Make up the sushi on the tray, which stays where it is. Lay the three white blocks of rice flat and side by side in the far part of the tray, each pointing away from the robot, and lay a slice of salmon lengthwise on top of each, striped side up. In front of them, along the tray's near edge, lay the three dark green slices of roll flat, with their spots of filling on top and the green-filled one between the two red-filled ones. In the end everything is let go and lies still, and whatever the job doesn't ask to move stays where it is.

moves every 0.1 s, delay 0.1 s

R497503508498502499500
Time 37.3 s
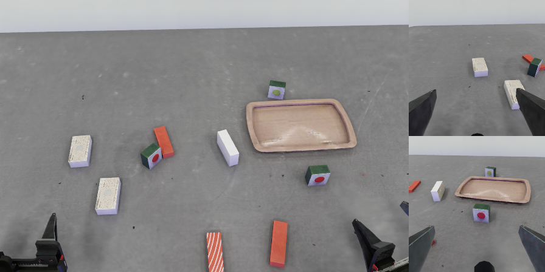C549 R562625322463526589593508536088 L433625319501524597600501499088

R495506516496504498500
R494505526497507498500
R493503534499509498500
R494496530502507500500
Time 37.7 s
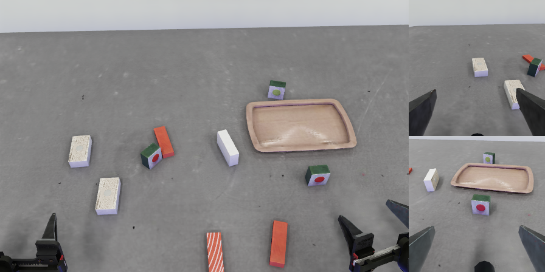C549 R559631327468536588595507532088 L433625319501524597600501499088

R493493531502507500500
R491499532499507499500
R494501526499506499500
R495501522499506500488
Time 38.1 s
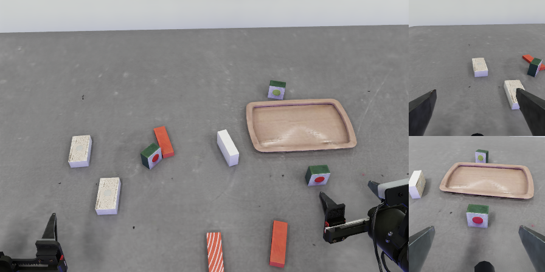C549 R555633338476540588597504524088 L433625319501524597600501499088

R495503521498506499488
R496504519498506499493
R498503511499504499500
R499502509499504500486
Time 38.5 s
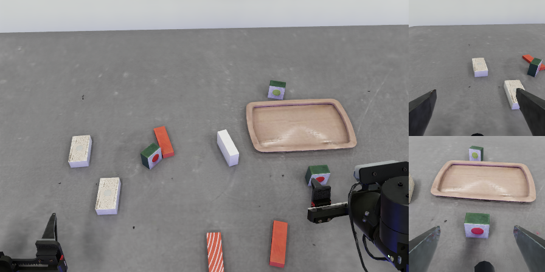C549 R553635345483543588598503518077 L433625319501524597600501499088

R499504509498505499486
R499505509497505499492
R500506507497504499500
R500506506497503499500
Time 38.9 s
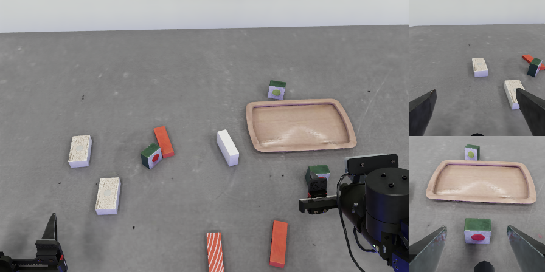C549 R552636348487545588599502514063 L433625319501524597600501499088

R500506506496504498493
R500506506496505498493
R501506504496505498500
R501505501498503499500
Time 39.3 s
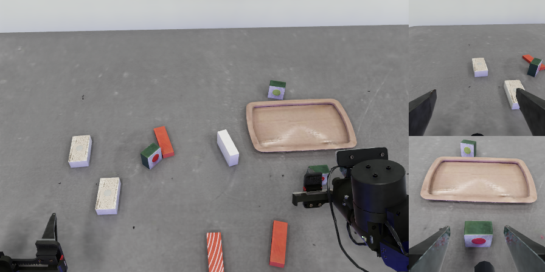C549 R551637350492549587600500510056 L433625319501524597600501499088

R501503500
R501502500
R502502500
R502501500
R501501500
hold
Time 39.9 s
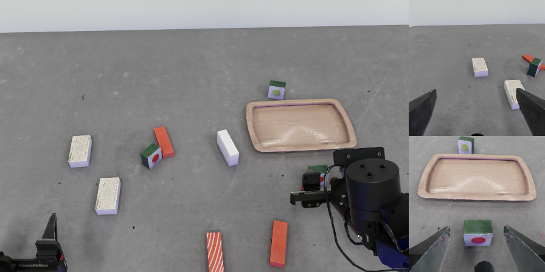C549 R551638350493550586600499508056 L433625319501524597600501499088

hold
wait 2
R501507503
R501513505
R500516506500498500500
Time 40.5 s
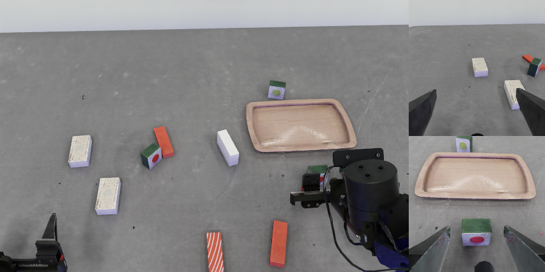C549 R552640351495550586600499507056 L433625319501524597600501499088

R498514507
R497512507
R497511506
R498507505
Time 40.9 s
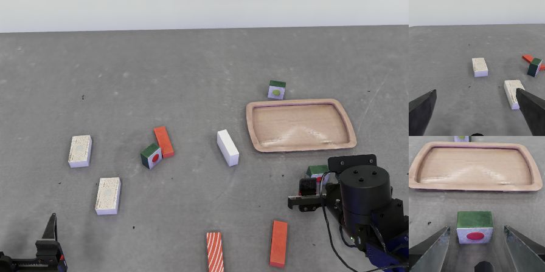C549 R552647353494551586600499507056 L433625319501524597600501499088

R498504504
R497501502500498500460
R497500501500498500460
R498500501500499500460
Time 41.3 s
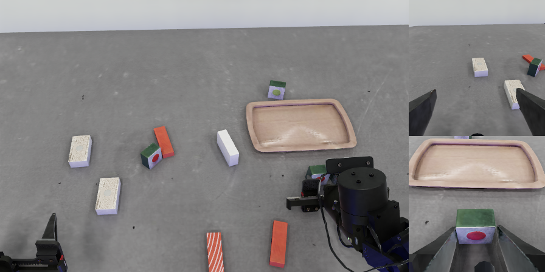C549 R552648354493550586600500508039 L433625319501524597600501499088

R499500501500499500465
R499500501500499500465
R498500500500499500465
R498490500
R499481500
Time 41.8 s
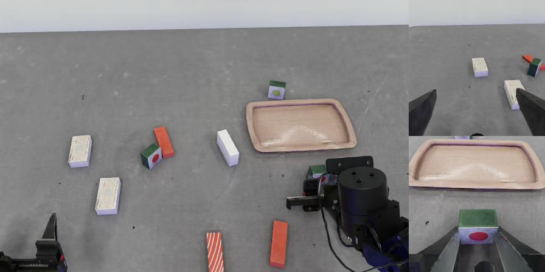C549 R552648354493550586600500508036 L433625319501524597600501499088

R498477502496503504490
R498480502490507507490
R497491503486511510490
R498502503485513511490
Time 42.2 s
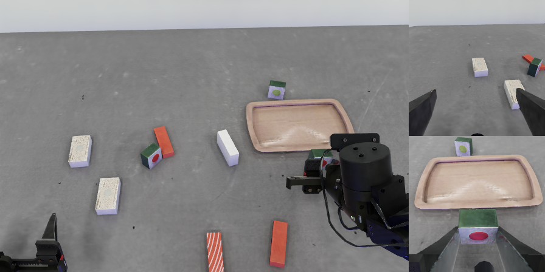C549 R550638357494554584600507503036 L433625319501524597600501499088

R498507504484514512490
R498505506485514512490
R497504506485514513490
R497505505485514513490
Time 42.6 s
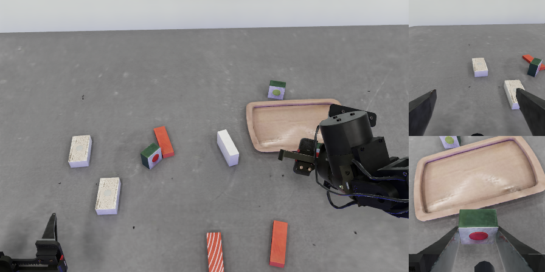C549 R548638360498568573597520485036 L433625319501524597600501499088

R497505505485514513490
R497504505485513512490
R496504505485513512490
R496504505485514512490
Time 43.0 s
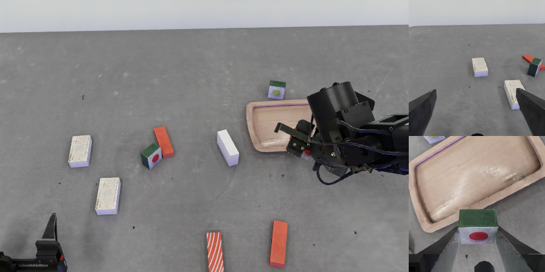C549 R546639364497580560589530465036 L433625319501524597600501499088

R496504504485514513490
R497503504485514513490
R496503504485513512490
R496504504485513512490
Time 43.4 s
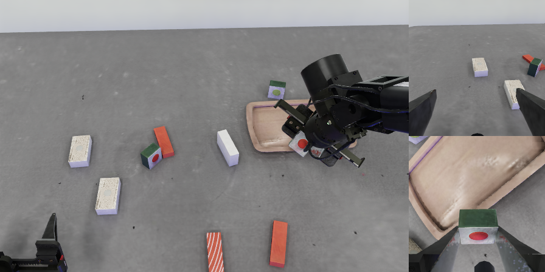C549 R544639367493589546576535445036 L433625319501524597600501499088

R496504504485513512490
R496503504484514512490
R496503504484514512490
R495503503484513512490
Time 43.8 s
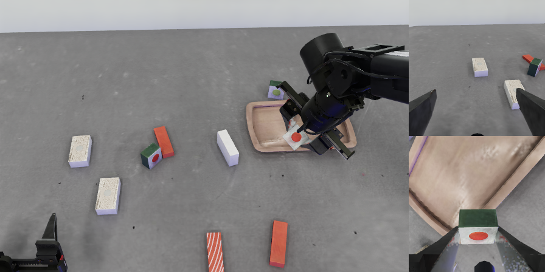C549 R541639371484594531560534427036 L433625319501524597600501499088

R496503503484513512490
R495503503484513512490
R495503503484514511490
R495503502484514511490
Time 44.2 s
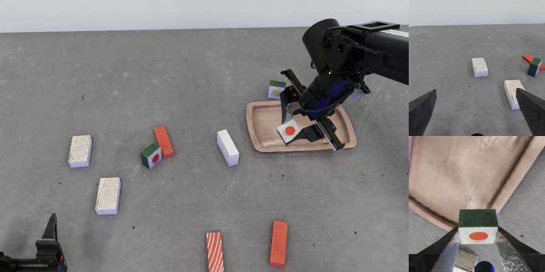C549 R539639375474595518542528414036 L433625319501524597600501499088

R496503501484513512490
R497504501484513512490
R498506500485512510490
R498507498486511509490
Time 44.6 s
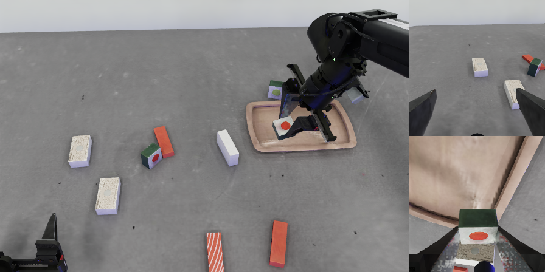C549 R537640378462592507523517404036 L433625319501524597600501499088

R498508497487509508490
R498507498488509508490
R499507497488510509490
R499505496491507506490
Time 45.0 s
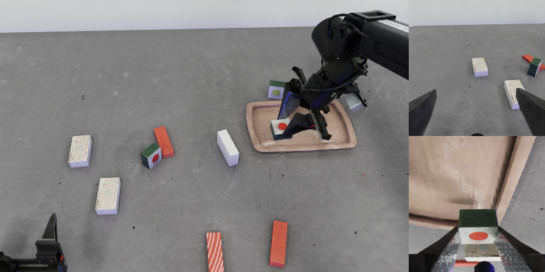C549 R536642379452588500511506401036 L433625319501524597600501499088

R500503496494503502490
R499502496496501500490
R499502495497500500490
R500503495497500500490
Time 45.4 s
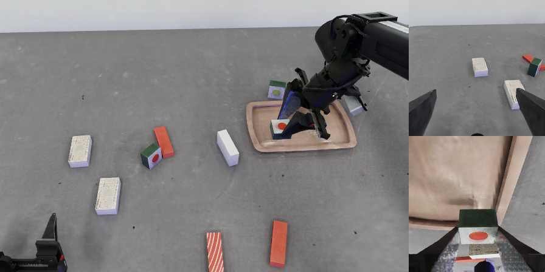C549 R536642379449586499506503400036 L433625319501524597600501499088

R500503495497500500490
R500503496
R500502498
hold
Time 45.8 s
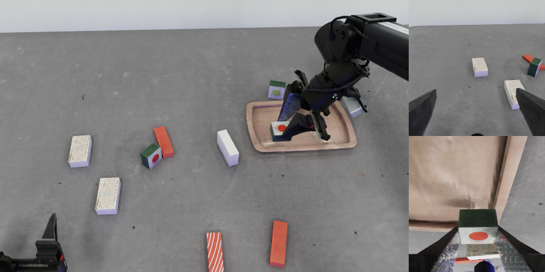C549 R536643378449586497506501400036 L433625319501524597600501499088

hold
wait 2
R500504501
R499508503
R499510504
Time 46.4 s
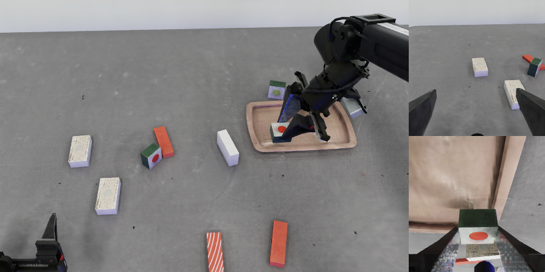C549 R536644378450586497506500400036 L433625319501524597600501499088

R500510505
R500508505501501500490
R500507505
R500506504
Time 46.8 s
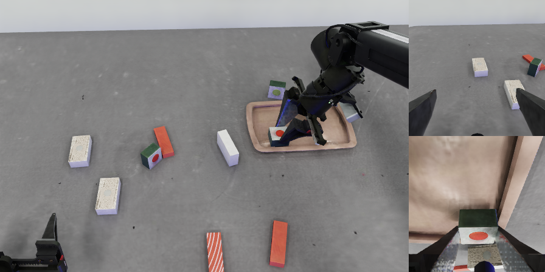C549 R536648379450586497506500400036 L433625319501524597600501499088

R501505502
R501503501500500500514
R501501501500500500509
R501500501500500500507
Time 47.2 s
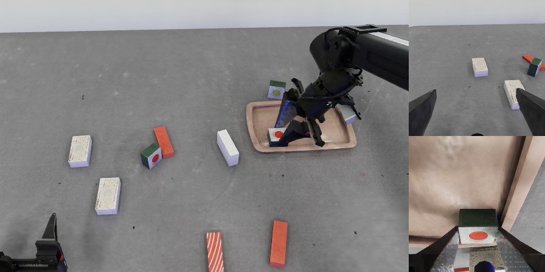C549 R536649379449586497506500400041 L433625319501524597600501499088

hold
hold
hold
R501491501
R500482500
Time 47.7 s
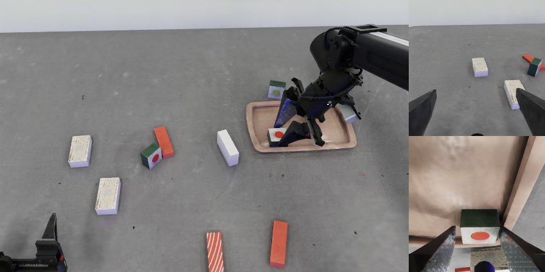C549 R536649380449586497506500400044 L433625319501524597600501499088

R500476499
R500473498501499499500
R494479497507494497500
R489487496512489495500
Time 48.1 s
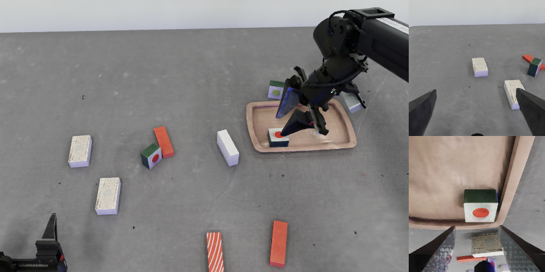C549 R536641380449586497506501400044 L433625319501524597600501499088

R484494496515485494500
R481495498517484494500
R481494499518484493507
R482493500518485493507
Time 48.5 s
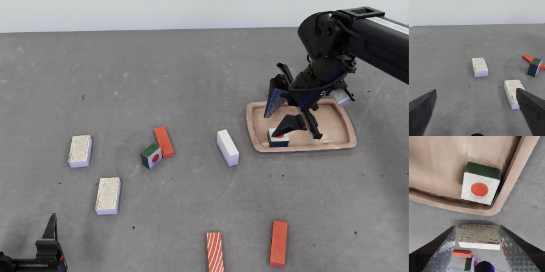C549 R529639377454589503525516404046 L433625319501524597600501499088

R482493500518485493508
R482494500518485493505
R482494500518484493500
R482493501518484494500
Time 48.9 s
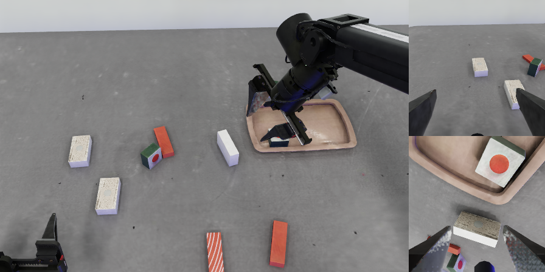C549 R522637375459590513544532416055 L433625319501524597600501499088

R482493501519485494500
R481493501519485494500
R480493501519484494500
R481493501519484494500
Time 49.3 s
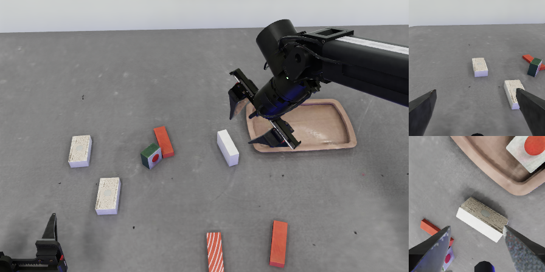C549 R514636373461589523562544435055 L433625319501524597600501499088

R481493502519485493500
R481493502519485493500
R480493502519485494500
R481493501519485494500
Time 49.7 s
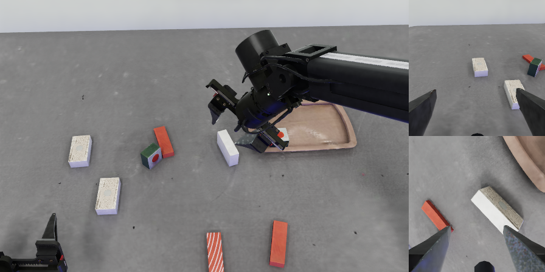C549 R507636371461586532576550459055 L433625319501524597600501499088

R480493501520485494500
R479493502520484495500
R479493502520484495500
R479492502520485495500
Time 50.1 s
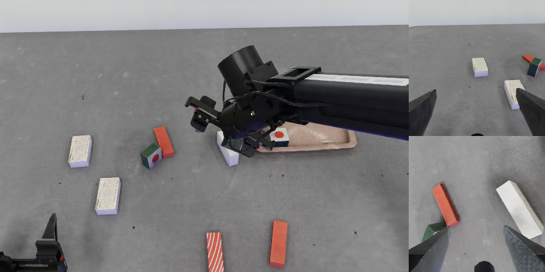C549 R499637368459581541585550486055 L433625319501524597600501499088

R479492501520485494500
R479492501519485495500
R479492501519485495500
R479493501520485495500
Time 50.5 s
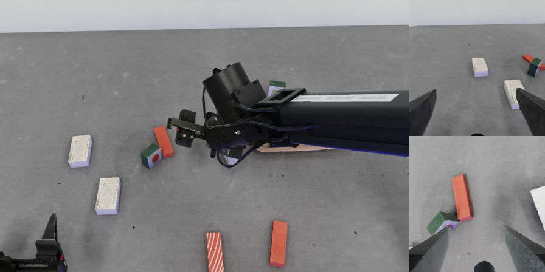C549 R491637366455575548588545513055 L433625319501524597600501499088

R478495500520484495500
R478496500519484494500
R478496500519485494500
R480496500518486495500
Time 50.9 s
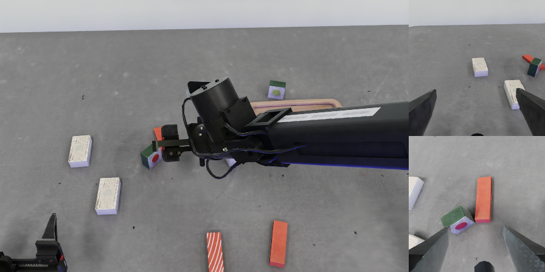C549 R484637365449567553585534540055 L433625319501524597600501499088

R487496501513490497500
R489496502513490497500
R487496501513489497500
R488496499512490498500
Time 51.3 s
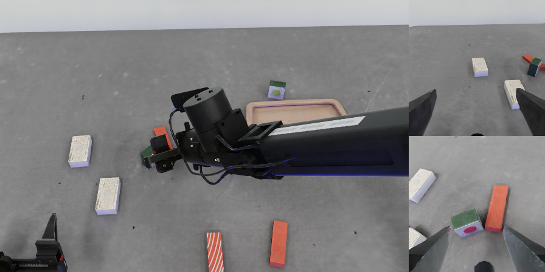C549 R479637364444561556580522556055 L433625319501524597600501499088

R490497500511491498500
R489497501511490498500
R490499501512490498500
R492498500510492499500
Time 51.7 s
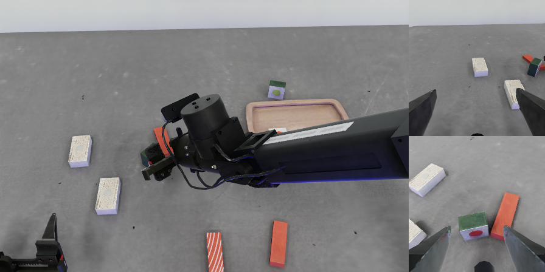C549 R476639364440557556573512567055 L433625319501524597600501499088

R493497501510491499500
R492496501512489498500
R495496501509492499500
R497496501505496500500
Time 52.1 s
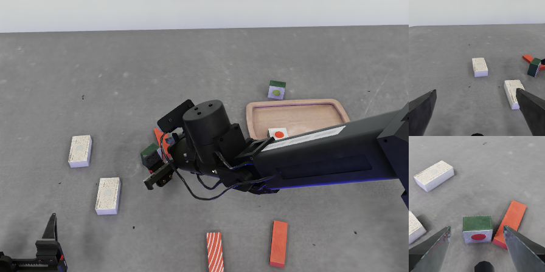C549 R474640363436553555566502575055 L433625319501524597600501499088

R497494501503499501500
R498495501503499502500
R498495501
R498495501
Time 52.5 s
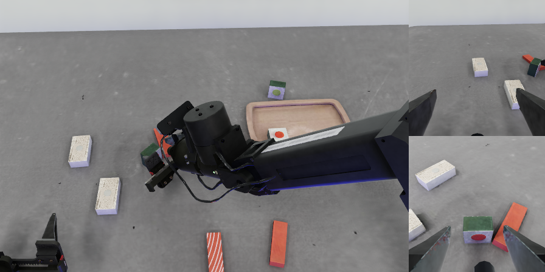C549 R474640363435552555564500576055 L433625319501524597600501499088

R498496501
R499498500
hold
hold
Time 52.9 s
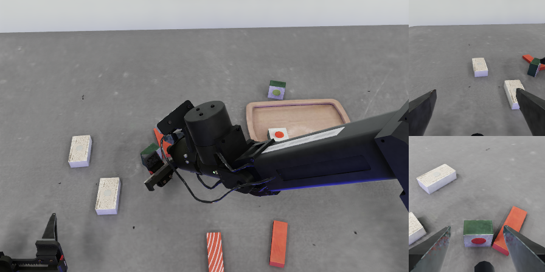C549 R473639363434551555564500577055 L433625319501524597600501499088

hold
R499505502
R498511503500499500500
R497515504
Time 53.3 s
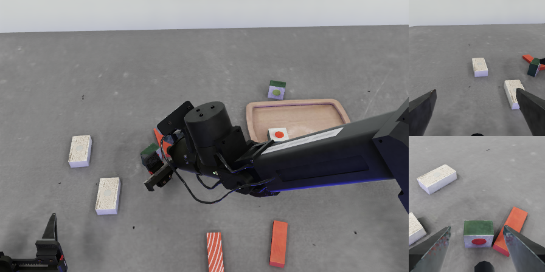C549 R473640364434551555564500577055 L433625319501524597600501499088

R496513506
R495509506500499500500
R496509505
R497506503
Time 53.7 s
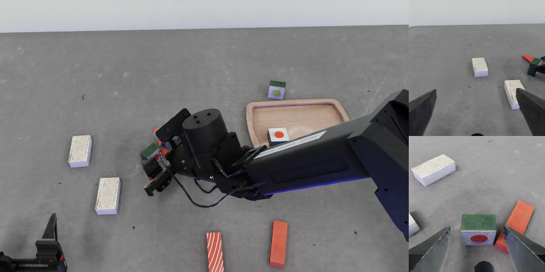C549 R472645365433551554563500578055 L433625319501524597600501499088

R498505502
R498501502501500501460
R499500501501500501460
R499499501500500500460
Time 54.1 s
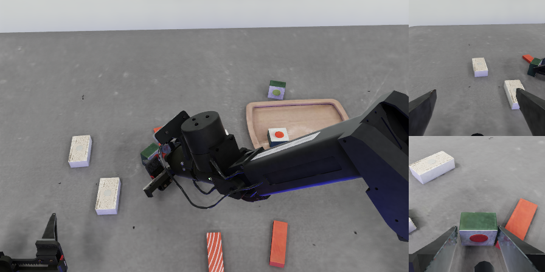C549 R471647366433551554563500578039 L433625319501524597600501499088

R500500500500500500465
R500501500500500500465
R499500500500500500465
R500491500 L503500502
R500482500 L506501503499499500500
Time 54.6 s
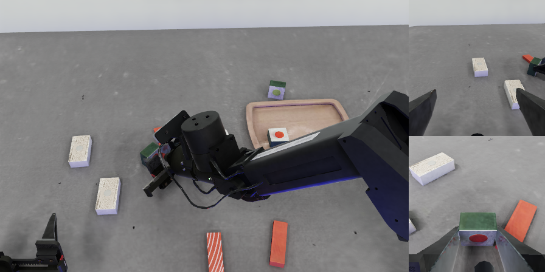C549 R471647366433551554563500578036 L433625319501524597600501498088

R506472501496504502490 L513502507498497499500
R512467502492509504490 L518502510498496499500
R522477503487513505490 L519499513499494499500
R529487504485516505490 L520496515500494498500
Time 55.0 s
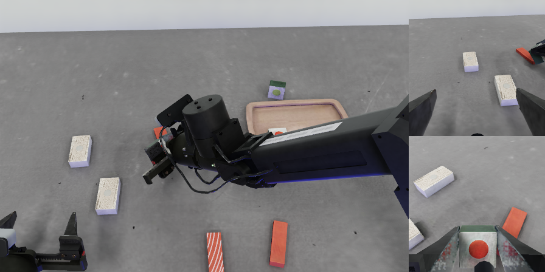C549 R474638366435553554567506574036 L440628322501530595600502498088

R532493504484516505490 L522493516501494497500
R532494503484516505490 L523493515501495496500
R531494503484516506490 L523495515501495497500
R531494502484516506490 L523498515500495497500
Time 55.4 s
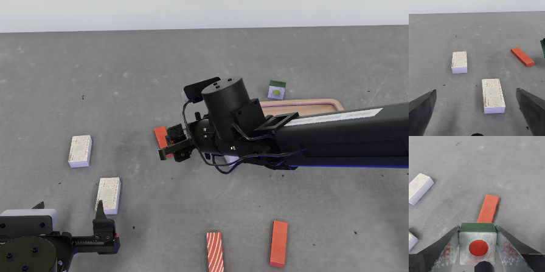C549 R485634368442560555579523557036 L449628327497533594600502503088

R532495502484516506490 L524499514499495497485
R531495502484516506490 L524500514499495497485
R530496501484516506490 L524501513498495498482
R529494501484515506490 L524502513498496498488
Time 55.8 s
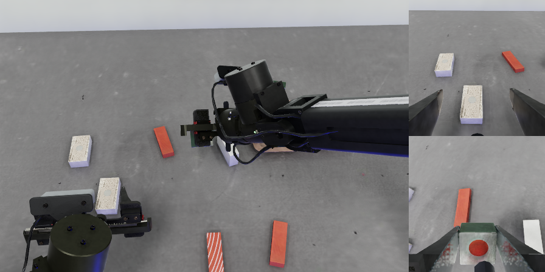C549 R497632370449568553586538534036 L459628333493535593600500507071

R529493502484515506490 L524503513497496499484
R530494502485516506490 L523506512497496500489
R530496501485516506490 L523506512497496500484
R530496501485515506490 L523506512497496500488
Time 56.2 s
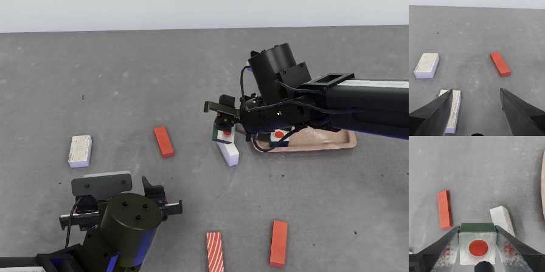C549 R508631372455575549588547509036 L469629339490538592599500511050

R529496501485515506490 L523505512497496500491
R529497501484515506490 L523506511496496500500
R529499500484515506490 L523507511496496500500
R530501500484516505490 L522508511496496500500
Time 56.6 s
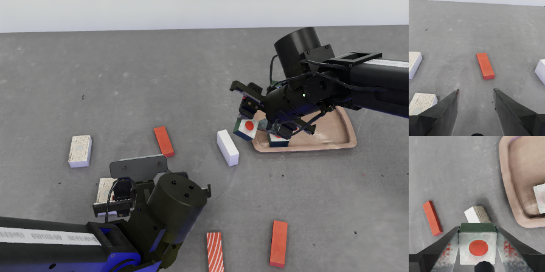C549 R519630373458580542583553482036 L478630344487541590599499515039

R530504500484516505490 L522508511496496501500
R529504500484515505490 L523508511497496501500
R529504500484515505490 L522508511497496501500
R529505499484515505490 L522509511496496501500
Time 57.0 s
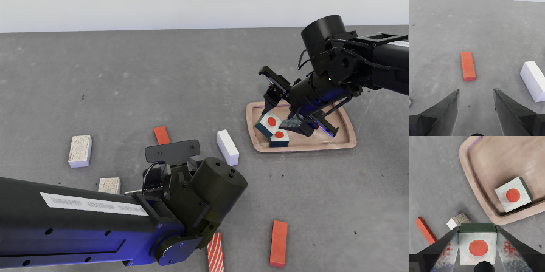C549 R530631375460585534574552457036 L488631350485545588598498518039

R529506498484515505490 L522508511496496501500
R529507499483515505490 L522509511496496502500
R529507499483515505490 L521509511496496502500
R529508498483515505490 L521510510496496502500
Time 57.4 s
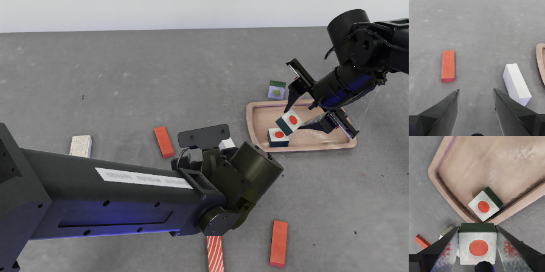C549 R541633377460588524560545434036 L498632355482549585598498522039

R529508497484515505490 L519510509496496502500
R528508497484515505490 L518510508496496502500
R528508498483515506490 L515510508496496502500
R525507497484515505490 L512510506497496502500
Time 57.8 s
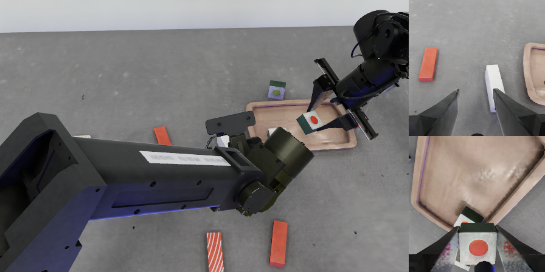C549 R552636378458590515543534417036 L507634360479552583597498526039

R516505495488510503490 L506510503497497502500
R512504496488509503490 L504510502497498503500
R511504497488510504490 L505510503497498502500
R513506495488510503490 L505511503497498502500
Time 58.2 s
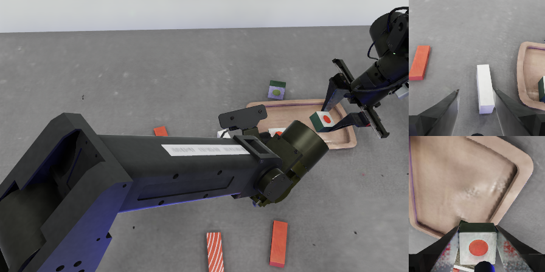C549 R559638379455589508530524407036 L511635362477554581596499529039

R510506495489509503490 L503512502497498502500
R506505497490508503490 L501511502497498502500
R505506497490508503490 L501511501497498502500
R505505496490507502490 L501511502498498502500
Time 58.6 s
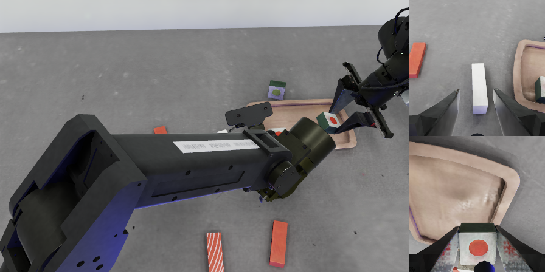C549 R563641380453588504519515403036 L513636364475556579595499531039

R504504495492505501490 L499510501498498502500
R503504495491507502490 L499510501498498502500
R503504496489510503490 L499509501497498501500
R503503496490508502490 L498510501497499502500
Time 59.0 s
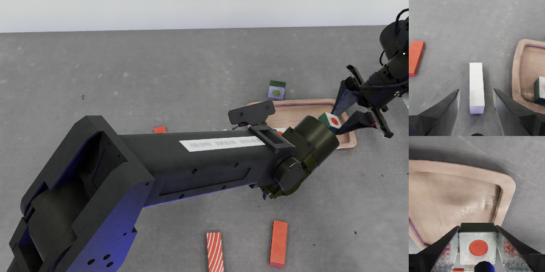C549 R564642380451587501511507401036 L513636364474557578595499532039

R502502494494504501490 L497509500498499502500
R500500494496501500490 L498509500
R500500495497501500490 L498508500
R500499495 L498508500
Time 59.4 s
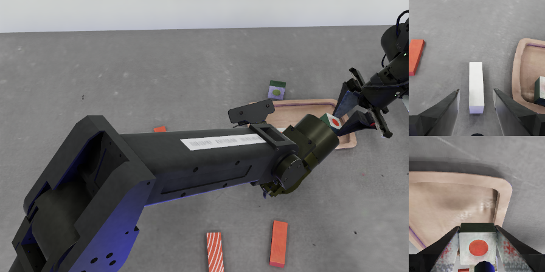C549 R564643380449586499506502400036 L513637364474558577594499533039

R500500495 L498506500
R500499496 L499503500
R501499498
hold
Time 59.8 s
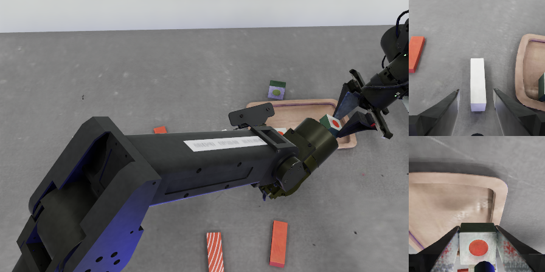C549 R564643379449586497505500400036 L513639364473559576594501533039

hold
hold
R501503502 L500505503
R501507504 L500510505
R501511504 L500514507
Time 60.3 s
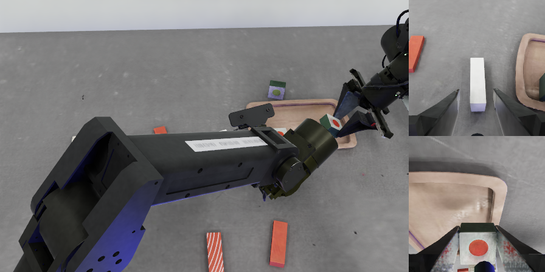C549 R564643379449586497505500400036 L513640365472559576594501533039

R502514504 L500514507
R501513504 L500513506
R501512504 L500512504
R501509503 L500510503
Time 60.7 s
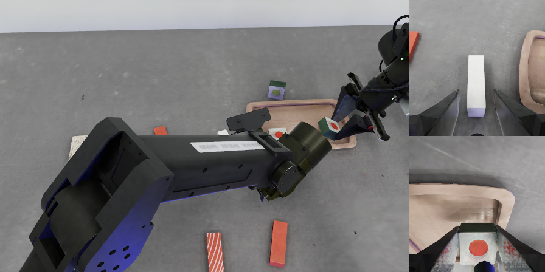C549 R565647381449586497505500400036 L513645367472558576594500534039

R501507502 L500508501
R500505501500499500514 L501505500499501500461
R500504501500499500509 L501503499499501500461
R500503500500499500507 L501503499499501500477
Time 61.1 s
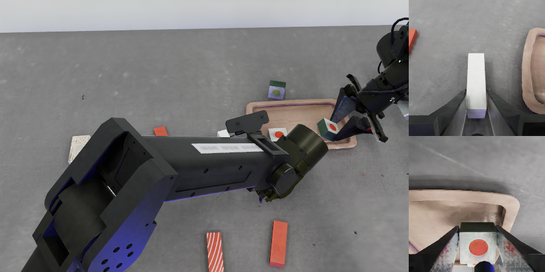C549 R565648381449586498505500400041 L512646368472558577594500534021

R500503499 L501502499499501500482
R500503499 L501502499499501500482
R500503499 L501502499499501500482
R500493499 L501498499
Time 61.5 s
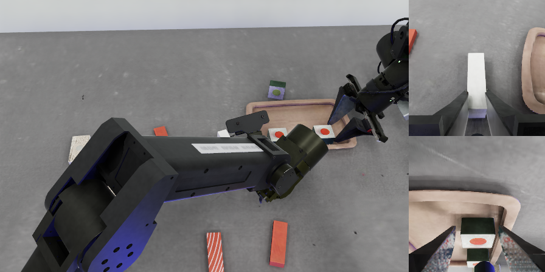C549 R565648381449586497506500400045 L512646368472558577594501534019

R500483500 L500495499
R500475500 L500488499
R499474498 L500482499
R490481494505494500500 L499476499502501496490
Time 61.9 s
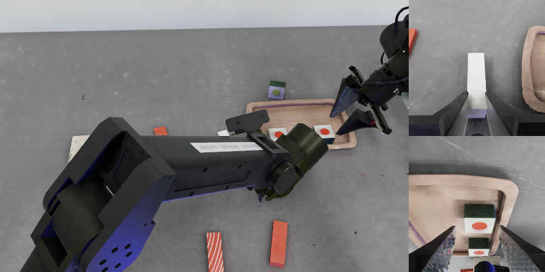C549 R565642382449586498506501400045 L512645368472559576594502533019

R481487492511488499500 L497475498503502492490
R472488494516485499500 L495479496503503489490
R467488496519484500500 L494483495503504488490
R467488496519484500507 L494486494503504488490
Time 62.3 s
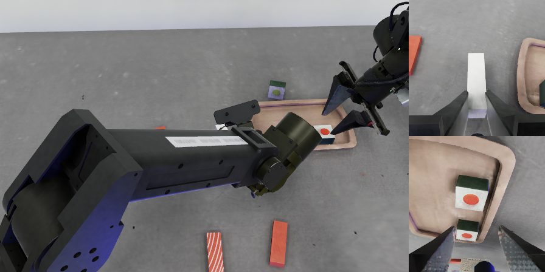C549 R557638378449586500520512403045 L510639365480560578595492530019

R468488497519485500507 L495487494504504488490
R467487497519485500508 L495488494504504488490
R466487496519485500505 L495487495504504487490
R467487496519485500500 L494487495504504487490
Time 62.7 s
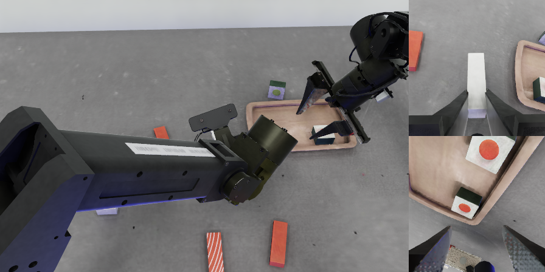C549 R544635374448585508538532413054 L507636362493560580594478525019

R467487496519484500500 L494487495504504487490
R467487496520484500500 L495488495503504487490
R467486496520484500500 L496488495503504487490
R467485497520485500500 L497488496504504487490
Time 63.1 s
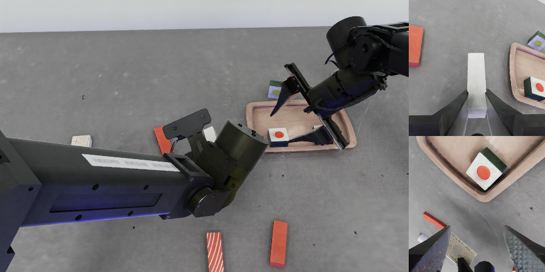C549 R531631369444582514554549431055 L504634359506558581591463520019

R467486497520485500500 L498488496504504487490
R467486496519485500500 L498488497504504487490
R470486497518486500500 L499488498504504488490
R480488500514490500500 L500490500503502491490
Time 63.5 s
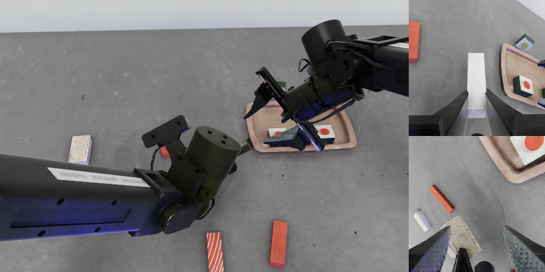C549 R519628366440578520565561454055 L502632356518554583586450514019

R484490501513491500500 L501490500503502491490
R485490500514490500500 L500491499503502490490
R484490499514490501500 L500491500503502491490
R485491501513490501500 L501491500503502491490
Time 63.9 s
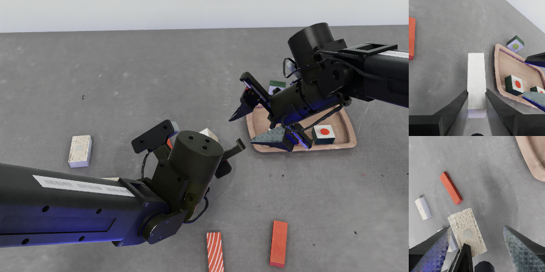C549 R513627364438575522570566471055 L501631355525550583581442510019

R488492502512492501500 L501491500503502492490
R489493502511492501500 L501491501503502492490
R489493501510492501500 L501491501503502493490
R491492502509494502500 L501491501502501494490
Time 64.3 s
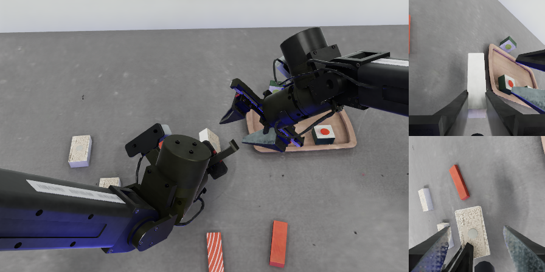C549 R509626363436573524572568485055 L501631355531546583576436507019

R491494501511492502500 L501491501502501494490
R490494501513489501500 L501492501503502493490
R492492502511492502500 L501493501502501494490
R495492502507496502500 L501492501502501496490
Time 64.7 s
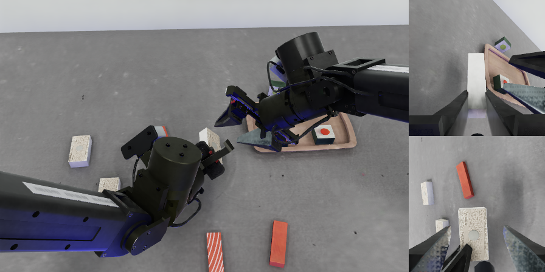C549 R507627363433570525572569499055 L501630355535544583573432505019

R497492502504498502500 L501493501
R497491503503498502500 L501494501
R497491502503499502500 L501493501
R497492502503499502500 L501493501
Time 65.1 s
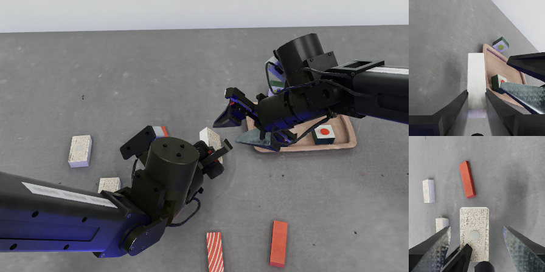C549 R506627363432569525572569502055 L501630355537543583572430504019

R498494502 L501495501
R498497501 L500497500
R499498500 L500498500
hold
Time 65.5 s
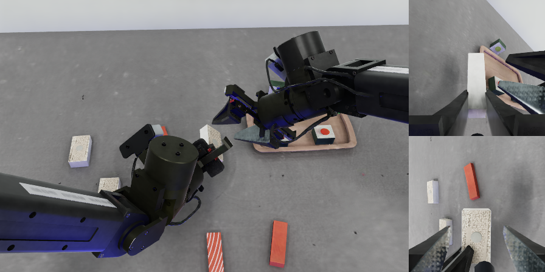C549 R506625363431568526571570503055 L501628355537541583571430503019

hold
hold
hold
R495504500
R492507500
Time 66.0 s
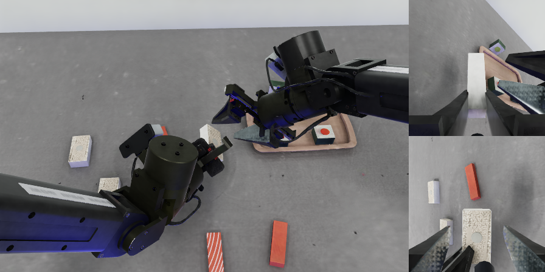C549 R506625363431568526571571504055 L501628355537541583571430503019

R493509501
R495511501
R496510502
R496510501
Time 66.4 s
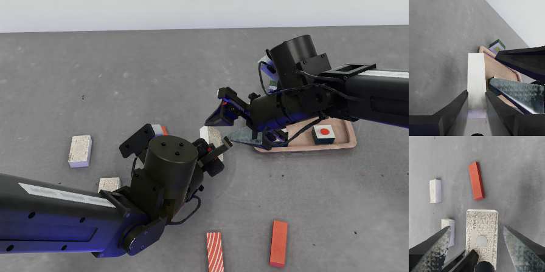C549 R502626363430567526570571506055 L501628355537541583571430503019

R496510501
R497510502
R497509502
R499507501499502499460
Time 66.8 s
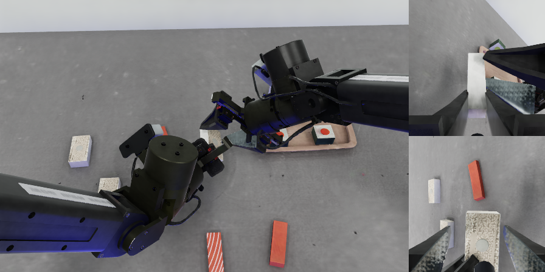C549 R500629363430567526570571505055 L501628355537541583571430503019

R501505501499502499460
R501504501499502499460
R500502500499501500466 L501502500
R500502500499501500466
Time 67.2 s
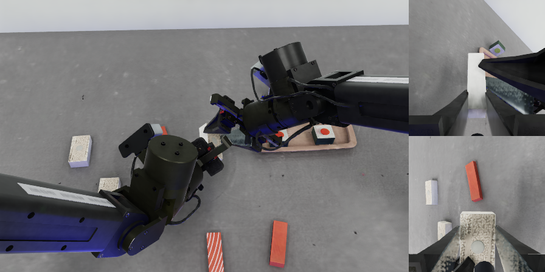C549 R501630363431568527571570505035 L501628355537541584571430503019

R500503500499501500466
R500502500
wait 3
L500500500500500500514
L500500500500500500513
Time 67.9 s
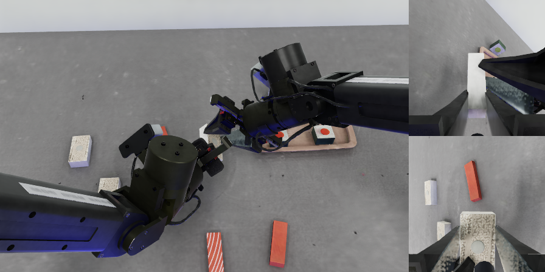C549 R501630363431568526571570504035 L501628355537541583571430503020

L500500500500500500510
hold
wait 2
R502502504 L497496494
R504504508 L494494489
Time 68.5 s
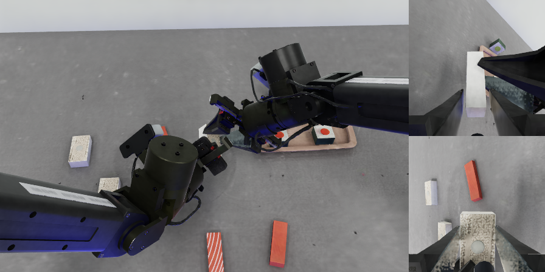C549 R500630363431568526571571503035 L501628355537541583571430503030

R514505513501500496490 L491492484
R521505516501499492490 L489493481
R530505517500499489490 L490496488498498502500
R534507515499499489490 L491500496497498504500
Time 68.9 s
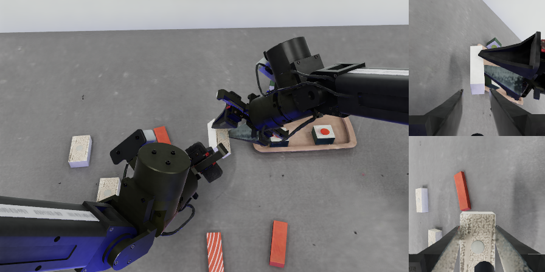C549 R506632369436571528575566504035 L499625349538541583571430502030

R527506510499499491490 L493503499497498504500
R526506510500499491490 L491505509496498506500
R529505512500499490490 L488509518494497509500
R526504510500499492490 L489510516494498508500
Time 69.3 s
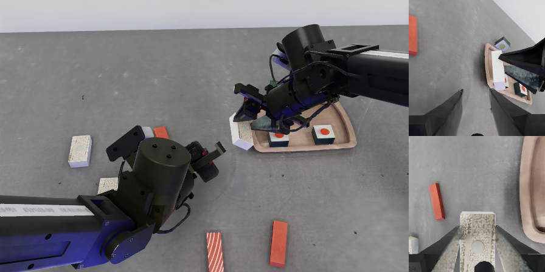C549 R516634375444578528582557504035 L496626350533547582575435507030

R528505510499500491490 L489513515493499509500
R529505512499499490490 L488514520493499510500
R525505510499499492490 L489512517494499509500
R528505510499500491490 L488513516494499509507
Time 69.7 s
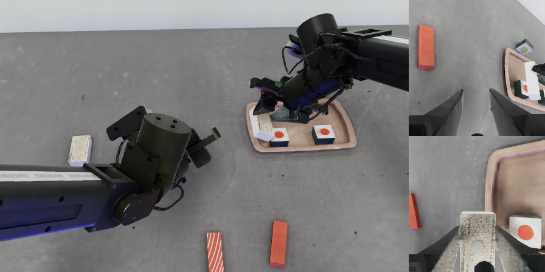C549 R527635381454584529588547505035 L492630357525557578582445514030

R530505511499499490490 L487514520493499510507
R526504510499499492490 L488511517494498508500
R527505510499500492490 L488512516493499509500
R529506511499499490490 L488513519493499511500
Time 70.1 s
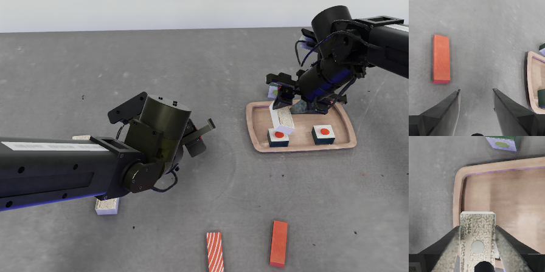C549 R537636387463588529593537505035 L488634364517566573587455520037

R525505509499499492490 L487512516494498509500
R528505509499500491490 L487512513493498510505
R528504511499500491490 L488511515493498510505
R524504509499500492490 L488509512494498509500
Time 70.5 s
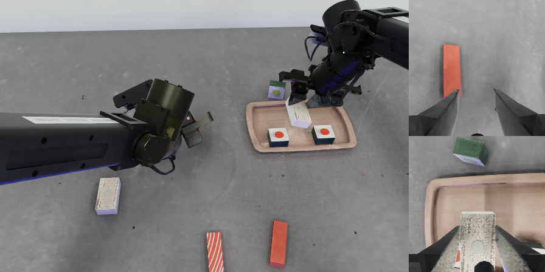C549 R547638392472591530596527505035 L485638371509573567591467524040

R521505506498500492490 L488510510494497509500
R517505505498499492490 L490509510494497510500
R516505505499499492490 L490509510494498509500
R512503502499500495490 L491507505496498506500
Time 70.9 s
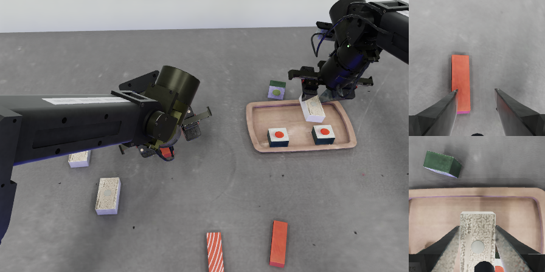C549 R555639396482594530598517505035 L482641375500579562594479528042

R510504501499500495490 L492506504496498506500
R508505502499500495490 L493506505496498507500
R508507502498500494490 L493506505496498507500
R507506501498500495490 L492506504496498507500
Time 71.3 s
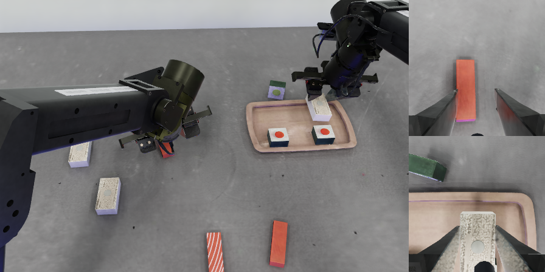C549 R558640398488595531599510505035 L481643377494582557595487529042

R506505500499500496490 L493505504497498506500
R505505500499500494490 L493505503496497507500
R506506501499500492490 L493505503494497508500
R504506500499500494490 L493505501495498507500
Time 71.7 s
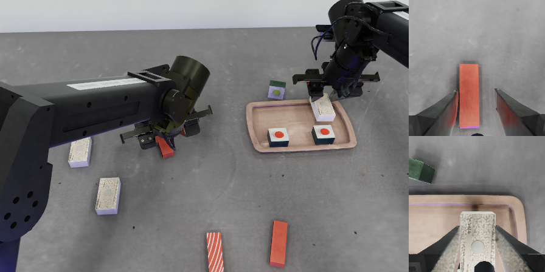C549 R561642399495595531600503505035 L480644379487584553595495531042

R501503498 L495504499498498504500
R501501498 L496503499
R500501498 L497501500
L498501500
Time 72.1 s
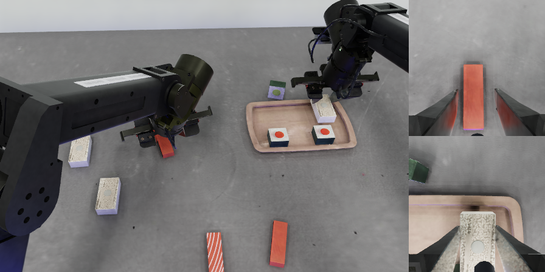C549 R561643399498595530600500506035 L479645379483585551595500532042

L498501500
L498501500
L499502500
hold
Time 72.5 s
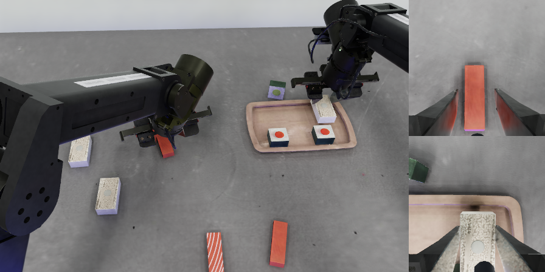C549 R561643399499595530600500506035 L478645379482584551595501532042

hold
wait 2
R500504500
R500508501
R500509502
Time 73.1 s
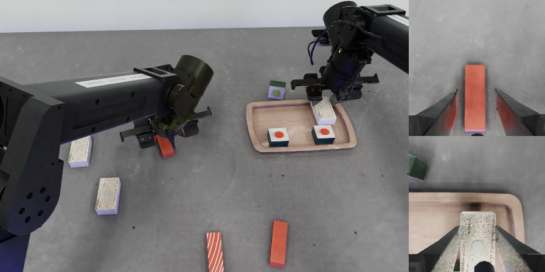C549 R561644399499596529600499506035 L478646379482584551595501532042

R500510503
R500511502
R500510503
R500508502
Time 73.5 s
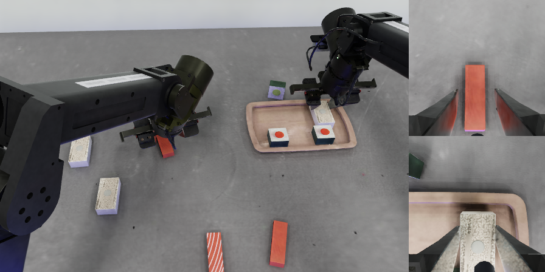C549 R561647399499596530600499506035 L478646379482584550595501532042

R500506502
R500504502500499500514
R500503502500499500509
R500503501500500500507
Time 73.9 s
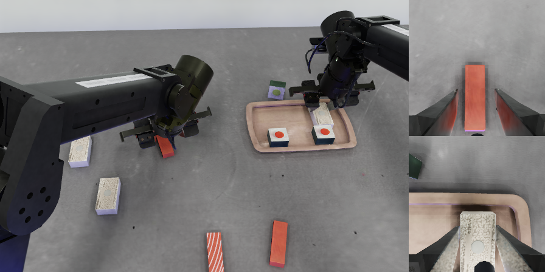C549 R561649399499595530600499506040 L478646379482584550595501532042

hold
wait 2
R500492500
R500483500
R500476500
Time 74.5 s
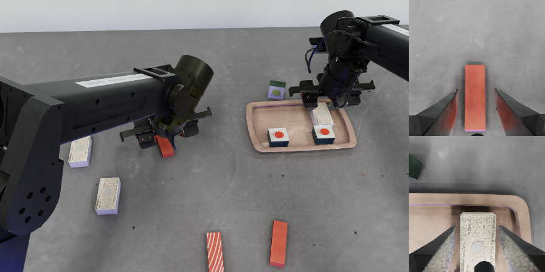C549 R561648399499595530600499506044 L478646379482584550595501532042

R500474498
R493482501506502499500
R485490505512504499500
R475492514518506499500
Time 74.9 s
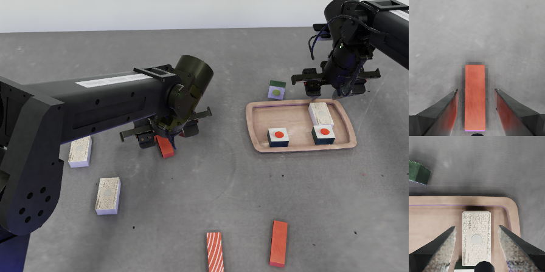C549 R561641399500594533600498505044 L478646379482584550595501532042

R469490520522507499500
R470490521522508499506
R474490519520508499506
R485490514515507499500
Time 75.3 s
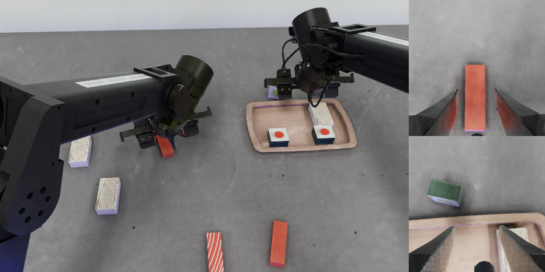C549 R548640404504584554600496498048 L478646379482584550595501532042

R489490512514507499505
R490491511515506500500
R490492510514505500500
R493492507510504500500
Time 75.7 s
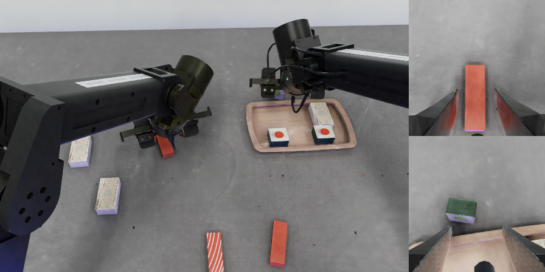C549 R543640407509574567599496491053 L478646379482584550595501532042

R496493507510504500500
R497496506511505500500
R495497506511505500500
R494496507511504500500
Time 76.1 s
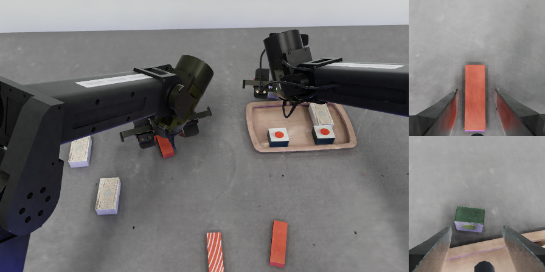C549 R541639409513565575599497486053 L478646379482584550595501532042

R495498506513505499500
R497500505515506499500
R499498504510504499500
R500496503505502500500
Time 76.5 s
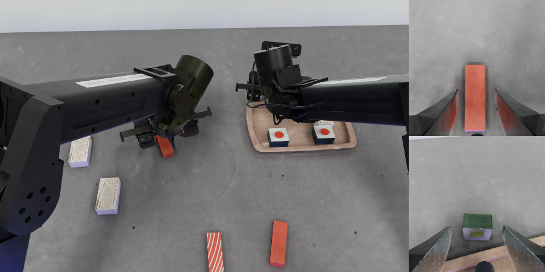C549 R538640411517554583598498481053 L478646379482584550595501532042

R502495502
R502497501
R501498501
R501498501
R501498501
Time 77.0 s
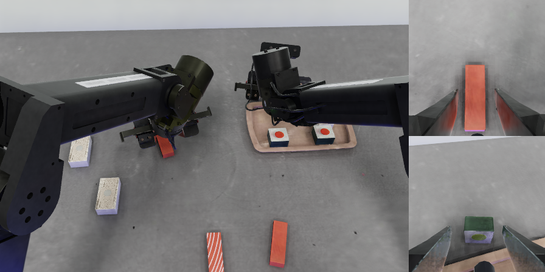C549 R538639411518551584598499480053 L478646379482584550595501532042

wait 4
R501506503
R502512505500501500500
R503518506
R503519506500501500500
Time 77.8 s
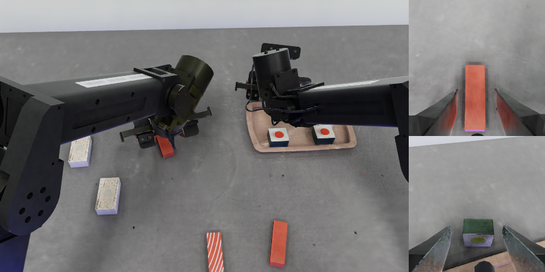C549 R539641413519551584598499479053 L478646379482584550595501532042

R502516506
R501514505
R500510504
R499507503
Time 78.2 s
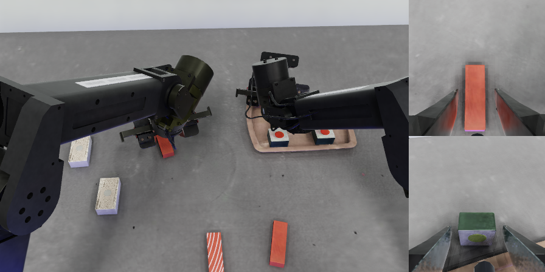C549 R540647415520550584597499478053 L478646379482584550595501532042

R499504501500500500460
R499503500499500500460
R499502500499500500461
R500503499499500500465
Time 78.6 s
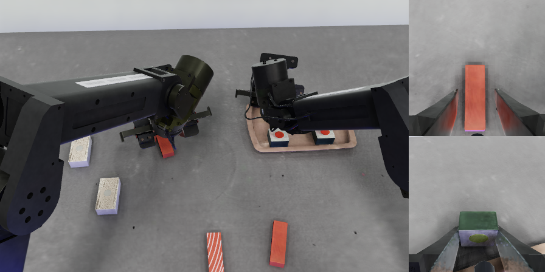C549 R540648415520550584597499478036 L478646379482584550595501532042

R500503499499500500465
R500504499499500500465
R500494499
R500484499
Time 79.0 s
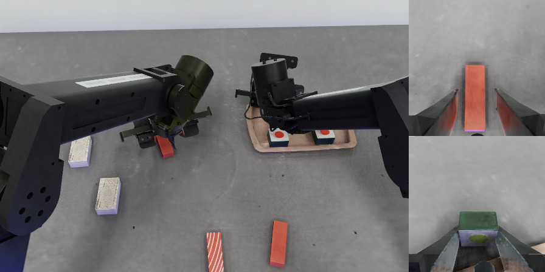C549 R540648415520551584597499477036 L478646379482584550595501532042

R501476495496503505490 L500500499
R501471493494507510490
R502481488491509513490 L500499499
R502495483489510515490
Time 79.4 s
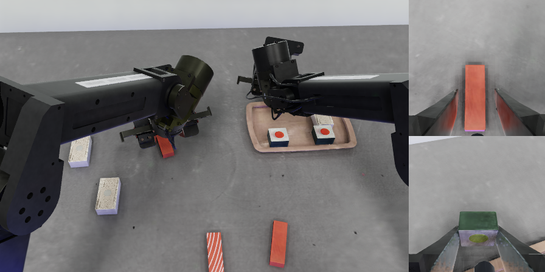C549 R541640414521556580596504472036 L478646379482584550595501532042

R503503480487511516490
R504502480487511516490 L500498499
R504499481488511516490 L500498499
R503499482489511516490 L500498499
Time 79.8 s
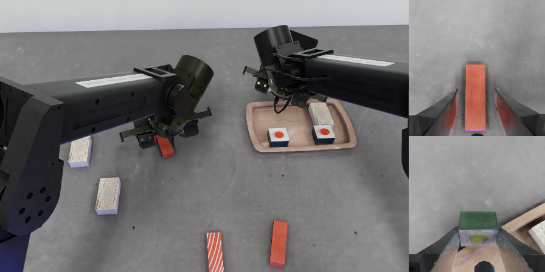C549 R542640408520572566589515457036 L478645379482584550595501532042

R503499481488511516490
R503499481488512516490
R503499480488512516490
R502501480488511516490
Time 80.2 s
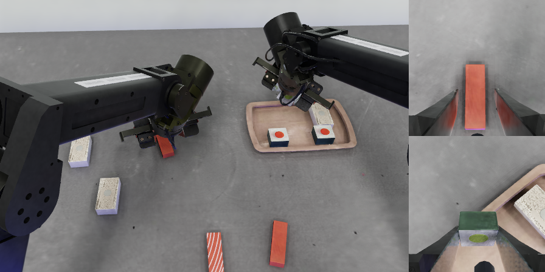C549 R544640402514584552578523442036 L478645379482584550595501532042

R502501480488511516490
R503499481488512516490
R503499480488512516490
R502499480487511515490 L500501500
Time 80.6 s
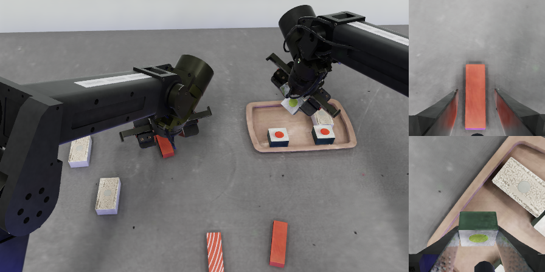C549 R546640395503593537563527427036 L478645379482584550595501532042

R501499479487511515490
R501499480488511516490
R502501479487511516490
R502498480487511515490 L500500501
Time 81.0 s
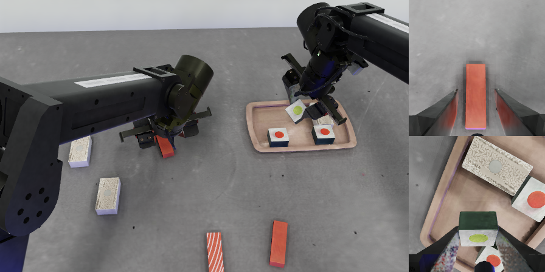C549 R547641389490597522547525415036 L478645379482585550595501532042

R501497480488511515490 L500501501
R500496481489510515490
R500497487492507510490
R500497488491507510490
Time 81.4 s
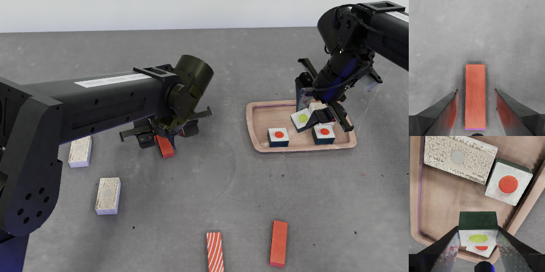C549 R548641383475596511531518407036 L478645379482584551595501532042

R499498488491508511490
R499499490492507510490
R500503491491507510490
R498505491490507512490 L500501501
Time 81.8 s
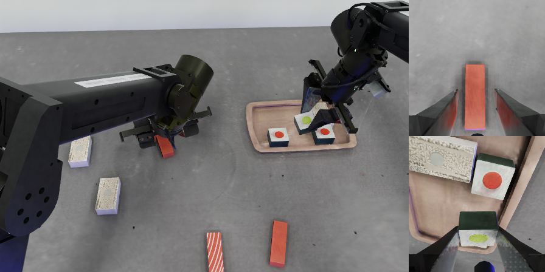C549 R549640381465594505520513403036 L478645379482584551595501532042

R499505492490507510490
R499503494491507510490
R497502495491507511490
R497501496493505508490
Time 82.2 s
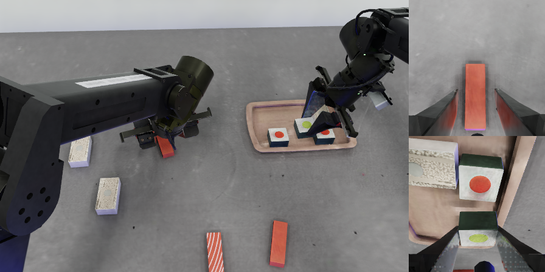C549 R549643380454589500510505401036 L478646379482584550595501532042

R498500496496502504490
R497498496
R498498496
R498498496
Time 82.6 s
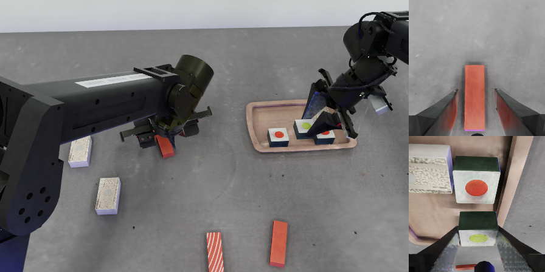C549 R549643380450587498507502400036 L478645379482584551595501532042

R498498496
R498498497
R499499498
hold
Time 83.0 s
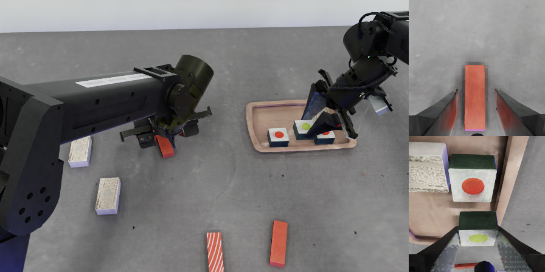C549 R549643379450586497507500400036 L478645379482584551595501532042

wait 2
R500503501 L498504503
R500508502500501500490 L497508506500501500500
R500511503 L497510508
R500513504 L499510508
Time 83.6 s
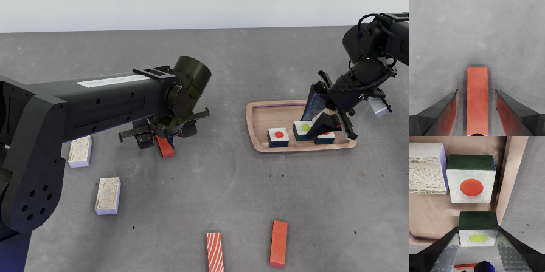C549 R549644379449586497507500400036 L477647381481584550594501533042

R500513504 L500509507
R501513503 L501507507
R501510503 L501505506
R501507502 L501503504
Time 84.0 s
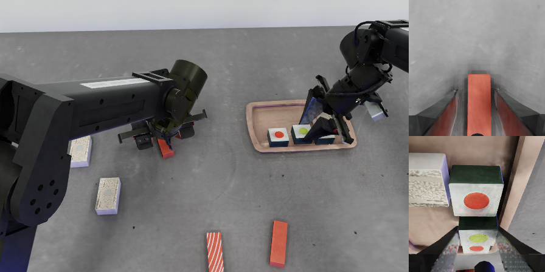C549 R548648380449586497506500400036 L476651383481584550594501533042

R501505502500501500514 L502501502500501499460
R501503501500501500509 L502500501500501499460
R501503501500500500506 L502500500500501499473
R501502501 L502501500500501499477
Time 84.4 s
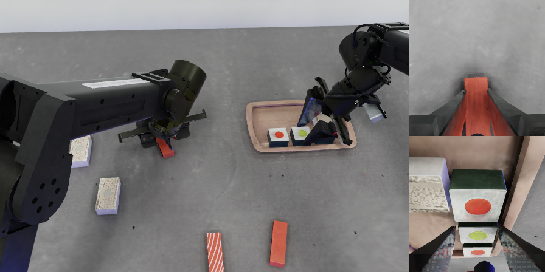C549 R548649380449586497506500400045 L476651384482584550595501532024

R501502501 L502501500500501499477
R501502501 L501501500500501500477
R501493501 L500492499
R500484500 L500483499
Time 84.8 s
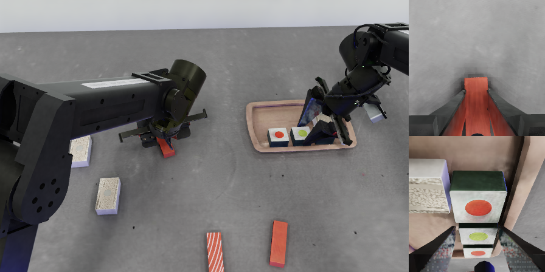C549 R549649380449586497506500400044 L476651384483585550595501532024

R500476498 L503473497500500494490
R500473497 L506466496502501487490
R494476495507499502500 L510472493502501482490
R488483492513497503500 L513481491502501480490
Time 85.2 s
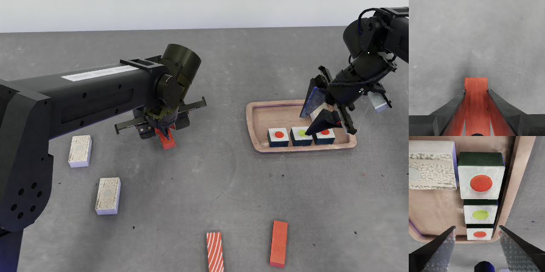C549 R549641380449586498506501400044 L477642382491585552595491530024

R481485492519495505500 L516487490501502479490
R477485493522495506500 L517486490502502478490
R475484493523495506500 L516484491503501478490
R476483494523495506500 L517484492503501478490
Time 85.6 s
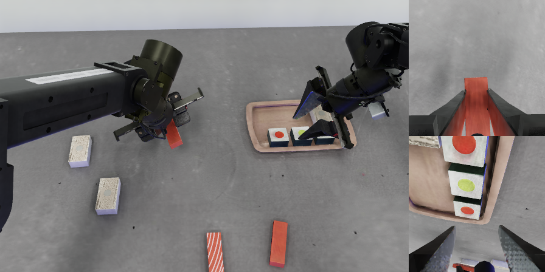C549 R542637374443581512510521403044 L482637378514583553590467528024

R476483494523495506500 L517484492503501478490
R475482494523495506500 L516483492503501478490
R475481493523496506500 L516482492503501477490
R475480493523496507500 L516481491503501477490
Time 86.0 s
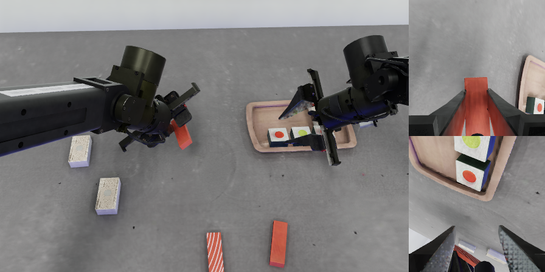C549 R533633369436571528514546412044 L487633374536575556578443526024

R476480493523496507500 L517481491503502477490
R476479493523495507500 L517480491503502478490
R475478492523495507500 L516480491503502478490
R475477492524495507500 L516480491503501478490
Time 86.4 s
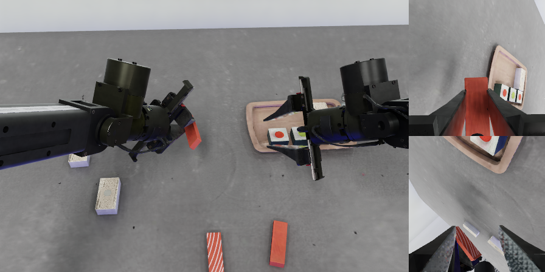C549 R525628364428557540513568427044 L492628370555561557560423523024

R476478492524496507500 L515480492504501477490
R480479493523497506500 L514480493504502478490
R487482498517498504500 L510483495503502485490
R489483499516498504500 L508485496503501486490
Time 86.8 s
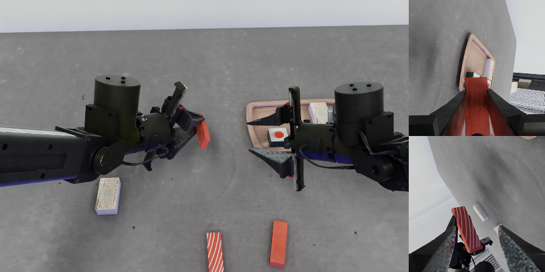C549 R516624359421540546511584446044 L497623367569543558539410520024

R489485497517498505500 L507488496502501485490
R489487496516497504500 L507488496502502485490
R491487499516498504500 L506489497502502487490
R491488500515498503500 L505490497502501488490
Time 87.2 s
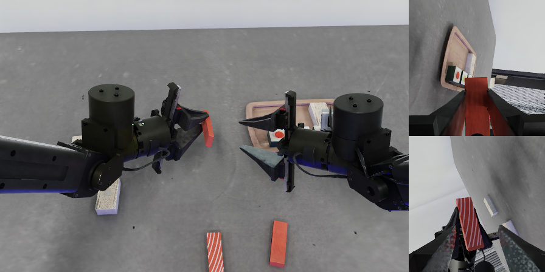C549 R513621357418528549507591460044 L499621366576530558524404518024

R492489499514498503500 L504492497502501489490
R492489499513498503500 L503492497502501489490
R495491500510499502500 L503493498502501492490
R495491499512498503500 L502493498502502490490
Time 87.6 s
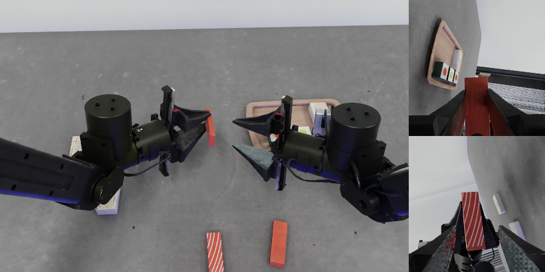C549 R510620357415519550504596472044 L500619365579519559511402516024

R495491499516497504500 L502493497502502487490
R496491499513498503500 L502495497502502490490
R497490498508499502500 L502493498502501495490
R498491498505499501500 L501494498
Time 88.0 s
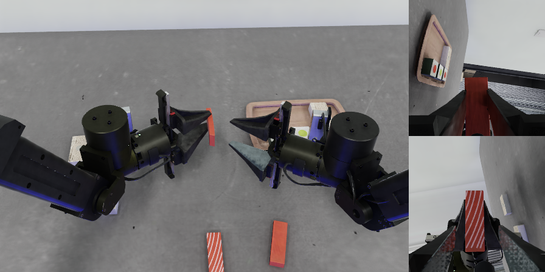C549 R508619357414510550501598482044 L500619365581509558500401515024

R499494499503499500500 L501496498
R500495499503500500500 L501497498
R499495499503500500500 L501497498
R500495499 L501497498
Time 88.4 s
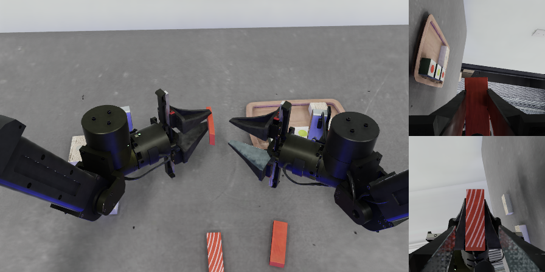C549 R508618357414509550501599484044 L500618365581508558500401514024

R500496499 L501498498
L501499499
hold
hold
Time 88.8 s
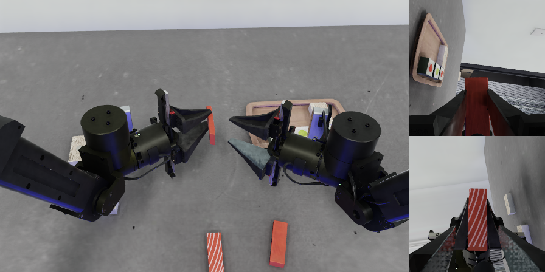C549 R508617356414508550501599486044 L500618365581507558499401514024

hold
R494500501
R489501502
R489501503
R491502503499500500500
R492502503
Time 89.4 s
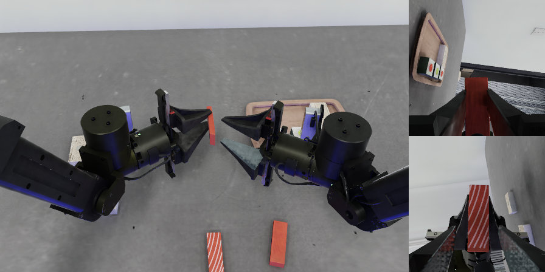C549 R505617356414508550501599486044 L500618365581507558499401514024

R492503503
R493503503
R494503503
R494503503
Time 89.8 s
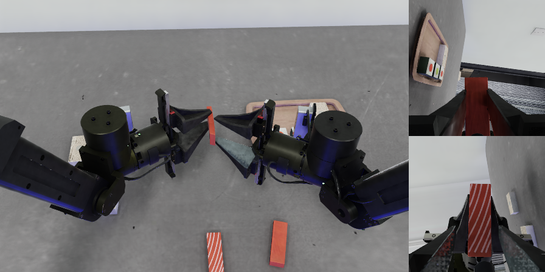C549 R502617357413507550501599487044 L500618365581507558499401514024

R496503502498500500460
R498503501499500500460
R499503501498500500471
R499501501499500501478
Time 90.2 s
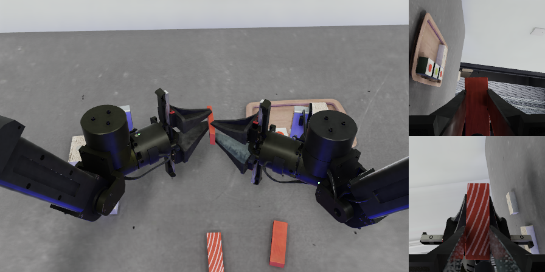C549 R501618357413508549501599486024 L500617365581507558499401513024

R499502501499500500478
R500501501499500500478
hold
hold
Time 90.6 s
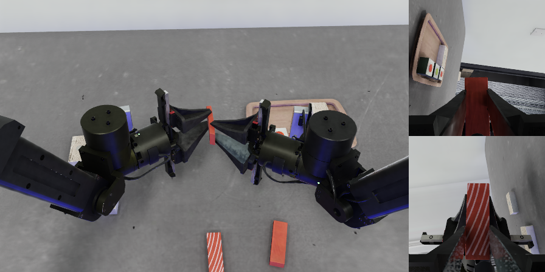C549 R500618357413508549501599486024 L500618365581507558499401514024

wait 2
L500500499500501500514
L500500499500501500512
L501500499500501500509
hold
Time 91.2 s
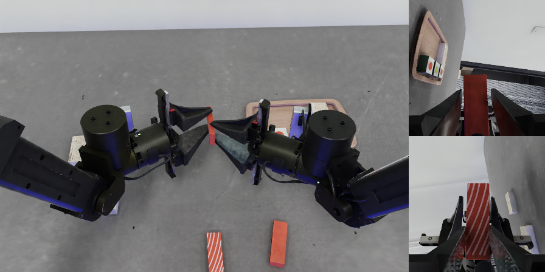C549 R500618357413509549501599485024 L500618364582507557499401514034

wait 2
R501500500 L489500499
R503499500 L479500496
R510502503501499494490 L476499494501499501500
R516504506501499488490 L480497494
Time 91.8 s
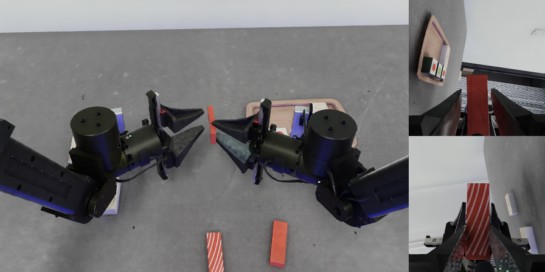C549 R502618358414509550502599485023 L496618364581508558499401515034

R524508511502498483490 L480502496502500509500
R528511513502498480490 L477507499503500516500
R531514514502498478490 L473513500502500521507
R530514513502497478490 L470517501502500523507
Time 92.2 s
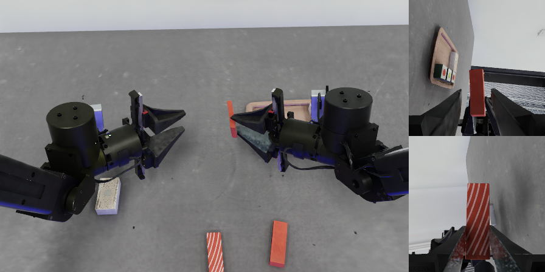C549 R511621364417526550523597488023 L487618363579517559512401512036

R531514513502496478490 L468517502503500524510
R531514513502496478490 L468517501503500524507
R531513513502497478490 L467517501502499524510
R532514514502497478490 L467516502503499523507
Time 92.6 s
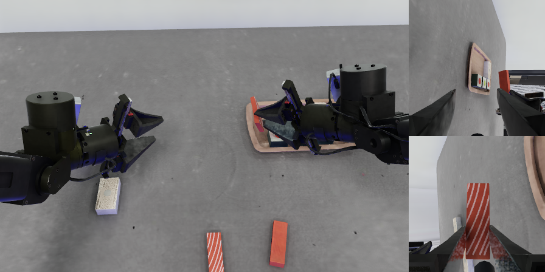C549 R523625371426545549548587492023 L476624363571538560540409511048

R533515515501498478490 L466515502503499523500
R533515515501498478490 L466514503503499524500
R533514514501498478490 L466513503503499524500
R534514515502498477490 L466514503503499524500
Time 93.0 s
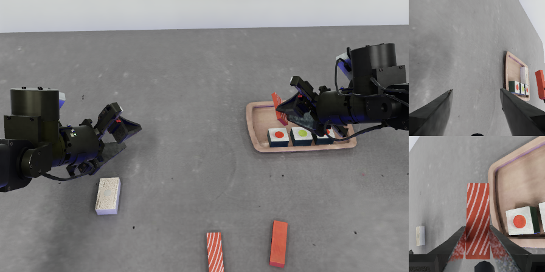C549 R535629378439562550569572495023 L464630363556556562565424509053

R534514515502498477490 L465513502503499524500
R534513515501497478490 L465512503503499523500
R533512515501498478490 L466511504503499523500
R530511513501498480490 L468510503503499522500
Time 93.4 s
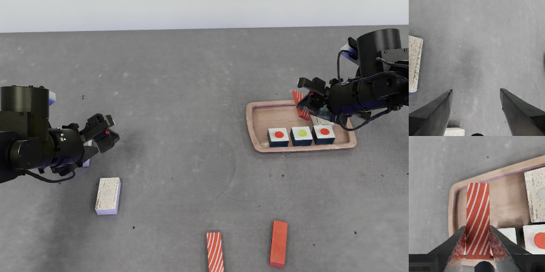C549 R548634385457574551586550499023 L452635364537568563584446509053

R519508508501498486490 L478507502502500515500
R515507506501498487490 L481506502502499514500
R514506507501499486490 L483506502502499515500
R514506507501499486490 L483506502502499515500
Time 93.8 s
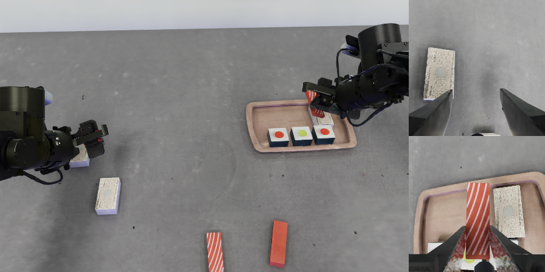C549 R555637389471580552594533502023 L444638364522573565593465508053

R511506505500499487490 L487507501501499513500
R508507503500499488490 L490507501501499512500
R506506503500499490490 L492506501501499511500
R505506503501499491490 L493505501502499510500
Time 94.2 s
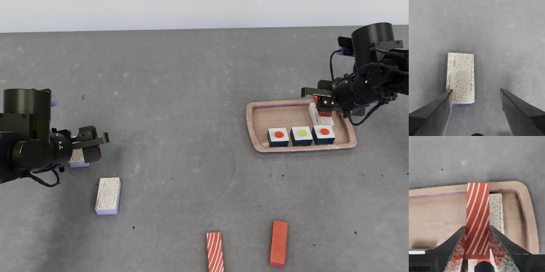C549 R559639391483583553598517504023 L440640365509575566598481508053

R505504502501500493490 L494503501501499507500
R504504503501499490490 L494504502501499510500
R504506502501499487490 L493504502502499514500
R503505502500499490490 L495502502502499510500
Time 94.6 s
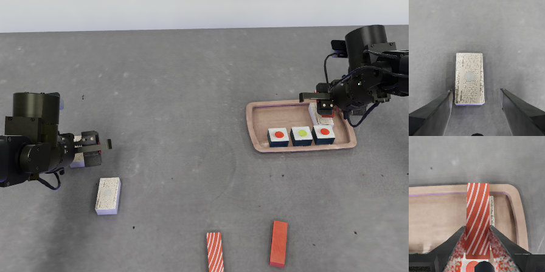C549 R561641392493583555600506505023 L438642365499575566600494508053

R501501501500500496490 L496500501501499504500
R501500501
hold
hold
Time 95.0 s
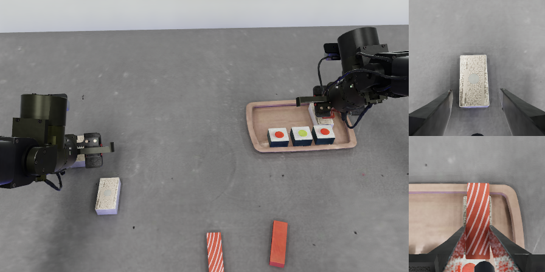C549 R562641393497584555600500505023 L437643365495574567600500508053

hold
hold
R500503500 L499505501
R499506500 L498509503
R499508501501499500490 L498512504
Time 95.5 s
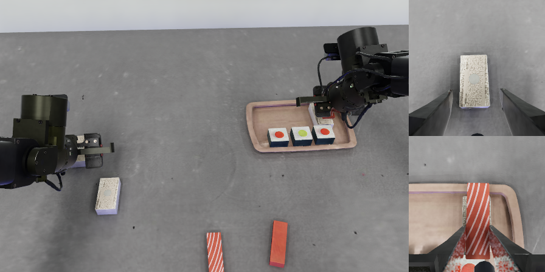C549 R562642393497584555600500505023 L437644366495574567600500508053

R499508501 L498511505
R499507501 L500509504
R499506501 L500508504
R499505500 L500505503
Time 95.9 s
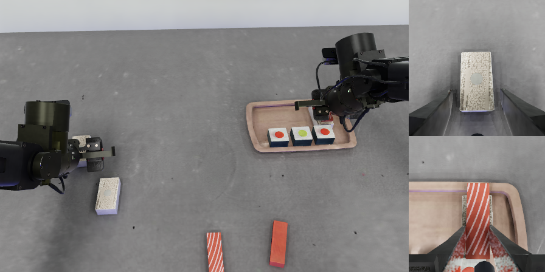C549 R562644393497583555600500505023 L436648367494574567600500509053

R499504500 L500504502
R499502500500499500514 L500502501501500500460
R499502499500499500509 L500501501501500500460
R499501499500500500506 L500500501500500500461
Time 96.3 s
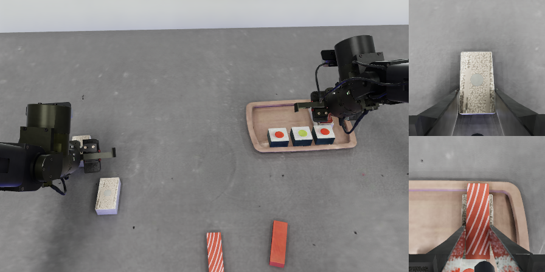C549 R562645393497583555600500506028 L436649368494574567600500509037

L501500500500500500465
L500500500500500500465
L500500500500500500465
R500491500 L501491500
R500482500 L501482500
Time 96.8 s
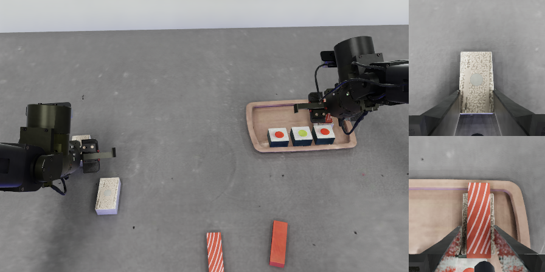C549 R561646393497584555600499506032 L436649368494574567600500509035

R500478500 L508474499500506500490
R499478500500499500500 L514472499500513500490
R490486494499491500500 L526482496500519500490
R481491489500483500500 L532490494500521500490
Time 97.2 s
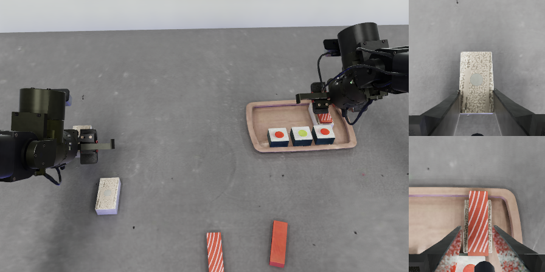C549 R561639393497583555600499507032 L439641367499574567600501500035

R471492485500478500508 L536495494500523500490
R466491483500477500508 L536494495500523500490
R465490482500477500512 L536493495500523500490
R465491481500477500509 L536493495501522500490
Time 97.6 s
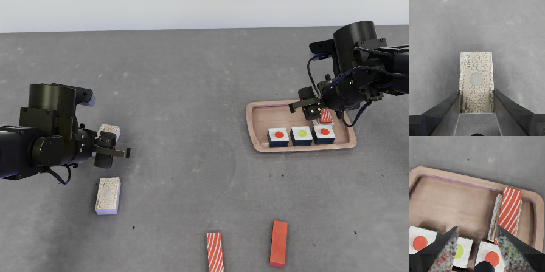C549 R551636387483583552595499532041 L451639365518574565596501473035

R466491481500477500513 L536495494500522499490
R465491481500476500509 L536495494500523499490
R465491480499476500505 L536495494500523499490
R465490481500477501500 L536495493500523500490
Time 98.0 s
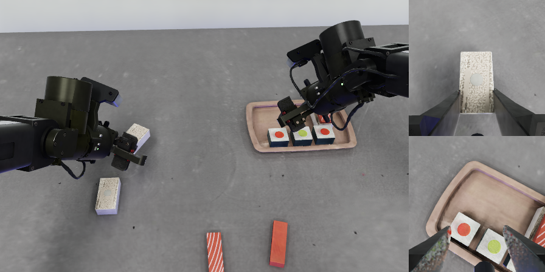C549 R538634380469584545581499558055 L464637364534574557585501448035

R465488481500477501500 L536495492500523500490
R466488481500477501500 L536495492500523499490
R465489480500476501500 L536495492500523499490
R466492479499476500500 L535494491500523499490
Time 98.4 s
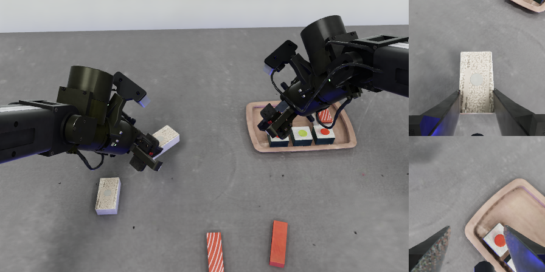C549 R526630373457583535561499579055 L476636362549575546568501426035

R467493480499477500500 L534495491500523499490
R471493481499479501500 L530496491500521499490
R480495486499485501500 L521497493499515499490
R483496488499486501500 L517497493499515499490
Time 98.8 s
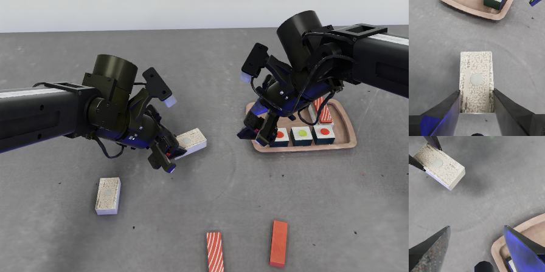C549 R515627366450583522538498592055 L487635361558574532547501412035

R484497489499485500500 L516497494499515499490
R484497489498485501500 L516497493499515499490
R490498491498490501500 L512497493499510498490
R492499492498490501500 L510498494499510498490
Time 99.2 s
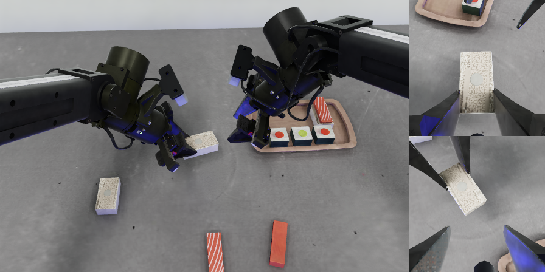C549 R510626363447584514523498597055 L492634360562575523533502405035

R492500492499489501500 L509497495499511498490
R491501491498488501500 L509498495499512499490
R491501492498489501500 L509498494499512499490
R493499493498492501500 L507498494498509498490
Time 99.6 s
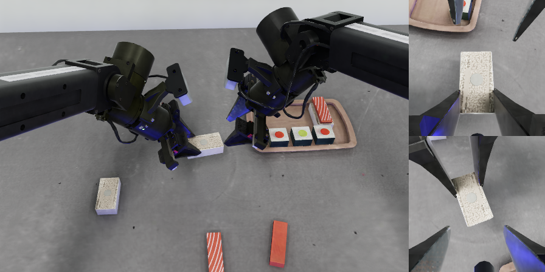C549 R507627362446584507511498599055 L494634360564575516521502402035

R494500493498489501500 L507498494498511498490
R493500493499485501500 L507497494499514498490
R495501493498489501500 L505498494498511498490
R498500493498495501500 L503499494498506498490
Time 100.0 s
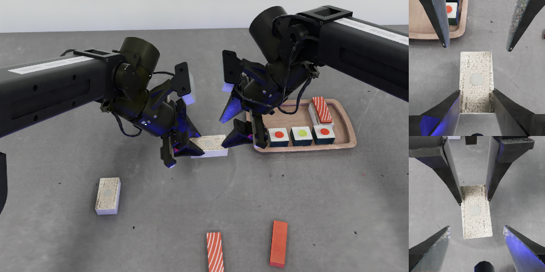C549 R505627361446584500497498600055 L496634359566575507509502400035

R498498495498498502500 L501498496498502498490
R498498496498498502500 L501498497
R498498496498499502500 L502498497
R498499496 L502498497
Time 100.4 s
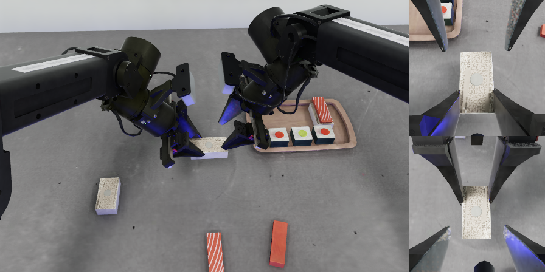C549 R505627360446584498495498600055 L496634359566575505506502400035

R499499497 L501498498
R500500498
hold
hold
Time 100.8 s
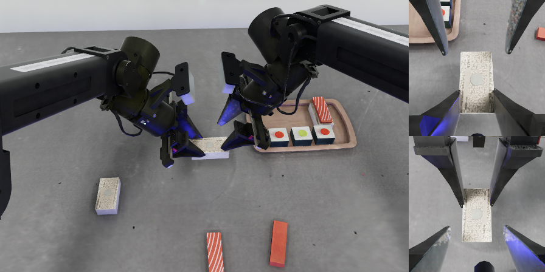C549 R505627360445583497494500600055 L496633358567574504505500400035

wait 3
R498505500
R496510500
R495510501
R495509501
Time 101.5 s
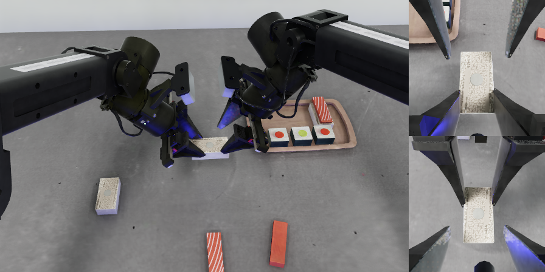C549 R505629359445583497494500600055 L496633358567574504505500400035

R496508501500500499500
R496509501
R497509502
R498507502
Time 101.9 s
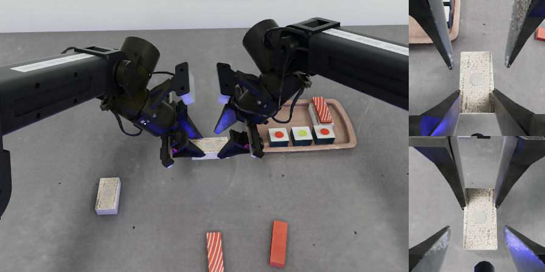C549 R503632359445584496493501600055 L496633358567574504505500400035

R498508502
R498506502501501499460
R499504502501501499460
R500502502501501499460
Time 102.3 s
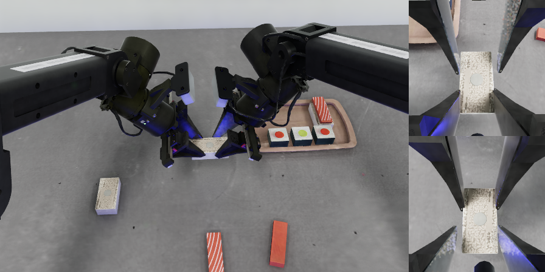C549 R503634359445583496494500600039 L496633358567574503505500400035

R500502501500500499466
R500502501500500499466
R500501500500500499466
hold
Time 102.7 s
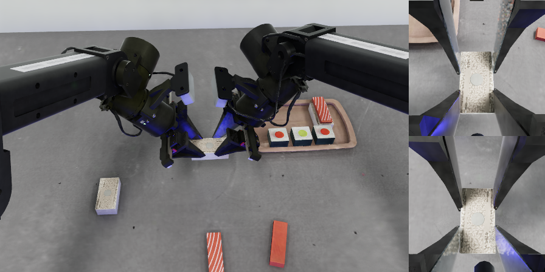C549 R502634359445584497494500600035 L496633358567574503505500400035

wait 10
L500500500500500500514
L501500500500500500512
L500500500500500500509
R498497501
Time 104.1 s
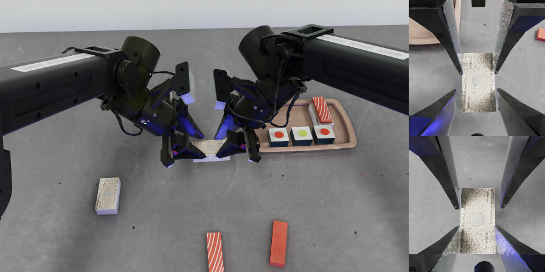C549 R503635359447585496494501600035 L496633359568574504505501400046

R498496501
R498496501
R501498501 L494494499
R505500501 L489486499
R513501505501507501490 L486480499
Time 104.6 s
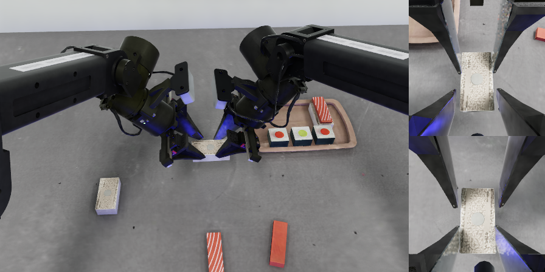C549 R503635359446584496494501600035 L495632358567574503505500400046

R517500509501514501490 L487479499
R522499516502520501490 L498490492499494500500
R524500521502523500490 L509499486498488500500
R526500523501524500490 L519507482498482501500
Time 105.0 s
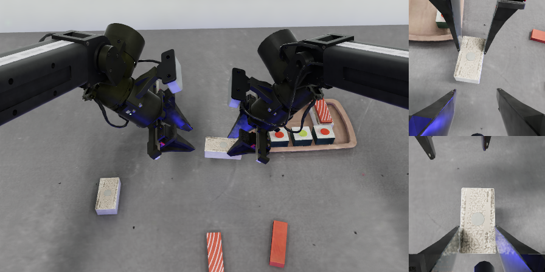C549 R510636362446584506512501599035 L492627357566575507510500401046

R526500522501524500490 L524510480499480502500
R527500521501524500490 L525510480499478502500
R526500522501524500490 L525510481499477501500
R527500522502524500490 L525510481499477500500
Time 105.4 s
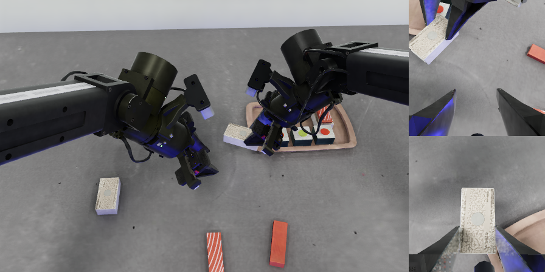C549 R520637370450584521540501591035 L502631347560577519532499405046

R527499522502524499490 L524510480498477501500
R527499522502524499490 L524509480499476501500
R527499522502524500490 L523509480499476501500
R528499521501524500490 L523509480499476500500
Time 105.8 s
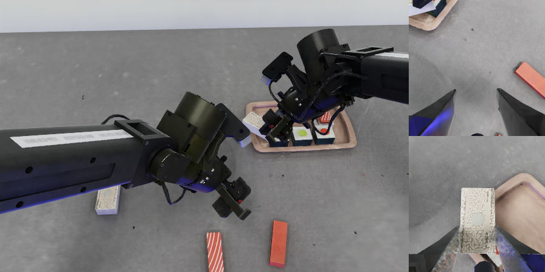C549 R529639377459584535565500576035 L512636337551580532556498417046

R529499521501524500490 L522510480499476500500
R528499521502524500490 L520512480498476501500
R526500519502522500490 L517511483498478501500
R519501514501516499490 L511505491500484500500
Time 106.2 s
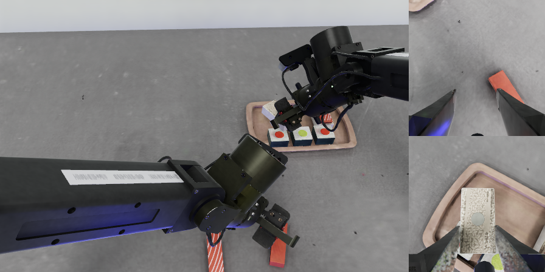C549 R538639384470584546584501554035 L522640328539582542576498435046

R516502512501515499490 L508504494500485501500
R514500511501516499490 L508504495500484501500
R514499512502515499490 L508505493500486501500
R510498510502511499490 L503504497500490501500
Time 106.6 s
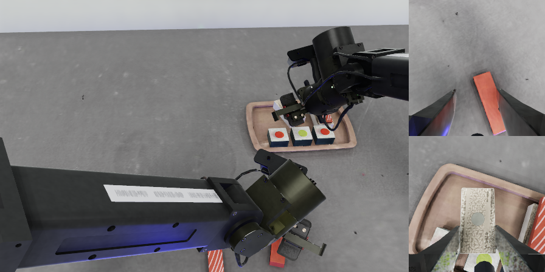C549 R543640388479584549592501538035 L527642325530583547586498449046

R509500508502511499490 L502503499500490501500
R509502508502512499490 L502503500500489501500
R509503508502512499490 L503504499500488501500
R508504507501512499490 L502505499500488502500
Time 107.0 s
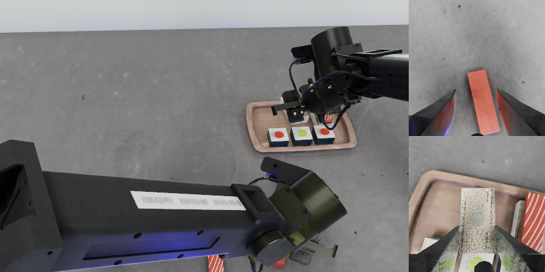C549 R546641390485584552597501526035 L529644323523584549592498460046

R506501506501509499490 L501503501501492501500
R506501505502511499490 L500503501501490502500
R507502505502515499490 L501502502501487502500
R506502505502512498490 L499503501501490502500
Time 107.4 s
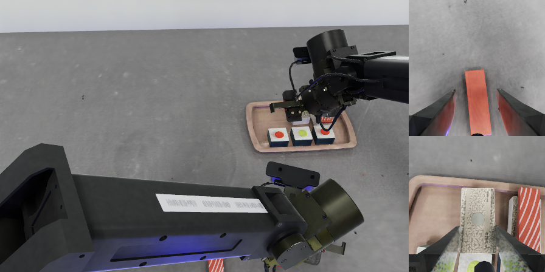C549 R547642391492584553599501514035 L531645323516585550596499471046

R504500504501507498490 L496502501501495501500
R504497504502503499490 L497500503502497501500
R503497503 L498499503
R504498503 L498499503
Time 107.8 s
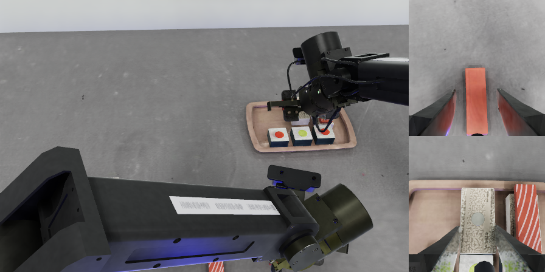C549 R548643391495584554600501508035 L531646323512585551597500476046

R503497503 L499499502
R503498503 L499500502
R502498502
R501498501
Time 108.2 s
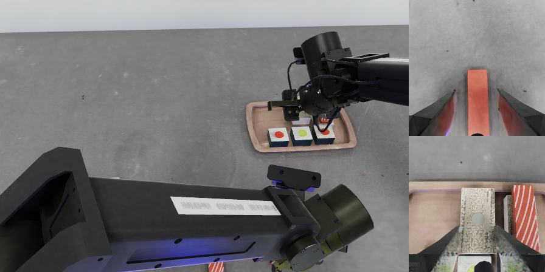C549 R548643392496584555600500507035 L530646323511585552597501477046

hold
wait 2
R500503501 L501504501
R500508501 L502508503
R500511500 L503510504
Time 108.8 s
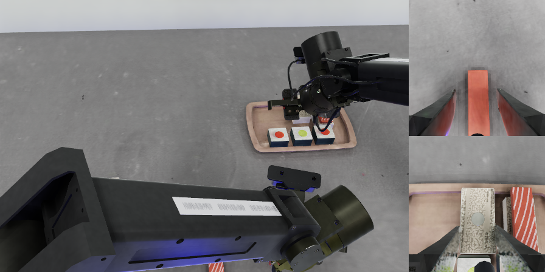C549 R548643392497583556600500506035 L530647324511584552597501477046

R500515499 L502510505
R500514499 L502508505
R500512500 L502507505
R500509499 L501505504
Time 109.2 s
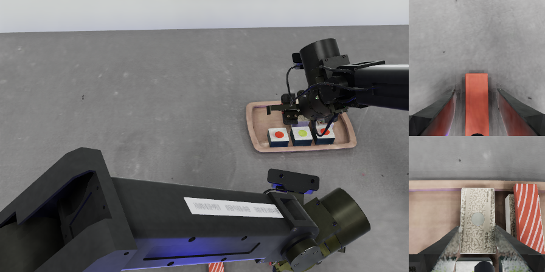C549 R548646392497583556600500506035 L531650325511584553598501479046

R501508499 L501503503
R501506499499500499514 L501501502499500499460
R500505499499500499509 L501501500499500499460
R500504499499500500506 L502501500499500499469
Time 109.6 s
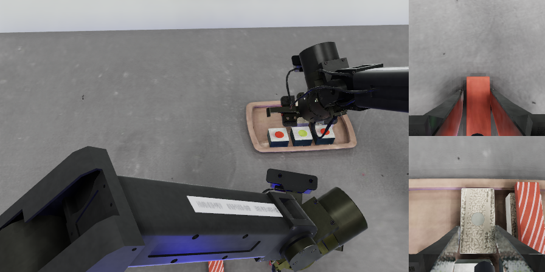C549 R548648393497583556600500506040 L531651326510584553598501479027

R499504499 L502501499499501500477
R499504499 L501500499499501500477
R499503499 L500500499499501500477
R499492499 L500492499
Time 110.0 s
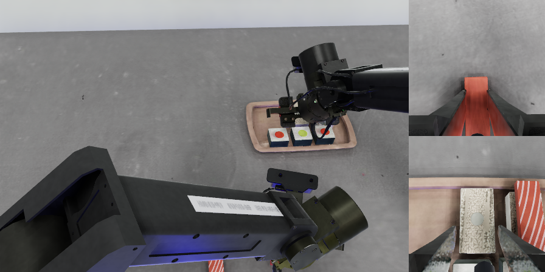C549 R549648392497583556600499506044 L531651326511584553598501479024

R499482499 L500483499
R499475498 L497472504499499494490
R499471498 L494467509499497488490
R492479492499500509500 L488474516498496483490
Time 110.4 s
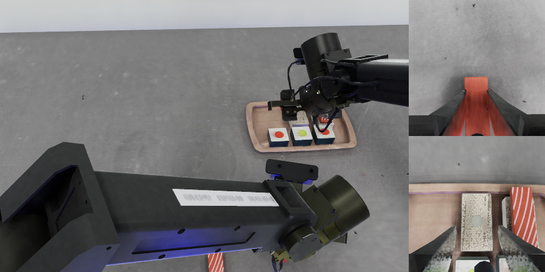C549 R549642393497583555600499506044 L531645327515585551598496479024

R486486486498501517500 L487483519497496481490
R480489481497501521500 L487486521496496479490
R477488480497501522500 L489485521497497478490
R474486480498501523500 L490484521498497478490
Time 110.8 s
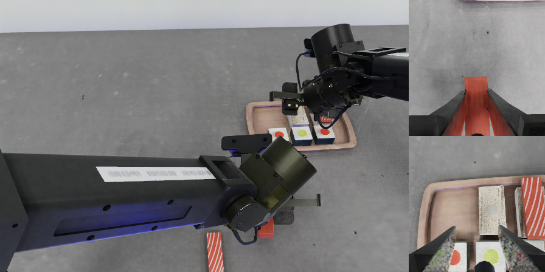C549 R544637387482583553598519504044 L524638334532581549595472486024

R474486480499501524500 L490484520498497478490
R474486481499501524500 L490483520497497478490
R474484481499501523500 L489483521497497478490
R474483481499501523500 L489483521497496478490
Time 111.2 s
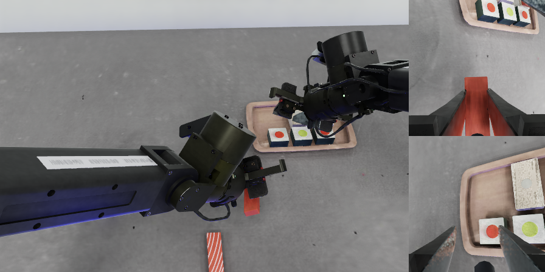C549 R535633379460576550589547500044 L518633342550572549584447493024

R474483481499501523500 L489483520497496478490
R475484481499501523500 L489482520498497478490
R475484481499501524500 L489481520498497478490
R475482481499501524500 L489480520498497478490
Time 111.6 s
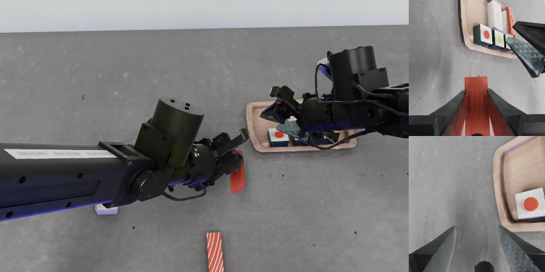C549 R527628371441564549572570496044 L512629350564559550567426500024

R475481481499501524500 L488480520498497478490
R475481482500501523500 L488482519498497478490
R478482484500501522500 L489485517497497479490
R485485490500501515500 L495488510499499486490
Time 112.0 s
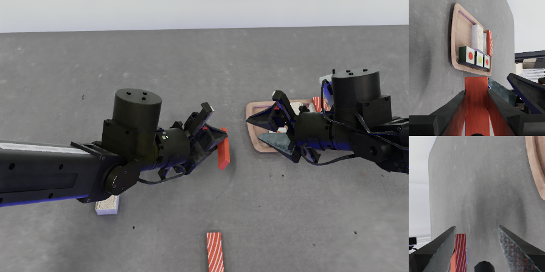C549 R518624363426546548549587491044 L505623358575541552545411506024

R488486492500501515500 L496488508499499487490
R488488491500501515500 L496490508499499486490
R488489491500500515500 L494492508499498486490
R490490494501500514500 L496491506499498487490
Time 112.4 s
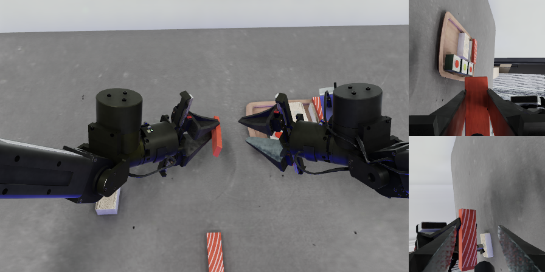C549 R514621359419533549531594488044 L503621362579529554528405510024

R491492495501500512500 L498491504499498488490
R491493496501500511500 L498493503499499489490
R492493496500500511500 L498494503499499490490
R495494497500500508500 L498494501500499493490
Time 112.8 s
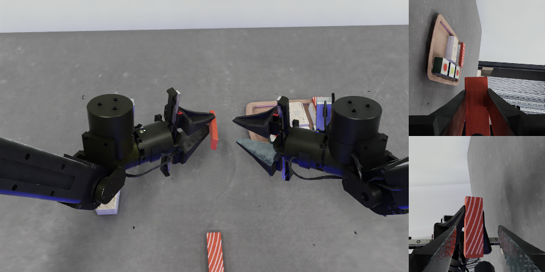C549 R510619358416521550517598487044 L501619364581519556514402513024

R495494497500500510500 L498494501500499490490
R494495497500500514500 L498495501499498487490
R495496497500500510500 L499496501499499490490
R498494498501500505500 L500494500501500495490
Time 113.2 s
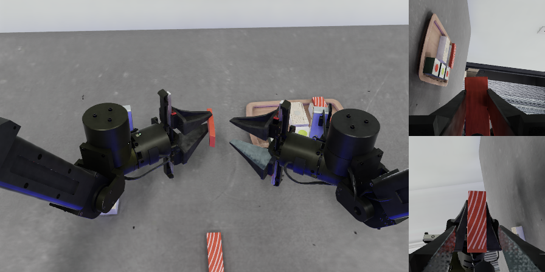C549 R508619357414511550503599485044 L500619365581510557502401515024

R500495499 L500495499
R500498499 L500497499
L500498499
L500498499
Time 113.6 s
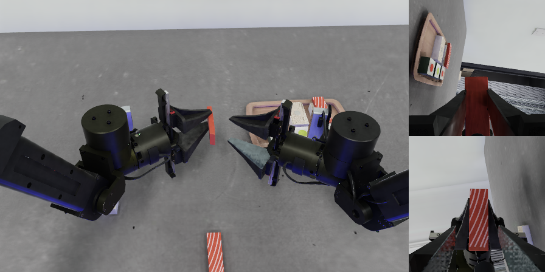C549 R508617357414508550500599485044 L500618365581508558499401514024

hold
hold
hold
hold
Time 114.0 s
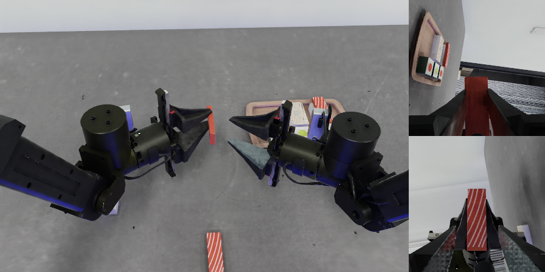C549 R508618356414508550500599485044 L500618365582507557499401514024

R494499501
R489500502
R490501503
R492502503
R493501503
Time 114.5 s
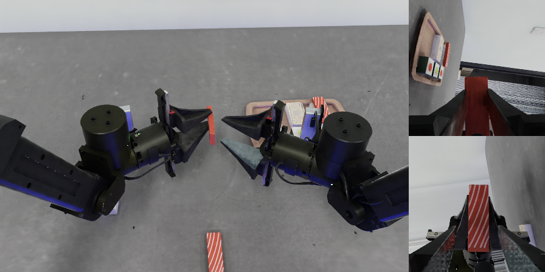C549 R505617356413507550500599486044 L500618365582507557499401514024

R492502503
R493503503
R494503503
R494503503
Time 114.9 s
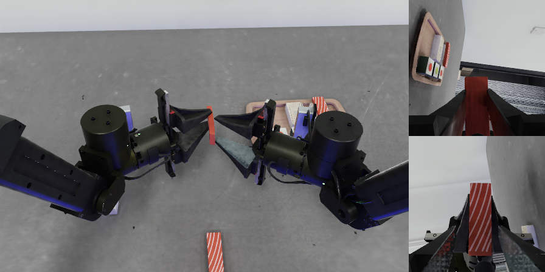C549 R502617357413507550500599486044 L500618365582507557499401514024

R497502503499501499460
R499502502499501499460
R500502502499501499472
R500501502500501500478
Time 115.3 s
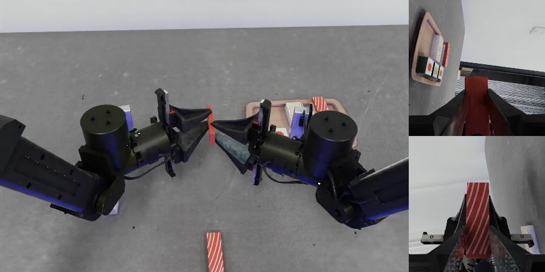C549 R501618357414508550501599486024 L500617365582507557499401513023

R500501502500500500478
R500501502500500500478
hold
hold
hold
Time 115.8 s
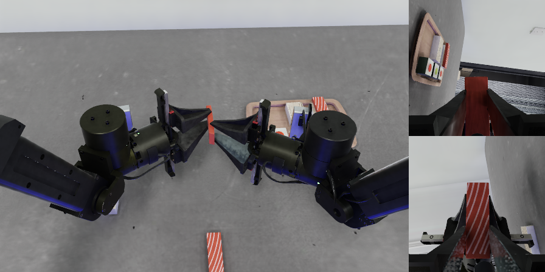C549 R500618357414508550501599486023 L500617365581507558499401513023

hold
L501500499500500500514
L501500499500500500512
L501500499500500500509
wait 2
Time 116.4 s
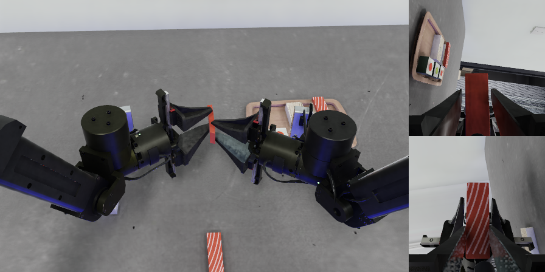C549 R501618358414508550501599486023 L500618365582507557499401513034

hold
R501499499 L489499498
R503499499 L479499496
R509502503500500494490 L477498496
R514505505501499488490 L480497495501500501500
R519508511501498482490 L483501492503501509500
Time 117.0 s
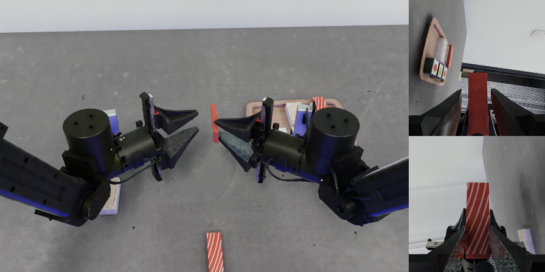C549 R503618359415512551505599486023 L494618363581508558499401514034

R522512514501498479490 L484507491503500517500
R524515515501498478490 L482514489503500521507
R525516514501497478490 L479518488503500523507
R525515513501497479490 L476519489503499523511
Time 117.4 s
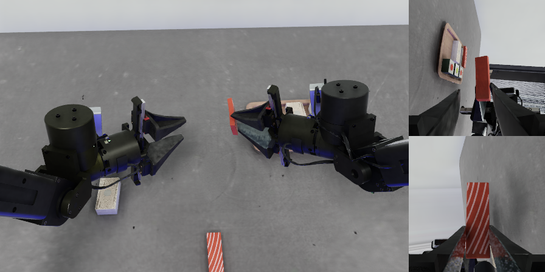C549 R511622366420531551530595489023 L488619358579522558519402511039

R525513513502497479490 L476518488503499524508
R525513514502497478490 L476518488503499524510
R526514516501498478490 L476517488504499524507
R527517515501499478490 L475517488504499523500
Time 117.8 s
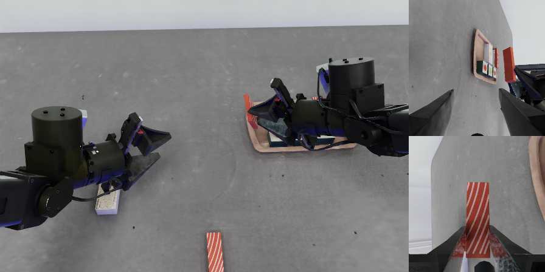C549 R520625373428549550554584494023 L480625353569542559547412508052

R527517515501499478490 L475516488503499523500
R527515516501498478490 L475516488503499524500
R527513516501498478490 L475516488503499524500
R528514515501499478490 L476516487504499524500
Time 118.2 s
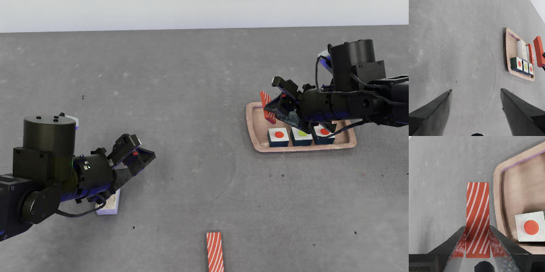C549 R530630380443565550574567498023 L472630348554558561570429506054

R528514515501499478490 L476514487504499523500
R527513516501499478490 L475513489504499523500
R525512514500499479490 L477512490503499522500
R517509508500499486490 L484508494502500515500
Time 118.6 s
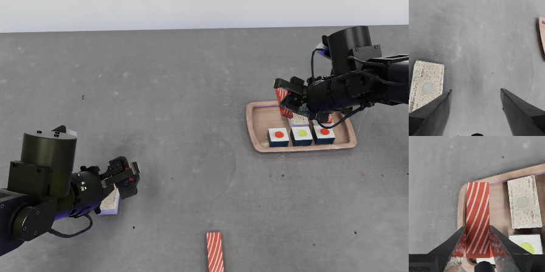C549 R539634387462576552590544501023 L464636342535569563588452503054

R514508506500499487490 L487506495502500514500
R513507507500499486490 L487505495503499515500
R512507507501500487490 L488505496503499515500
R509508504500500488490 L490505498502498513500
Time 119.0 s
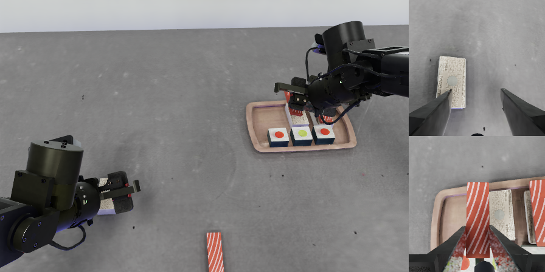C549 R544637390475581553596528503023 L459639339522573564595470502054

R507507503500500489490 L492505499502499512500
R506507503500499489490 L492505500502499511500
R506507503500500490490 L493504500502499511500
R505506502500500493490 L495502501502498507500
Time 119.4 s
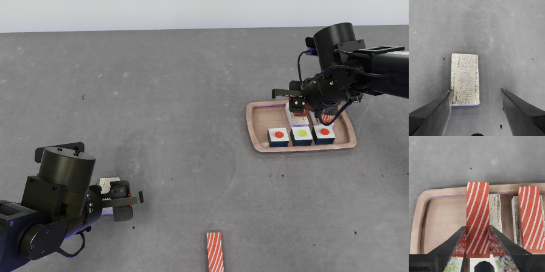C549 R547639392486583554599514505023 L457641338511575565599485501054

R505505502501500491490 L495502501503498510500
R505505502501500487490 L495503502503498514500
R503504502501500491490 L495501502503499510500
R501502500500500496490 L496497503502499504500
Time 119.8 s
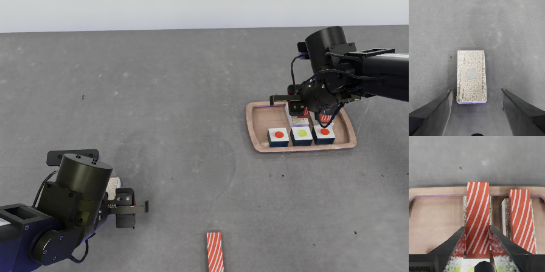C549 R548641393495583555600502506023 L456644338500575566600499501054

L499496503
R502501500 L499497503
L499497503
L499497502
L499497502
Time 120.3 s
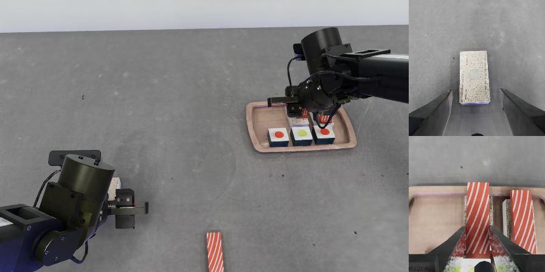C549 R548641392497583555600500507023 L455644338499574567600501501054

L500498502
hold
hold
hold
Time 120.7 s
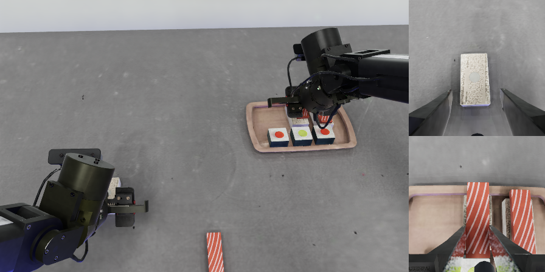C549 R548641392497583555600499506023 L455643338498574567600501502054

hold
R500503500 L499504502
R500505499 L499508504500499500500
R500507499 L499511504
R500508499 L499512504
R500508500 L499511503
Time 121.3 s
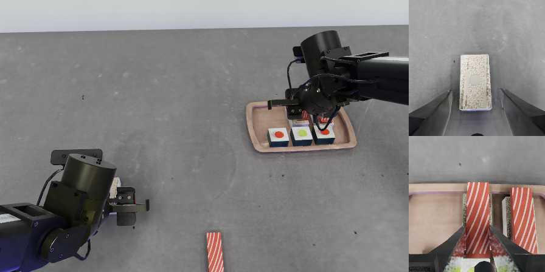C549 R548643392497584555600499506023 L455646340497574567600501503054

R500507500 L500510503
R500505500 L500508501
R499503500 L500506500
R500502500500500500514 L501504499500500499460
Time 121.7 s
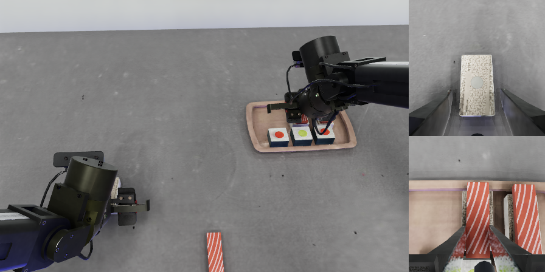C549 R548645392497584555600499506023 L455648341497574568600501504054

R500502500500500500509 L501503498499500499460
R500501500500500500506 L501503497499500500460
L500503497499501500465
L500503497499501500465
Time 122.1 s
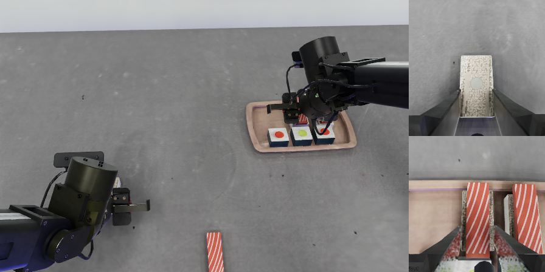C549 R548645392497584555600499506032 L455649342497573568600501504035

L500503498499500500465
R500492499 L500494498
R500483499 L500485498
R499478499 L505477501500506500490
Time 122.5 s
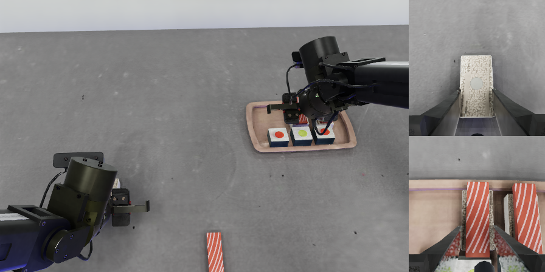C549 R548645392498584554600499506032 L454648341497574567600501504035

R499477500 L511473504501512500490
R492484494500491500500 L517480507500518500490
R485489489500484500500 L522488509500520501490
R476491485500478501507 L524493510500521501490
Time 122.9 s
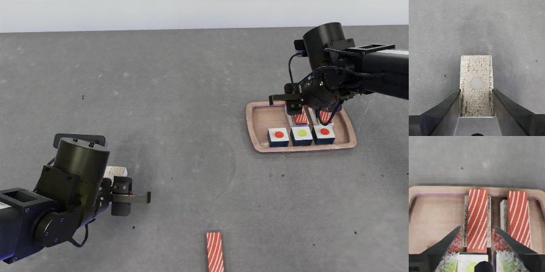C549 R548638391495584555599499511032 L459640342508574567599500488035

R471491483500476500507 L525493511501522501490
R470489483501475500513 L525493512502522500490
R470489482501475500510 L526492511502522500490
R472490481500476501513 L526491512502522500490
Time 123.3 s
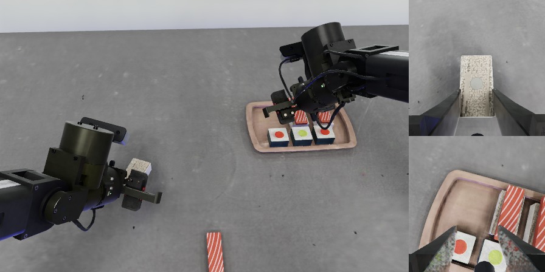C549 R538636385480584551592499538044 L467639346525575561593500463035

R471490480500476501509 L526492512502522500490
R471490480500476500505 L525494510501522500490
R471490480500475500500 L526494509501522500490
R471489480500475500500 L526493509501522500490
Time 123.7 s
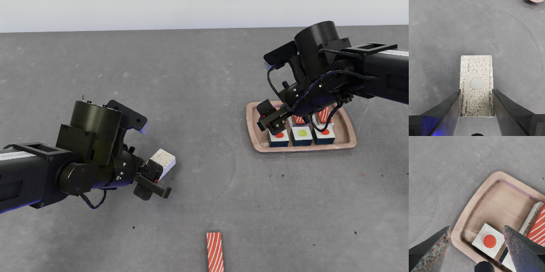C549 R529633378466584543578499563055 L476637350540575553579500439035

R472487480500476501500 L525493509501522499490
R471488479500476501500 L525494509501522499490
R471489479500475501500 L525494508501522500490
R472490480500475501500 L524494507501522500490
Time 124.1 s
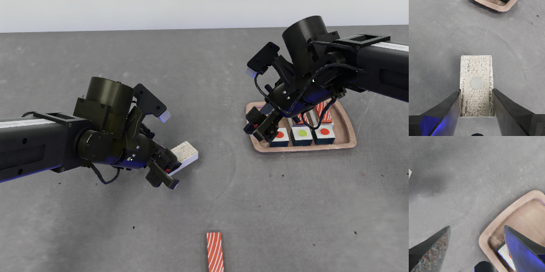C549 R519629371456584532556498583055 L485636354553574541561500421035

R476492481499478501500 L521495505501520500490
R483494485499484501500 L515497501500515499490
R485495487499484501500 L513498500500514499490
R486496488499484501500 L513497501500515499490
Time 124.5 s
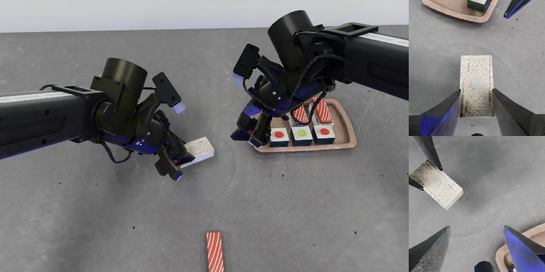C549 R512627366450584521535498594055 L491635357560575529543501409035

R486496487499485501500 L512497502500514499490
R490497489499489501500 L508497500500510499490
R492498491498489502500 L506498499500510499490
R491499492498488502500 L506498500500511499490
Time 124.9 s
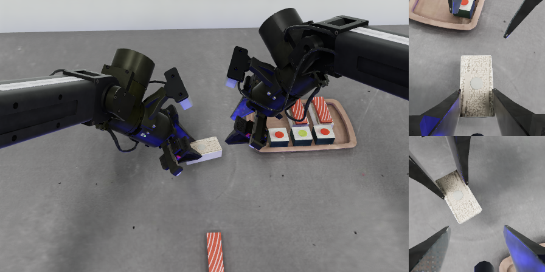C549 R509626363447584513521498598055 L494634358563575520529501404035

R491500491499486502500 L506498500500512499490
R492499491499487501500 L505498500499511499490
R492499492499485501500 L505498499499513499490
R492500492498483502500 L504499498499515498490
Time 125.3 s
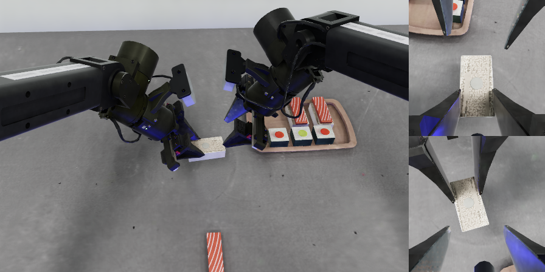C549 R507627362446584505507498600055 L495634359565575512516501401035

R494500491498488502500 L503499497499511498490
R497498492498494502500 L502499497499505498490
R498496495499497502500 L502498498
R497496496498498502500 L502498499
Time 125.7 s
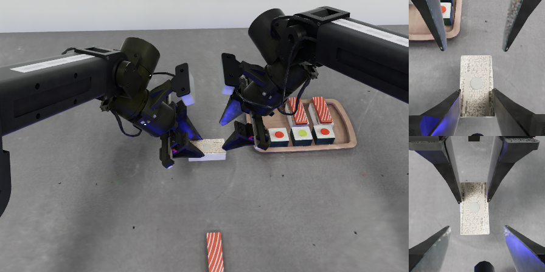C549 R506628361446584499496499600055 L496634359566575505507500400035

R497496496498499502500 L502498499
R497497495498499502500 L502498499
R498498496 L502498499
R499499497 L501499500
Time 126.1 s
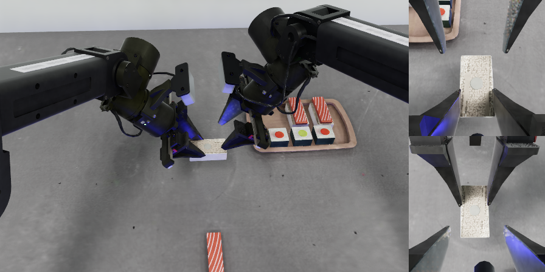C549 R505627360445584498495499600055 L496634358567574504506500400035

hold
hold
hold
R497505500
R495510500500499499500
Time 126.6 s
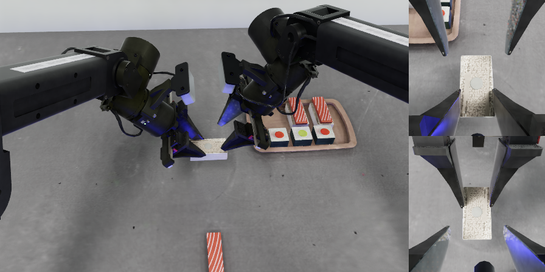C549 R505627359445584497494500600055 L496633358567574504506500400035

R494511501
R496512501
R498511502
R498510503
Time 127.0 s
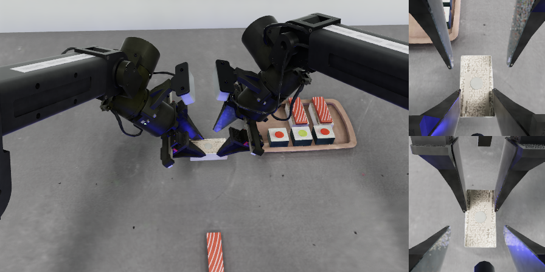C549 R503630359445584496493501600055 L496633358567574504506500400035

R498510503
R499508503
R499508503
R499508502
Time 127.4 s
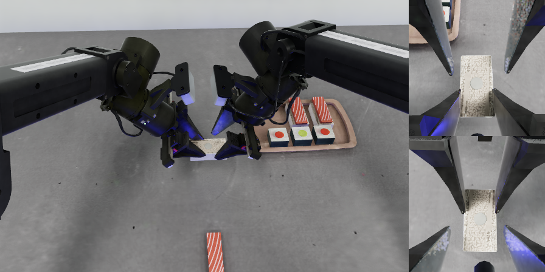C549 R502633359445583496493500600055 L496633358567574504506500400035

R500507502500501498460
R501505502500501498460
R501503503501501499460
R501503501500501499466
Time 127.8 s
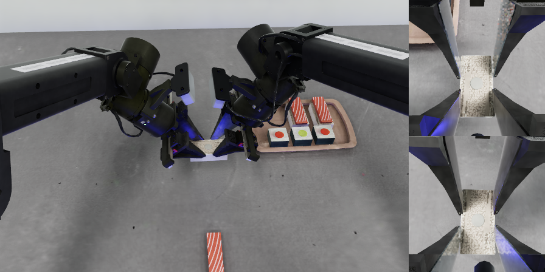C549 R502634359445584496493500600035 L496633358568574503505499400035

R501503501500501499466
R501503501500501499466
R501503501
R501502501
R502502501
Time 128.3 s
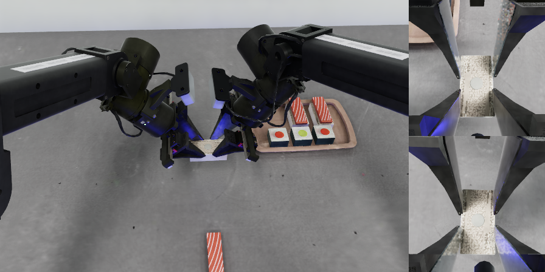C549 R501634359445584496493499600035 L496634358567574503505500400035

R502502500
R501502500
R502502500
R501501500
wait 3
L500499500501500500514
L500499500501500500512
L500499500500500500509
R497496500501498503490 L499502497
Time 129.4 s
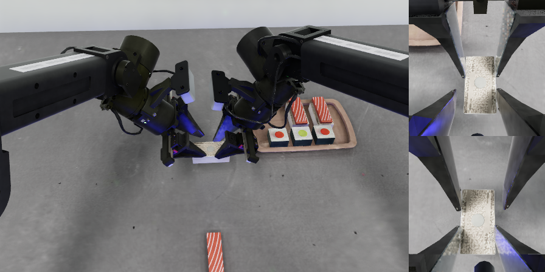C549 R503636359448585497495501600035 L496633359568573505505502400046

R496496501501498503490 L499503496
R496496501501498503490 L499503498
R500497501 L497498498
R504499501 L494494499
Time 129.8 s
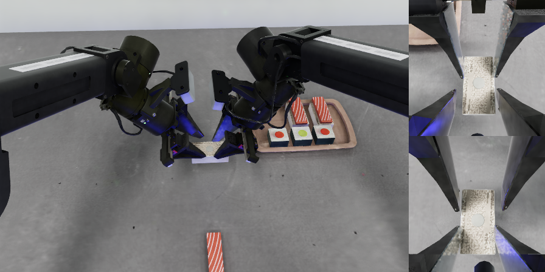C549 R502635359447585496494501600035 L496633359567574504505501400046

R510501504501506500490 L491488500
R512501506501512500490 L488482501
R515500514501518500490 L489482500
R517500518501521500490 L491486499
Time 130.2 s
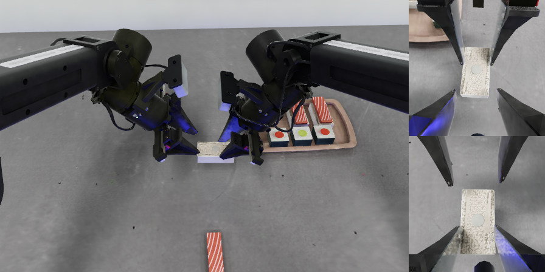C549 R506636360446584501503501600035 L493629358567574504506500400046

R518500520501522500490 L491491497501497499500
R517499520501522500490 L489493497501494498500
R517499520501522500490 L482495497501491498500
R518500520501522500490 L477496496501488497500
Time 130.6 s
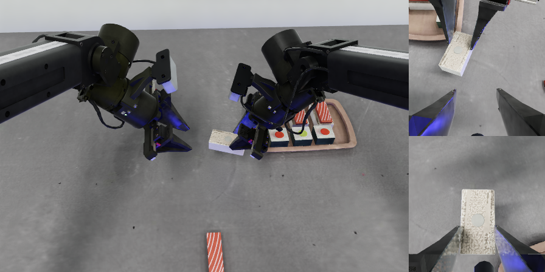C549 R512637367448584515529501596035 L489626357568573507510501401046

R519500520501523500490 L473495495501487497510
R519499520502523500490 L473494496502488497510
R518499520502523500490 L473495495502488497514
R518499521502523500490 L473495494502488497509
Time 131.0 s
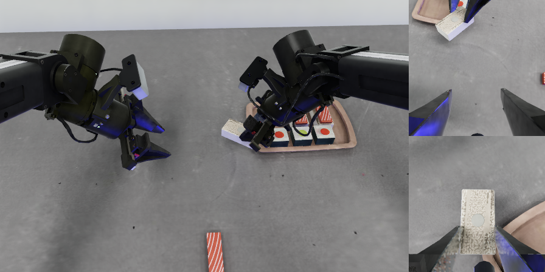C549 R518638373454584528553501585035 L479625353568571519525501403057

R519499521501523500490 L474494495502488497513
R520498520501523500490 L475494496502488497509
R520499520502523500490 L476495496501488497513
R520500520502523500490 L478496496501487497509
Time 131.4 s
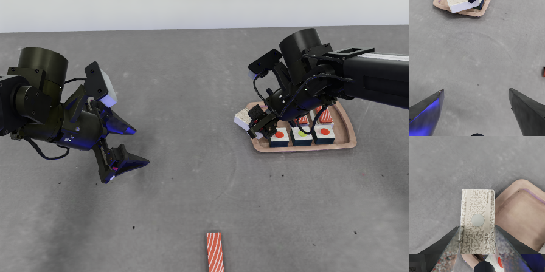C549 R524639380464584540574500567035 L469623350566569530540502408074

R520501519501523500490 L481496496502487497511
R519502518501522500490 L483496498502488497507
R513499513502515499490 L488497501502492499500
R511499512502515499490 L489498501501492499500
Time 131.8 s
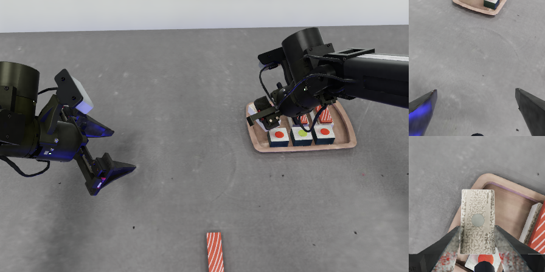C549 R530640386475584547589500546035 L463622348564566540552501415086

R510499512502516500490 L489499500501491499500
R509500511502515499490 L490498501502491499500
R508501509502514499490 L492498502502491499500
R507502508502514499490 L493498502502491499500
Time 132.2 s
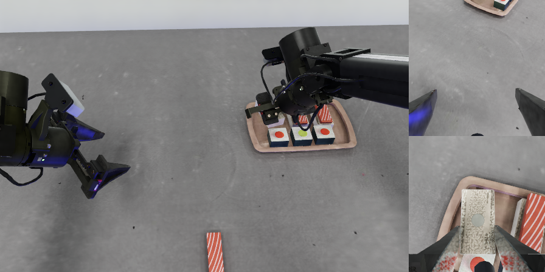C549 R533640389483584551595500531035 L461622347561564546560501420087

R507503507502514500490 L492498502501491499500
R506502507502512499490 L493498502501493500500
R505501507502513499490 L494498502501493500500
R505502506502515499490 L495499502502492499500
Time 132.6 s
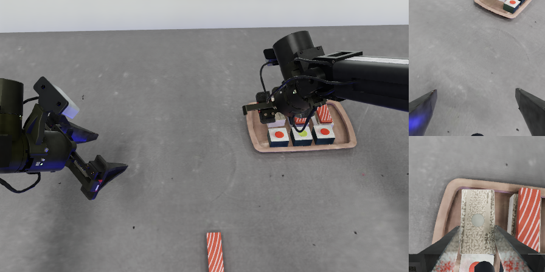C549 R534642390490584553598500517035 L459622347558563551566500425087

R505501504501511499490 L496499502502494500500
R505500503501506499490 L498498503502497500500
R504498502501504499490 L498498503
R504498503502503498490 L498498502
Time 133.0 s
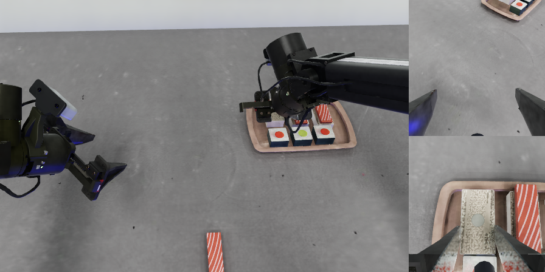C549 R534643391495584554600501508035 L459622347556562555570500428087

R504498503502502498490 L498499501
R504498503502502498490 L498499501
R502498502 L498499501
R501499501 L499499501
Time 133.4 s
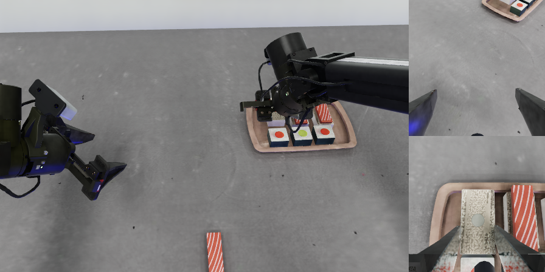C549 R535643391497584555600500507035 L458622347556562555570501429087

hold
hold
hold
R500504501
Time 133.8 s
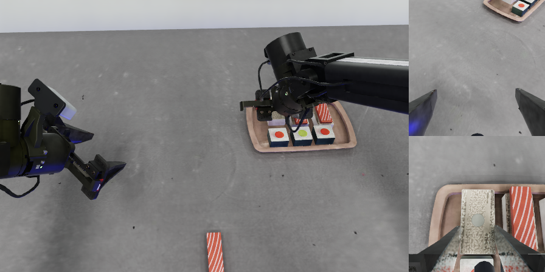C549 R535643391497583555600499506035 L458621347555562556571501429087

R500508501
R500512501
R500513501
R500511501
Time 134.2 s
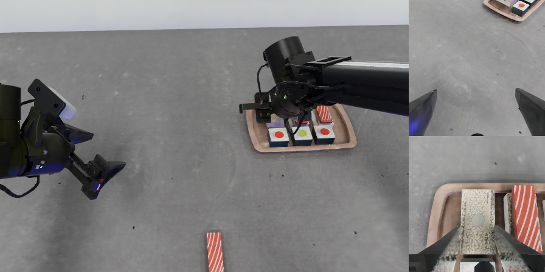C549 R535645392497583555600499506035 L458621347555562556571501429087

R501510500
R501507500
R501506500
R501504500499500500514
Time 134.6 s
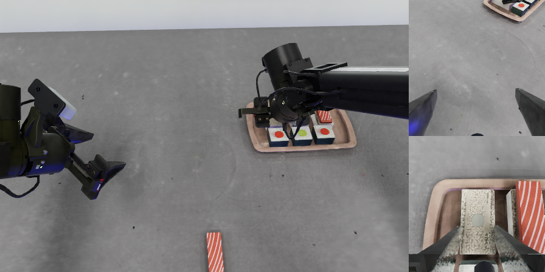C549 R535648392497583556600499506035 L458621347555562556571501429087

R501504500499500500509
R501504499499500500506
R501502499
hold
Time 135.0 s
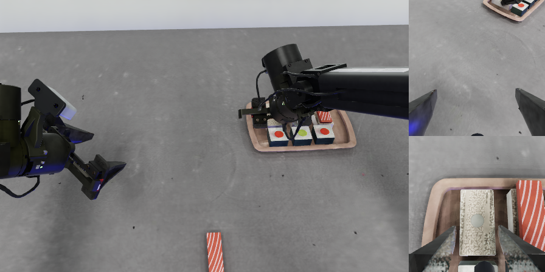C549 R535648392498583555600499506044 L458621347555562556571501429087

hold
R500492499
R500483499
R499475499
R499471499
R494481488
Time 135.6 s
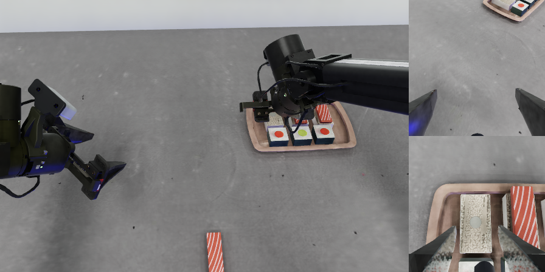C549 R535643392498583555600499506044 L458621347555562556571501429087

R489492477498500500500
R485500469
R483502466498500500500
R488499476
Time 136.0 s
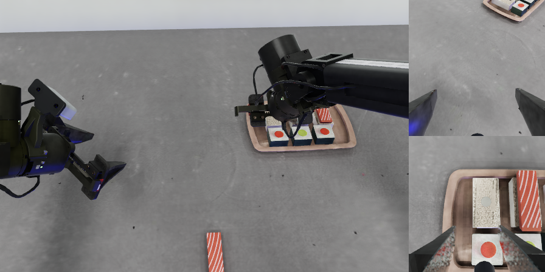C549 R531640383497585553600499506044 L458621347555562556571501429087

R489498478500501500500
R488499473
R489499477
R488498476500501501500
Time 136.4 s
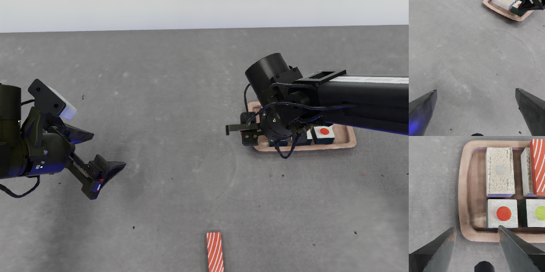C549 R527641372498585552600499507044 L458621347555562556571501429087

R488499473499502500500
R490499477
R488500474
R489500470499501500500
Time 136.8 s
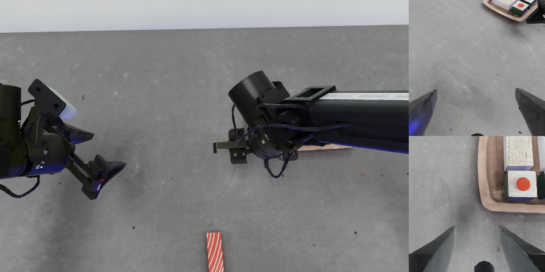C549 R522642363497586551600499506044 L458621347555562556571501429087

R491499476
R490500476
R489500472499502499500
R490499476
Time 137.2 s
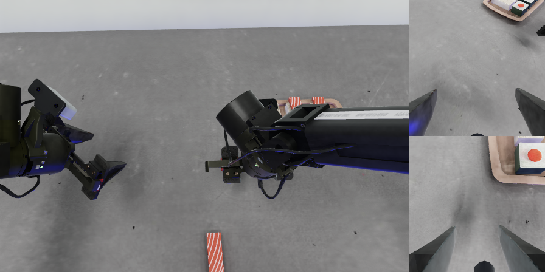C549 R518642353497587550600500506044 L458621347555562556571501429087

R490500474
R491501471499502500500
R491500475
R491499475
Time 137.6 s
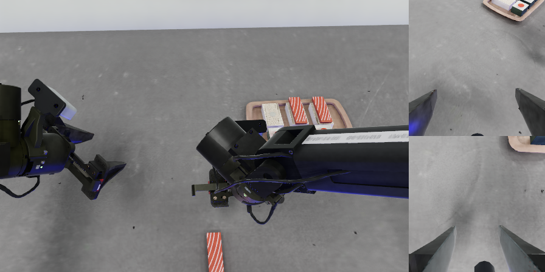C549 R512643342497588548600500506044 L458621347555562556571501429087

R490500471499502499500
R491500475
R492500475
R493500475499502499500
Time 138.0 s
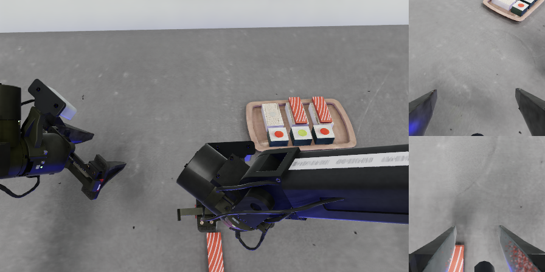C549 R508644332497588547600501506044 L458621347555562556571501429087

R493500477
R494500482
R496500485
R496500486500501499500
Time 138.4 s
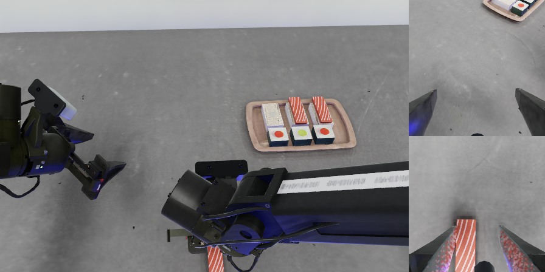C549 R504644323497589546600501506044 L458621347555562556571501429087

R498500490
R499501493499501498500
R499502494
R499502494
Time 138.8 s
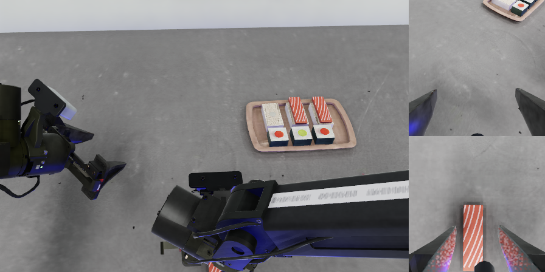C549 R503645319497589545600500505044 L458621347555562556571501429087

R499502494
R500501496
R501501497500500499500
R501502497
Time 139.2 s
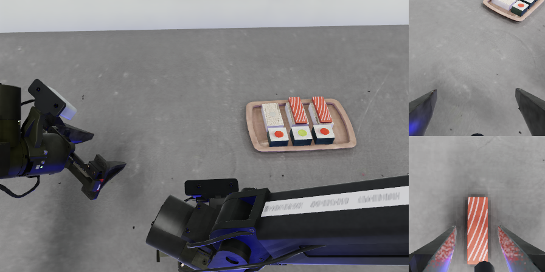C549 R502646317497590544600500505044 L458621347555562556571501429087

R501501497
R502501498
R502500499
R502499500
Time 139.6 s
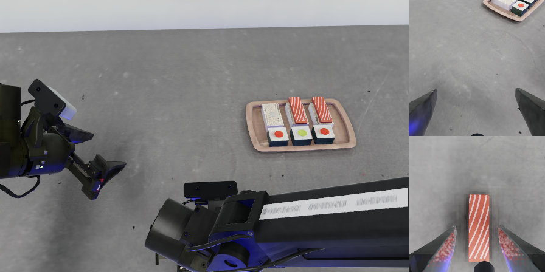C549 R501647316497590544600500505044 L458621347555562556571501429087

R503499500
R502499500
R502499500
R502499500
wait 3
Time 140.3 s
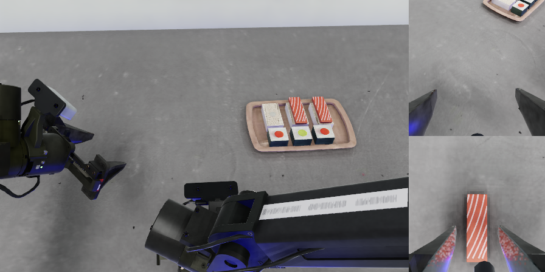C549 R502647316498590544600499505044 L458621347555562556571501429087

R500503500
R499507500
R499510501
R499511502
R499510502
R499509503
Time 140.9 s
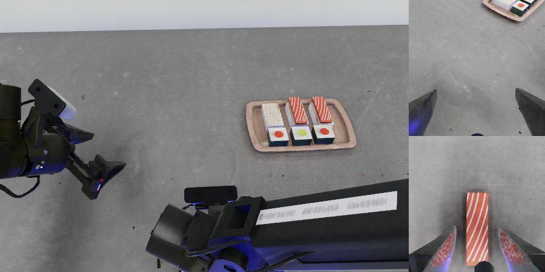C549 R502650316498590544600499505044 L458621347555562556571501429087

R500507502
R500506502
R500504501499500500460
R500503501499499500460
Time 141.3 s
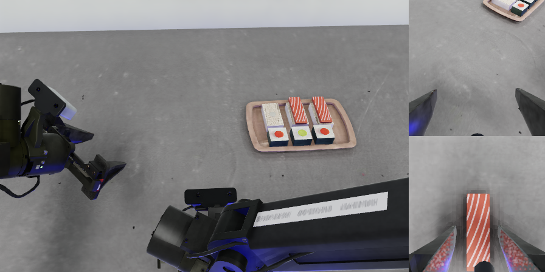C549 R502651317498590544600500504036 L458621347555562556571501429087

R500502500499499500472
R499502499499499500478
R499502499499500500478
R499502499499500500478
R500492499
R500483499
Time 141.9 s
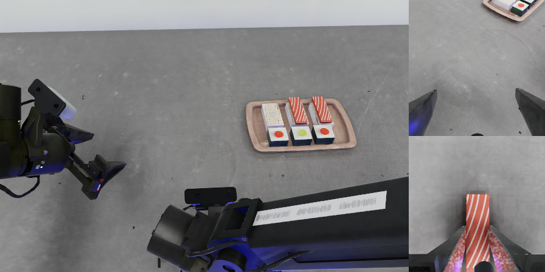C549 R502651317499590544600499505023 L458621347555562556571501429087

R505475509
R509473518
R514482528
R516491531
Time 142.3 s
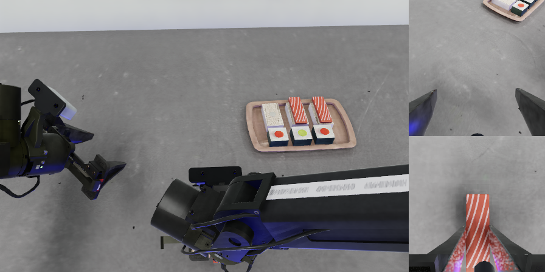C549 R504644322499590544600500504023 L458621347555562556571501429087

R512497524
R509496525
R510495530
R509495527
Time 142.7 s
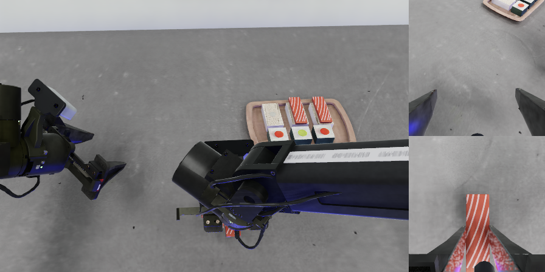C549 R509642332499590543600499504023 L458621347555562556571501429087

R510497527
R510497529
R509497526
R510497527
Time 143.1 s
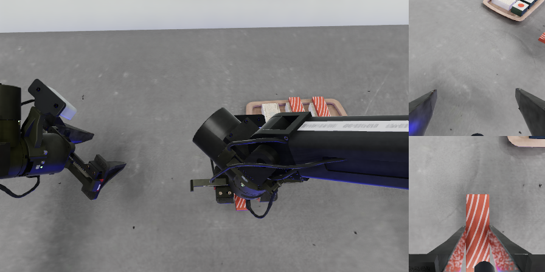C549 R514642344499590543600499503023 L458621347555562556571501429087

R511497530501498500490
R509497526
R509497527
R510497531
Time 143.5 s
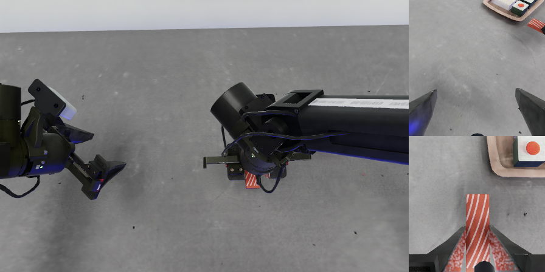C549 R518641354500590543600498504023 L458621347555562556571501429087

R510497526
R511497526
R511497529
R510498525
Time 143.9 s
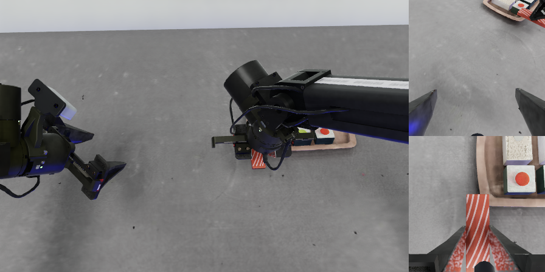C549 R522640365499590543600499504023 L458621347555562556571501429087

R512498526
R511498529
R509498524
R512498525
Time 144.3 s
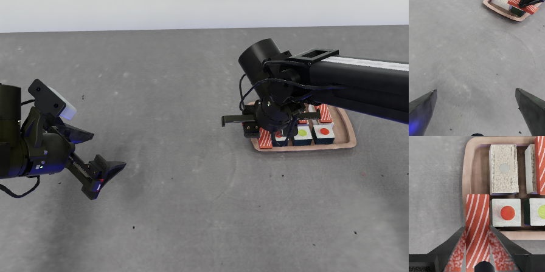C549 R527640376499590543600499504023 L458621347555562556571501429087

R511498527
R509499523
R509500519
R506500517
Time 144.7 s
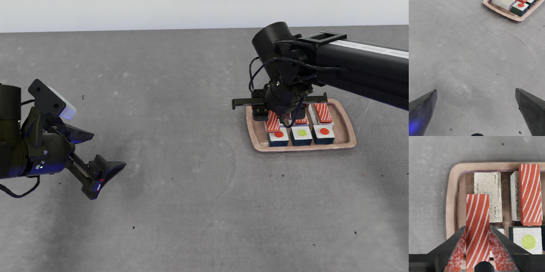C549 R532639385499590543600499504023 L458621347555562556571501429087

R505500517
R504500511
R502502508
R501503508
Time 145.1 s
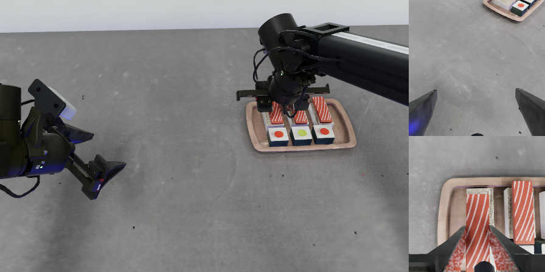C549 R534639390499590543600499504023 L458621347555562556571501429087

R501504509
R502504508
R501503507
R500503506
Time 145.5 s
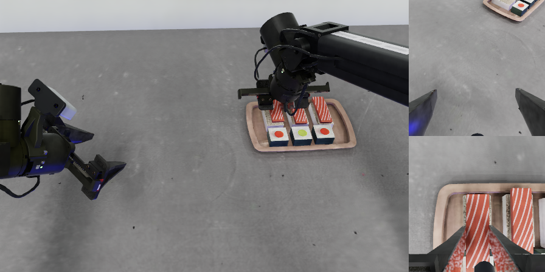C549 R535641393499590543600499505023 L458621347555562556571501429087

R500504506
R500503505
R499501504
R498500503
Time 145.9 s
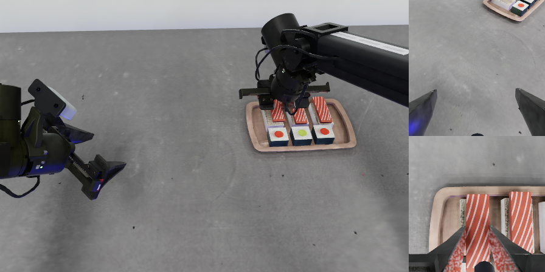C549 R535642394499591542600499505023 L458621347555562556571501429087

R498500502
R498500502
R498500502
hold
hold
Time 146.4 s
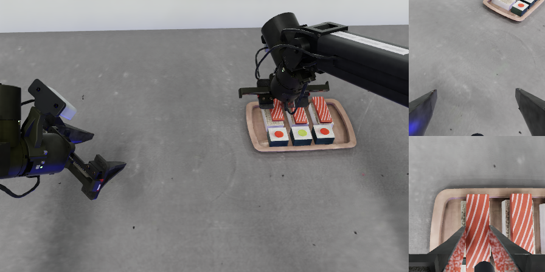C549 R535642395499590543600499505023 L458621347555562556571501429087

hold
R500503501
R500506502
R501508501
R501509500
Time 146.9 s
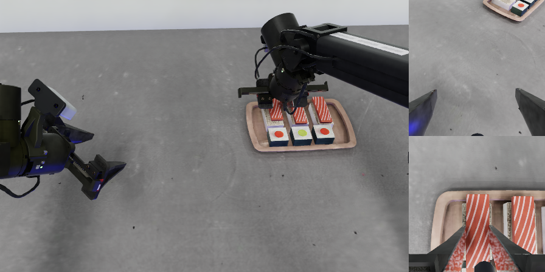C549 R535642395498590543600500505023 L458621347555562556571501429087

R501508500
R500508500
R500506499
R500505499
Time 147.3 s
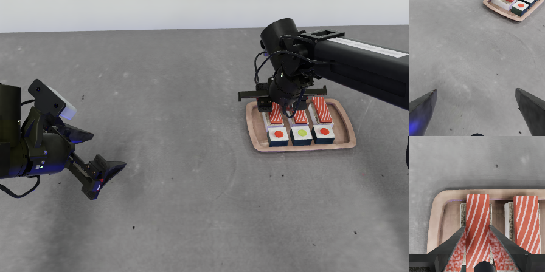C549 R535645396498590543600500505023 L458621347555562556571501429087

R500503499500500500514
R501502499500500500509
R501502498499500500506
hold
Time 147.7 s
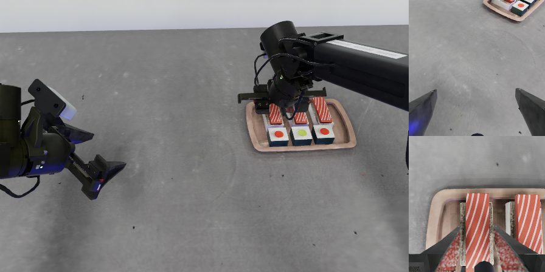C549 R535646395498590543600500505032 L458621347555562556571501429087

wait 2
R500491499
R500483499
R500479500
R501479499
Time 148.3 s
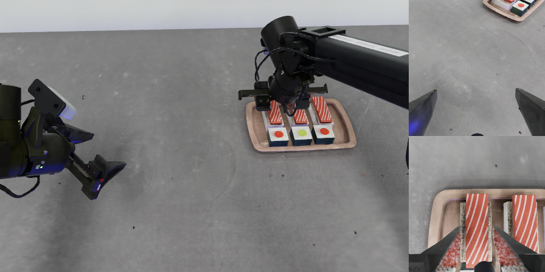C549 R535643395498591542600500505032 L458621347555562556571501429087

R508482491501499500500
R515485483502498500500
R521485479504498500516
R522484478505498500516
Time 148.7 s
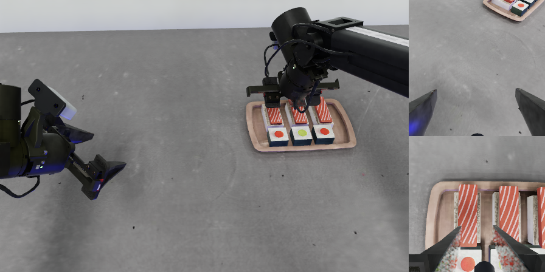C549 R539637390498590543600499506035 L458621347555562556571501429087

R516486484504498500509
R516485484504498501520
R517487481503497501519
R516488484503498500510
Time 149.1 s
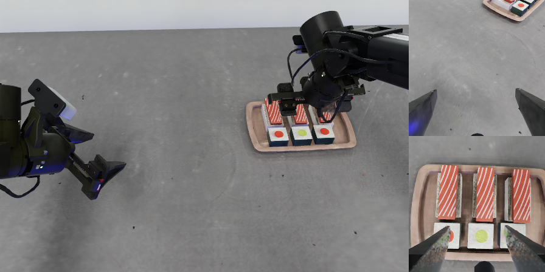C549 R547633382497589546600499509060 L458621347555562556571501429087

R512489488503498500520
R510491488503498500519
R509491490503498501510
R507492494503498501500
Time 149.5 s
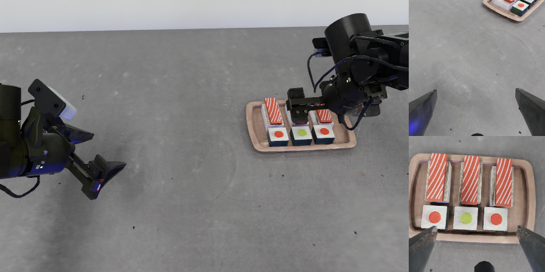C549 R553630377496588548599499510083 L458621347555562556571501429087

R505493495
R504494495
R504494495502499500500
R504494495503498500500
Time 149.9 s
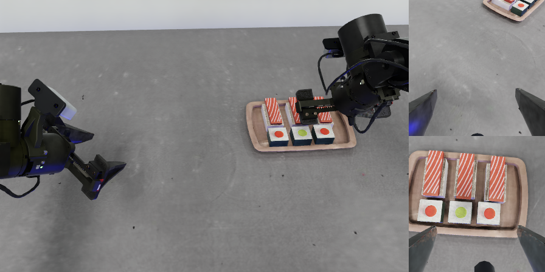C549 R555628374495587549599499512084 L458621347555562556571501429087

R503494497503498500500
R503494498503498501500
R503495498503498501500
R502496499
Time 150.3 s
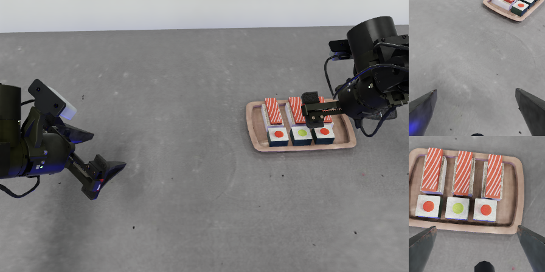C549 R557627373494586550599499514084 L458621347555562556571501429087

R500496500
R499497501
R499496501
R499496501
R499497501
R499497501
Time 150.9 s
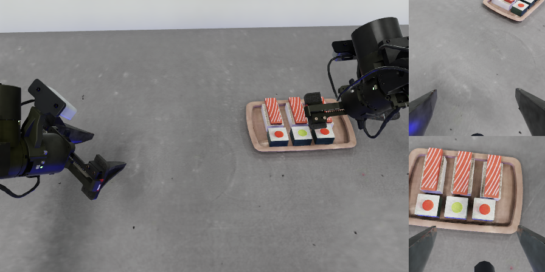C549 R557627372493586551599499515084 L458621347555562556571501429087

hold
hold
hold
hold
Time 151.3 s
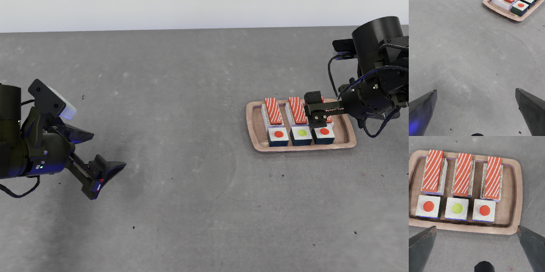C549 R557626373493585552599499515084 L458621347555562556571501429087

hold
hold
hold
hold
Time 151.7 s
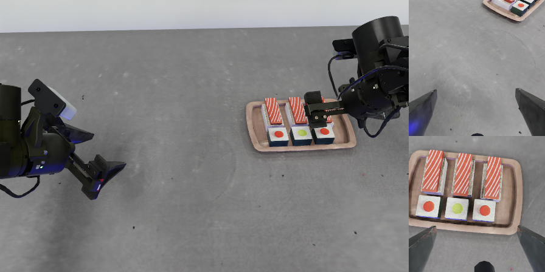C549 R557626373493585552599499515084 L458621347555562556571501429087

hold
hold
hold
hold
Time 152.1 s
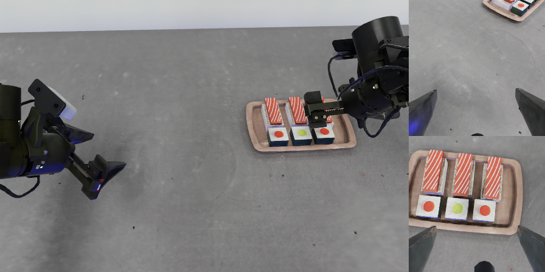C549 R557626373493585552599499515084 L458621347555562556571501429087

hold
hold
hold
hold
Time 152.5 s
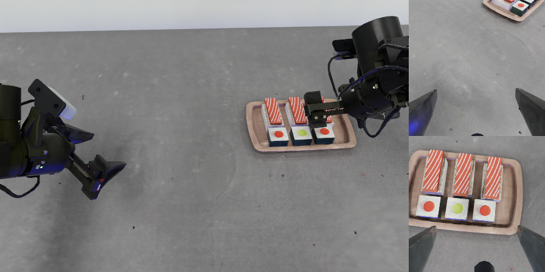C549 R557626373493585552599499515084 L458621347555562556571501429087

done
